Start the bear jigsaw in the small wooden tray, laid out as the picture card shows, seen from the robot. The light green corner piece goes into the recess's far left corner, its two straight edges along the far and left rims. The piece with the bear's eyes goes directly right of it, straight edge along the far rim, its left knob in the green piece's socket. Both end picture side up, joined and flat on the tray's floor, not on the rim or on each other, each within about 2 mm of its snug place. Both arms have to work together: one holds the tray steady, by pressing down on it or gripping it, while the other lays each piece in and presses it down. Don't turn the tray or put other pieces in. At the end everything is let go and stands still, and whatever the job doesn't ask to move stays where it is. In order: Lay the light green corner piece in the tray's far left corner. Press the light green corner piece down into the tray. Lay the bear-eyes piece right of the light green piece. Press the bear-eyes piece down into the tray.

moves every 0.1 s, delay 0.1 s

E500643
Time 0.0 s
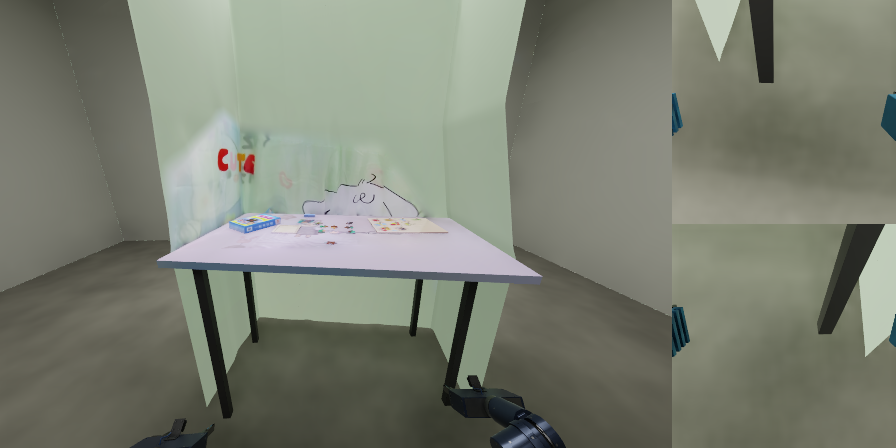C517 R603682385499564576600500502092e612645257 L396696363499566576600496505092e395648234 E500524

L500503499 E500644
L500503499 E500597
L500502499 E500527
hold
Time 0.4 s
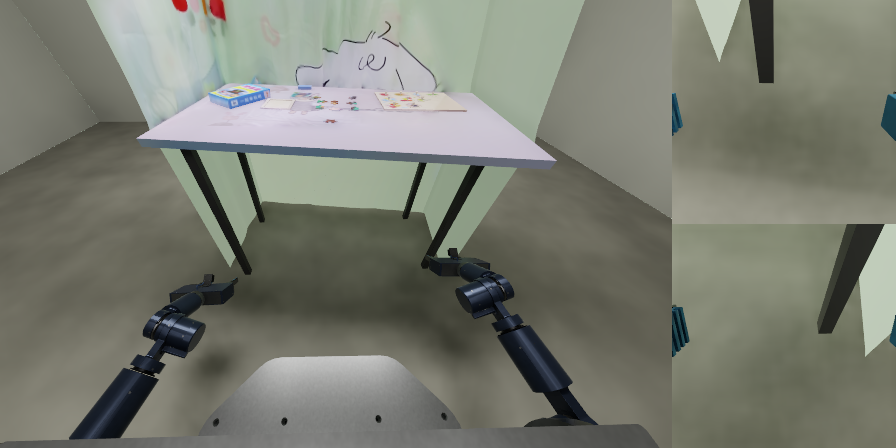C546 R602675373500564577600500500092e608637245 L394689355500566576600496503092e390641227 E500545

hold
R499495497 L501499499
R498491493498500500500 L504496498500501500500
R498490492e518496502 L504494497
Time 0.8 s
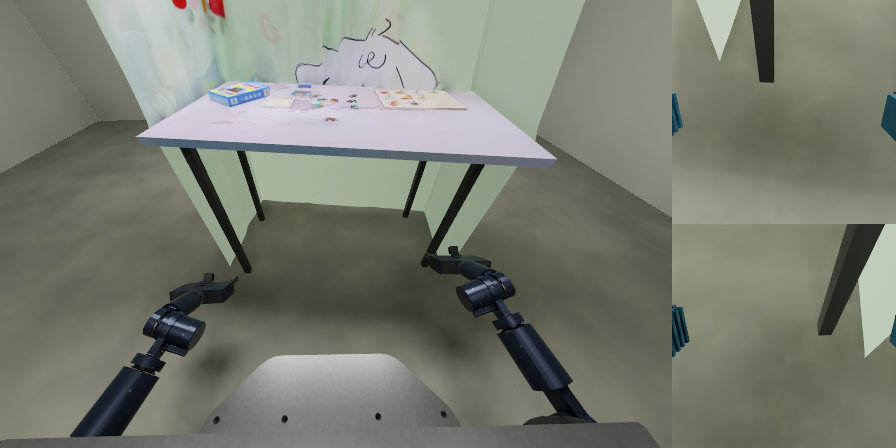C546 R602673372500565576600500499092e610637245 L394688355500566576600496503092e390641226 E500546

R498489492498500500500e524495502 L504495497499501500500
R500490492 L504495498
R499490492498500500500 L504495498499501501500
R498489492e518494504 L503495497
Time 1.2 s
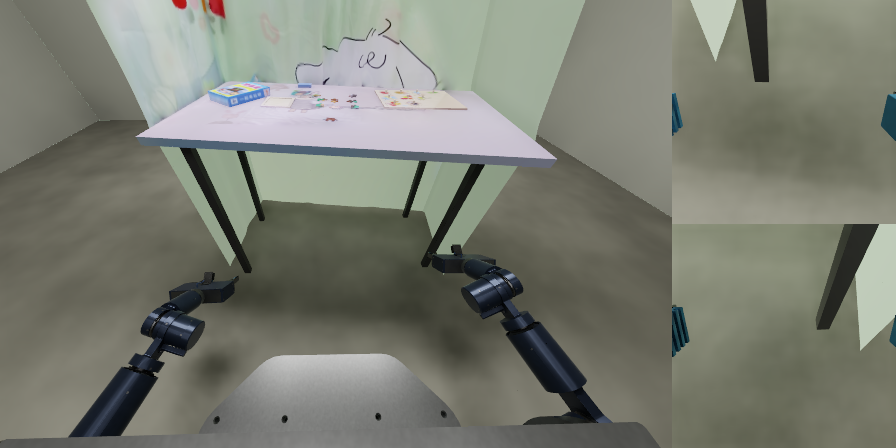C546 R601668368500567574600500499092e616635246 L396686354501567575600496502092e390641226 E500546

R497489493498500500500e522493505 L504495498500502500500
R499490493 L504495498
R499489493498499500500 L503495497
R499490492 L504495497499501501500
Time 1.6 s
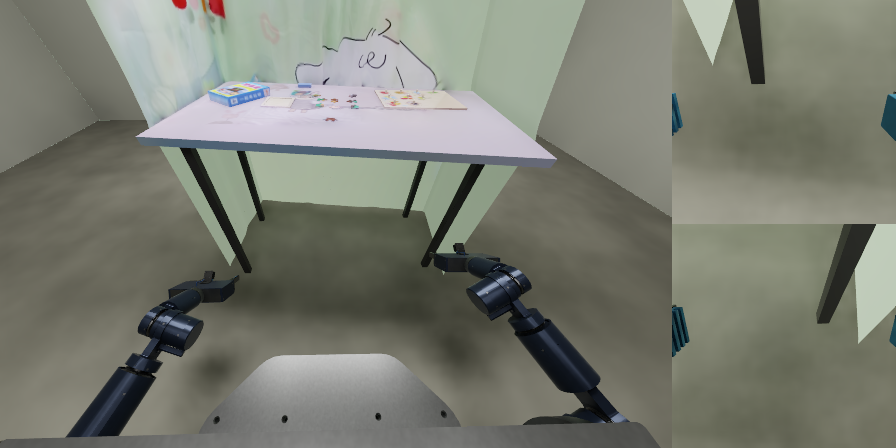C546 R600663365500569572600500500092e621633247 L398683353502566575600496500092e390641226 E500546

R498489492498500500500e512494505 L504495497
R498489492e513493507 L504494498500501500500
R499489493498500499500 L504495498
R498489493 L504495498499502500500
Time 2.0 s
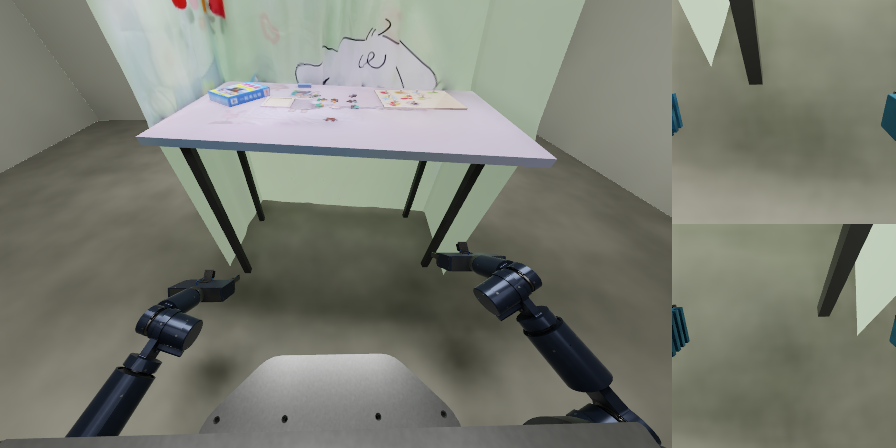C546 R599658362500571570600500500092e624632249 L399680352503567574600497499092e390641226 E500546

R498489493499500500500 L504495497
R498490492498500500500 L503495497
R498490492e508494507 L504495498500501501500
R498489493498500500500e509494507 L504495498
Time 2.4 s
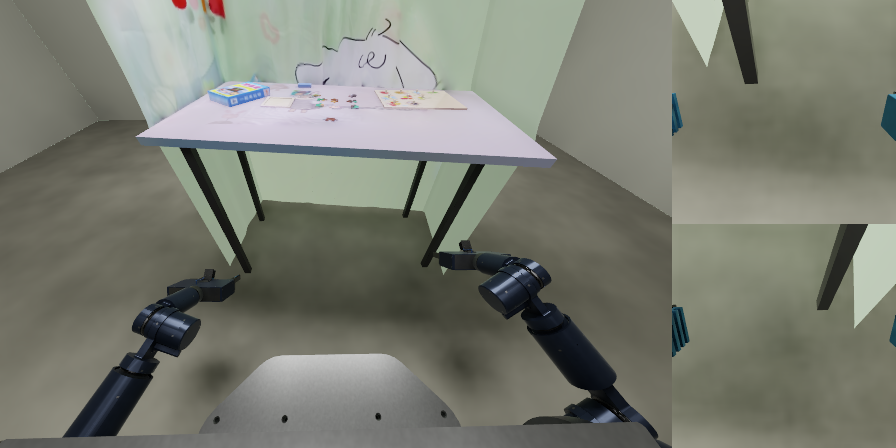C546 R598653358500573569600500500092e625631251 L401678351504567574600497497092e389641226 E500546

R498489493 L504494497499501500500
R498489493498500500500 L504495497
R498489492 L504495498500502500500
R498488492498499500500 L504495498
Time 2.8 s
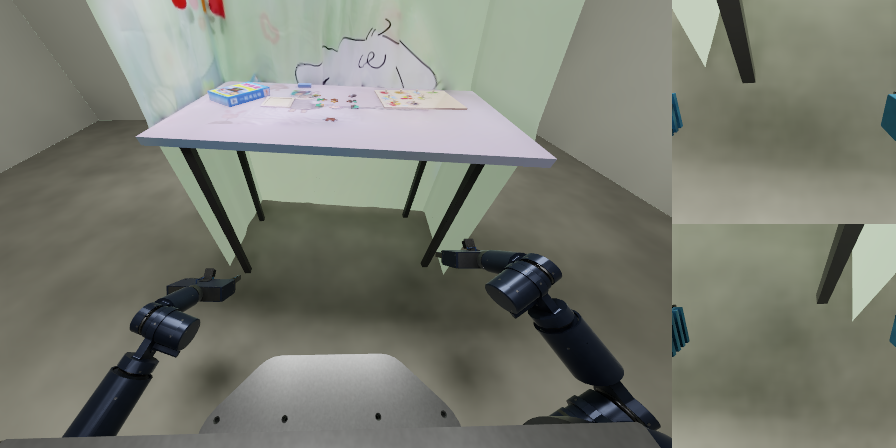C546 R597648355500575566600499500092e626629254 L403675350506568573600497495092e389641226 E500546

R498490492 L503495498
R497489493498500500500 L503495498499501501500
R497489493 L504495497
R498489493499500500500 L504494498500501500500
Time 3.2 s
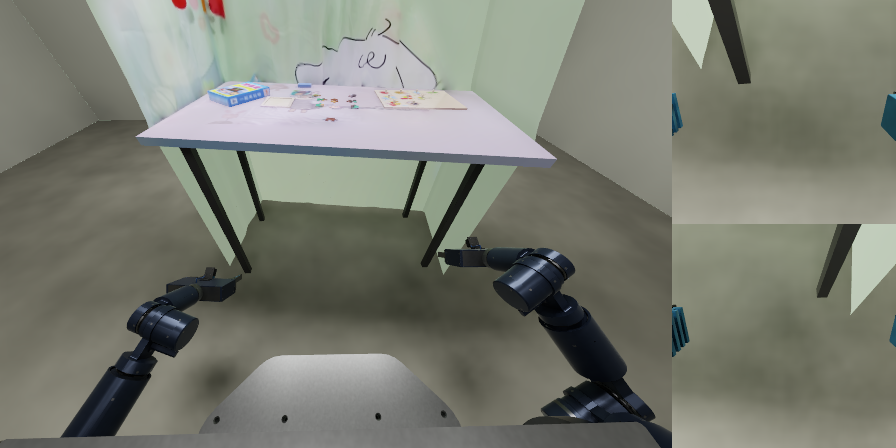C546 R597643352500577564600499501092e626628258 L404673349506569572600498494092e389641227 E500546

R498490492498500500500 L504495498
R497489493 L504495497499502501500
R497488493498500501500 L504495497
R498489492 L504494498
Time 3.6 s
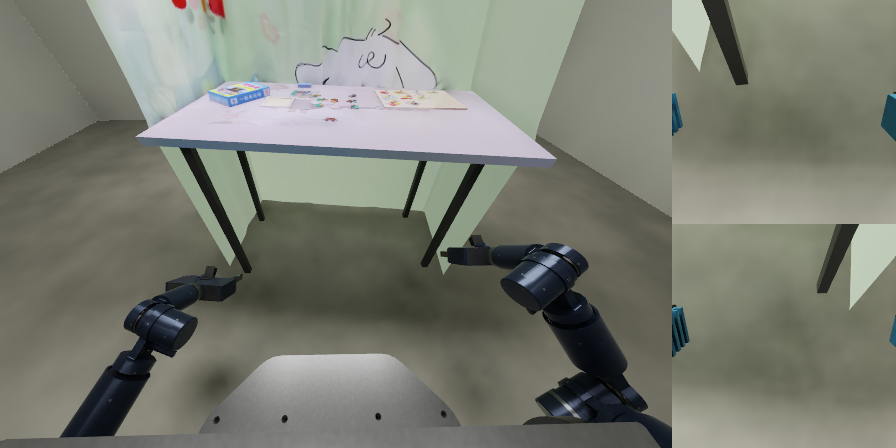C546 R595639348500579562600499501092e625627261 L406670348507569572600498492092e389641228 E500546

R498490493498500500500 L504494498
R497489494 L503495498500501500500
R497489493498500500500 L503495498500502500500
R496489493497500500500 L504495498
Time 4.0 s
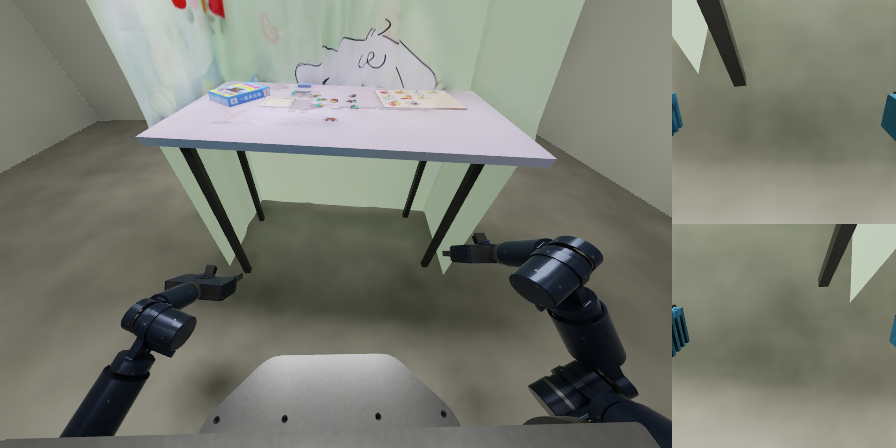C546 R594634345500581559600499501092e623625266 L408668347508569572600498490092e390641228 E500546

R496488494497500500500 L504494498499501500500
R496488494498500500500 L504494498
R496488494498500500500 L504495498500501501500
R496488493497499500500e501489514 L504495497500502501500
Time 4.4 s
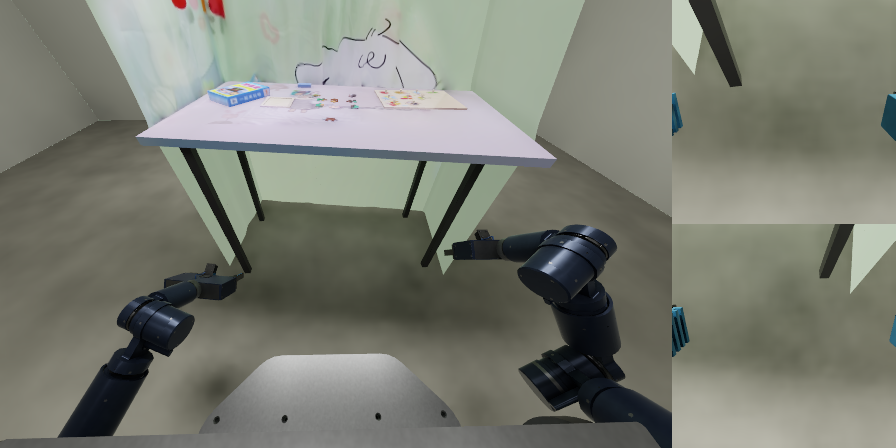C546 R593629342500583556600499501092e620621273 L409665346509570571599499489092e390641230 E500546

R497489493e503488514 L503495497
R491473487492500500500 L508484495499503501500
R483457480485500500500 L514473492498504501500
R478450481485499500500 L518461491498505501489
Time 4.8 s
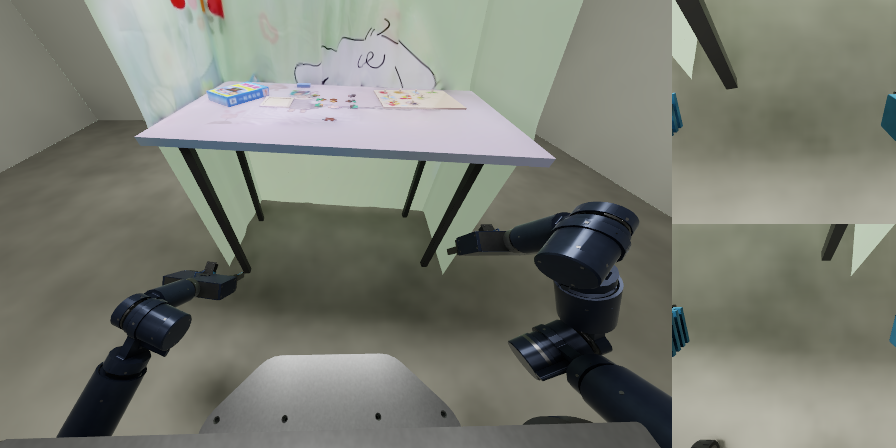C546 R587618336498590544600502501092e618608285 L413658344511571569599500484092e391640235 E500546

R482450481485499499500 L520453490498506501489
R486456486492498504500e507445519 L520449491498505500488
R492473494496498501500 L511471495499503500490
R498487498496501496500 L502491499
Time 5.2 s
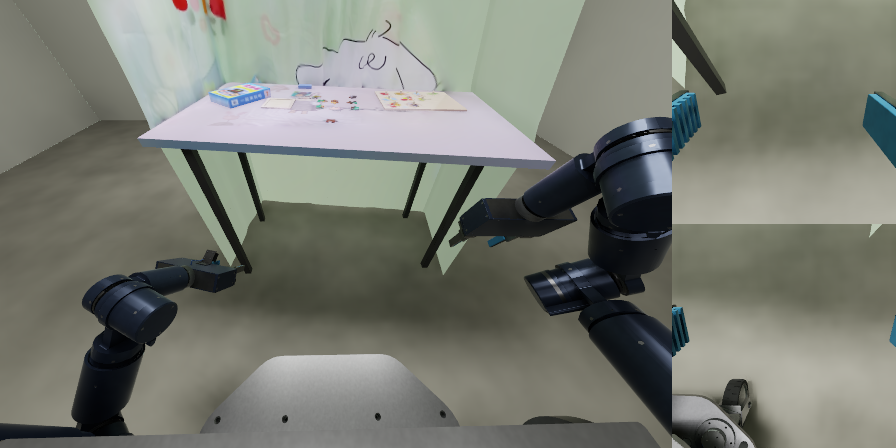C546 R582603330497595530600503502092e621585297 L422641341517572567597499477073e394637245 E500546

R494479495498500502500 L508477495499502501500
R494479495497499501500 L508477495
R498487498496500497500 L502491499
R496479500499500501492 L508477495499503500491
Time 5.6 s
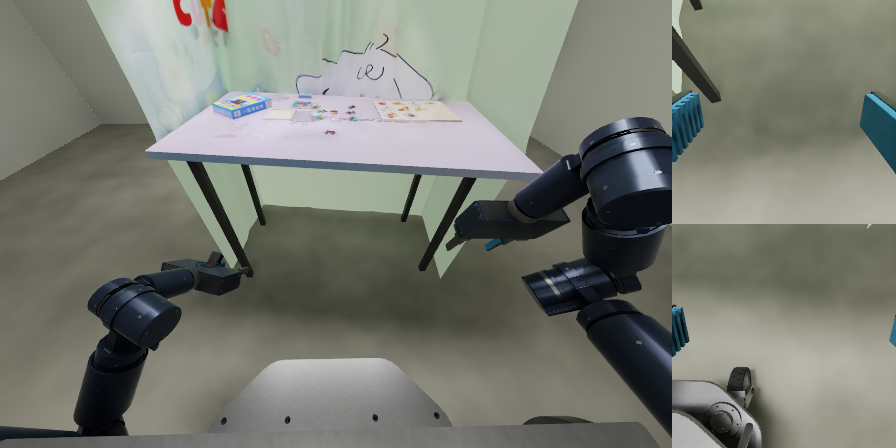C546 R584604338498597526600501503092e623583307 L427643347517573566597500476072e399635252 E500546

R496478500498501499492 L509477496499503500491
R495474500500500501500 L510469495499503501500
R496476499499500500500 L508476494
R499487499497500497500 L502491499
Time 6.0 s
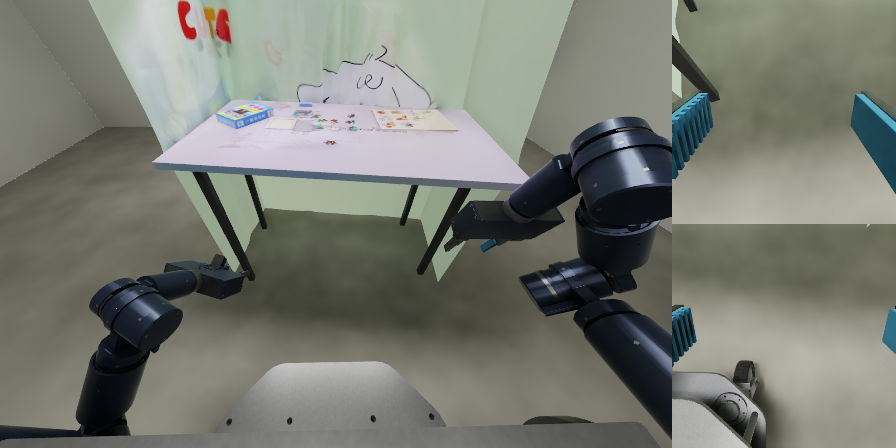C545 R582603334497597525600503502085e622583304 L431640343520574565596500471064e400635250 E500546

R496480500500499501494 L509477495498502500490
R496478500498500500494 L509477496499502500490e509477502
R495474500499500502500 L511468495499503501500
R496477499499500500500 L508476494498503501500
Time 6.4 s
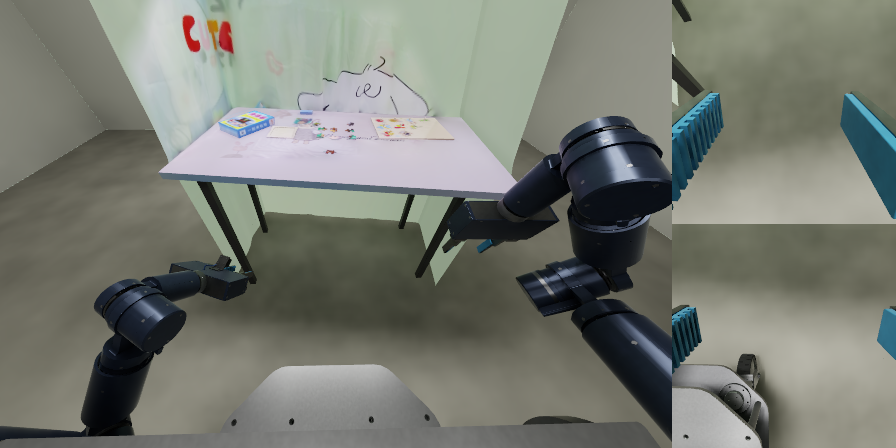C546 R579602336496597523600503503081e620582307 L432639341519576562595501469054e401633250 E500546

R499488499498501497500 L503490500
R496480500500500501493 L508477495499502500491
R497478500498500499493 L508477496499502500491
R496473500500500501500 L511469495499503500500
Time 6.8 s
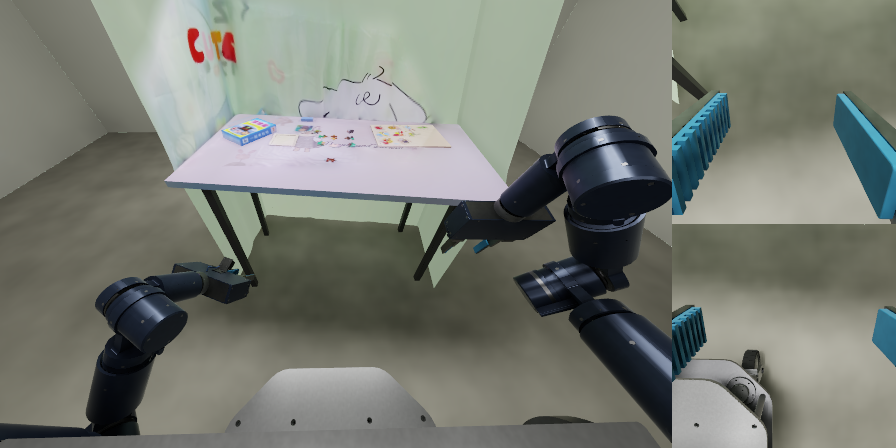C546 R577604334498598521600502502075e617583305 L435639339523576561594500466046e401634250 E500546

R496476500499500500500 L508476495
R499487500497500497500 L502491499
R496479500500500501494 L508476495499503501490
R496478499498500499494 L509477495499503501490
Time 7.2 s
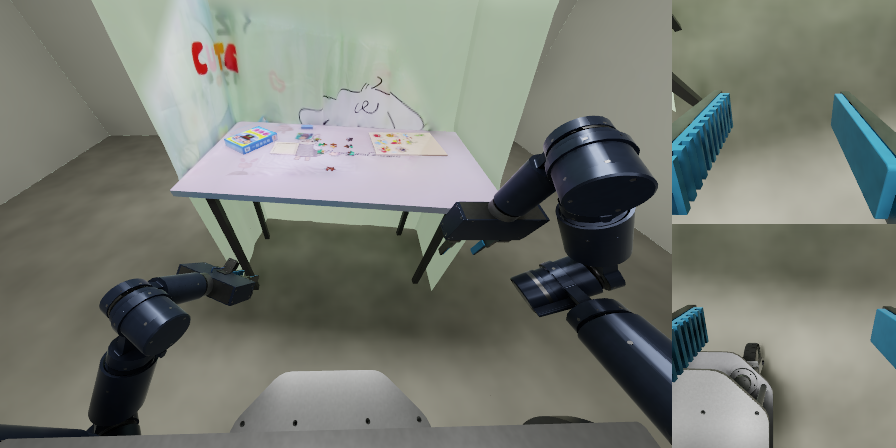C545 R576606332497598520600503503071e616584304 L438642334523578559593501463039e404635248 E500546

R495474500499500501500 L512469495499503500500e513472504
R496476500499500500500 L508477495e509475497
R499487499497500497500 L503490500
R496480500500500501493 L508476495499503501490
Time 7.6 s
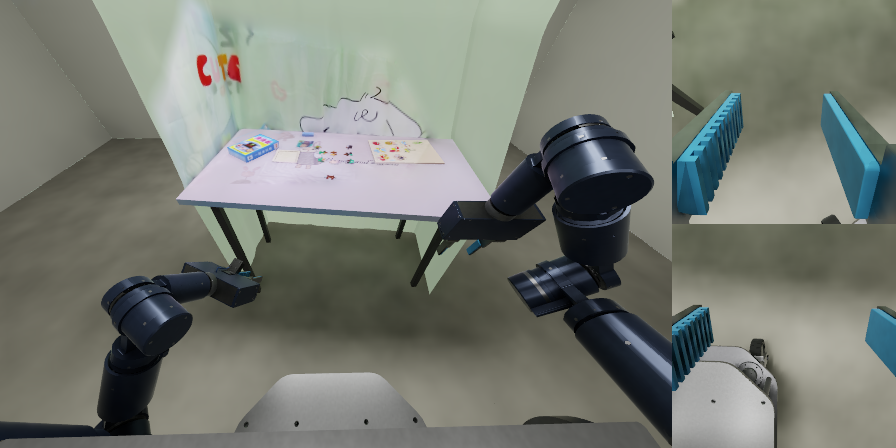C546 R577610331498599517600501502070e617587303 L445645334526578557591500459036e409637251 E500546

R496478500499500500493 L508477495499503501491
R496474500499500502500 L511468495499503500500
R497477500498500500500 L508477495
R499488500498500497500 L503491499
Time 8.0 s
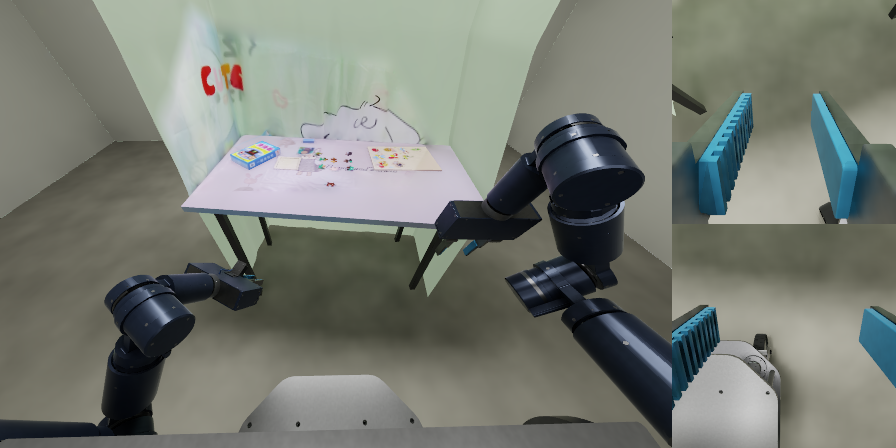C545 R571605332497599515600503502064e612583304 L445638333528578555589500455027e406633253 E500546

R496480500501500501494 L508476494499502501491
R496478500498500499494 L508477495499502501491
R495473500499500501500 L511469496499503500500
R496476499499500500500 L508477495e510474496
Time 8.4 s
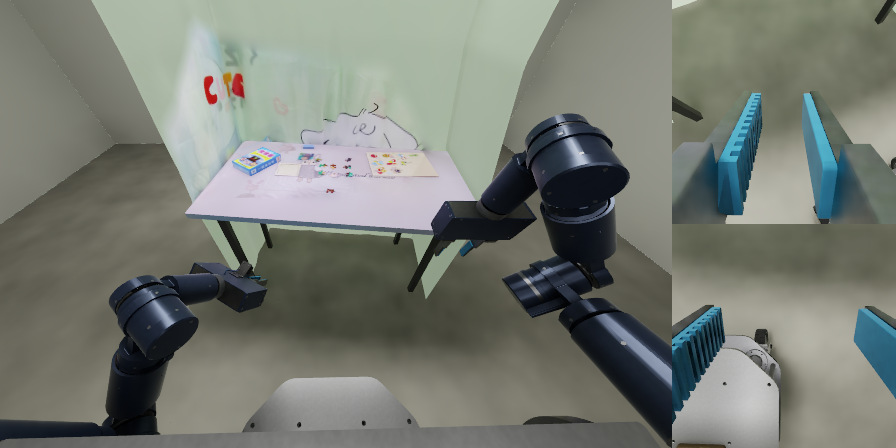C545 R571605331496599515600503503059e612583303 L448639329528580553588500453019e410633252 E500546

R499487499497500497500 L503491499e504483487
R496479500500500501493 L509476495499502501490
R496478500498500499493 L509476495499503501491
R496474500499500501500 L511468495499503500500
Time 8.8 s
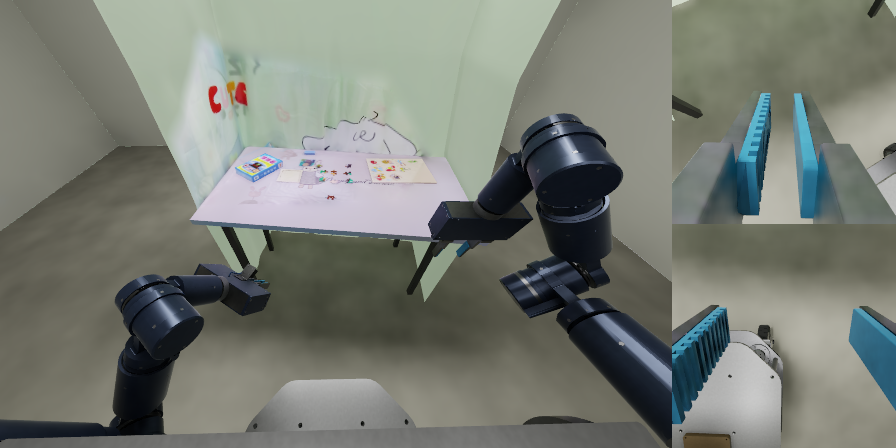C545 R573608334498599512600502502054e613585308 L455640332530580552587500450009e415634254 E500546

R496476500499500500500 L508477495
R499487500497500497500 L503491499e503484488
R496480500500500502493 L508476495499503501490e515478501
R496478500499500500494 L508477495499503500490
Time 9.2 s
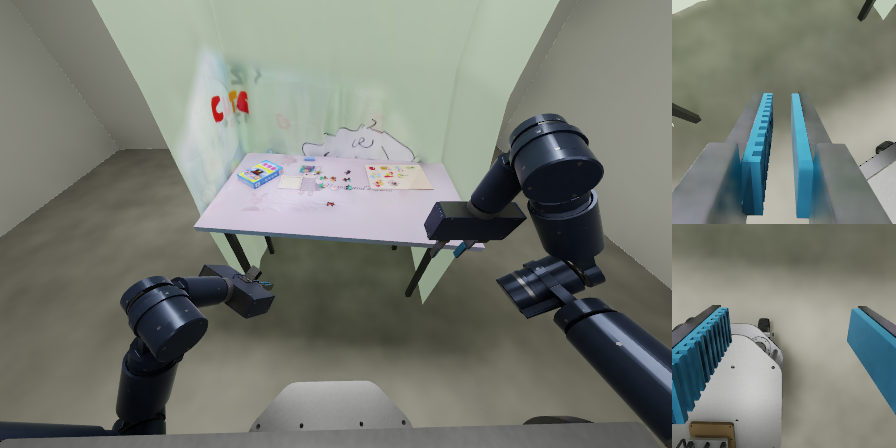C546 R565611331497599511600502501049e605586304 L452643327531582548584500446000e411635253 E500546

R496474500500500501500 L511468495499503500500
R496477499499500500500 L508477495
R499488499497500497500 L503491500
R500495500
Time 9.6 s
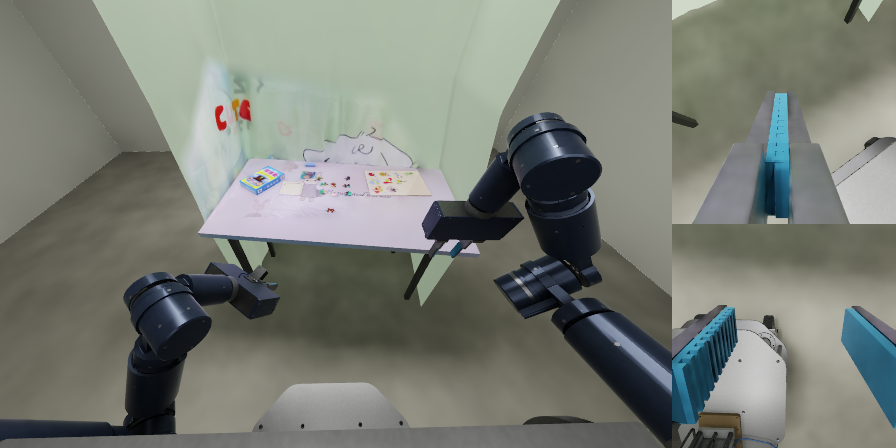C545 R567610332498600508600501502048e608586306 L459641327533582548583500444000e418634254 E500546

hold
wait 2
B505498504
B509496508
B514495510
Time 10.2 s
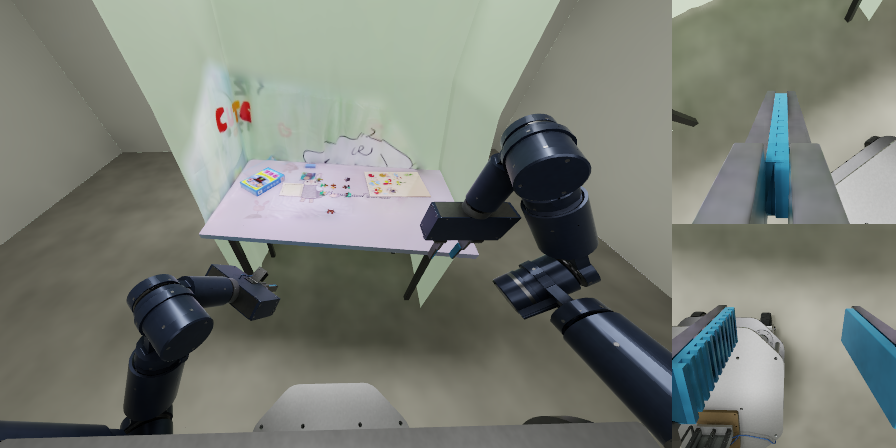C545 R567610335499600508600501504048e608585310 L459641327532582548584500446000e419633252 E500546

B517493513
B518492514
B519492514
B519492514
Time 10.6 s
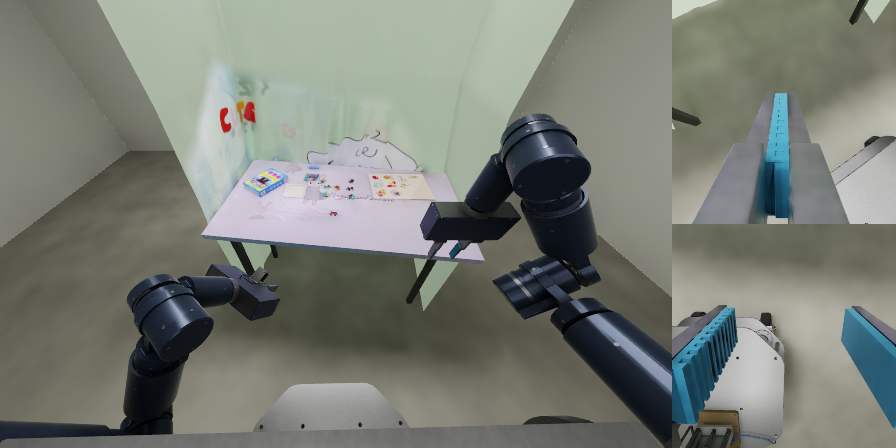C546 R567611335499600508600501504048e607586309 L459643327532582548584500446000e418635253 E500546

B519492514
B519492514
B519492514
B519492514
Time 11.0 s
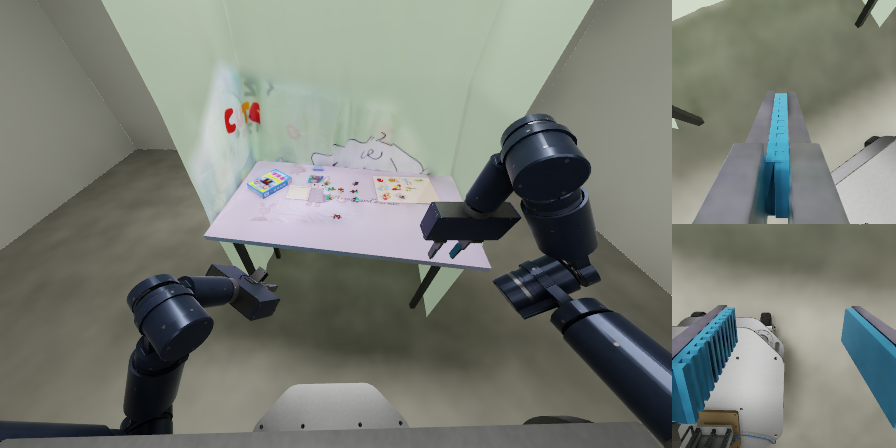C545 R569612334499600508600501504048e610586309 L461643327531582548584500446000e421635252 E500546

B519492514
B519492515
B519492515
B519492514
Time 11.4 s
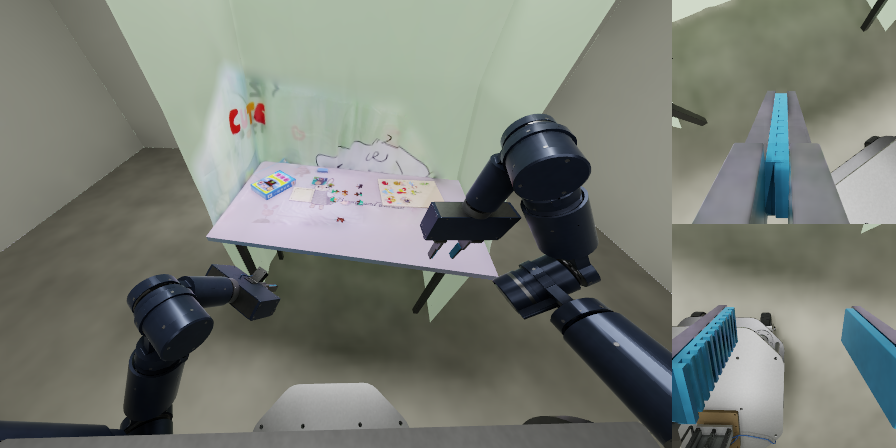C546 R568612333499600508600501502048e608586306 L459643327532582548583500445000e418635253 E500546

B519492514
B518492514
B518492514
B518492515
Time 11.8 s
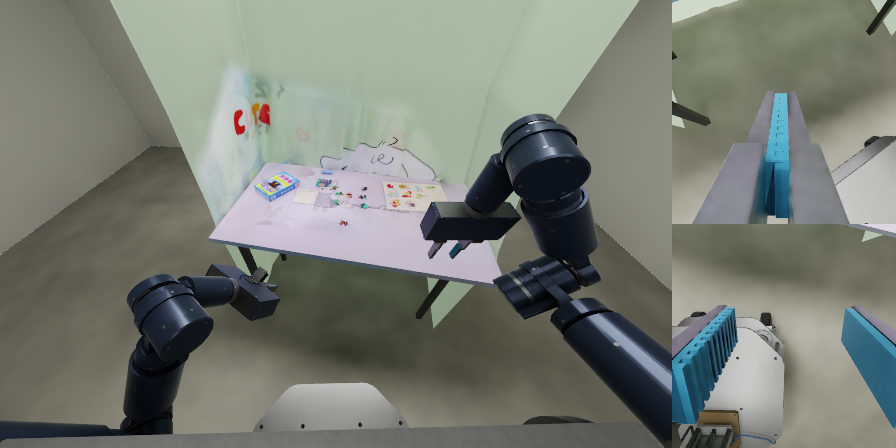C545 R567609334499600508600501503048e607584308 L458641328532582548584500445000e417633253 E500546

B519492515
B519492514
B519492514
B519492514
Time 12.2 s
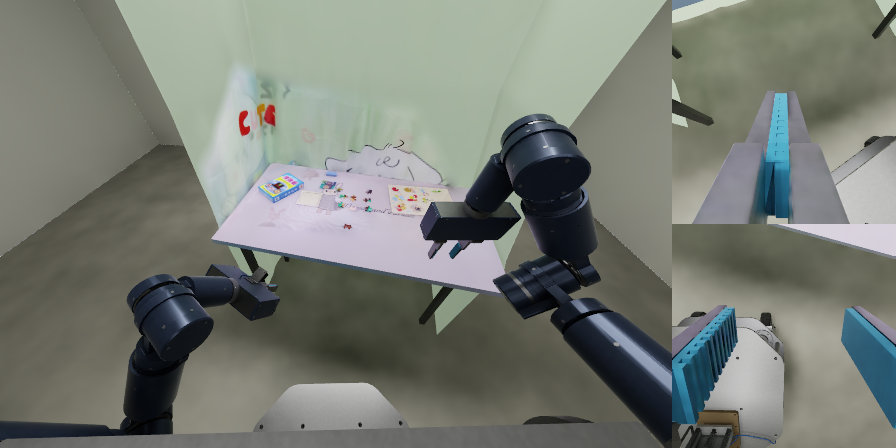C546 R568613333499600508600501503048e607587307 L459644327532582548583500445000e418636253 E500546

B519492514
B519492515
B519492515
B519492514
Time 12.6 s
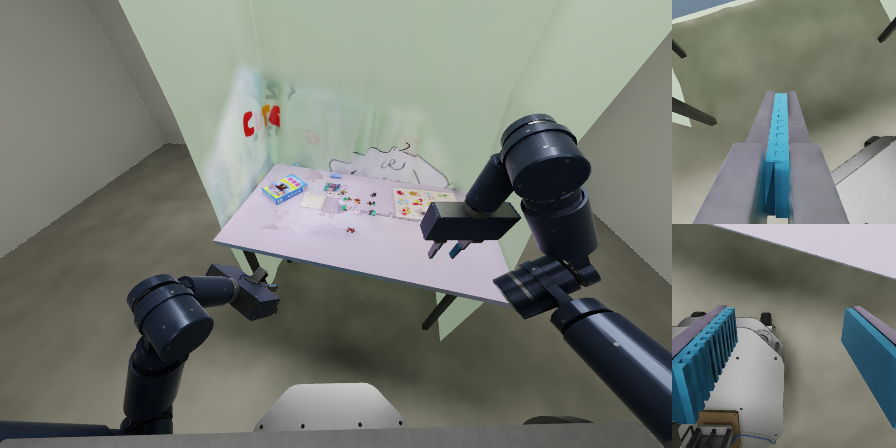C545 R569612334499600508600501504048e609586308 L461643327532582548584500446000e420635252 E500546

B518492514
B518492514
B518492514
B519492515
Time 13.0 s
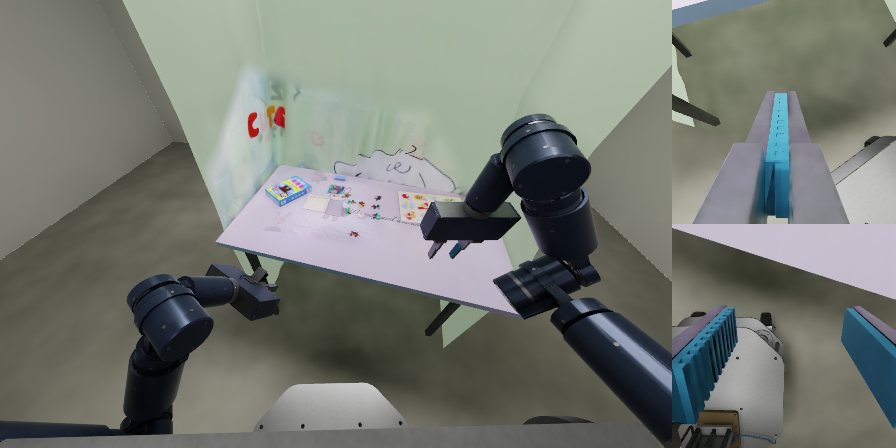C545 R567610333499600508600501503048e607584307 L458641327532582548583500445000e417633252 E500546

B519492515
B519492514
B519492514
B518492514
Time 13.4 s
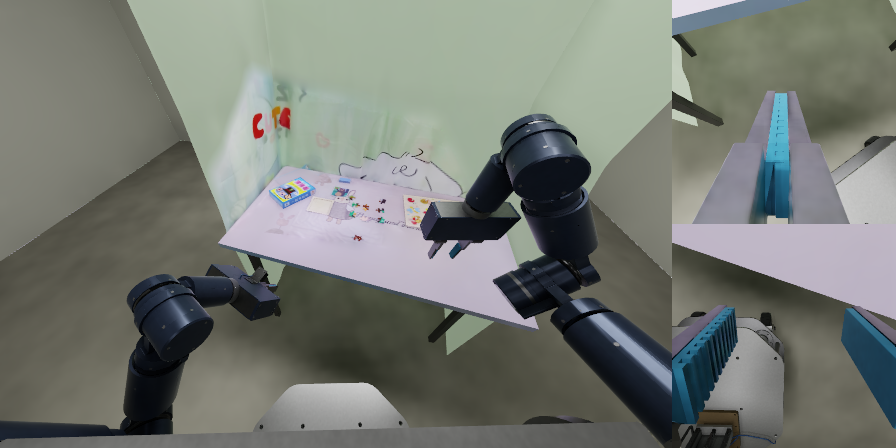C546 R570616335499600508600501503048e610590309 L461647328532582548584500445000e421639253 E500546

B518492514
B518492515
B519492514
B519492514
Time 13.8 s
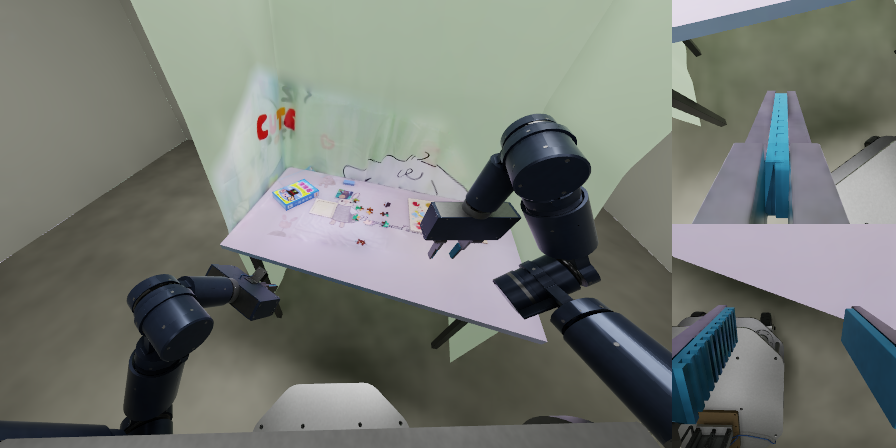C544 R566609336499600508600501503048e606584310 L457640330532582548584500445000e417632255 E500546

B519492514
B519492514
B519492515
B518491515
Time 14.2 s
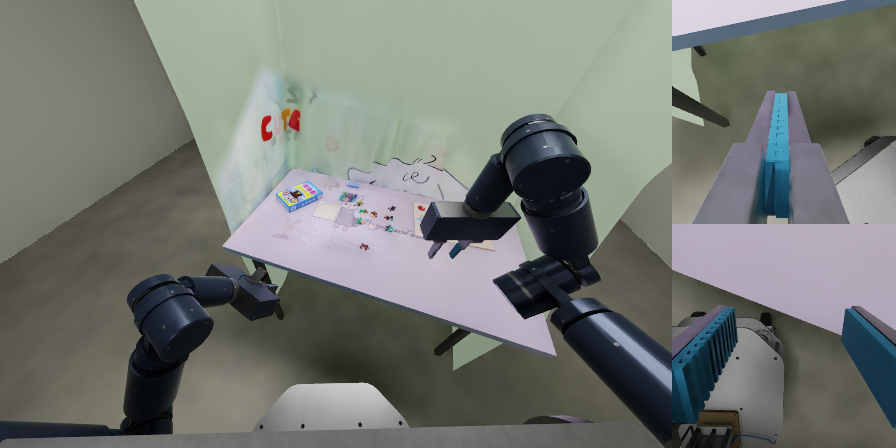C546 R567611331499600508600501503048e607586305 L459642325532582548583500445000e418635251 E500546

B518491515
B518491514
B519492514
B519492514
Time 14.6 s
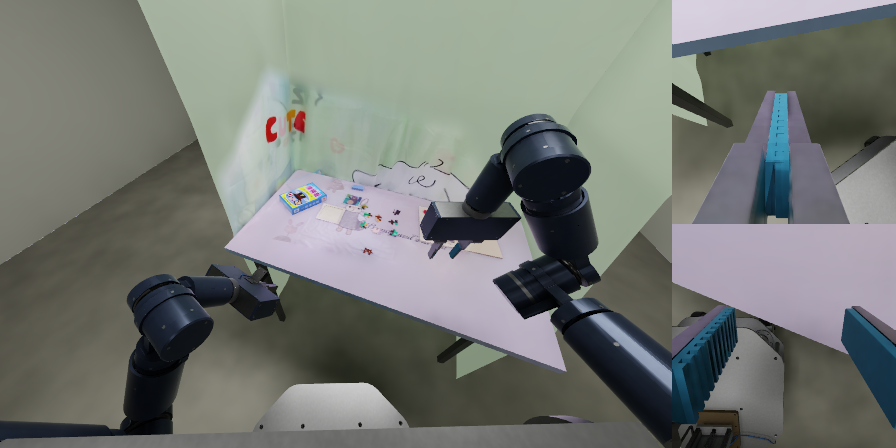C545 R567612333499600508600501503048e607586307 L458643326532582548583500445000e417635252 E500546

B519492514
B519492514
B518492515
B518492515
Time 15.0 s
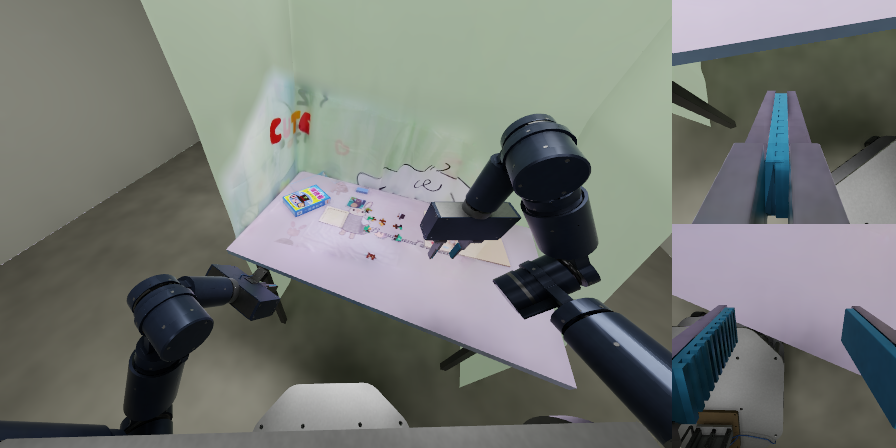C546 R570612334499600508600501504048e610587308 L461643327532582548584500446000e421635252 E500546

B518492514
B518492514
B519492514
B519492514
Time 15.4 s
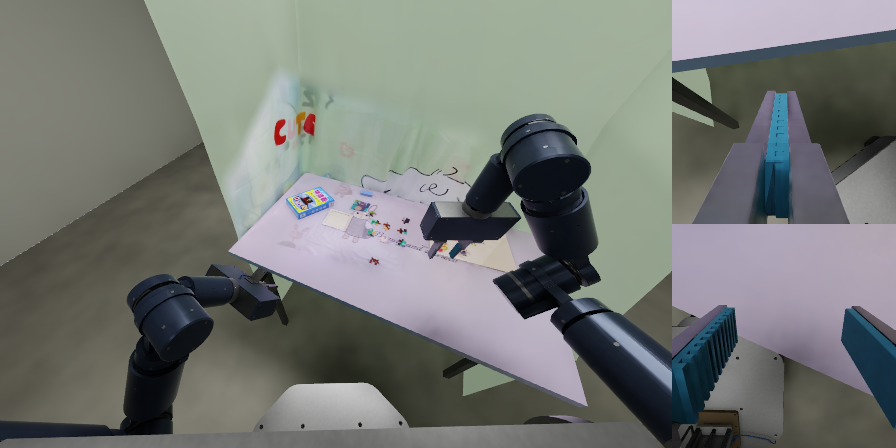C545 R570610334499600508600501502048e610585308 L461641328532582548583500445000e420634254 E500546

B519492515
B518491515
B518491514
B518491514
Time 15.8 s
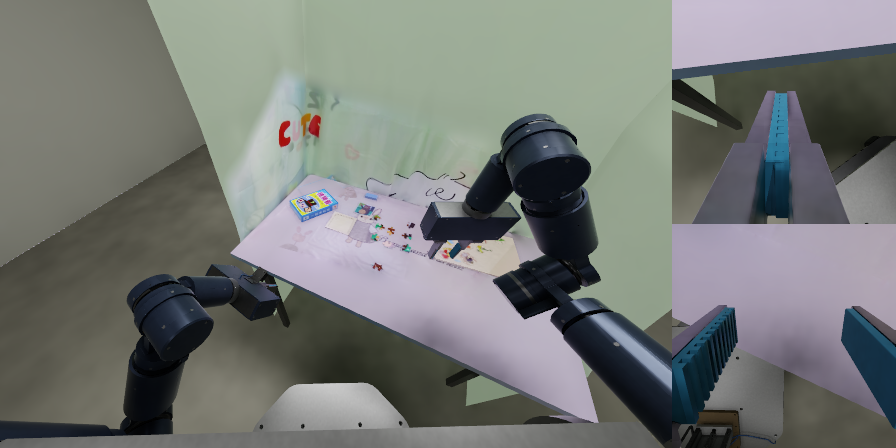C545 R570613335499600508600501504048e610588309 L461644327532582548584500446000e421637253 E500546

B518492514
B519492514
B519492515
B519492515
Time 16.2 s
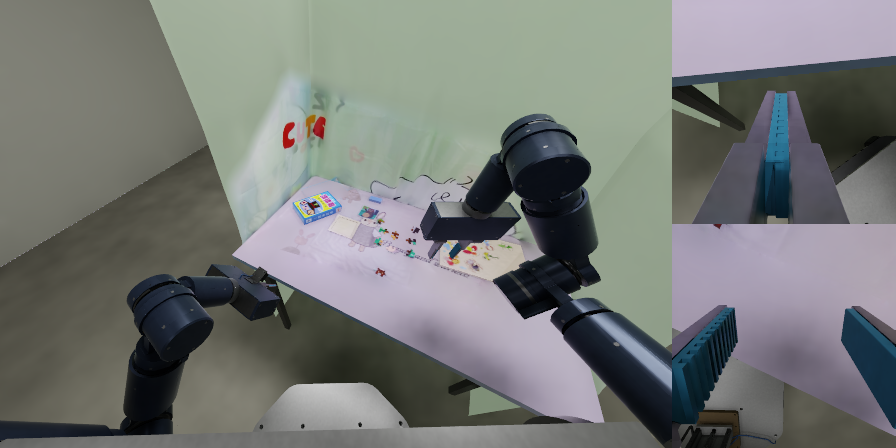C546 R569612333499600508600501502048e608587306 L460643327532582548583500445000e419635253 E500546

B519492514
B519492514
B518493514
B518493514
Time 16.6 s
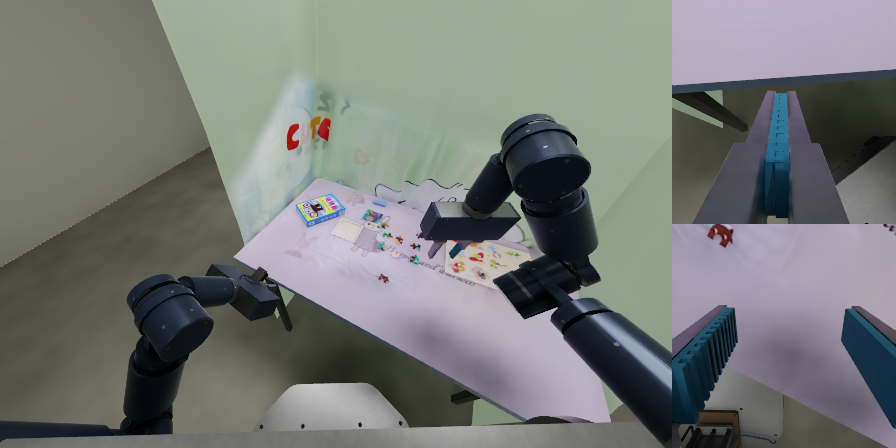C545 R567610336499600508600501503048e607584310 L459641329532582548584500445000e418633254 E500546

B519493515
B519493514
B519493514
B519493514
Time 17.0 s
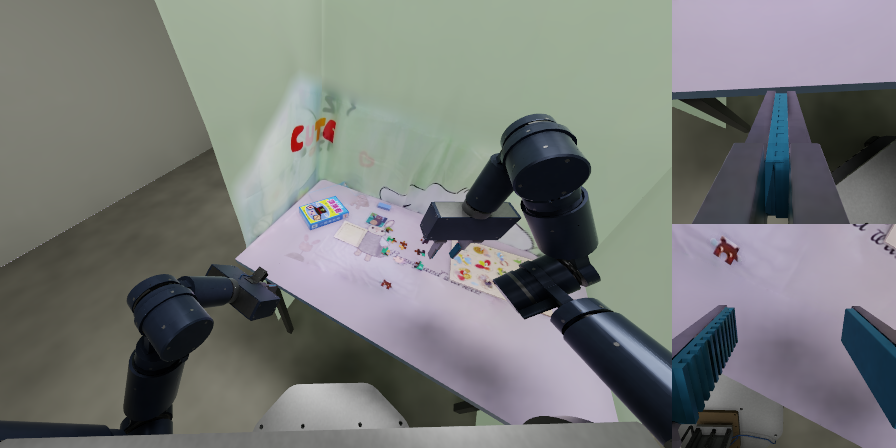C546 R567612335499600508600501502048e607587309 L459643329532582548583500445000e418636255 E500546

B519493514
B519493515
B519494515
B519494515
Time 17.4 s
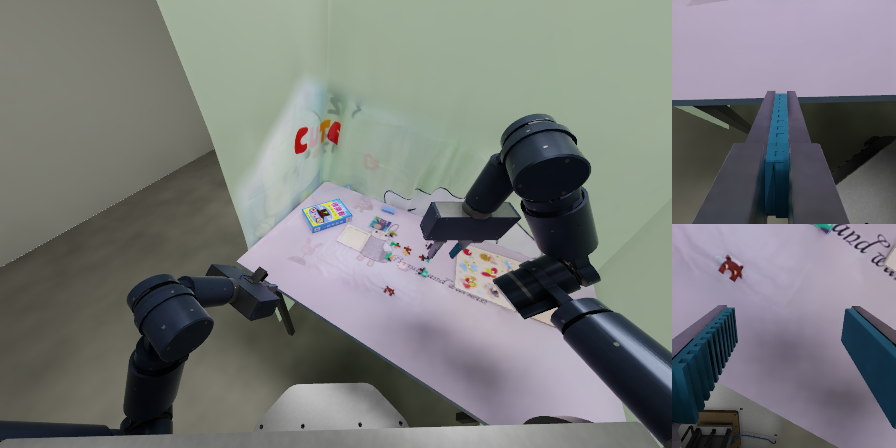C545 R567611335499600508600501503048e607586309 L459642329532582548583500445000e417634255 E500546

B519494514
B519493514
B520493514
B520493514
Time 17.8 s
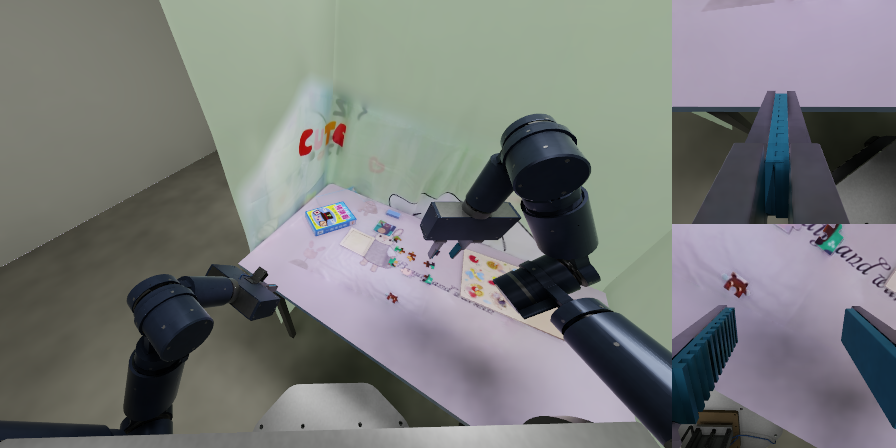C545 R564610330499600508600501503048e604584304 L455641323532582548584500445000e414633249 E500546

B520493515
B520494515
B519494514
B519494514
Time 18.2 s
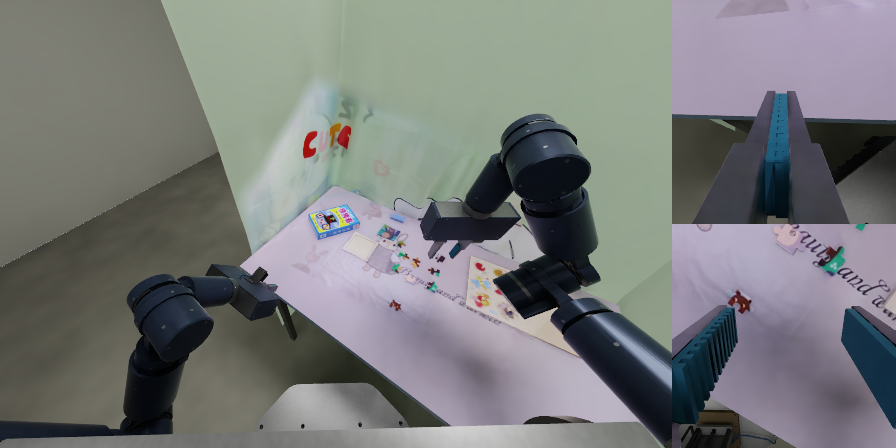C545 R571611334499600508600501503048e611586308 L463642328532582548583500445000e422634253 E500546

B519493514
B519493514
B519493514
B519493514
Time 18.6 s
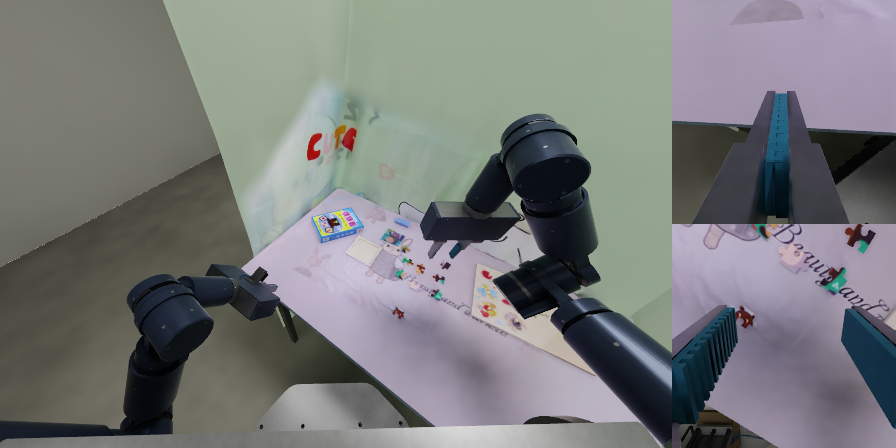C546 R568612333499600508600501504048e608586307 L459643326532582548584500446000e419635251 E500546

B519493514
B519493514
B519493515
B519494515
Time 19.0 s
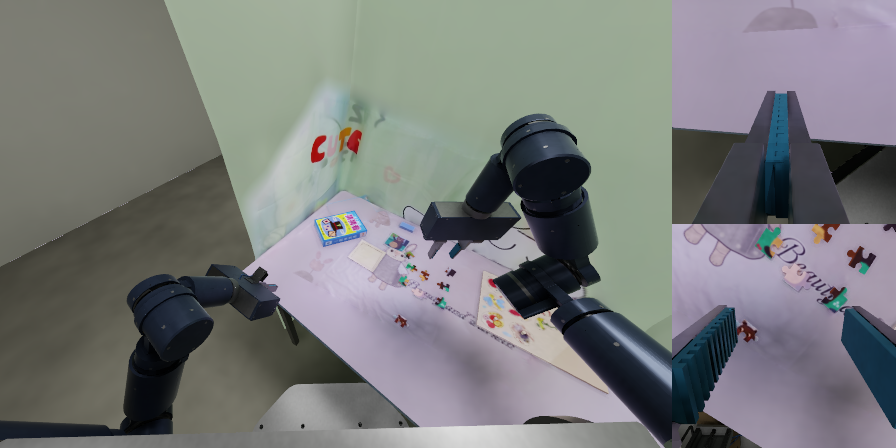C546 R566611333499600508600501503048e606586307 L458642326532582548584500445000e417635252 E500546

B520494515
B520494514
B520493514
B519493514
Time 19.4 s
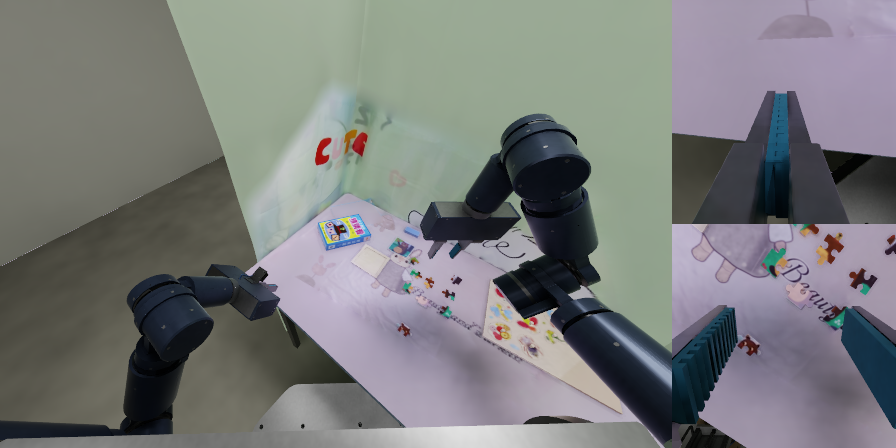C546 R566614331499600508600501502048e606588305 L457645326532582548583500444000e416637252 E500546

B519493514
B519493514
B519493514
B519493515
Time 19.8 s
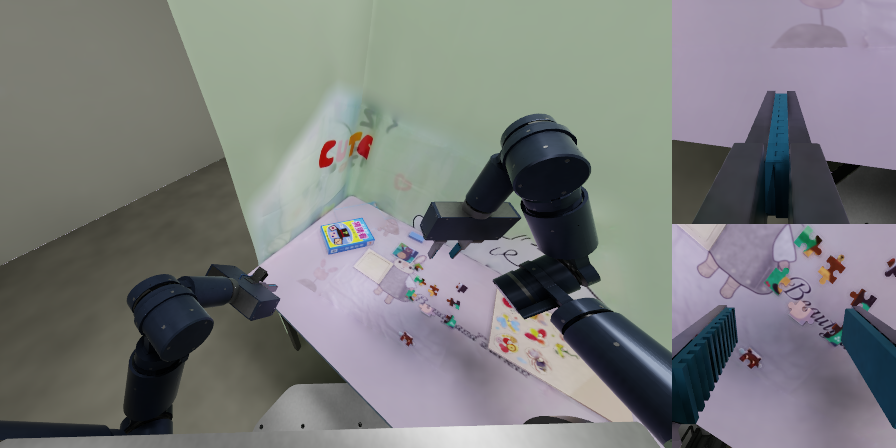C546 R570613333499600508600501503048e609588307 L461645326532582548584500445000e420637252 E500546

B519493515
B519493514
B519493514
B520493514
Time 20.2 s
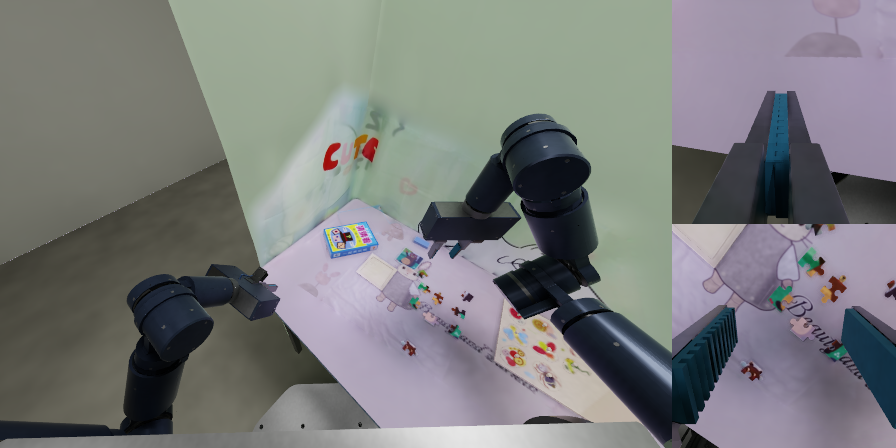C546 R567611333499600508600501503048e606585307 L458642327532582548583500445000e417634253 E500546

B520493514
B520493514
B519493514
B519493515
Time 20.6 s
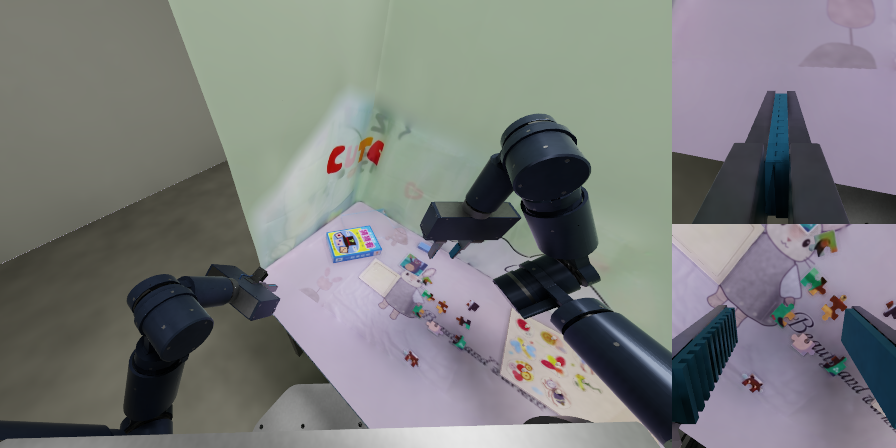C545 R566614333499600508600501503048e606589307 L457645326532582548584500445000e417637252 E500546

B519494515
B519494514
B519493514
B519493514
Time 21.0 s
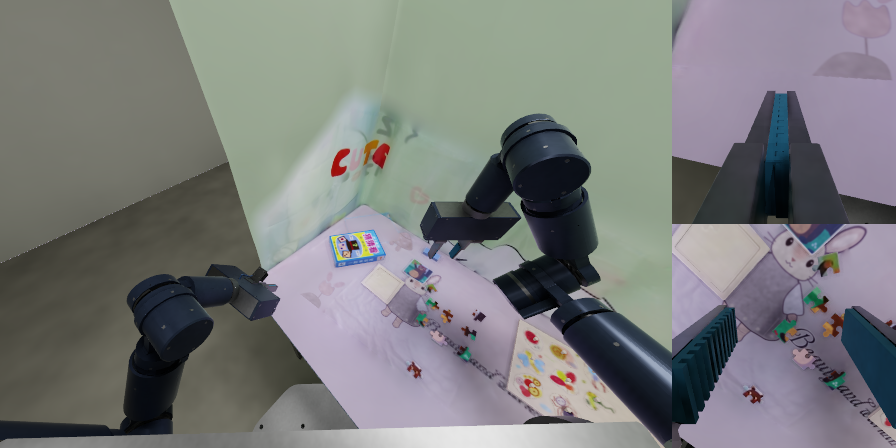C546 R565612332499600508600501503048e605587305 L456644325532582548584500445000e416636251 E500546

B519493515
B515495511
B510497507
B506498504
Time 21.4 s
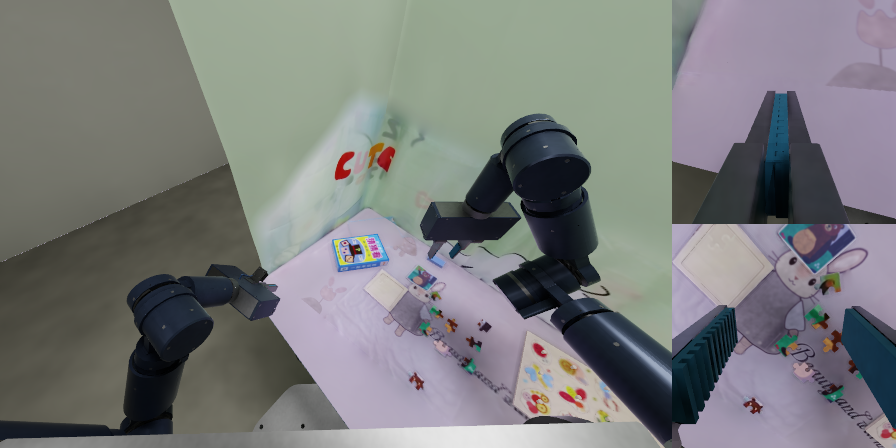C546 R567615335499600508600501503048e607590309 L459646329532582548583500445000e418638255 E500546

hold
hold
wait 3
R500503501500503500500e501502499
R502512502499510502500e503509496
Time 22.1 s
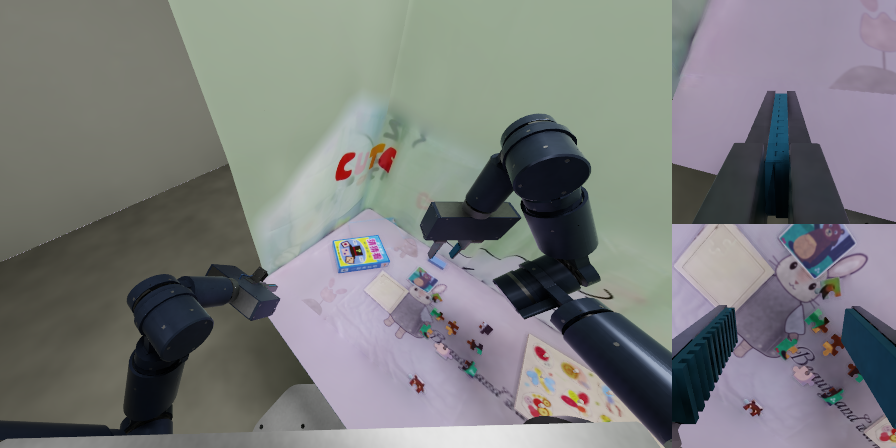C546 R568615335499600508600501501048e608591307 L459646329532582548583500445000e418638254 E500546

R504524503497519504500e506519491
R507535504496528505500e509526487
R511544505496534504500e511531482
R515551503496537503500e512534478
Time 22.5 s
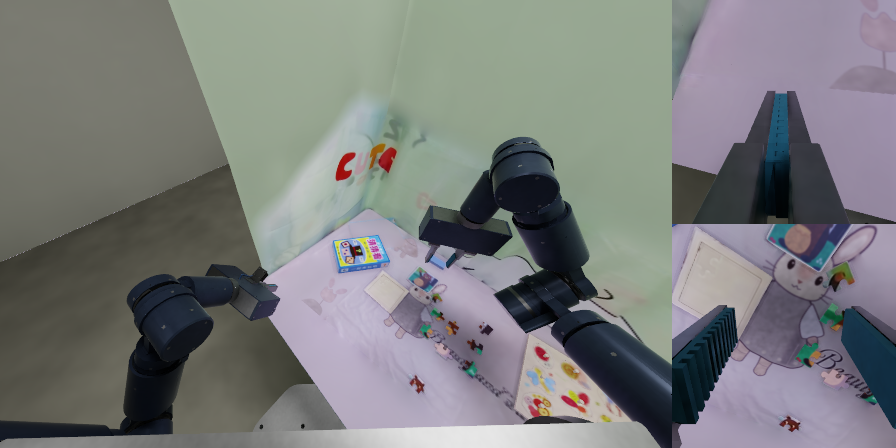C546 R570630337496600505592506461048e611601302 L459646329532582548583500445000e418638254 E500546

R519554500496539502500e513535474
R523555498496539501500e513533472
R525554495496537500500e513530471
R525549492497533498500e511525473
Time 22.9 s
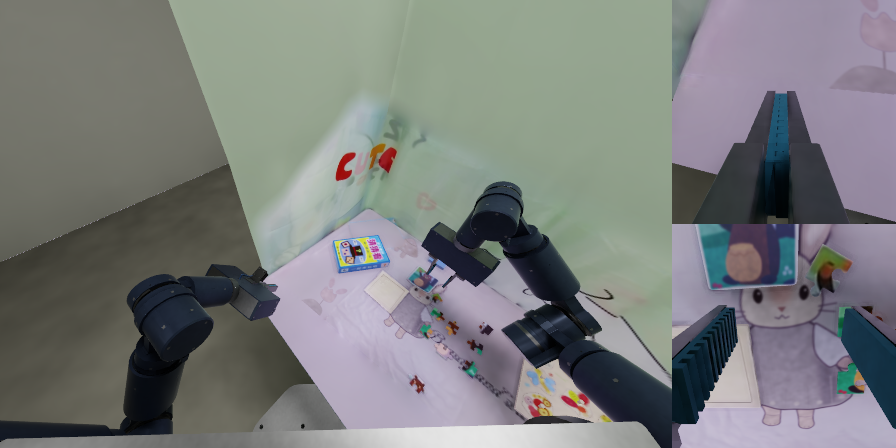C546 R579653337496600501553504415048e616614292 L459646329532582548583500445000e418638254 E500546

R523541491497527497500e509520476
R519530492498520498500e507514482
R512517495500511498500e505508488
R505506498500504499500e502502496
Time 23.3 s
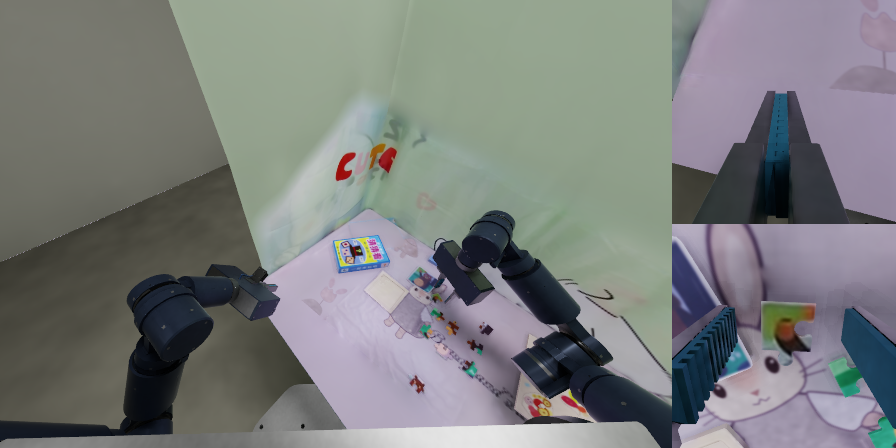C546 R587667334499600500525500403048e620621284 L459646329532582548583500445000e418638254 E500546

hold
hold
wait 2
L503500501e501499500
L511501505e503499501
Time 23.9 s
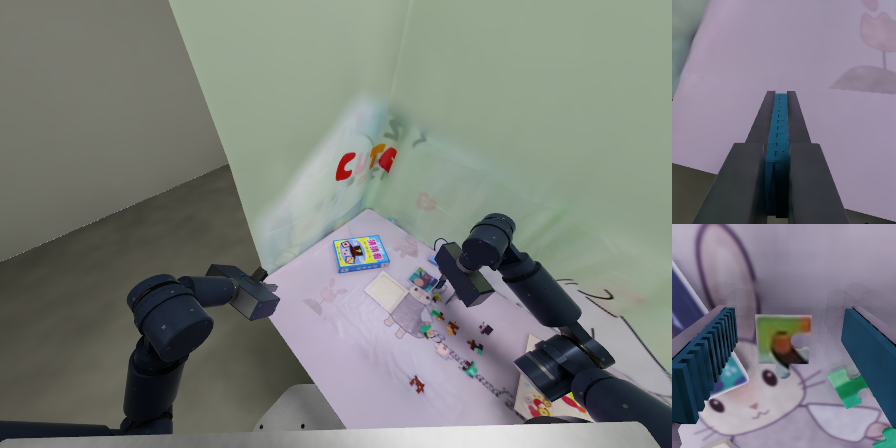C546 R588667334500600500524500403048e620621283 L459647329532582548583500445000e418638255 E500546

L522502509502501499500e506498502
L532503513503501499500e509497502
L541505515503501499500e513495504
L548507516503502498500e515494505
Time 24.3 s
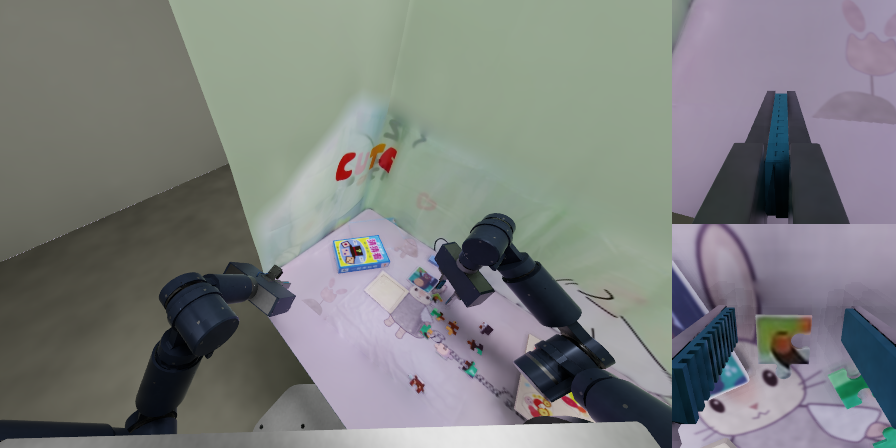C546 R588667334500600500524500403048e620621283 L472649334533580550582501443000e421637256 E500546

L554508515503503498500e517492506
L559509513504504498500e518491506
L561510510504504497500e518491506
L562512507503505497500e518490506
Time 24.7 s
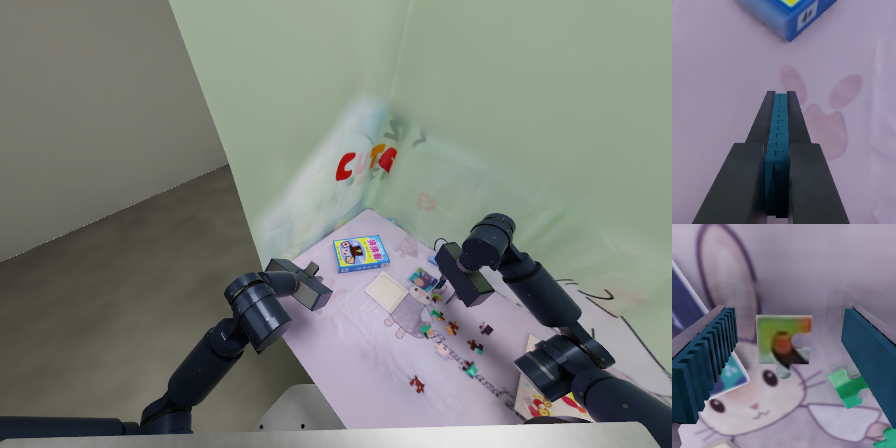C546 R588667334500600500524500403048e620621283 L497654340539576552580501439000e429634258 E500546

L560512503503505497500e519489506
L558512499503505497500e517489505
L553511497503506497500e516489505
L547510495503506497500e514490504
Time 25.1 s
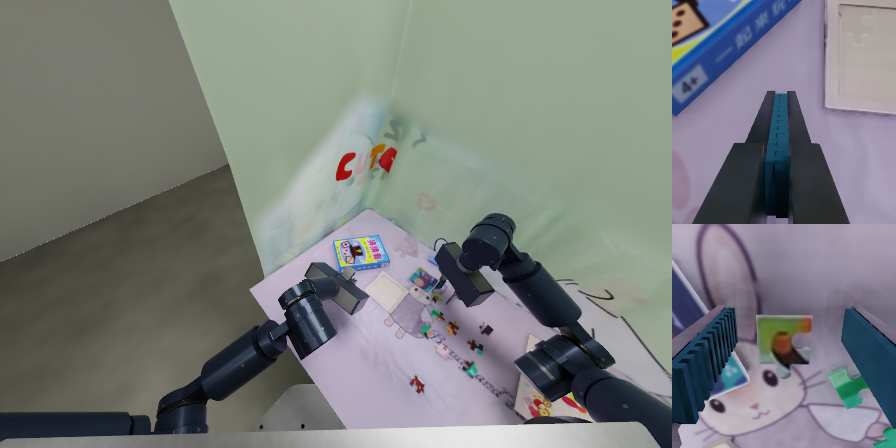C546 R588667334500600500524500403048e620621283 L522660341546572552574501433000e436630260 E500546

L539511493502505498500e512491504
L531508493501504498500e510492503
L523505495501503499500e508494502
L513503497e505496501
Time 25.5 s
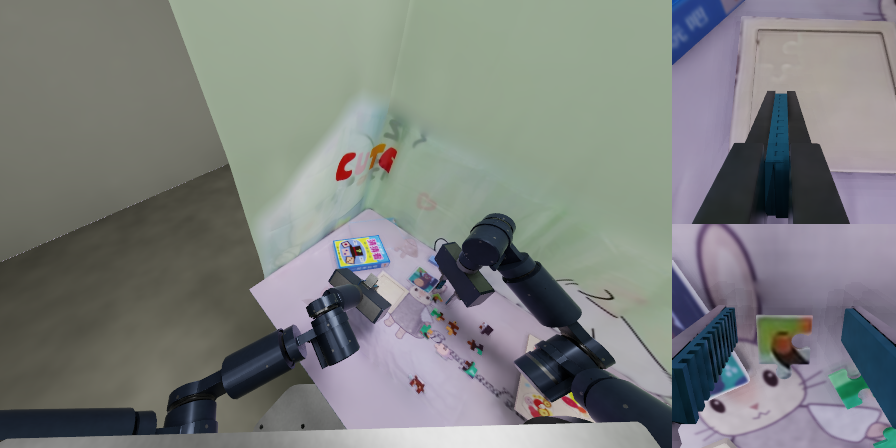C546 R588667334500600500524500403048e620621283 L536664338551570550570500428000e440627262 E500546

L504500499e501499500
hold
hold
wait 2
R499501500500500500492 L500501499
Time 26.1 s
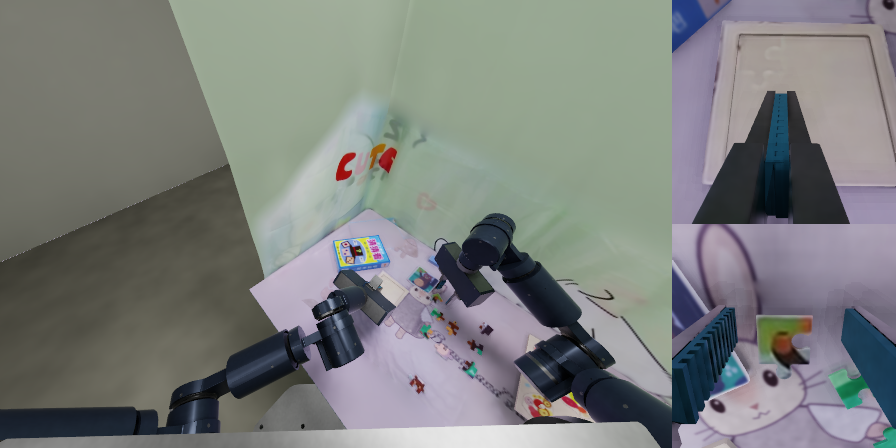C546 R588667334500600500524500403048e620621283 L538664338551570550570500428000e441626262 E500546

R499502500500500500492 L500502499
R499502500 L499502500
R499502499 L499501500
R499501499 L499502499
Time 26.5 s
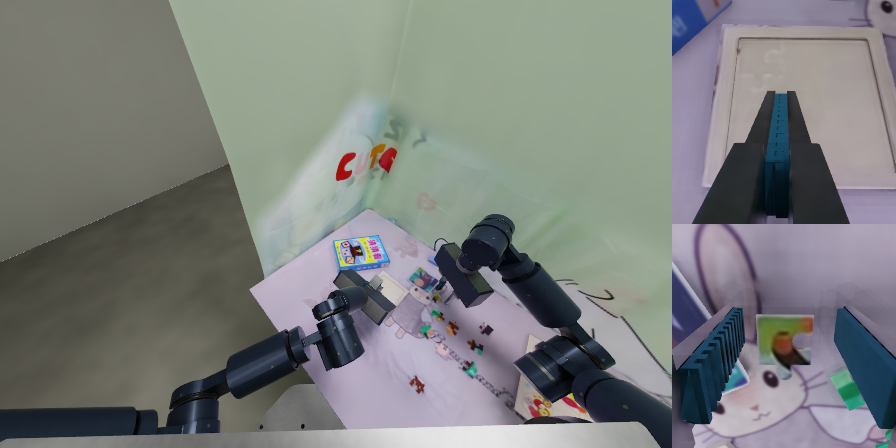C546 R587668334499600500523500403041e620622282 L538664338551569550570500428000e441626262 E500546

R499501500 L500502499
R499502500e505497501 L500502500
R499502499e506497501 L499502500
R500502500 L499502499500500499500
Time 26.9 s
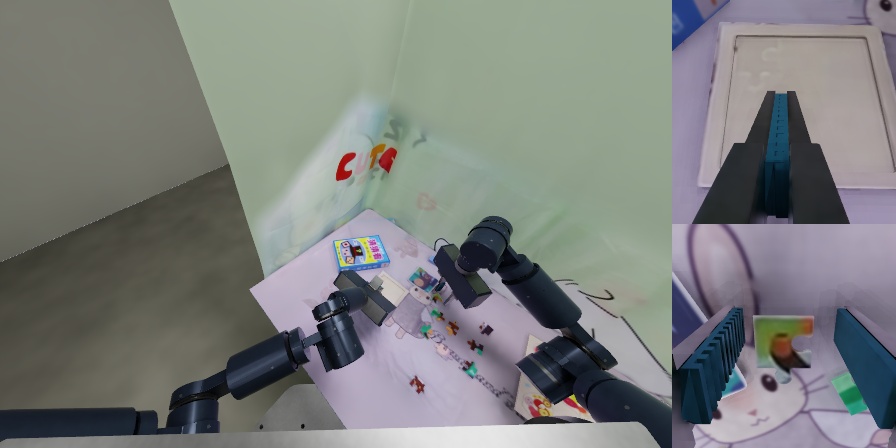C546 R587669333500600500523500403041e621621282 L538665338552569550570500428000e441626262 E500546

R499502500
L499502500
R499501500 L499502500
R499502500 L499502499
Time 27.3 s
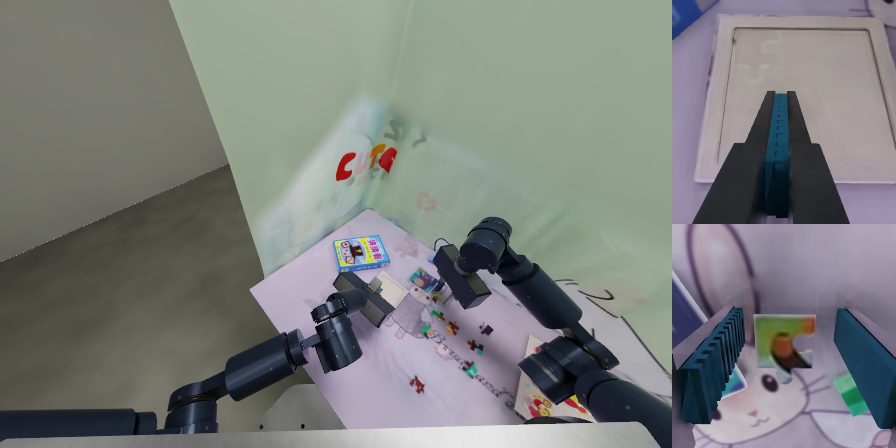C546 R587669334500600500523500403041e621621282 L538666337552569550569500428000e440627261 E500546

R499502499 L499502499
hold
L500500500
L500501500
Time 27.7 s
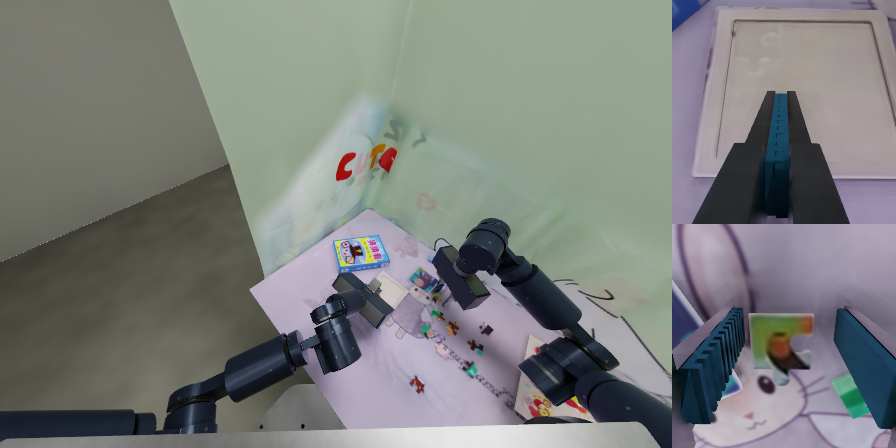C546 R587670333499600500523500403041e621622282 L537667337552569550570500428000e440627261 E500546

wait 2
L500501500
hold
L500501500
Re504496502
Re505496502 L500501500
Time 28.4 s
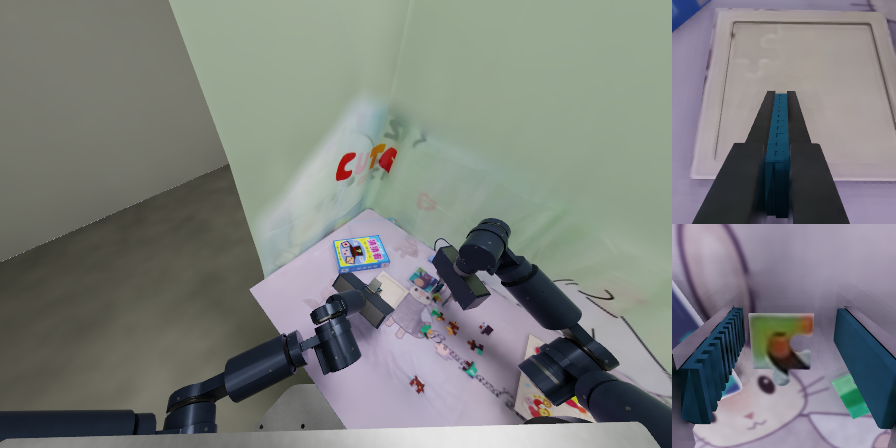C546 R586670333500600500523500403041e621621282 L537667337552569550570500428000e440627261 E500546

hold
L501501500
L501501500
L500501500
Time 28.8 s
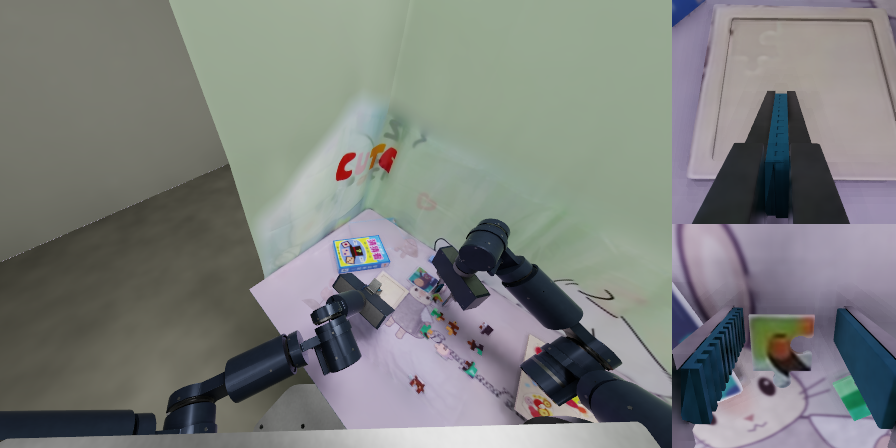C546 R587670333500600500523500403041e622621282 L538667337552569550569500428000e440627261 E500546

hold
L500501500
hold
L500501500
hold
L500501500
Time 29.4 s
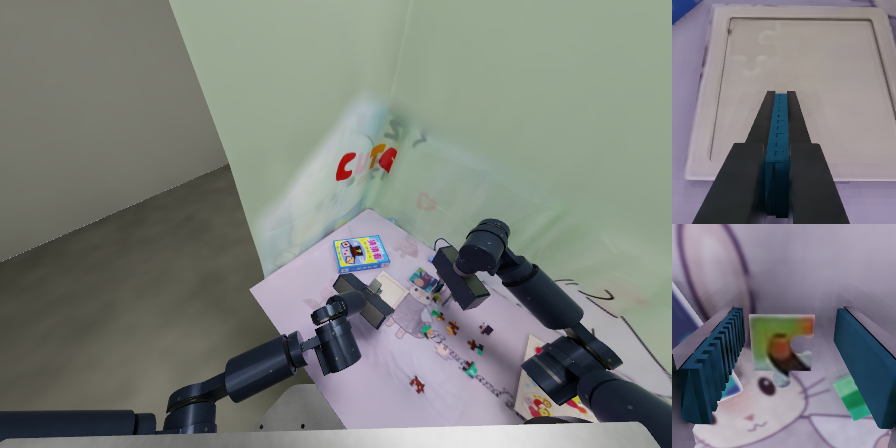C546 R587670333500600500523500403041e622621282 L538668337552569550569500428000e439627261 E500546

hold
L500501500
L500502500
hold
L500500500
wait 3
L499501500
L499502499
L499502499
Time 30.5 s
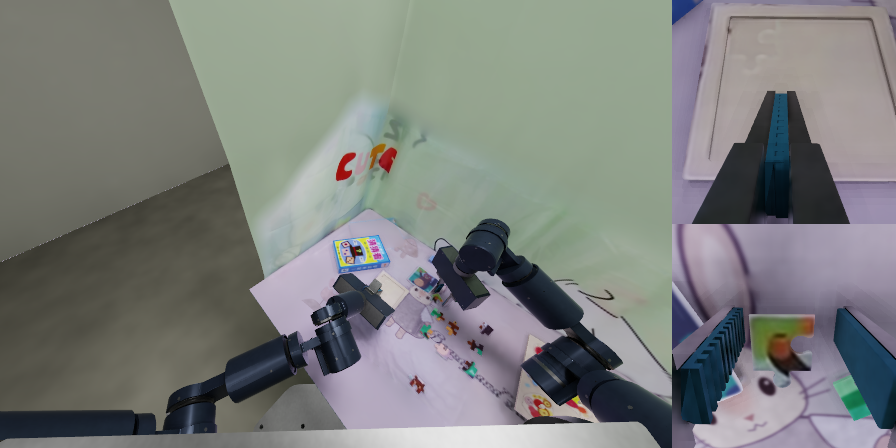C546 R587670333500600500523500403041e622621282 L538668337553568551569500428000e439628261 E500546

hold
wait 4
R500501500
R499502500
R499502500
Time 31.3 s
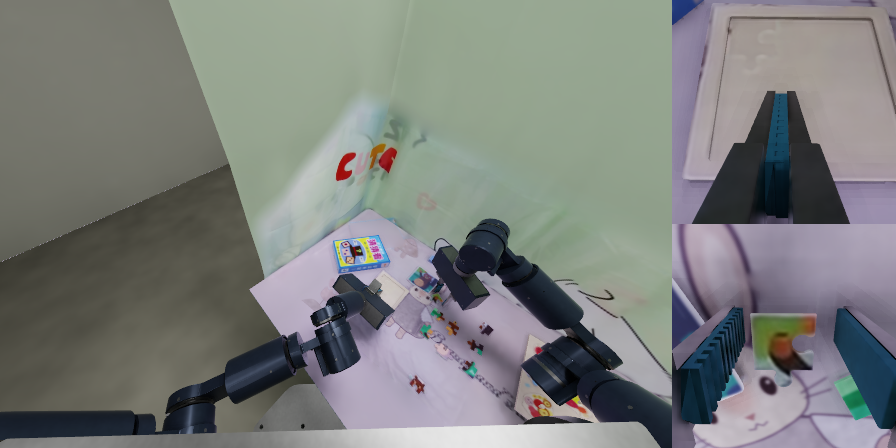C546 R586670333500600500523500403041e622621282 L538668337553568551569500428000e439628261 E500546

hold
R500501500
hold
R500501500
hold
R500501500
R500501500
hold
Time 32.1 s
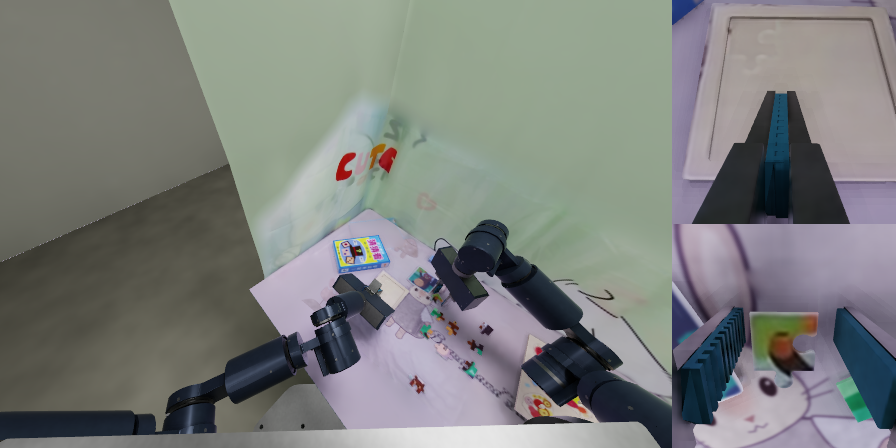C546 R586671333499600500523500403040e622621282 L538668337553568551569500428000e439628261 E500546

hold
R500499500
R500498499
hold
R500500500
R500501501
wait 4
R500500500500500500482
R500500500500500500482
R500500500500500500495
hold
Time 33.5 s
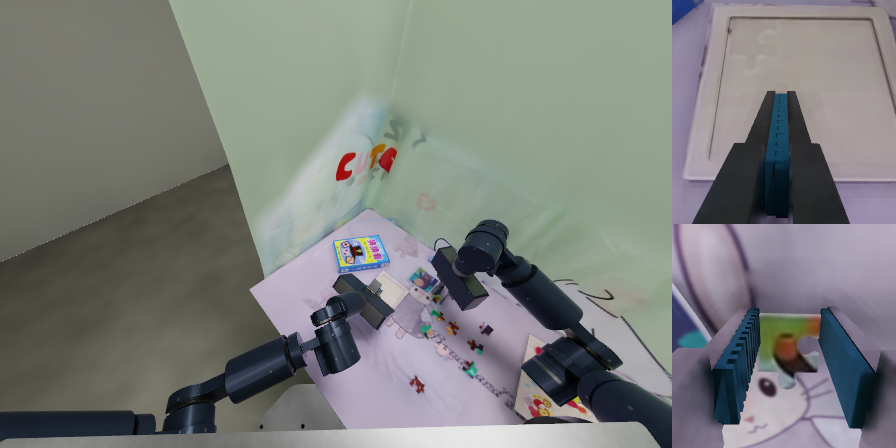C546 R586671333499600500523500403027e622621283 L538668337553568551569500428000e439628261 E500546

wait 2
R497490501500500500506
R494480502
R492480503
R492483503
R496490502
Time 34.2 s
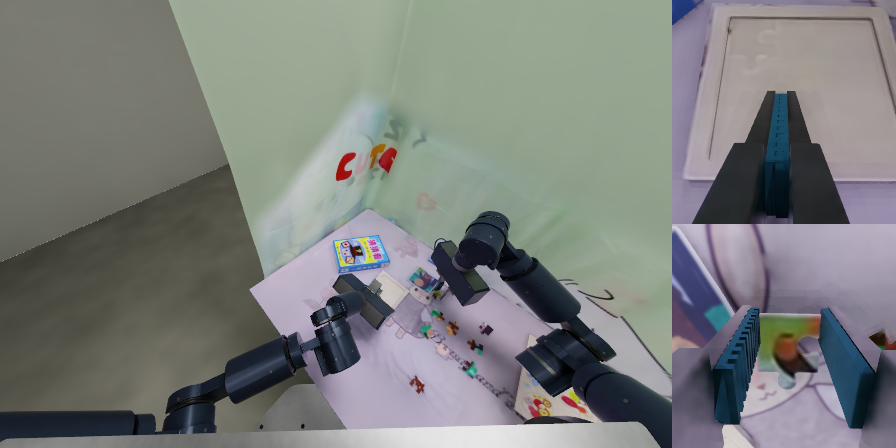C546 R584664334500600500523500403027e620619285 L538668337553568551569500428000e439628261 E500546

R499497501
hold
hold
R494501503500498500500e496499502
R479504510499492501500e484497508
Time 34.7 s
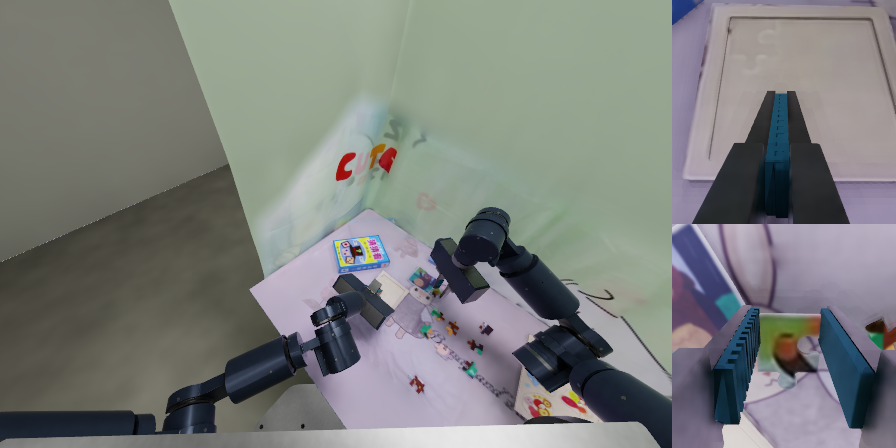C546 R582663335500600500524500403027e616618288 L538668337553568551569500428000e439628261 E500546

R461507518499486502500e470494515
R448507522500481502500e459490518
R442506523500478501500e453486518
R443505521500477500500e451483516
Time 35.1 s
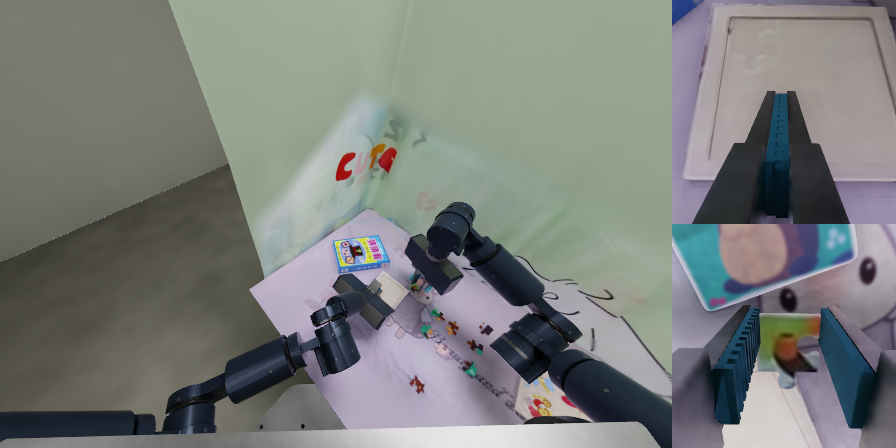C546 R562667343498600498550499414027e603614293 L538668338553568551569500428000e439628261 E500546

R449502516501479499500e456483512
R460500512502484499500e465485507
R477500507501490499500e479491503
R491500502501496499500e492496501
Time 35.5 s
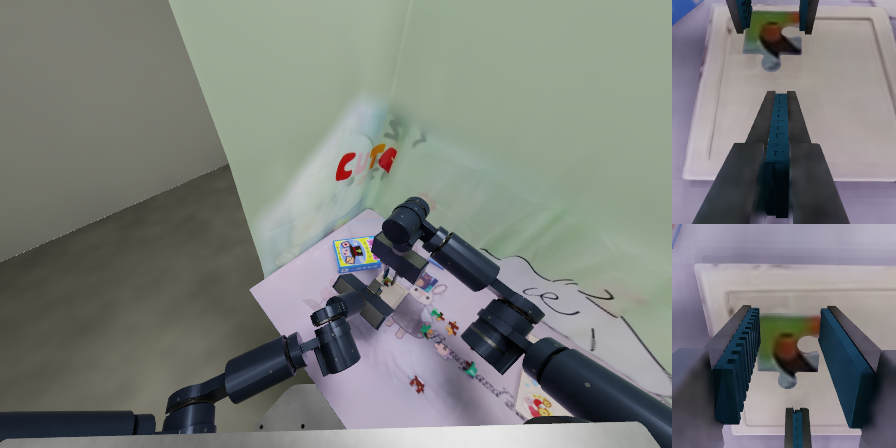C546 R545668348499600499570500429027e588609297 L538668337553568551569500428000e439628260 E500546

hold
hold
hold
hold
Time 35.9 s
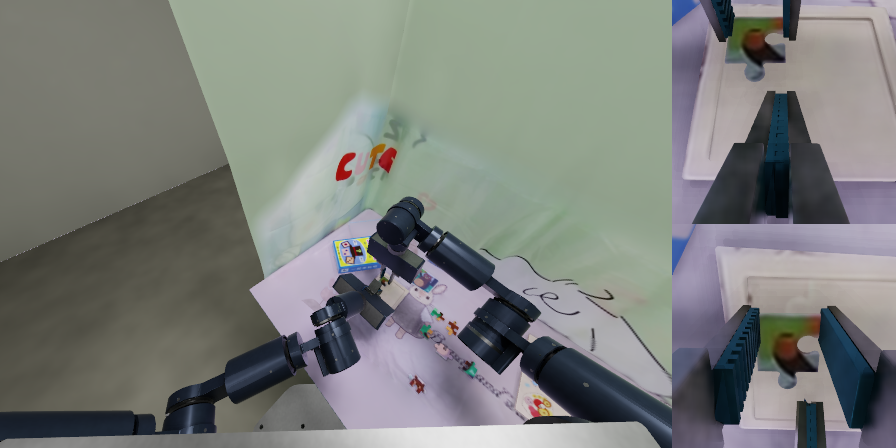C546 R544667348500600500571500430027e587608297 L538668337553568551569500428000e439628260 E500546

R501500501
R501501502
R501501502
R502501501
R501501501
R501502502
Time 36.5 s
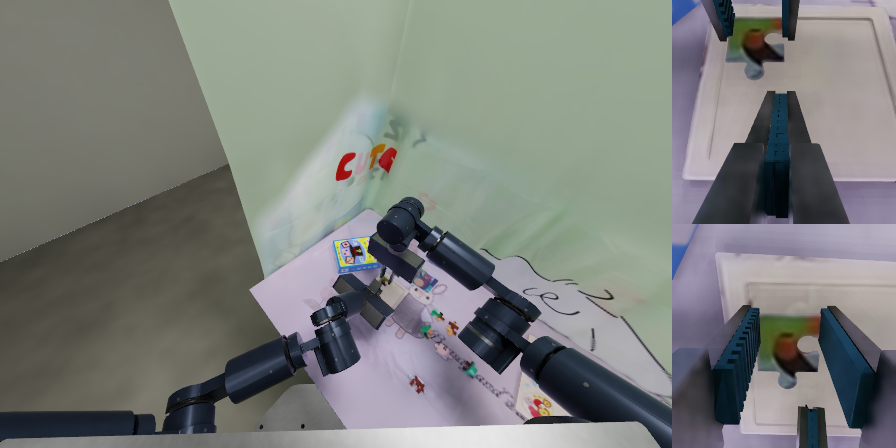C546 R545668349500600500571500429027e587608297 L538668337553568551569500428000e439628260 E500546

R502501502
R502501502
R501501502
R501501502
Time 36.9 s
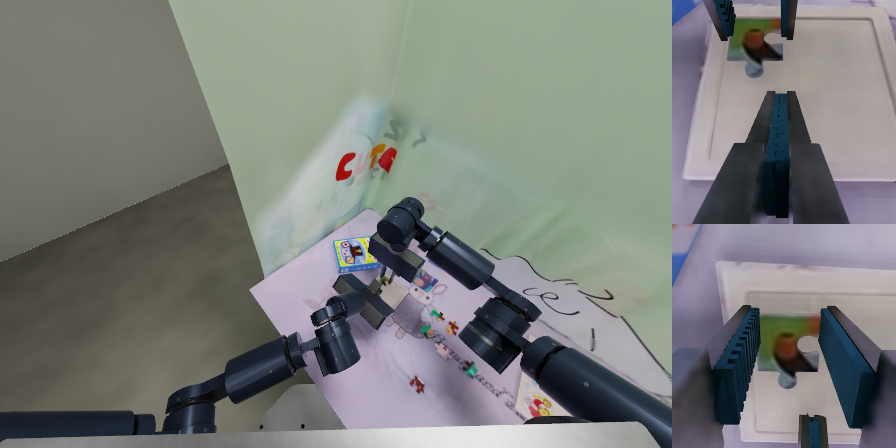C546 R545669349500600500571500429027e587608297 L538668337553568551569500428000e439628260 E500546

R501501502
R501501501e496502498
R502501501e496503497
hold
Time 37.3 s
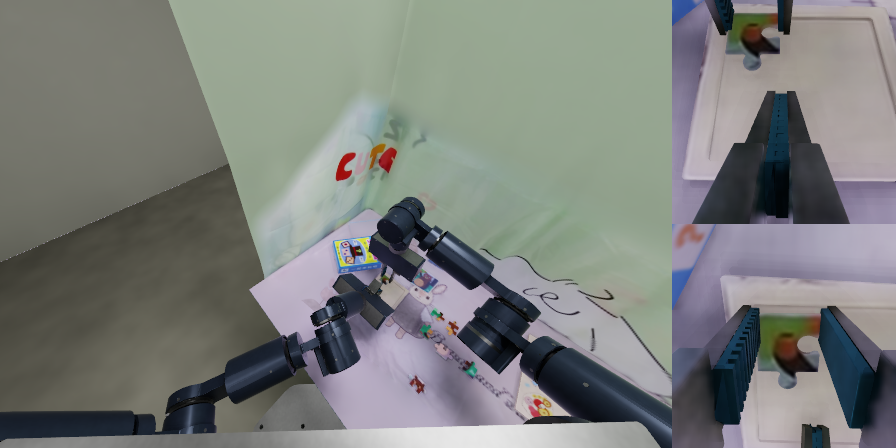C546 R546669350500600500571500429027e586608297 L538668337553568551569500428000e439628260 E500546

hold
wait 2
R499500501
R498500502
R498500502
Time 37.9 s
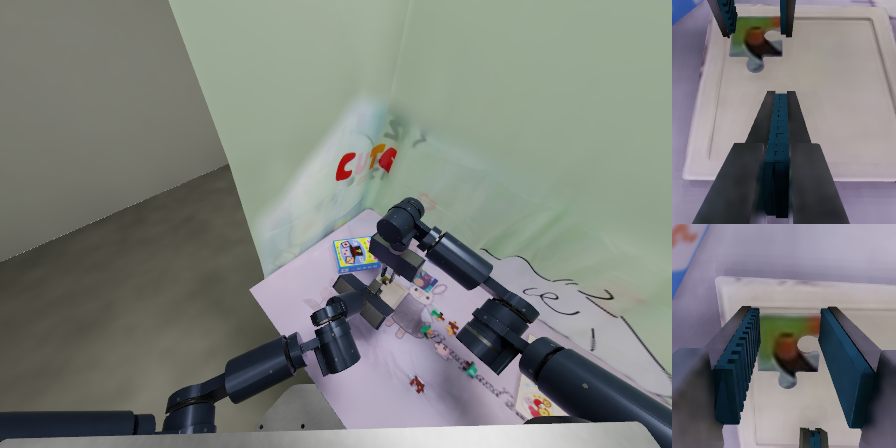C546 R546670350500600500571500429027e586608297 L538668337553568551569500428000e439628260 E500546

R498499503
R499499502
R499500502
R499500503
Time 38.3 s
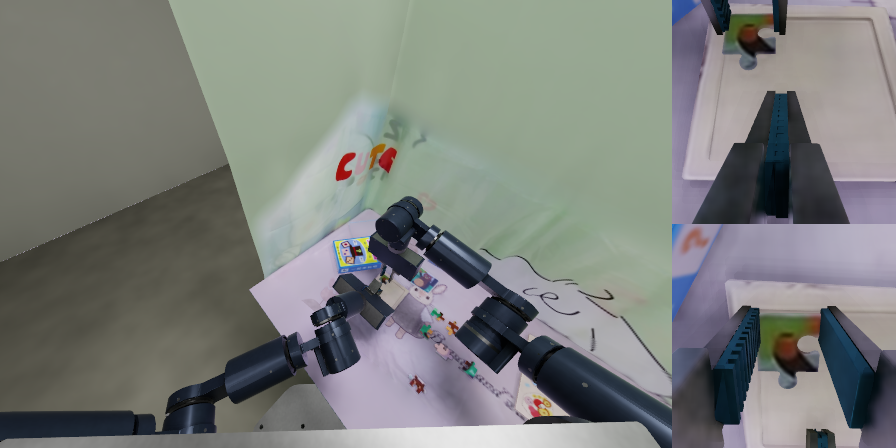C546 R545670351500600500571500429027e585607298 L538668337553568551569500428000e439628260 E500546

R498499503
R498499502
R498500502
R498500502
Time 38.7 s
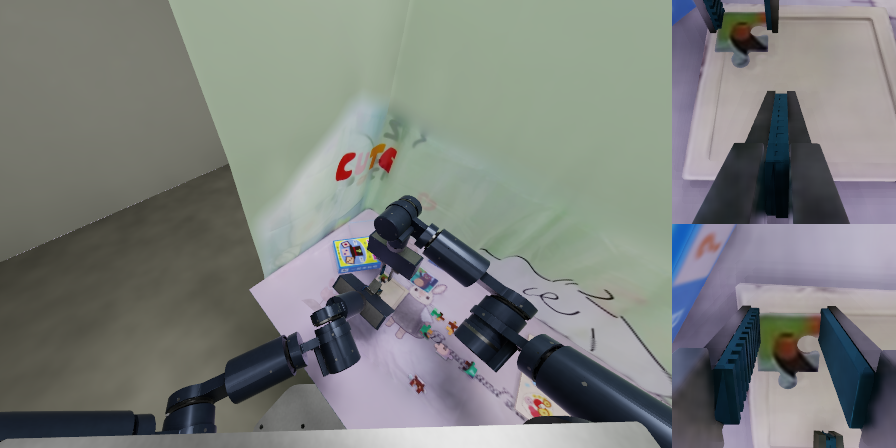C546 R545670352500600500571500429027e584606298 L538668337553568551569500428000e439628260 E500546

R499499502
hold
hold
hold
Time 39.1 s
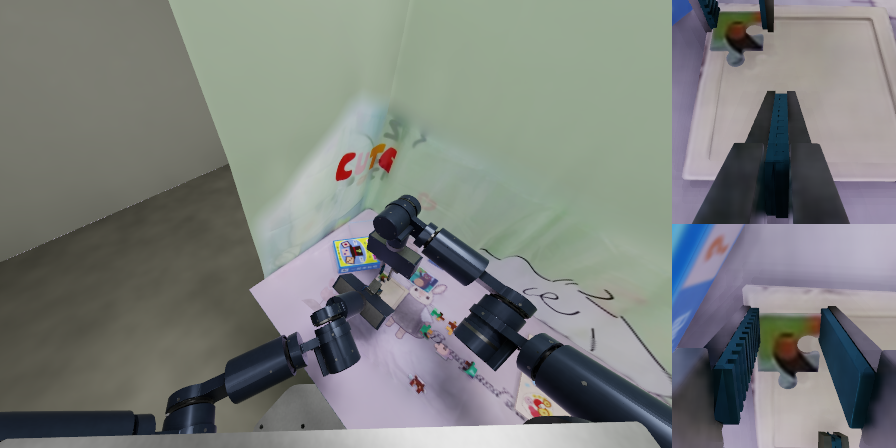C546 R545670353500600500571500429027e584606298 L538668337553568551569500428000e439628260 E500546

hold
R499500501
R498500501
R497499501
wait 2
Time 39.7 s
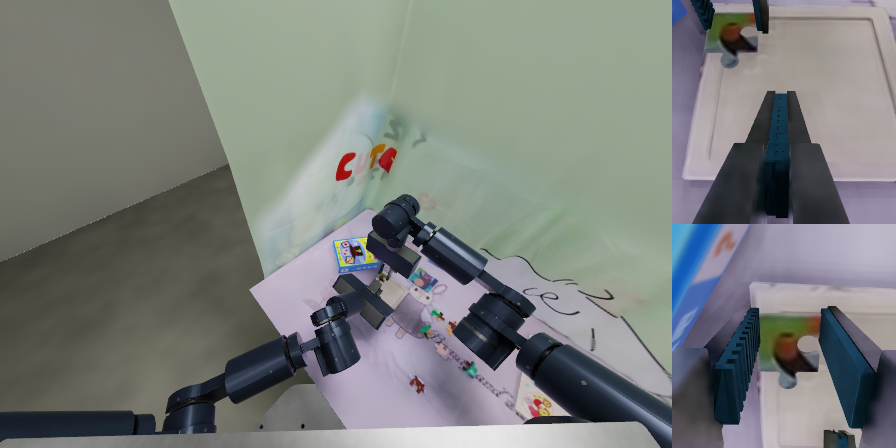C546 R544669353500600500571500429027e583605298 L538668337553568551569500428000e439628260 E500546

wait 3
R501500499
R501500498
R502500498
R502501497
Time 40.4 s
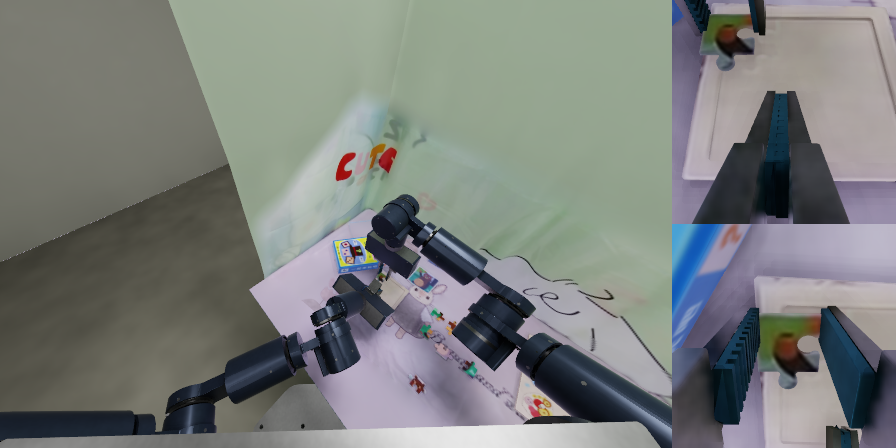C546 R543669353500600500571500430027e583606298 L538668337553568551569500428000e439628260 E500546

R502501498
R502500498
R502500498
R502500498
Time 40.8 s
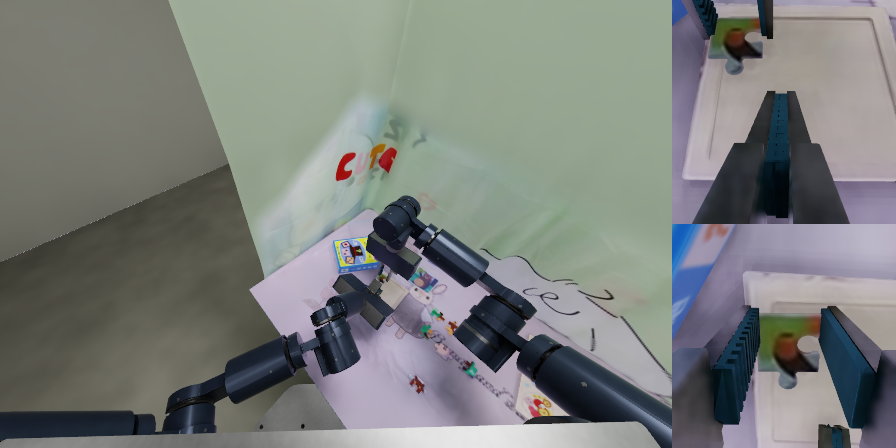C546 R544670352500600500571500430027e584607298 L538668337553568551569500428000e439628260 E500546

R502500498
R502500498
R502500498
R502501498
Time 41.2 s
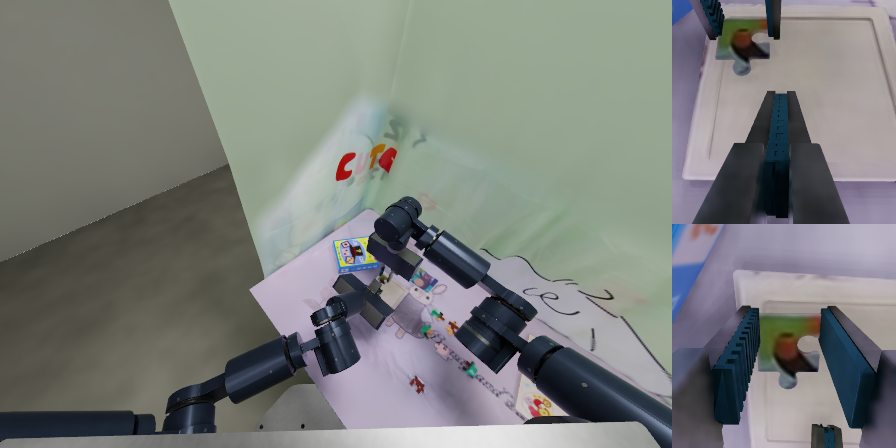C546 R544670351500600500571500430027e585607297 L538668337553568551569500428000e439628260 E500546

R502501498
hold
hold
hold
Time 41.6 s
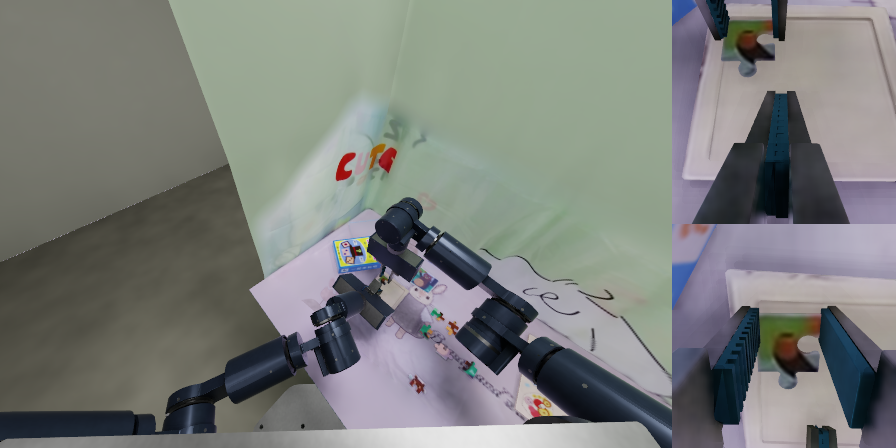C546 R545670351500600500571500430027e585608297 L538668337553568551569500428000e439628260 E500546

hold
R501500500
R502499500
R503499501
R502500501
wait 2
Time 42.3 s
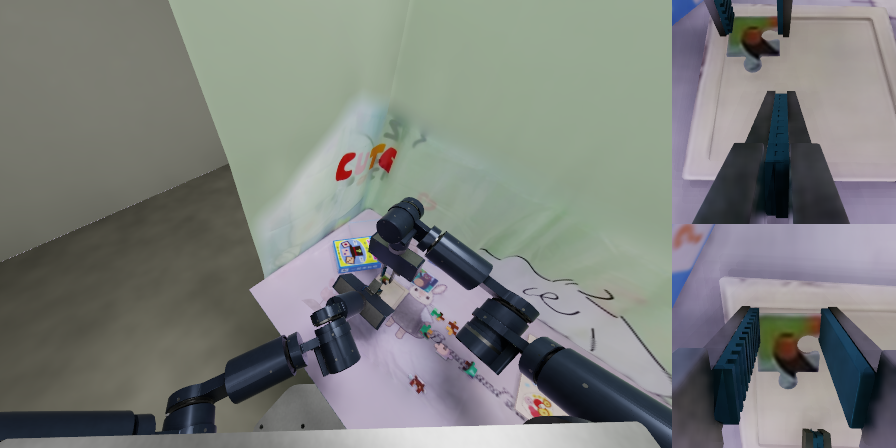C546 R546670351500600500571500430027e586608297 L538668337553568551569500428000e439628260 E500546

hold
hold
R500500500500500500514
R500500500500500500510
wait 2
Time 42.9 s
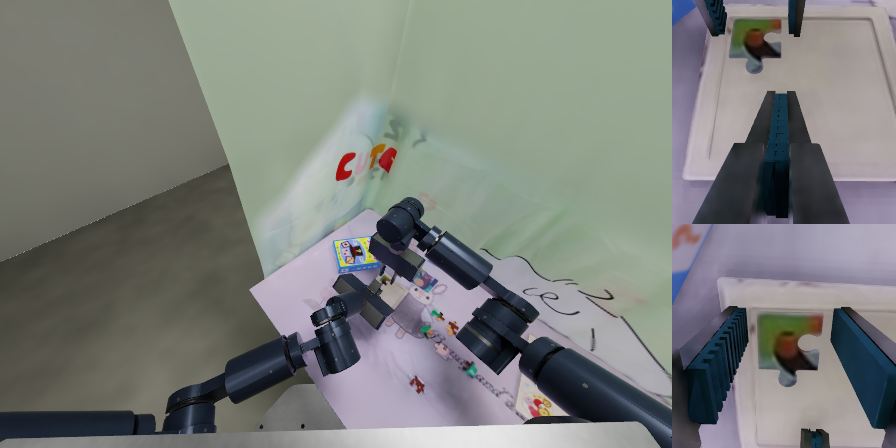C546 R546670350500600500571500430038e586608297 L538668338553568551569500428000e439628260 E500546

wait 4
R500498500
R500496500
R500497500500500500481
R499498499500500500481
R498499498500500500495
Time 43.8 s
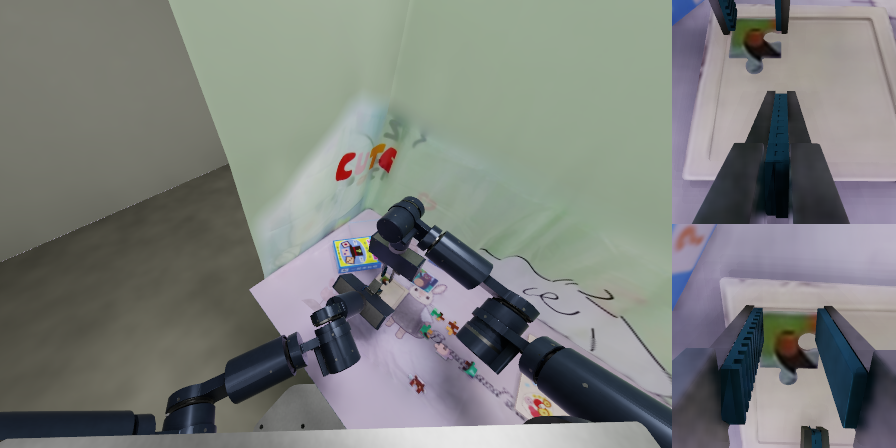C546 R546669350500600500571500430020e586608297 L538668338553568551569500428000e439628260 E500546

R498499498
R498499499
hold
R499499499500500500480
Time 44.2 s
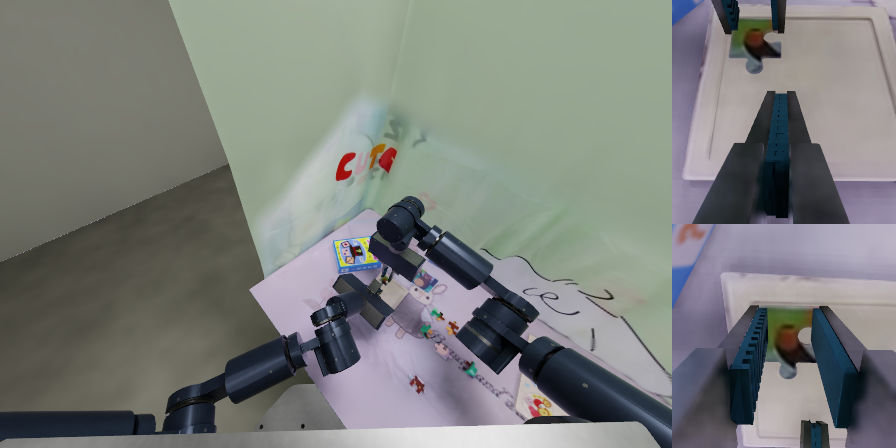C546 R545669350500600500571500430020e586608297 L538668338553568551569500428000e439628260 E500546

R499499498500500500481
R498499498
R498500498
R498500498
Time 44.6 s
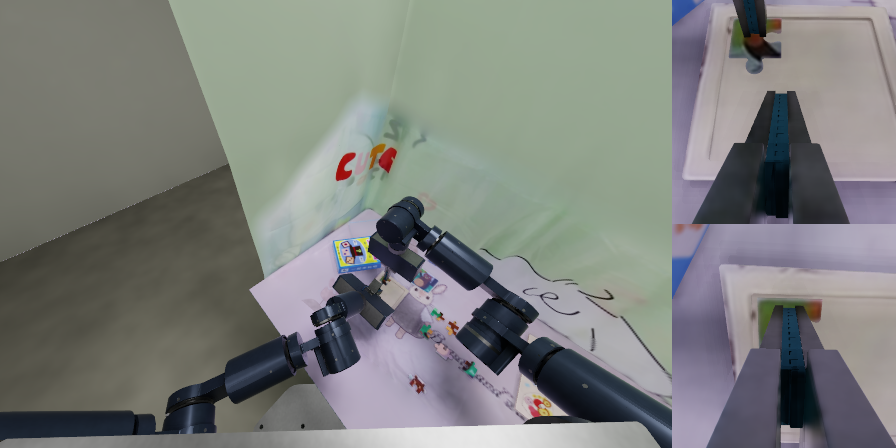C546 R545668349500600500571500430000e585608297 L538668338553568551569500428000e439628260 E500546

R498499499
Re495502498
Re495502497
hold
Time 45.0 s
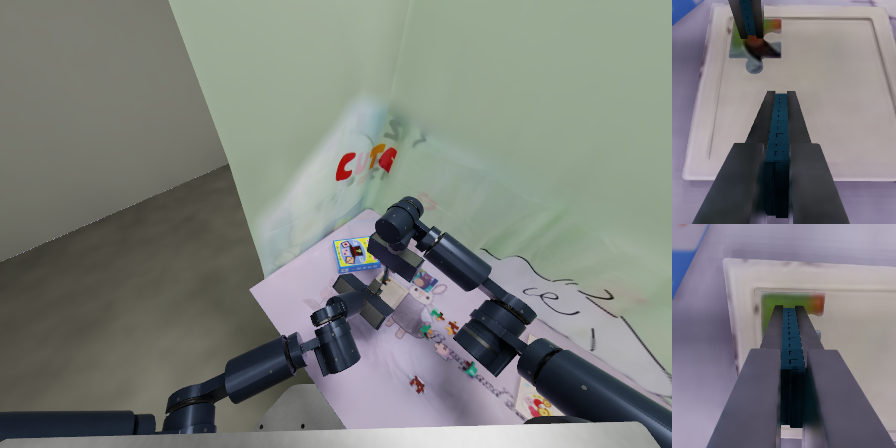C546 R544668349500600500571500429000e584609296 L538668338553568551569500428000e439628260 E500546

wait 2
R500501500
R500502500
R500502500
R500502499
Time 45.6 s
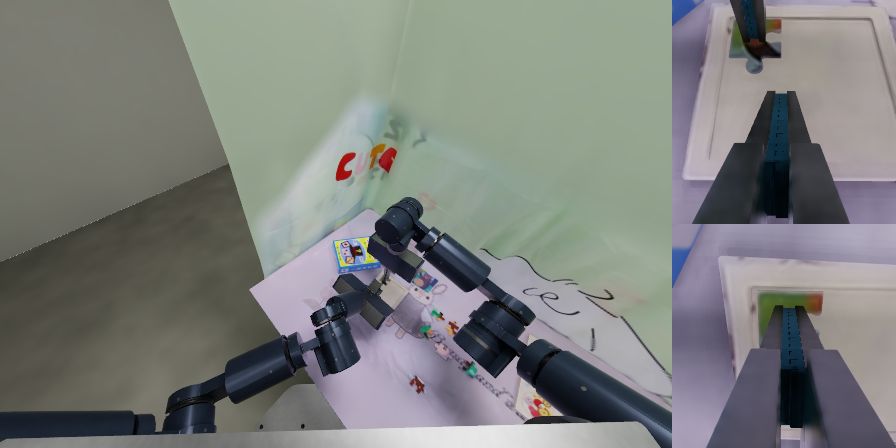C546 R544669349500600500571500429000e584609296 L538668337553568551569500428000e439628260 E500546

R500502500
hold
R500501500
hold
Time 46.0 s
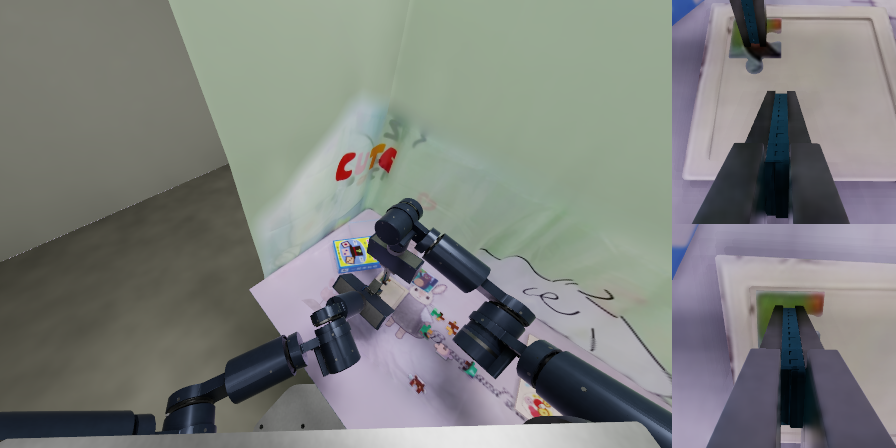C546 R544670349500600500571500429000e584609296 L538668337553568551569500428000e439628260 E500546

hold
R500501500
hold
hold
R500501500
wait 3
R500499500
R500498499
R500498499
hold
hold
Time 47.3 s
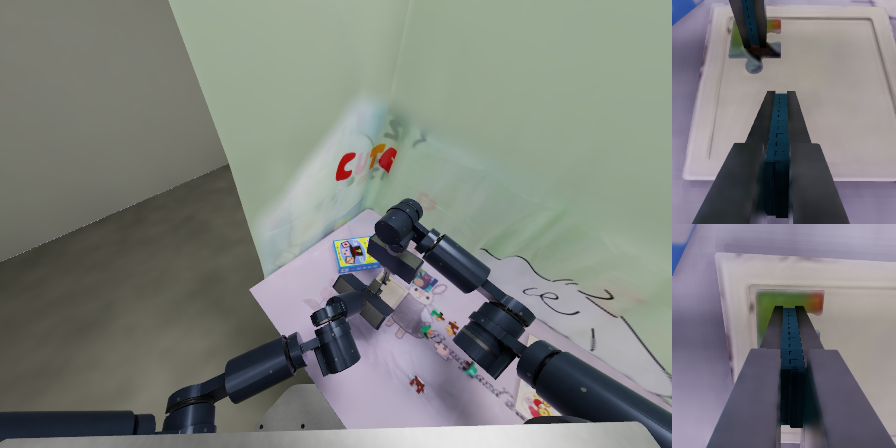C546 R544669349500600500571500430000e584609296 L538668337553568551569500428000e439628260 E500546

R500500501
R500501502
R500502502
R500501503
R500500503
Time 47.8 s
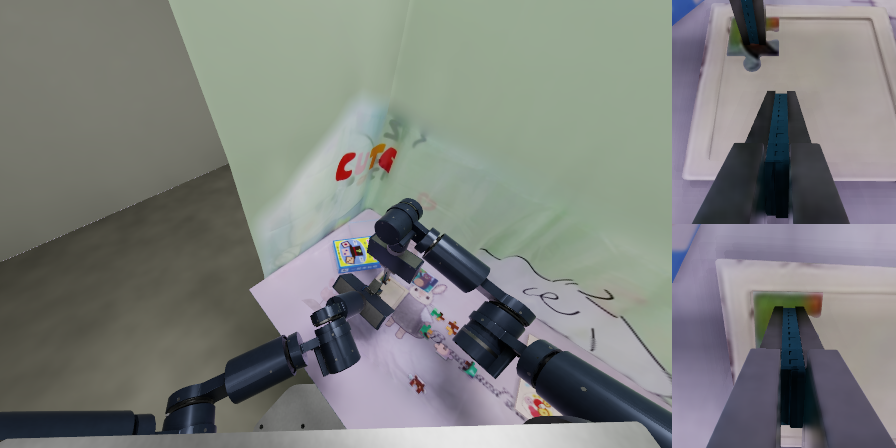C546 R544670350500600500571500429000e584609296 L538668337553568551569500428000e439628260 E500546

R500499502
R500499502
R500499503
R500498503
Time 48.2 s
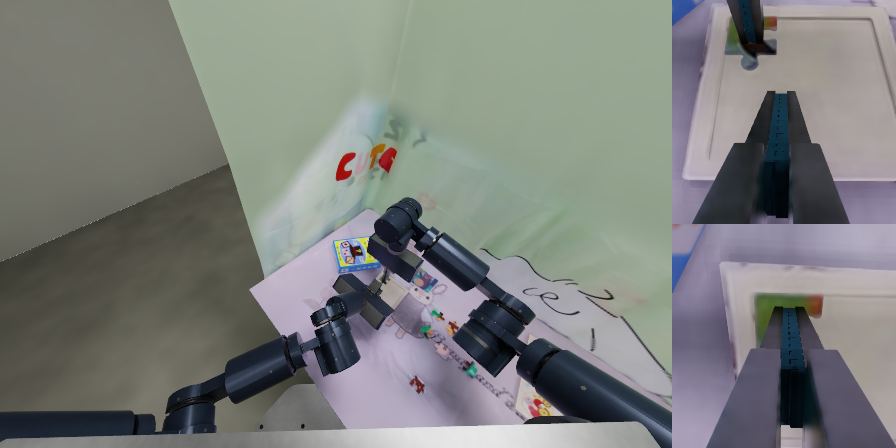C546 R544670350500600499571500429000e584608296 L538668337553568551569500428000e439628260 E500546

R500499503
R500500503
R500500502
hold
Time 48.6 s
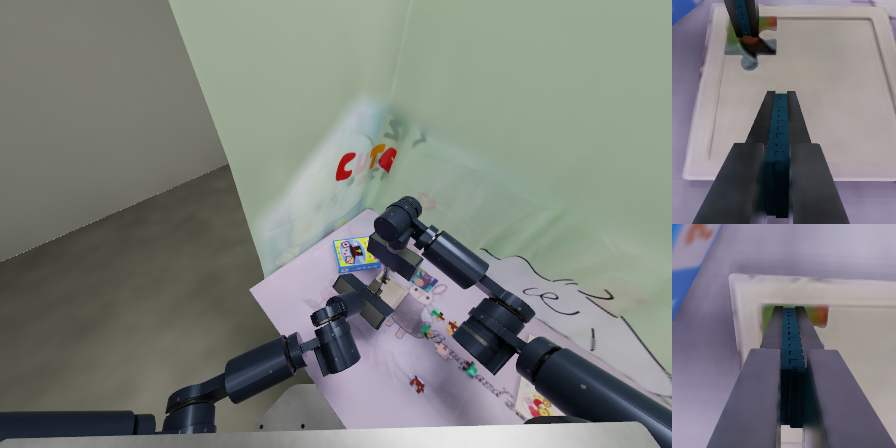C546 R545670351500600500571500429000e583608297 L538668337553568551569500428000e439628260 E500546

hold
R500500501
R500502501
R500500500
R500500500
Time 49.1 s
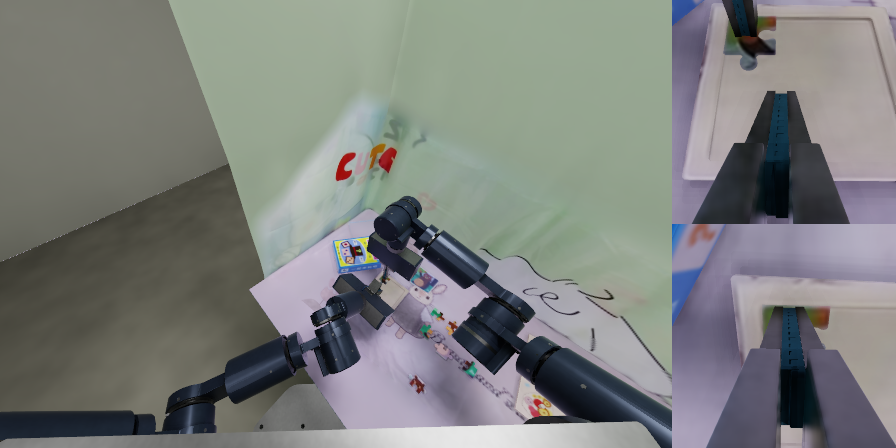C546 R545670351500600500571500430000e583607297 L538668337553568551569500428000e439628260 E500546

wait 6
R500500501
R501500502
R502500502
R501499502
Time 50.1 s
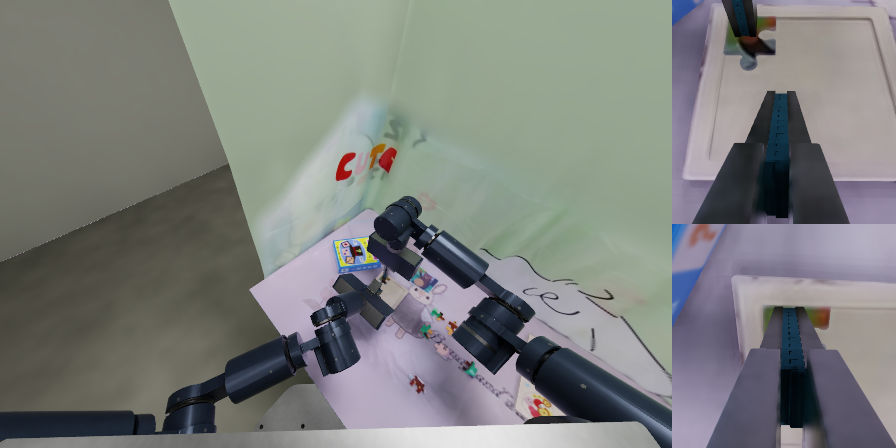C546 R545670351500600499571500430000e583607297 L538668337553568551569500428000e439628260 E500546

hold
hold
hold
R501499500
R500500500
R500500500
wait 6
R500500501
R501500501
R502500501
R501500502
hold
hold
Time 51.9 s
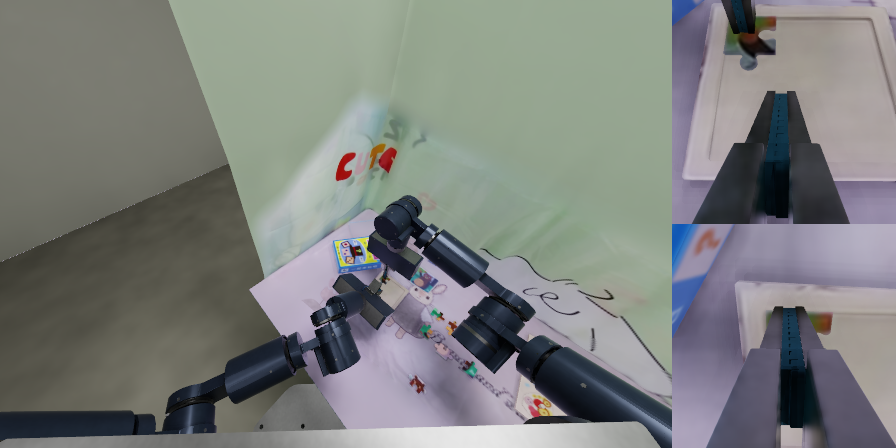C546 R545670352500600500571500430000e584607297 L538668337553568551569500428000e439628260 E500546

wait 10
R500498501
R500495502
R500490501500500500528
R500487500500500500528
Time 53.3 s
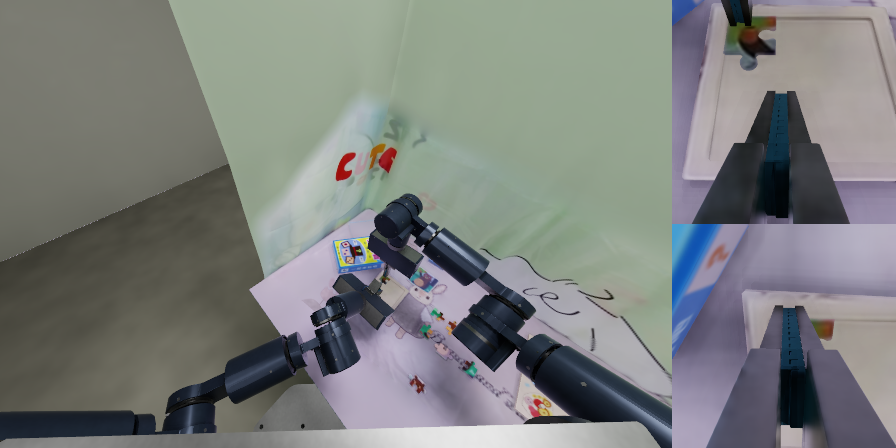C546 R546668353500600500571500430015e584606298 L538668337553568551569500428000e439628260 E500546

R500485500500500500540
R499484500500500500534
R499491500500500500517
R500498500
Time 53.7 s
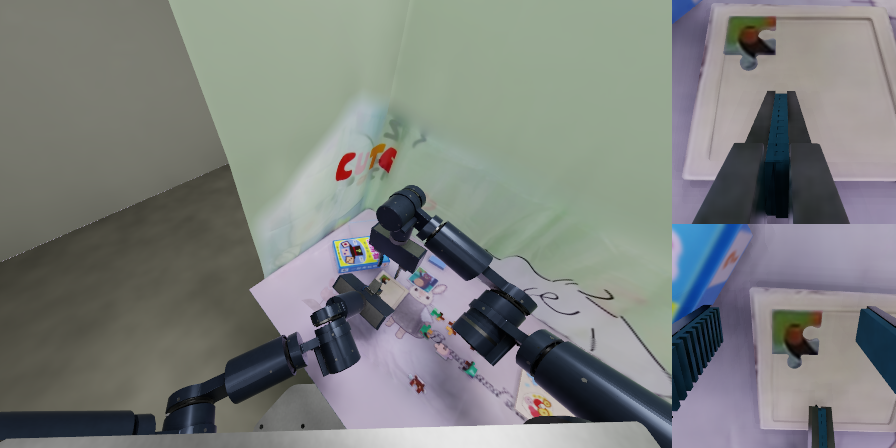C546 R546662354501600501571500430063e584604299 L538668337553568551569500428000e439628260 E500546

hold
hold
R503499495
R506499490
R508500488500501500500
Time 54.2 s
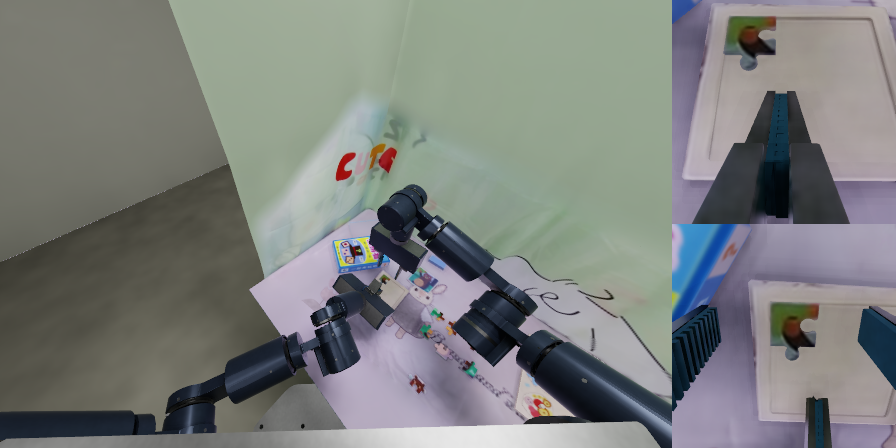C546 R546662351500600500571500430063e585606298 L538668337553568551569500428000e439628260 E500546

R509501488
R509501488
R508500489500501500500
R508500489
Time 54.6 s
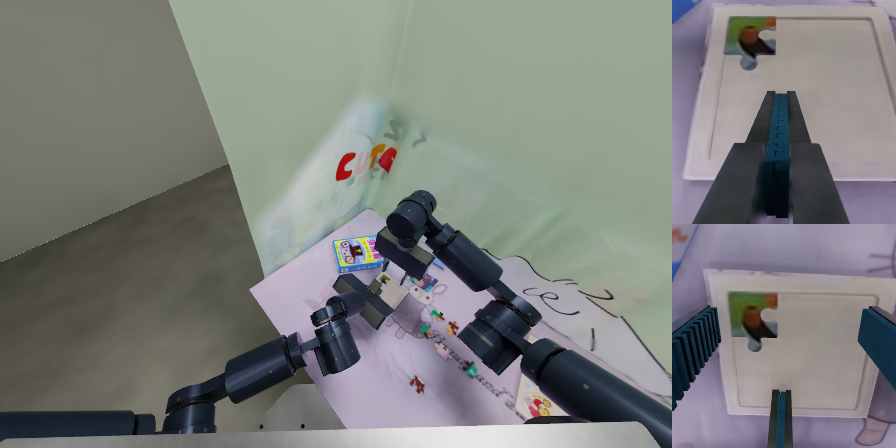C546 R550662346500600500570500429063e588611296 L538668337553568551569500428000e439628260 E500546

R508500489
R508500489499501500500
R508500489
R508500489
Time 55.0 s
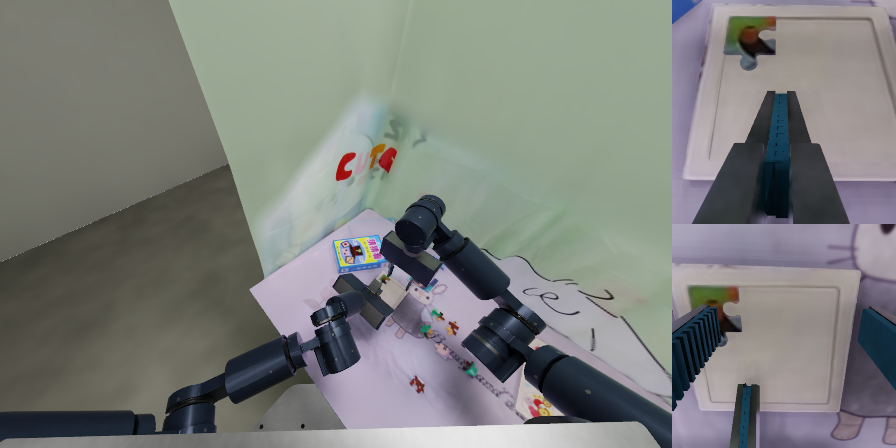C546 R553662341500600500570500428063e591614293 L538668337553568551569500428000e439628260 E500546

R507500489500501500500
R508501488
R508500488
R508500488500501500500
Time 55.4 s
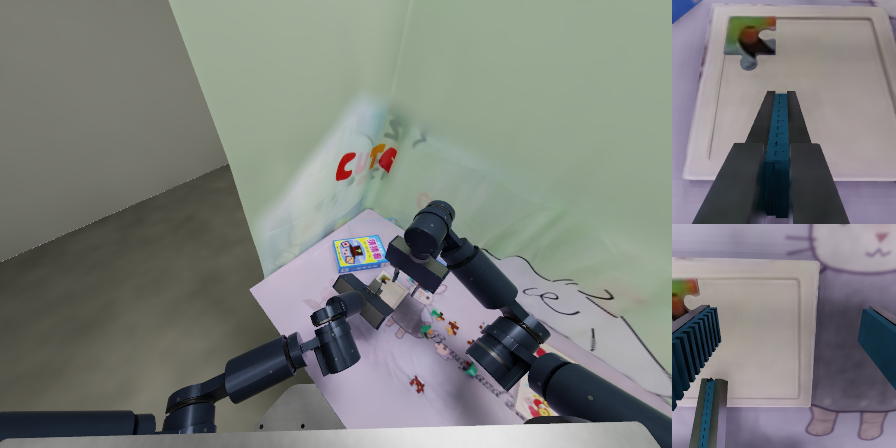C546 R556662336500600500569500428063e594618290 L538668337553568551569500428000e439628260 E500546

R508500489
R508500489
R508500489500501500500
R508500489e514503496
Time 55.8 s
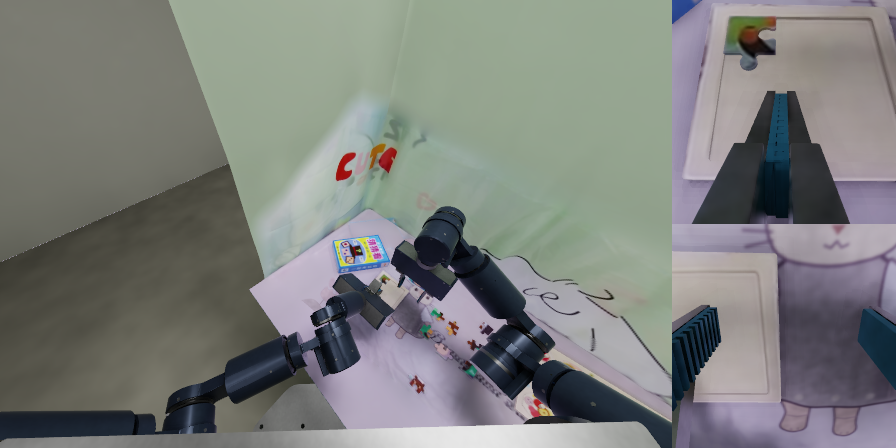C546 R560661332499600500568500427063e597621287 L538668337553568551569500428000e439628260 E500546

R508501488e516502497
R508501488500501500500
R508500489
R508500489
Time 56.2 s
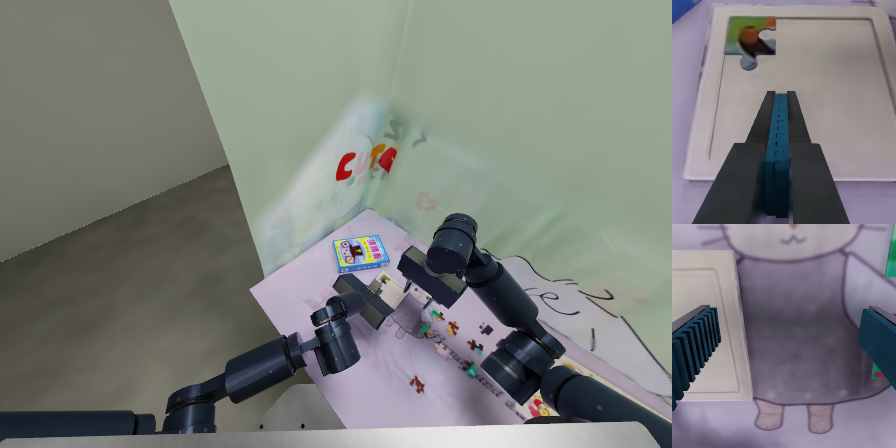C546 R563661327500600500567500426063e602623285 L538668337553568551569500428000e439628260 E500546

R507500489
R506500488500501500500e515500498
R505500487e517499499
R505501487
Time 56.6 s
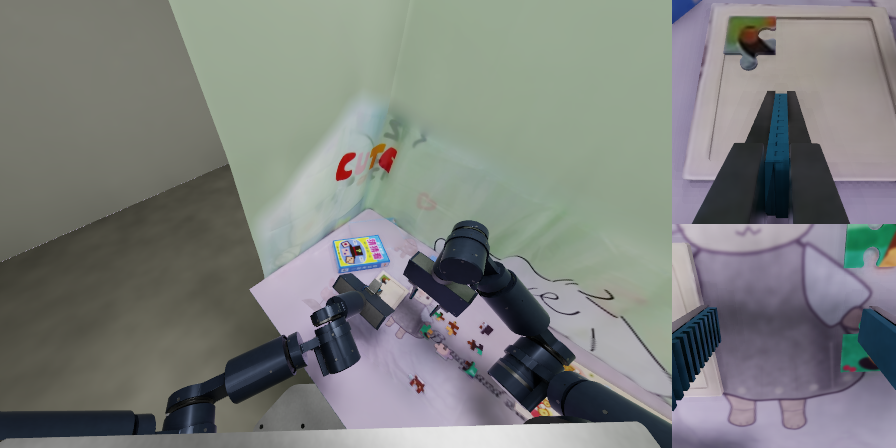C546 R566661322499600500566501425063e605624283 L538668337553568551569500428000e439628260 E500546

R504501487499501500500
R504500487
R504500487e515499497
R505501486500501500500e519497499
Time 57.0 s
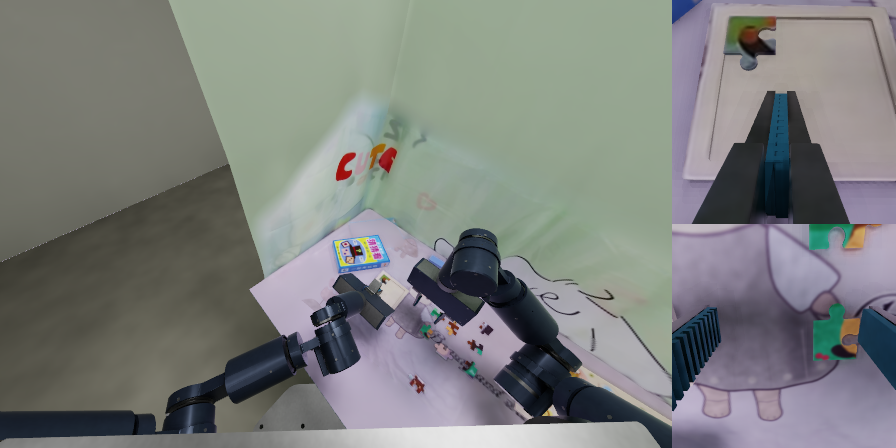C546 R568662316499600499565500424063e608625281 L538668337553568551569500428000e439628260 E500546

R505501488
R501501488
R498501487
R498501487e513496501
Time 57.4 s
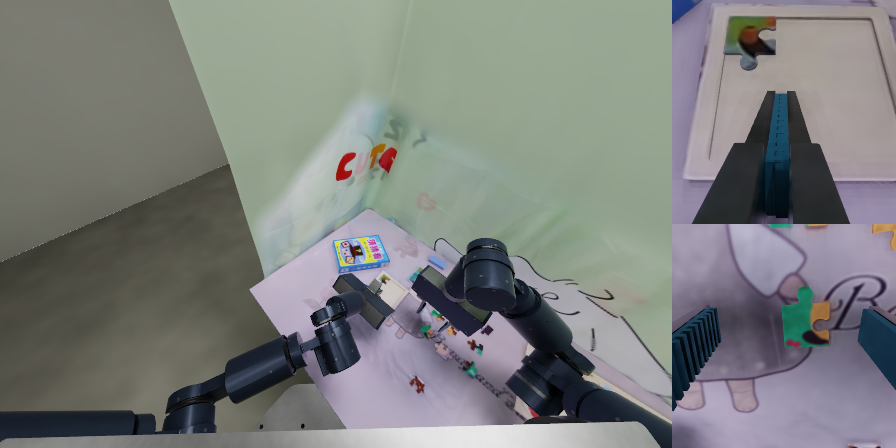C546 R568662310499600499565500424063e613625279 L538668337553568551569500428000e439628260 E500546

R498501487e516493503
R500501487
R498501486
R498501486
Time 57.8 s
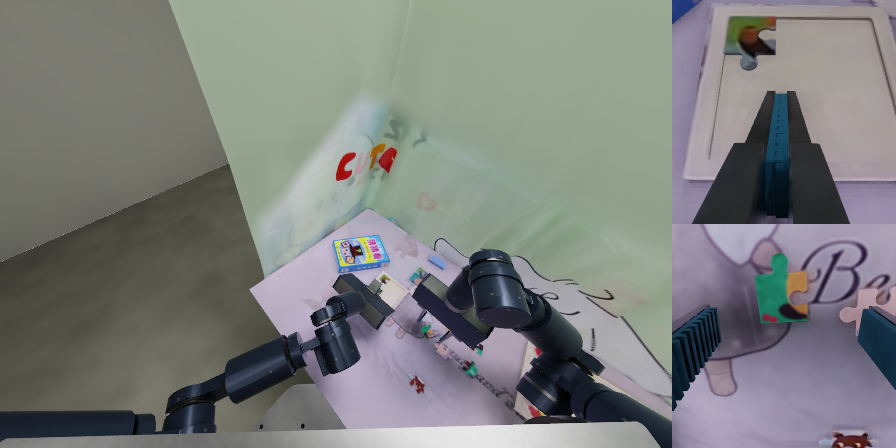C546 R568662305499600499565500424063e617625279 L538668337553568551569500428000e439628260 E500546

R498501488e512493503
R496502489e514490507
R495501489
R494501488
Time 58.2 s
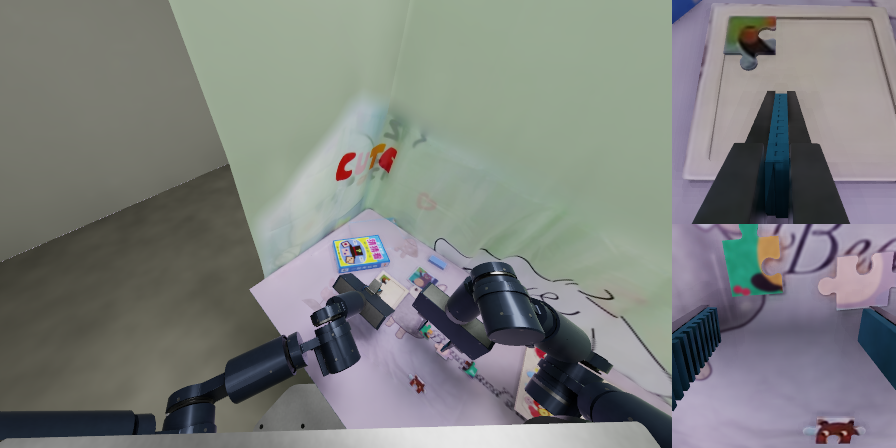C546 R566663300499600500564500423063e619624279 L538668337553568551569500428000e439628260 E500546

R494502488
R493502488e505494506
R493501488e507491509
R495501489
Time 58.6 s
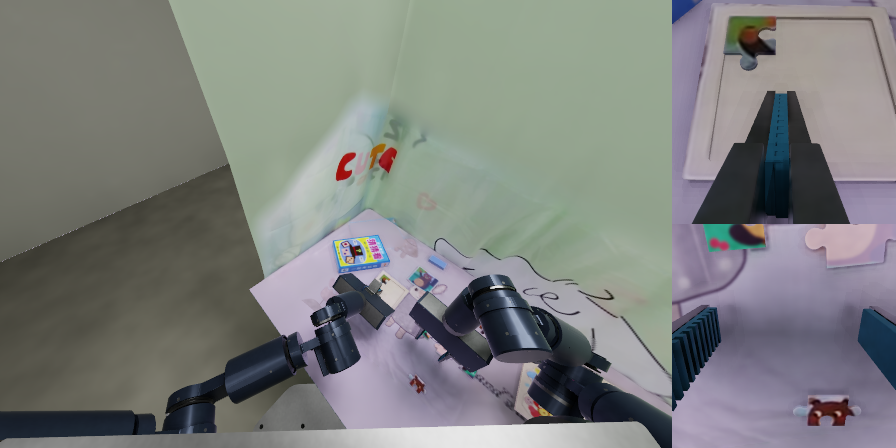C546 R563664294499600499564500424063e618624279 L538668337553568551569500428000e439628260 E500546

R494501490
R494502490
R493502489e500496505
R493501488e501494507
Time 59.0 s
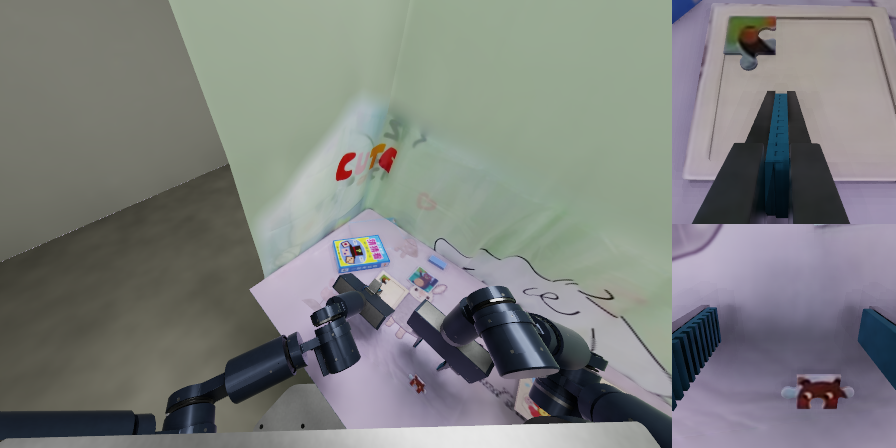C546 R560664289499600499564500423063e617624280 L538668337553568551569500428000e439628260 E500546

R494501489
R494501490
R494501491
R494501491e498496505
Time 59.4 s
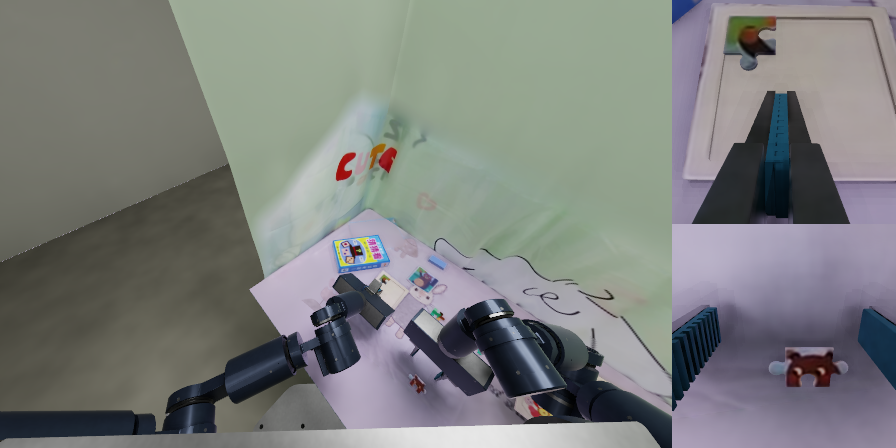C546 R558665284499600499565500424063e616623281 L538668337553568551569500428000e439628260 E500546

R495501492e500494507
R496501494
R496501494
R497501495
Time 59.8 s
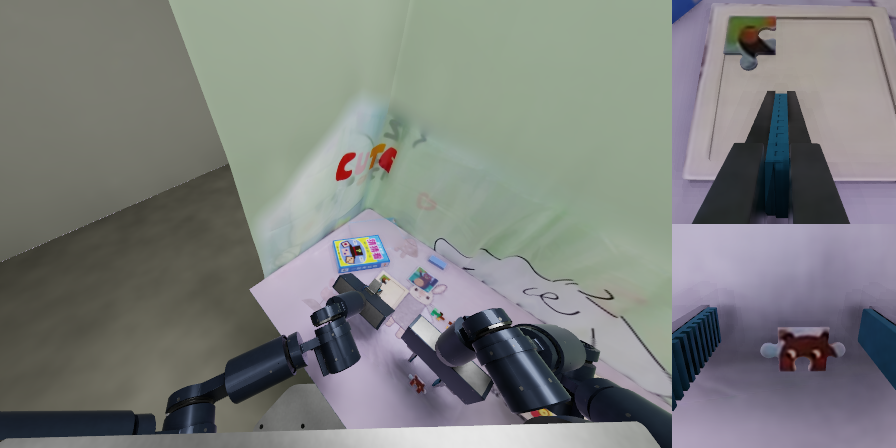C546 R556665281499600499565500424063e615622282 L538668337553568551569500428000e439628260 E500546

R497501495e500496504
R497502495e500495506
R497501497
R498501497
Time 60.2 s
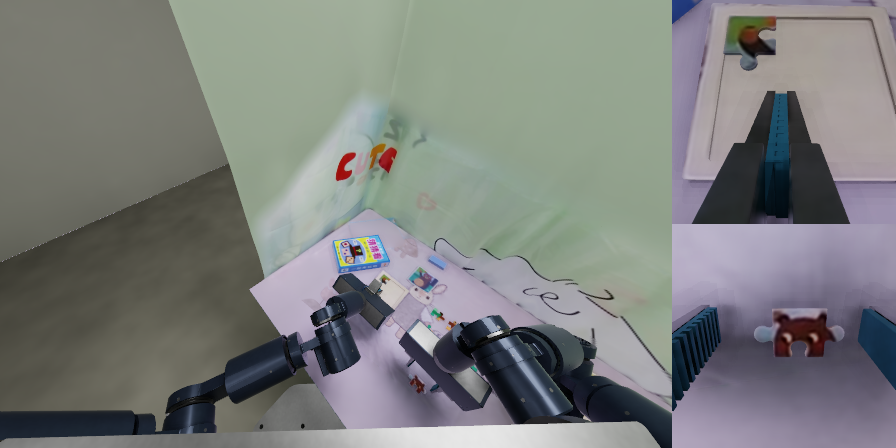C546 R555666280500600499565500424063e614622283 L538668337553568551569500428000e439628260 E500546

R498501497
R498501497
R498501497
R498500498e500496505
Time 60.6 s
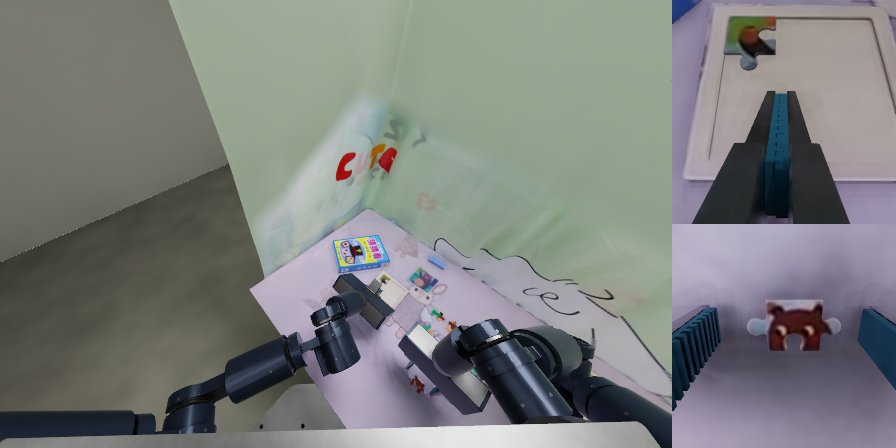C546 R554666278500600499565500424063e614622283 L538668337553568551569500428000e439628260 E500546

R499500498e501495505
R499500498
R499501498
R499501498
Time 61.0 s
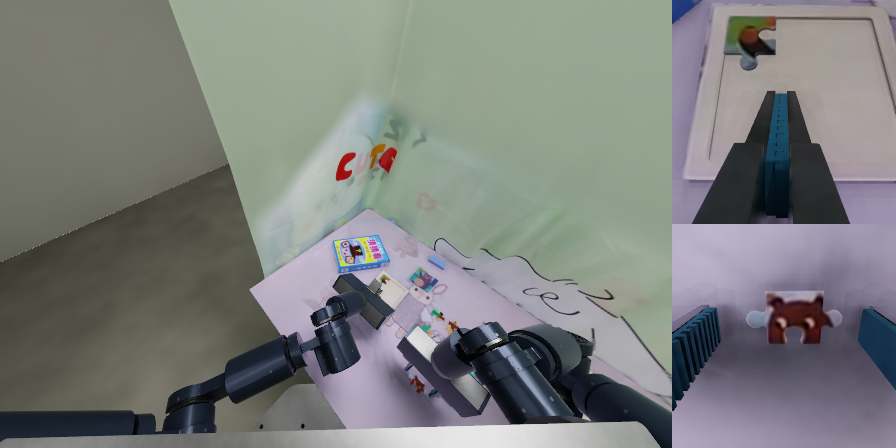C546 R553667278500600499565500424063e613621284 L538668337553568551569500428000e439628260 E500546

R499500498
R499500498
R498501498
R498501498
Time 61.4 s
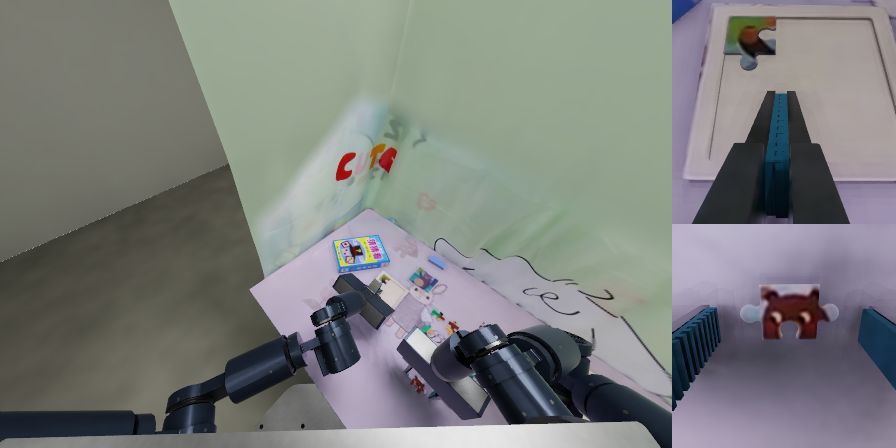C546 R553667276500600499565500424063e613621284 L538668337553568551569500428000e439628260 E500546

R499500498
R499500498e500496504
Re500496504
hold
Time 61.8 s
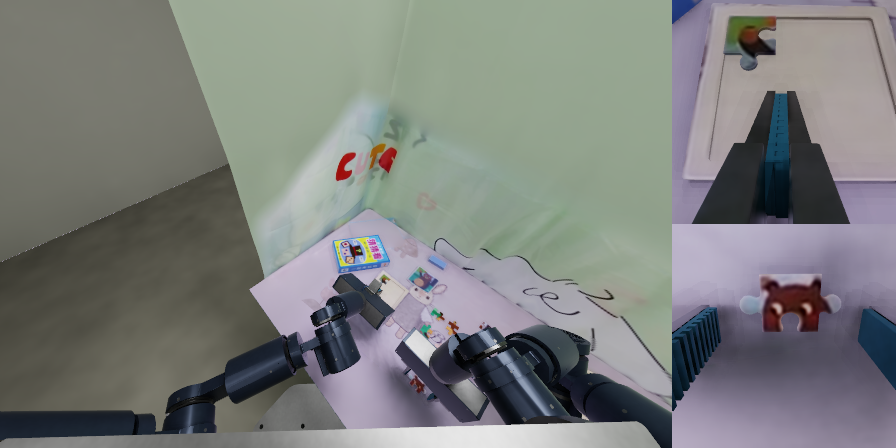C546 R552667276499600500565500424063e612621284 L538668337553568551569500428000e439628260 E500546

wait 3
R500501500
R500502500
R501502500
R501502500
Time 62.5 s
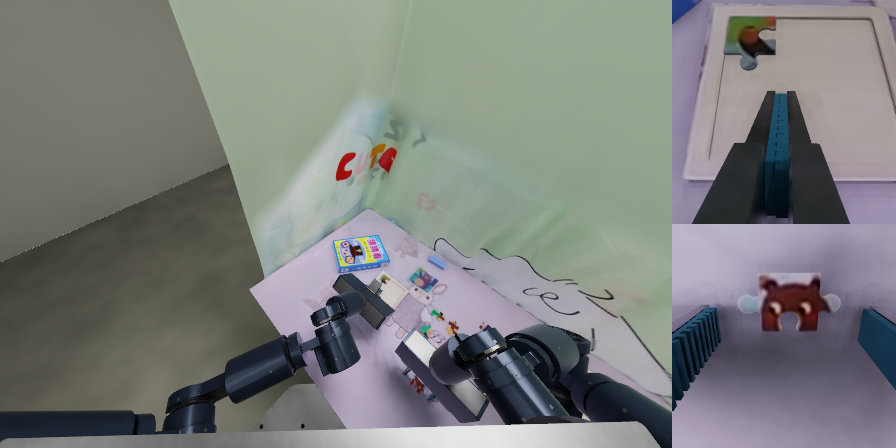C546 R552668276499600499565500424063e613621284 L538668337553568551569500428000e439628260 E500546

R501502500
R501503501
R501503501
hold
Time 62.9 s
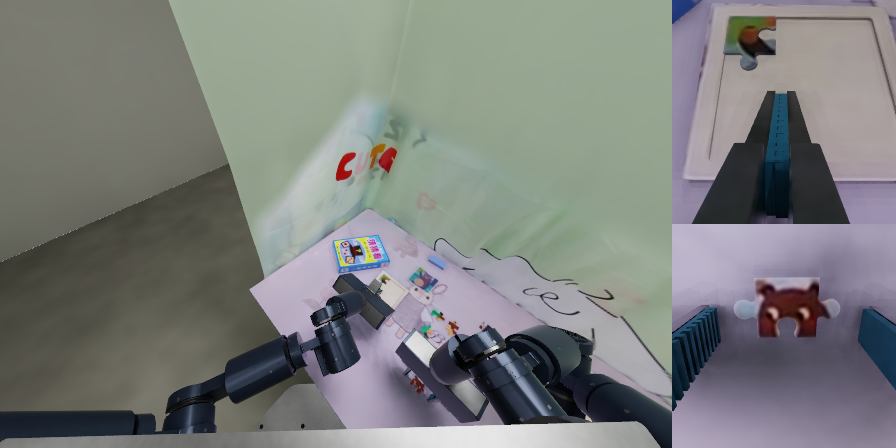C546 R552669276499600499565500424063e614621284 L538668337553568551569500428000e439628260 E500546

R500502500
R500502500
R501502500
R501502500
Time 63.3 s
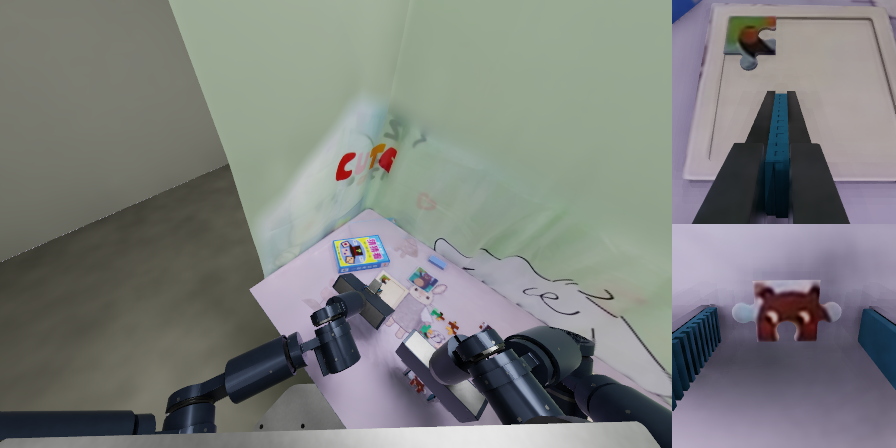C546 R553669276499600499565500424063e614621284 L538668337553568551569500428000e439628260 E500546

R501502501
R501503500
R501503500
R500502500
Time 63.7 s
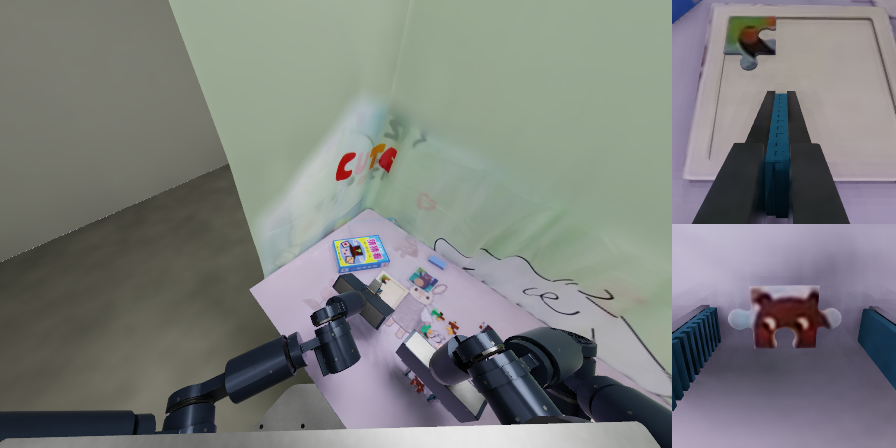C546 R553670276499600499565500424063e615622283 L538668337553568551569500428000e439628260 E500546

R500501500
R500501500
R500501500e498504495
R500501500e498505494
R500500500
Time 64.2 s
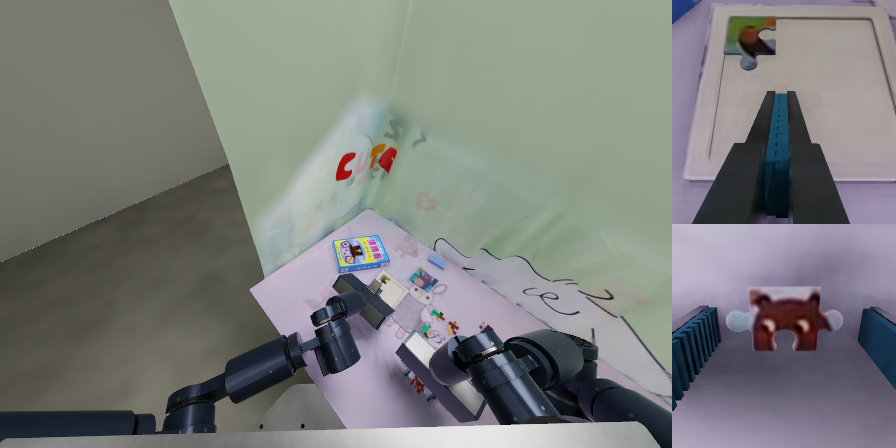C546 R553671276499600499565500424063e615622282 L538668337553568551569500428000e439628260 E500546

hold
R500500500
R500499499
hold
hold
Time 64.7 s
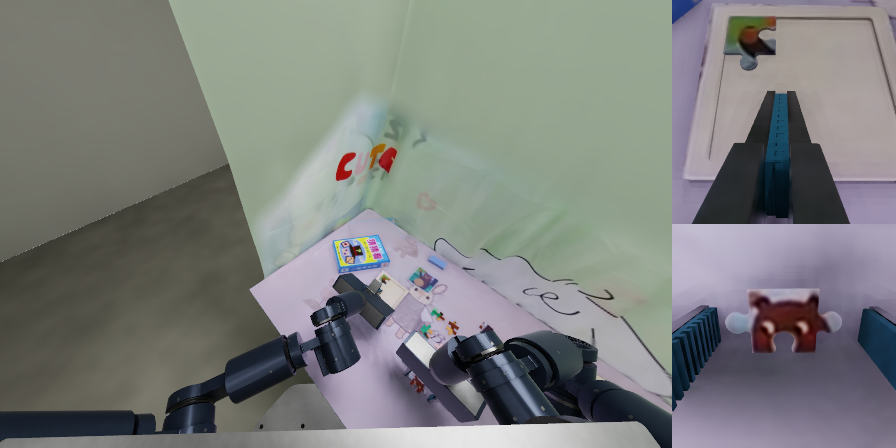C546 R553671276499600499565500424063e615623282 L538668337553568551569500428000e439628260 E500546

R500501500
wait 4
R500499500500500500479
R500499500500500500479
R500500499500500500494
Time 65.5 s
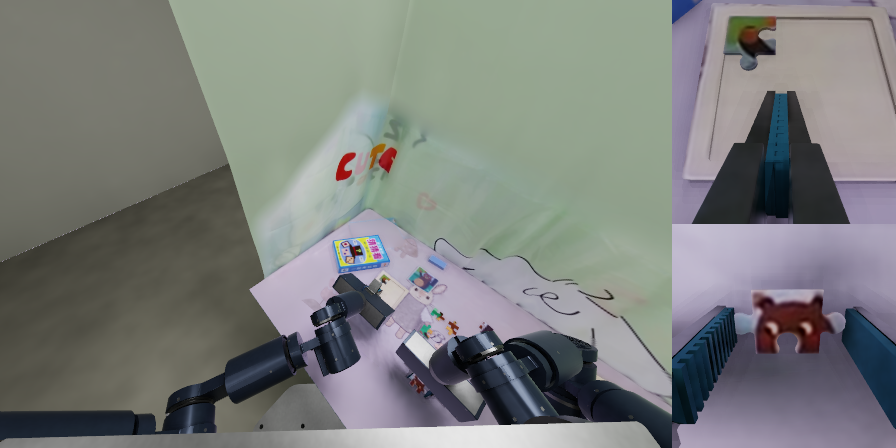C546 R553671276499600500565500424046e615623282 L538668337553568551569500428000e439628260 E500546

hold
hold
hold
R500499500500500500507
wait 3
R503491504
R506483508
R507487510
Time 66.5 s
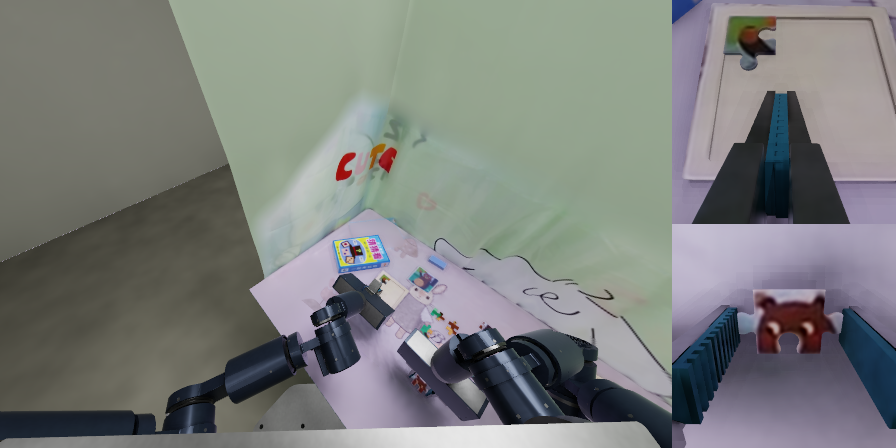C546 R555668277500600499565500424046e616622283 L538668337553568551569500428000e439628260 E500546

R507493511
R507495511
R507496511
R508495511
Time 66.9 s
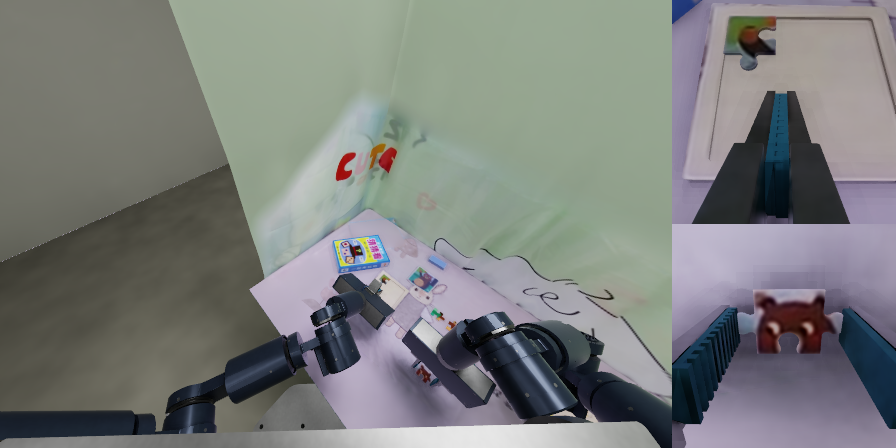C546 R557665282500600499565500424046e618620285 L538668337553568551569500428000e439628260 E500546

R505497506
R504498507
R506498511
R507497512
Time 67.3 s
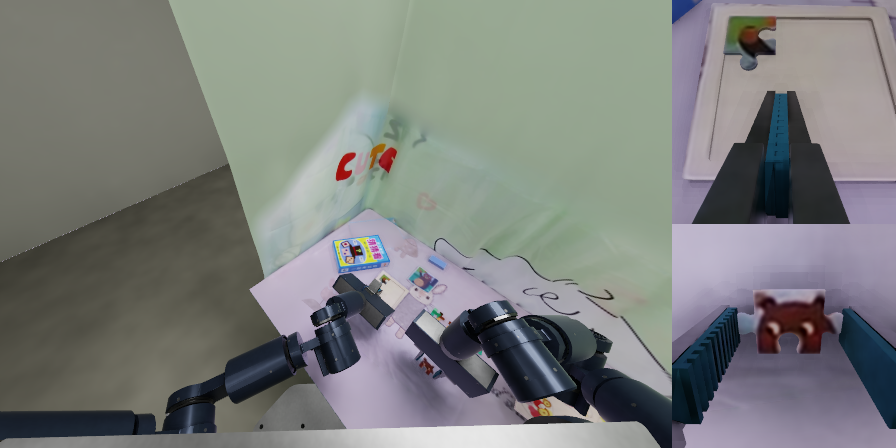C546 R560664286500600499565500424046e621618286 L538668337553568551569500428000e439628260 E500546

R507497511
R507498512
R506498511
R506497510
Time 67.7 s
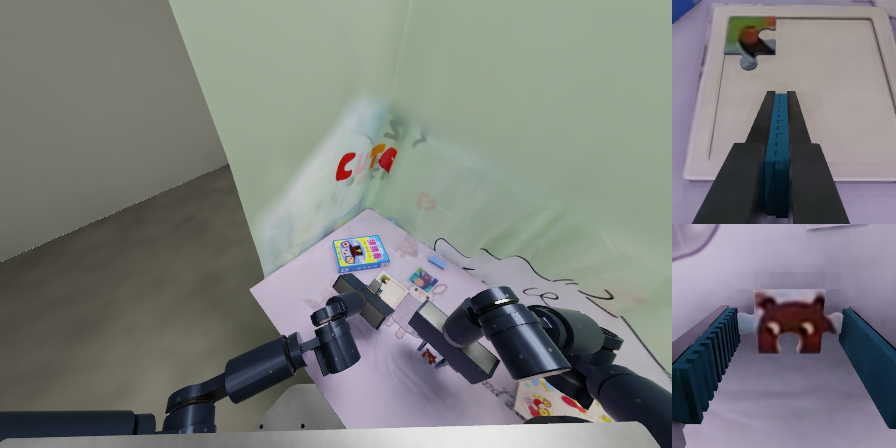C546 R562663291500600499565500424046e624616287 L538668337553568551569500428000e439628260 E500546

R506497511
R507498512
R507498511
R506498510
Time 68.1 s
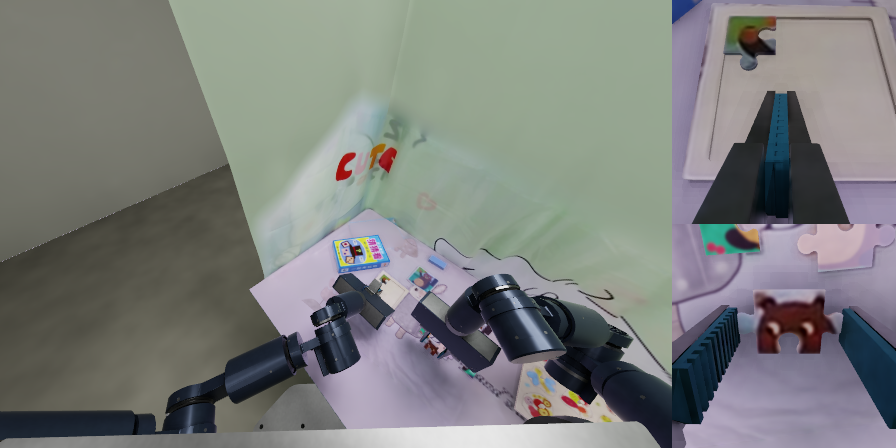C546 R565662296500600499565500424046e626614287 L538668337553568551569500428000e439628260 E500546

R505498509
R504498507
R503498507
R504498507
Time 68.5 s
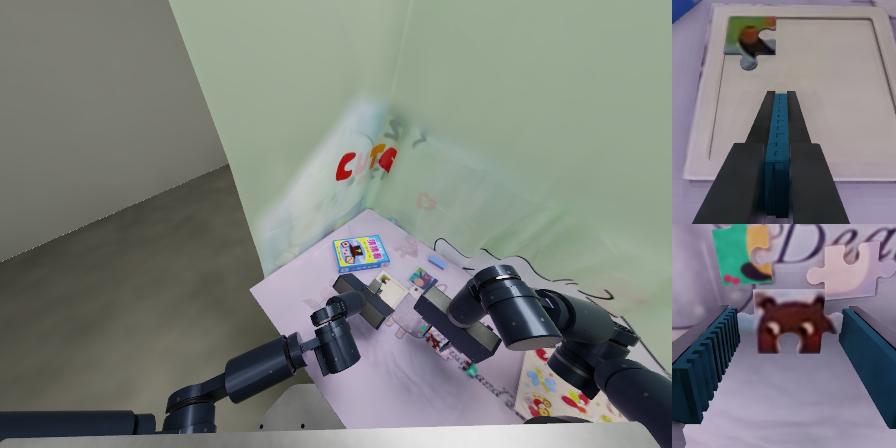C546 R567661299500600499565500424046e628612288 L538668337553568551569500428000e439628260 E500546

R504498506
R503499505
R503499505
R503499504
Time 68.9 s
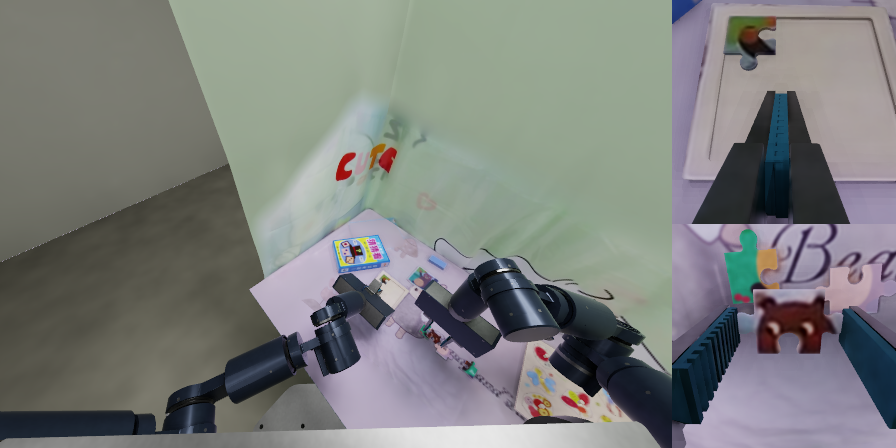C546 R568661302500600499565500424046e629611288 L538668337553568551569500428000e439628260 E500546

R502499504
R502499504
R502499503
R501499503
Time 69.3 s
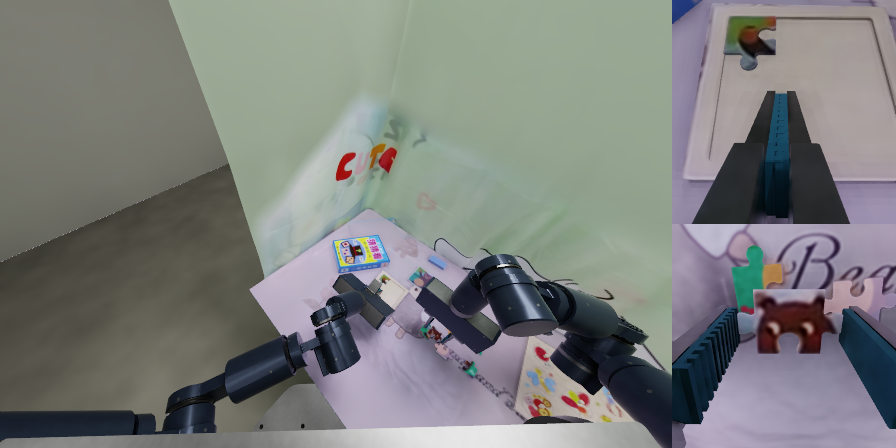C546 R569661303500600500565500424046e630610288 L538668337553568551569500428000e439628260 E500546

R501499503
R502499502
R501499502
R501499502
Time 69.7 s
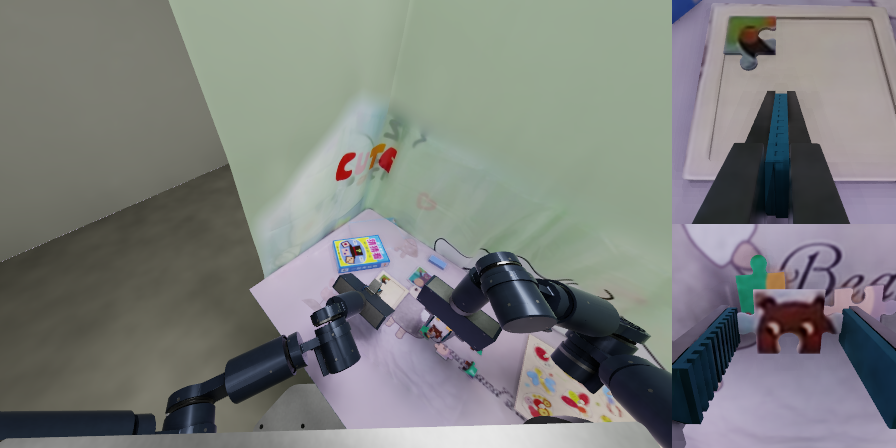C546 R570661304500600500565500424046e631610289 L538668337553568551569500428000e439628260 E500546

R501500502
R501500502
R501499502
R501499502
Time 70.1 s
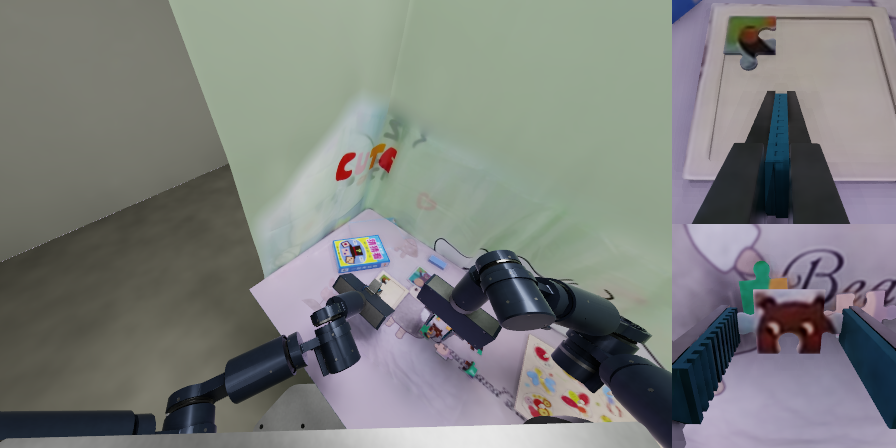C546 R570660305500600500565500424046e631610289 L538668337553568551569500428000e439628260 E500546

R501499502
R502499502
R502499502
R501500502
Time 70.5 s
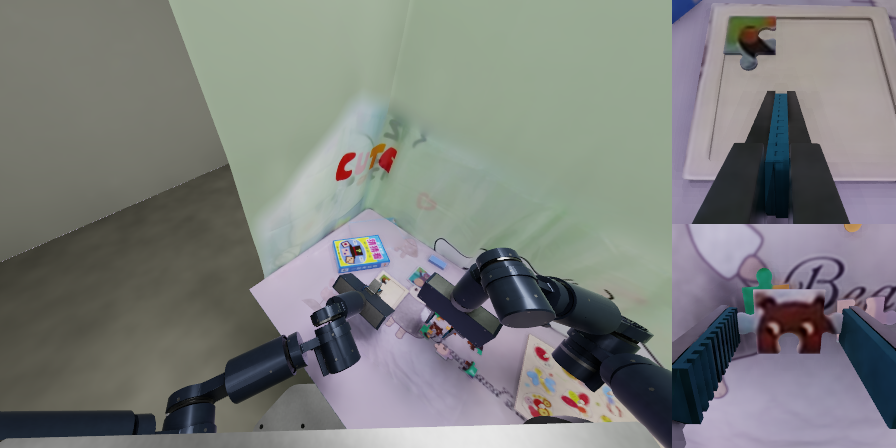C546 R571660306500600500565500424046e631609289 L538668337553568551569500428000e439628260 E500546

hold
hold
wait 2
R498500503e498500501
R493501512e492500504
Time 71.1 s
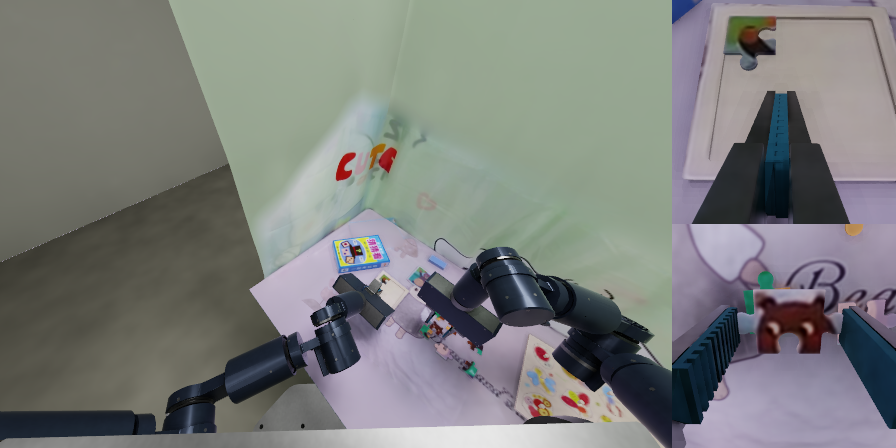C546 R571660307500600499565499424046e630609289 L538668337553568551569500428000e439628260 E500546

R486502524501500501500e485501508
R480503532e479501510
R477504537501499502500e473501512
R475504540e469500512
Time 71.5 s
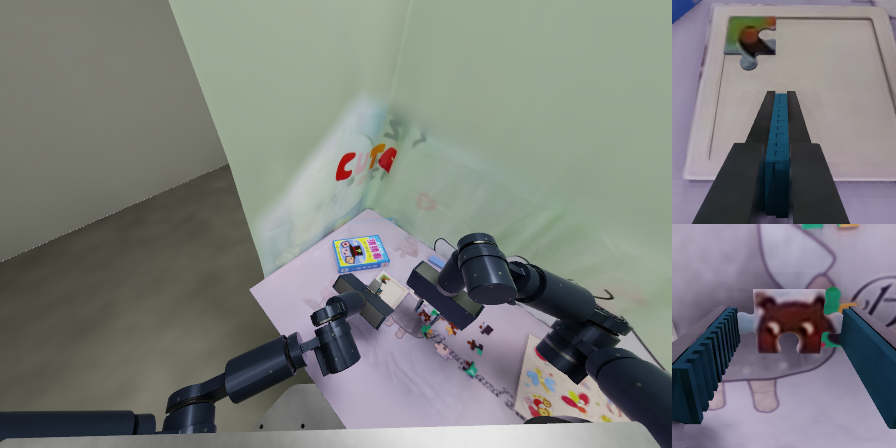C546 R563662320498600500566501425046e622609293 L538668337553568551569500428000e439628260 E500546

R476505539501499500500e466498512
R478507537e466497511
R479506532500498500500e467496509
R482506525499497499500e469496507
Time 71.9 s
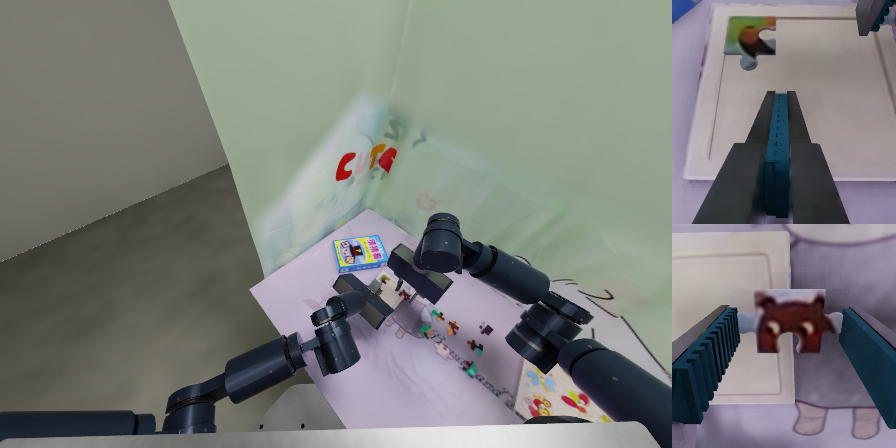C546 R554665336498600501567502426046e609609297 L538668337553568551569500428000e439628260 E500546

R485505519499498499500e473496506
R489504513499498499500e480496504
R494502507e488497502
R497500502e496499500
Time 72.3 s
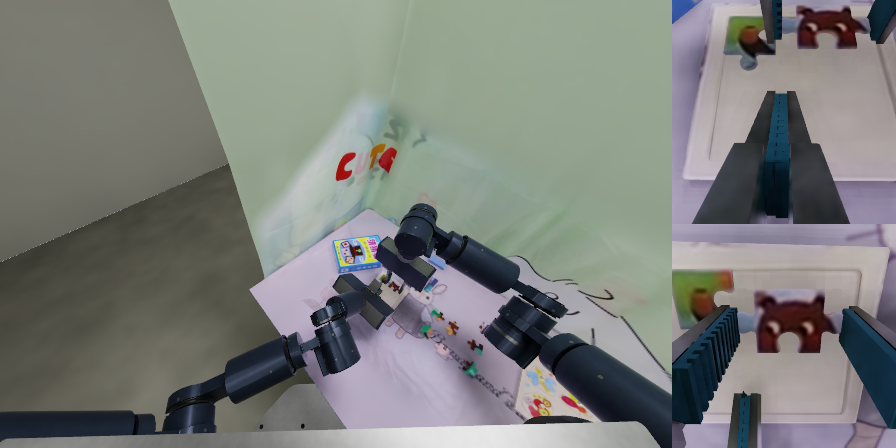C546 R549667342500600499569499428046e600607299 L538668337553568551569500428000e439628260 E500546

hold
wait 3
R500501501
R500502501
R500501501
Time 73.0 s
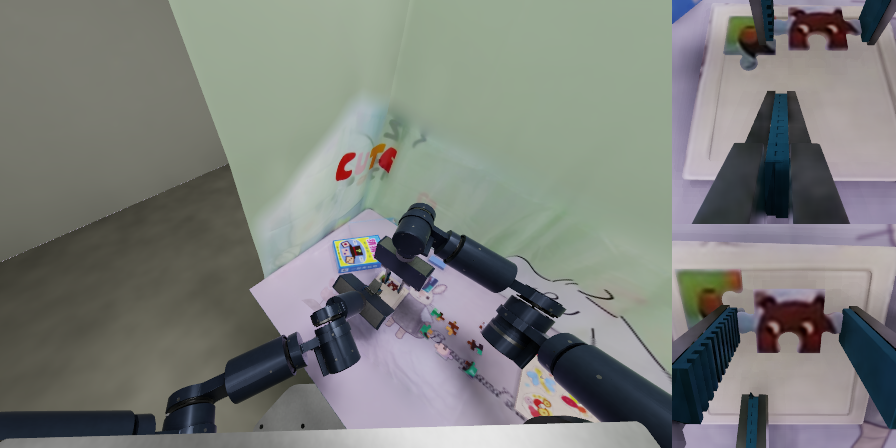C546 R549667342500600499569500428046e599607299 L538668337553568551569500428000e439628260 E500546

R500501502
R500502502
R500502501e496505497
R500502501e495505496
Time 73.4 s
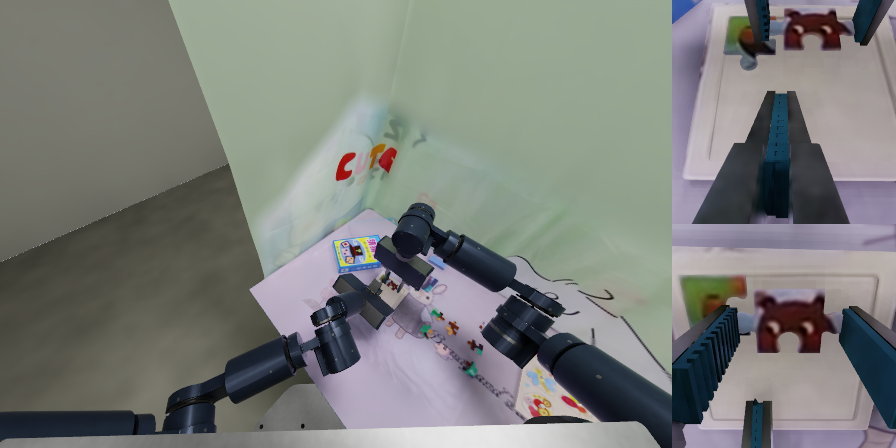C546 R549668343499600500569500428046e598607299 L538668337553568551569500428000e439628260 E500546

R500502501
R500501501
R500502501
hold
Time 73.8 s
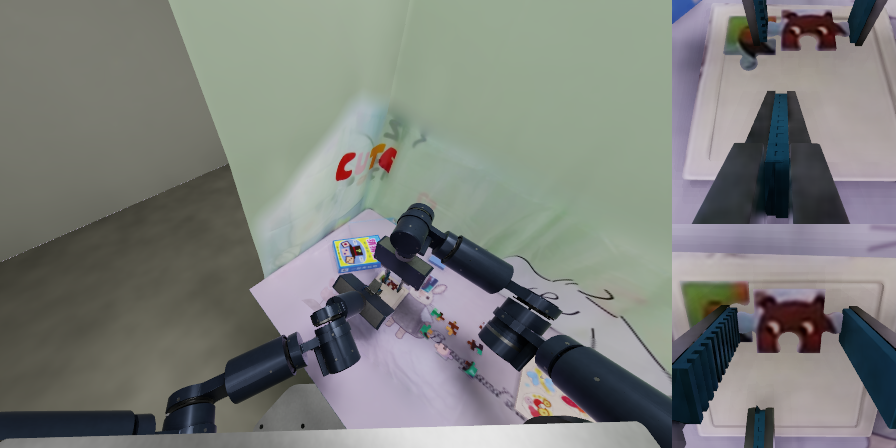C546 R549669344500600499569500428046e597608298 L538668337553568551569500428000e439628260 E500546

hold
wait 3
R500500501
R500501502
hold
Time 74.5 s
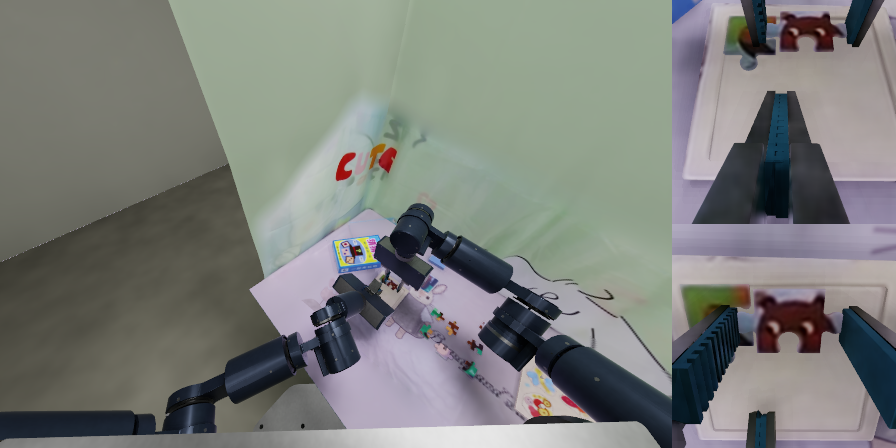C546 R549669344500600499569500428046e597608298 L538668337553568551569500428000e439628260 E500546

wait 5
R500500500
hold
hold
hold
hold
R501500501
hold
hold
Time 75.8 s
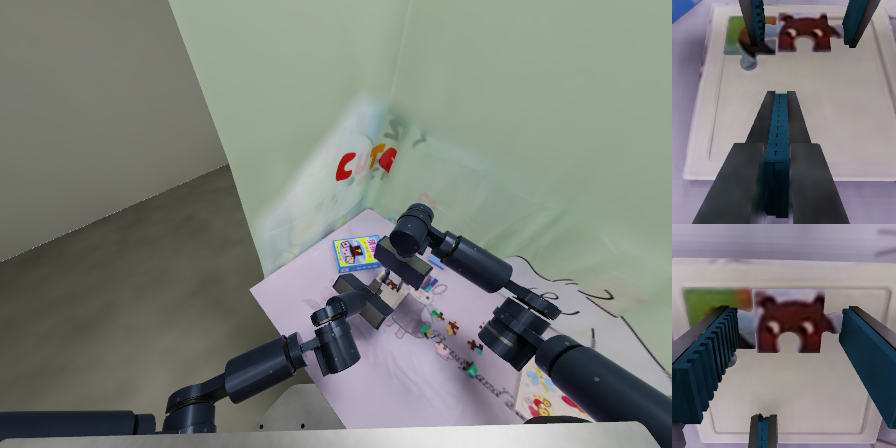C546 R549669344500600499569500428046e597608298 L538668337553568551569500428000e439628260 E500546

hold
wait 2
R500500500500500500514
R500500500500500500510
hold
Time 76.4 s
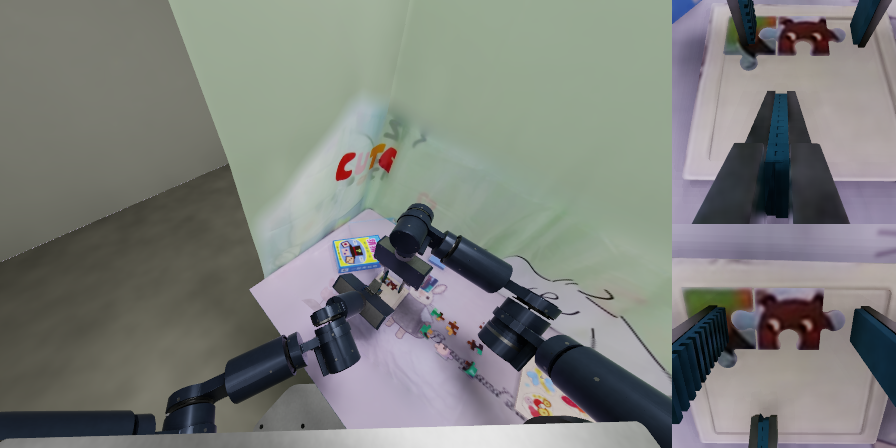C546 R549669344500600499569500428057e597608298 L538668337553568551569500428000e439628260 E500546

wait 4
R500498500
R500497500
R500497501500500500472
R501498502500500500472
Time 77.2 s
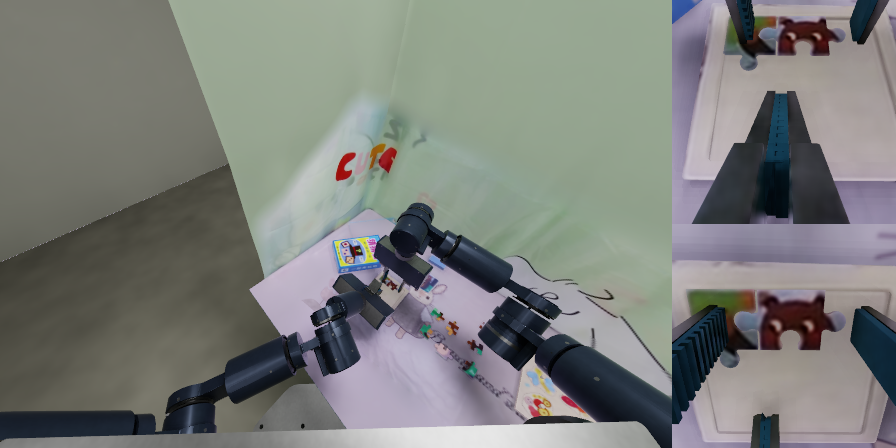C546 R549669345500600500569500428039e597608299 L538668337553568551569500428000e439628260 E500546

R501498502500500500462
R501498502500500500470
R501499501500500500489e496504497
Re496504497
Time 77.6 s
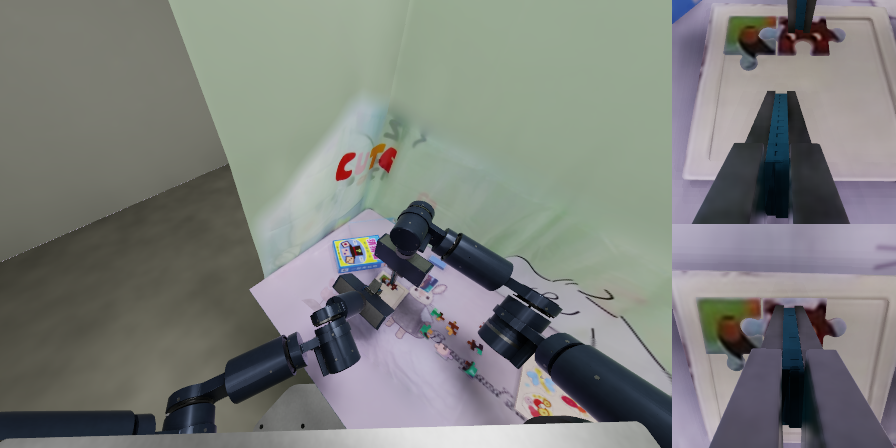C546 R550668346499600500569500428000e597607299 L538668337553568551569500428000e439628260 E500546

hold
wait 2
R500501500
R500502500
R500502500
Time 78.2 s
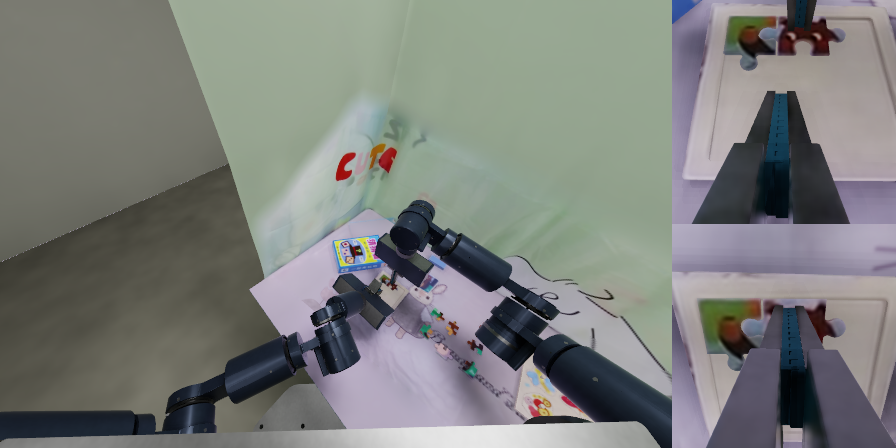C546 R550668345500600499569500428000e596608298 L538668337553568551569500428000e439628260 E500546

R500502500
R500502500
R500502500
R500502500
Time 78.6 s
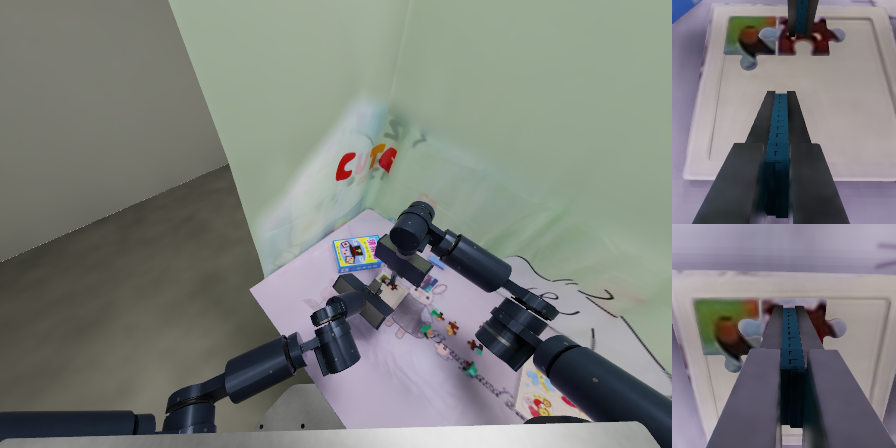C546 R549669345499600499569500428000e596609298 L538668337553568551569500428000e439628260 E500546

R499502500e496505496
Re495505496
R500501499
hold
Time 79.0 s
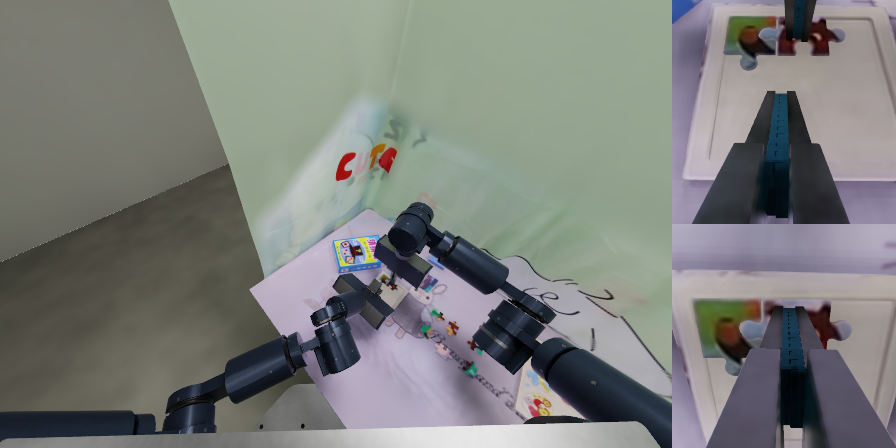C546 R549670345499600500569500428000e595609297 L538668337553568551569500428000e439628260 E500546

R500500500
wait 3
R500500501
hold
R500500501
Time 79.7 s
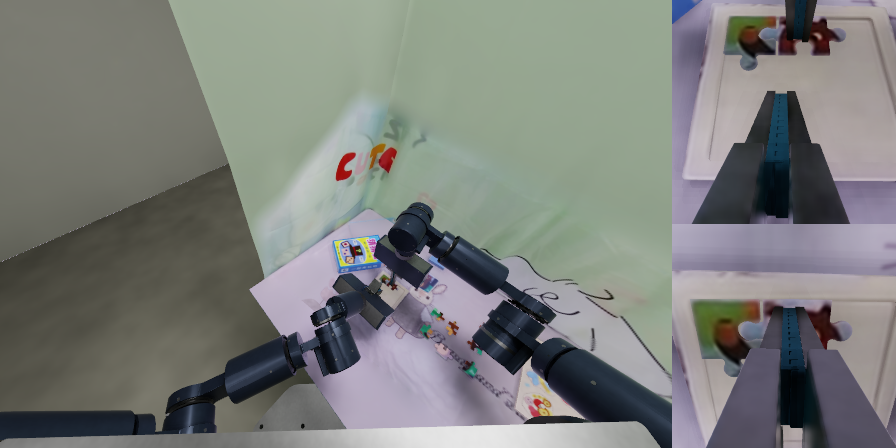C546 R549670345499600499569500428000e595609297 L538668337553568551569500428000e439628260 E500546

R500500502
R500499502
R500499502
R500499503
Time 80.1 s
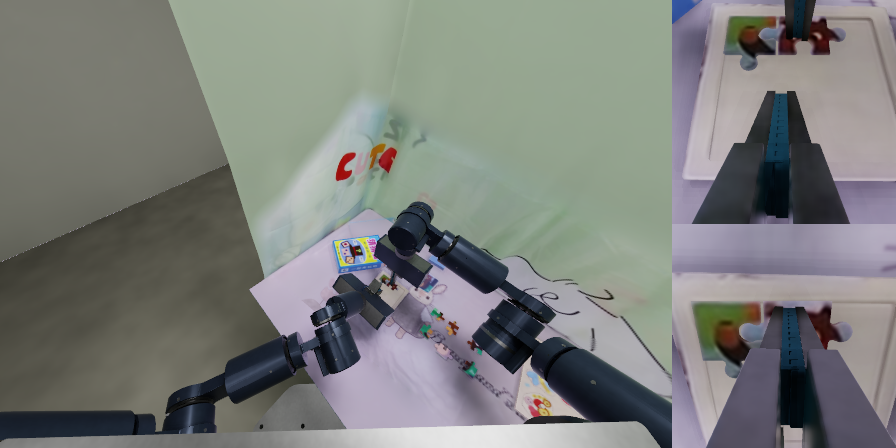C546 R550670346499600499569500428000e595609297 L538668337553568551569500428000e439628260 E500546

R500499502
hold
R499501501e496502498
R499502501e496502498
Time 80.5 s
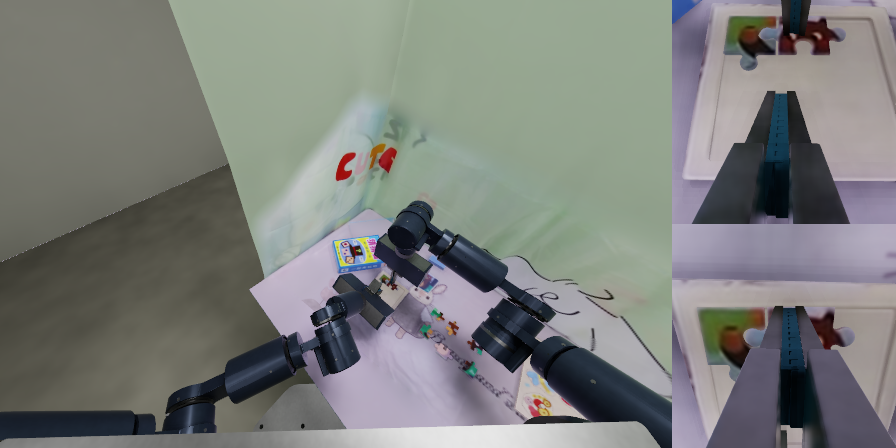C546 R550670347500600500569500428000e594609298 L538668337553568551569500428000e439628260 E500546

R500503499
R500500500
R500500500
hold
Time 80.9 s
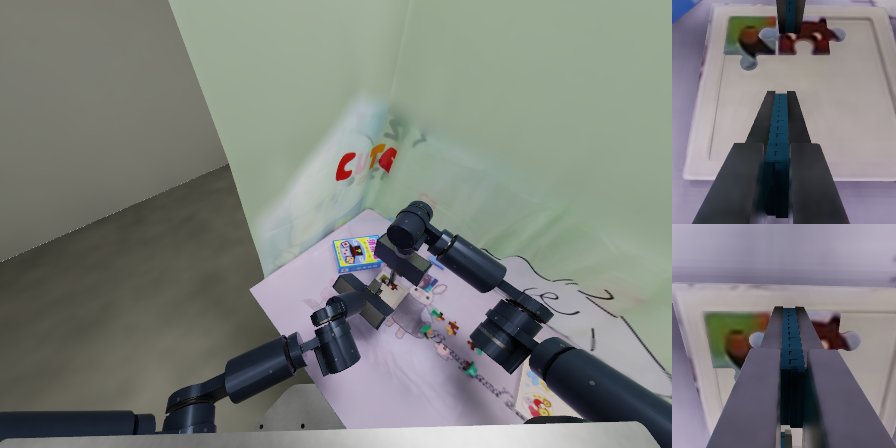C546 R549670347499600500569500428000e593609297 L538668337553568551569500428000e439628260 E500546

R500499499
R500498500
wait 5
R500497501
R500495502
R500491501500500500528
R500487500500500500528
R500485500500500500540
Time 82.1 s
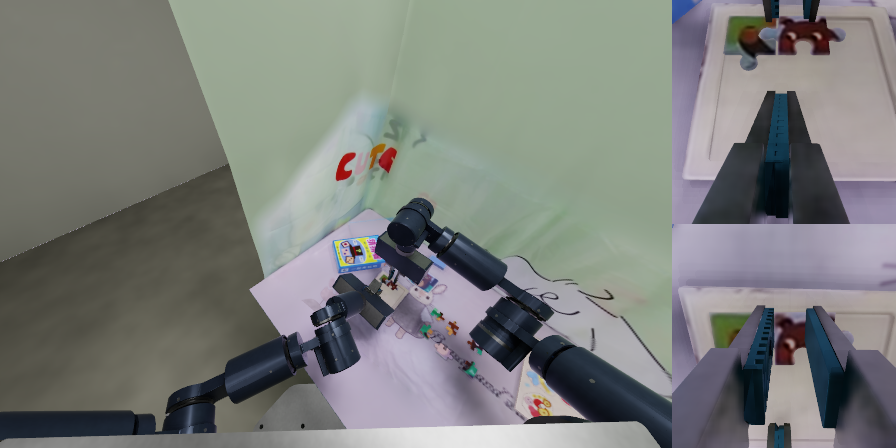C546 R550666348500600500569500428029e593608298 L538668337553568551569500428000e439628260 E500546

R500484500500500500534
R499491500500500500517
R499498500
hold
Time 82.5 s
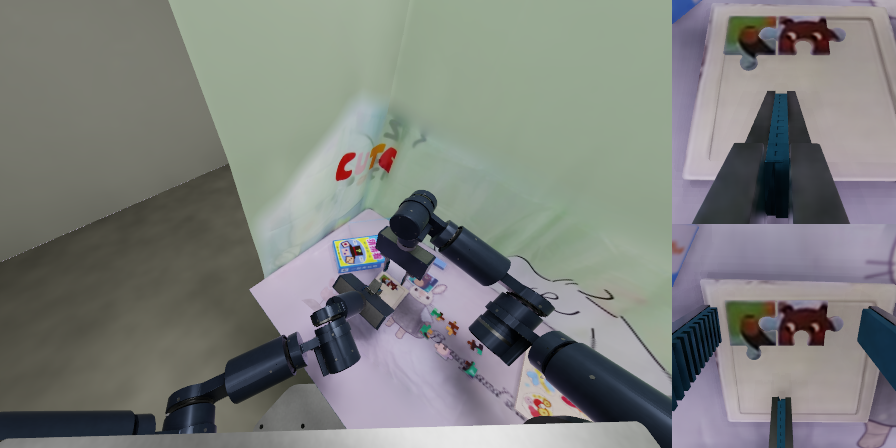C546 R550662348500600500569500428063e593606299 L538668337553568551569500428000e439628260 E500546

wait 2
R500498500 L500500500
R500496500
R500495500 L500499500
R500495500 L500498501
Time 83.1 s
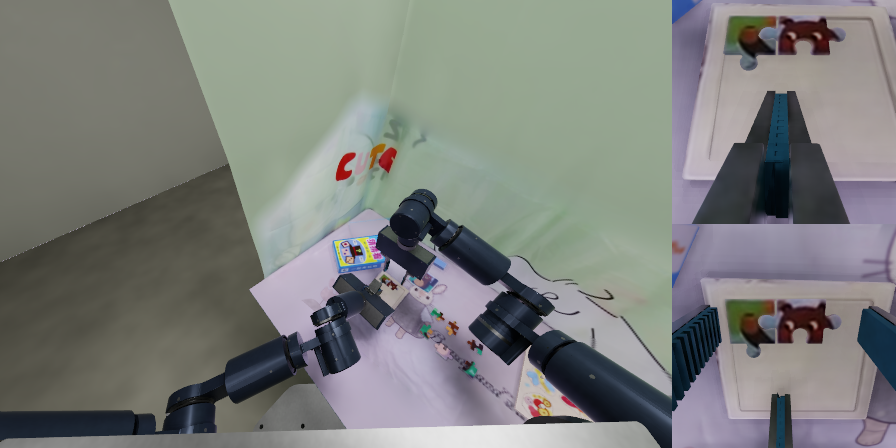C546 R550661348500600500569500428063e593606300 L538668337553568551569500428000e439628261 E500546

R500493500 L501497501
R500492500 L501495500
R500491500e495500500 L498487499500500500523
R500489500e494500500 L497480497500500500523
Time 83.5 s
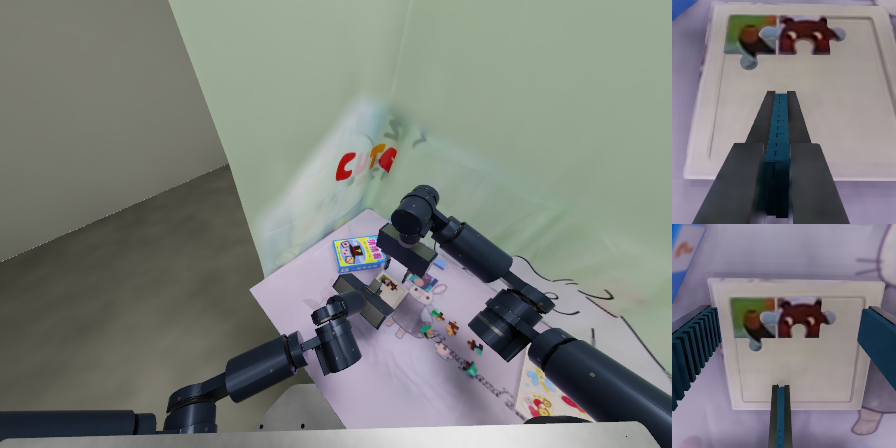C546 R550658347500600499569500428063e593605301 L537666337552569550570500429012e440627261 E500546

R499486500 L495477495500500500533
R500484501 L493475493500500500523
R500483501 L491473491500500500524
R500482500 L490471490500500500518
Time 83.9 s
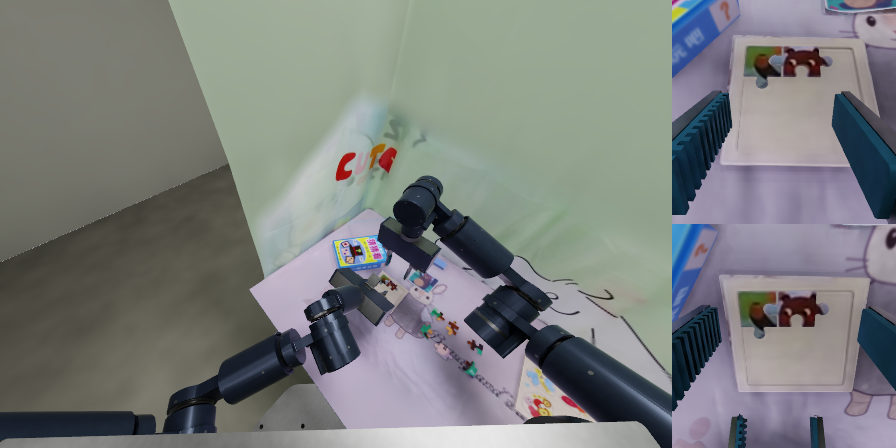C546 R550651348500600499569500428063e591603301 L534655335552569551570500429060e440628260 E500546

R499489500 L494484494
R500497500 L499497498
hold
hold
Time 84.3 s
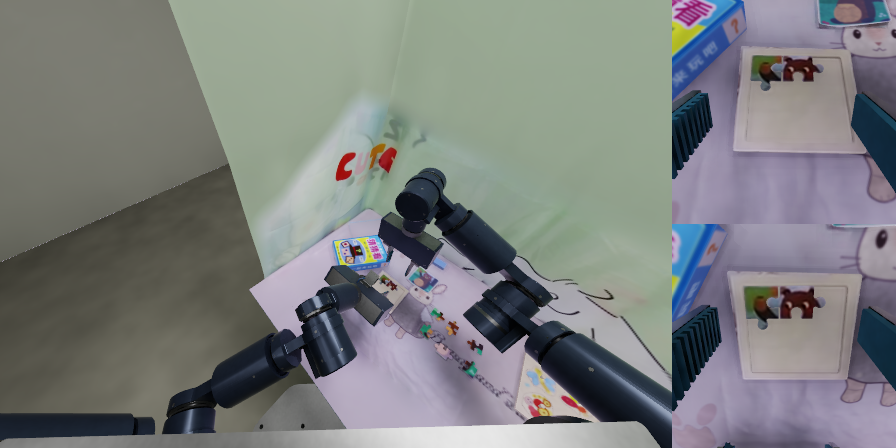C546 R550648348500600500569500428063e591601302 L532650333552569551570499429064e440628260 E500546

hold
hold
hold
hold
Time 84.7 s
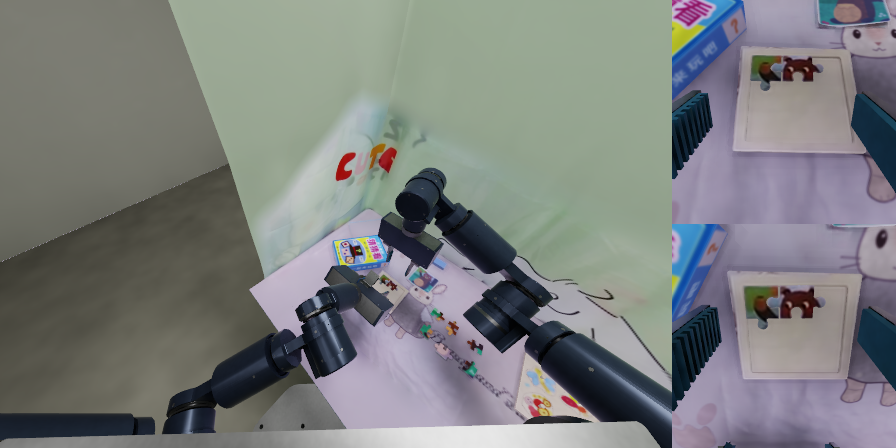C546 R550648348500600500569500428063e591601302 L533650333552569551570499429064e440628260 E500546

hold
hold
hold
hold
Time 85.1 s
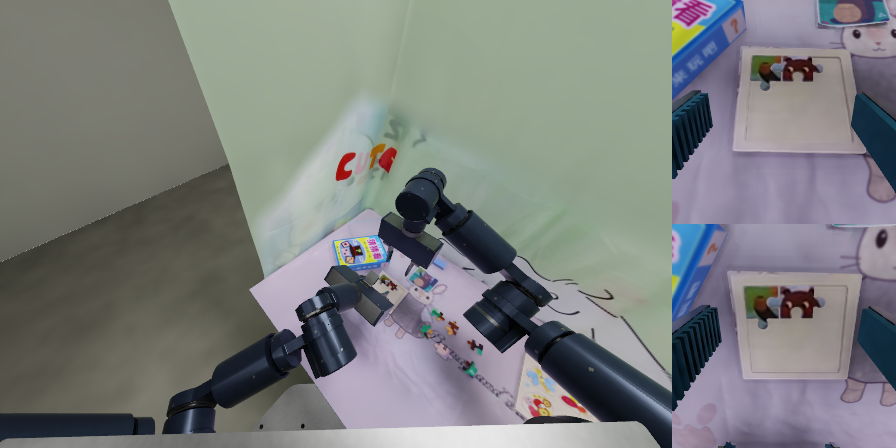C546 R550648348500600500569500428063e591601302 L533650333552569551570499429064e440628260 E500546

hold
hold
hold
hold
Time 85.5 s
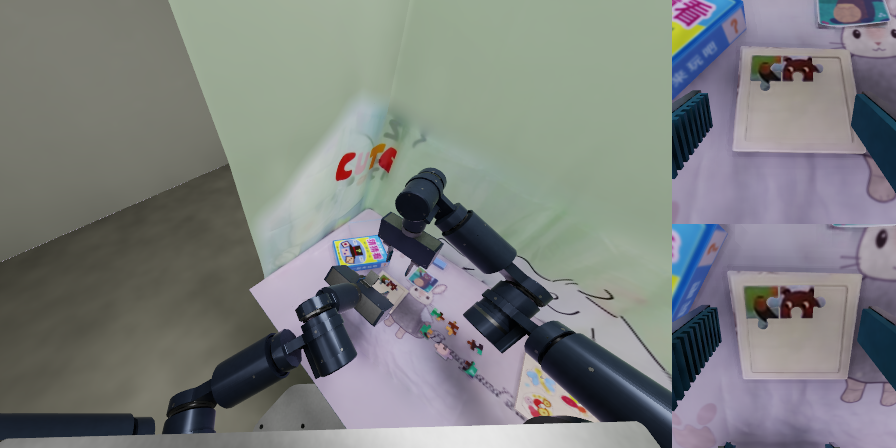C546 R550648348500600500569500428063e591601302 L533650333552569551570499429064e440628260 E500546

done
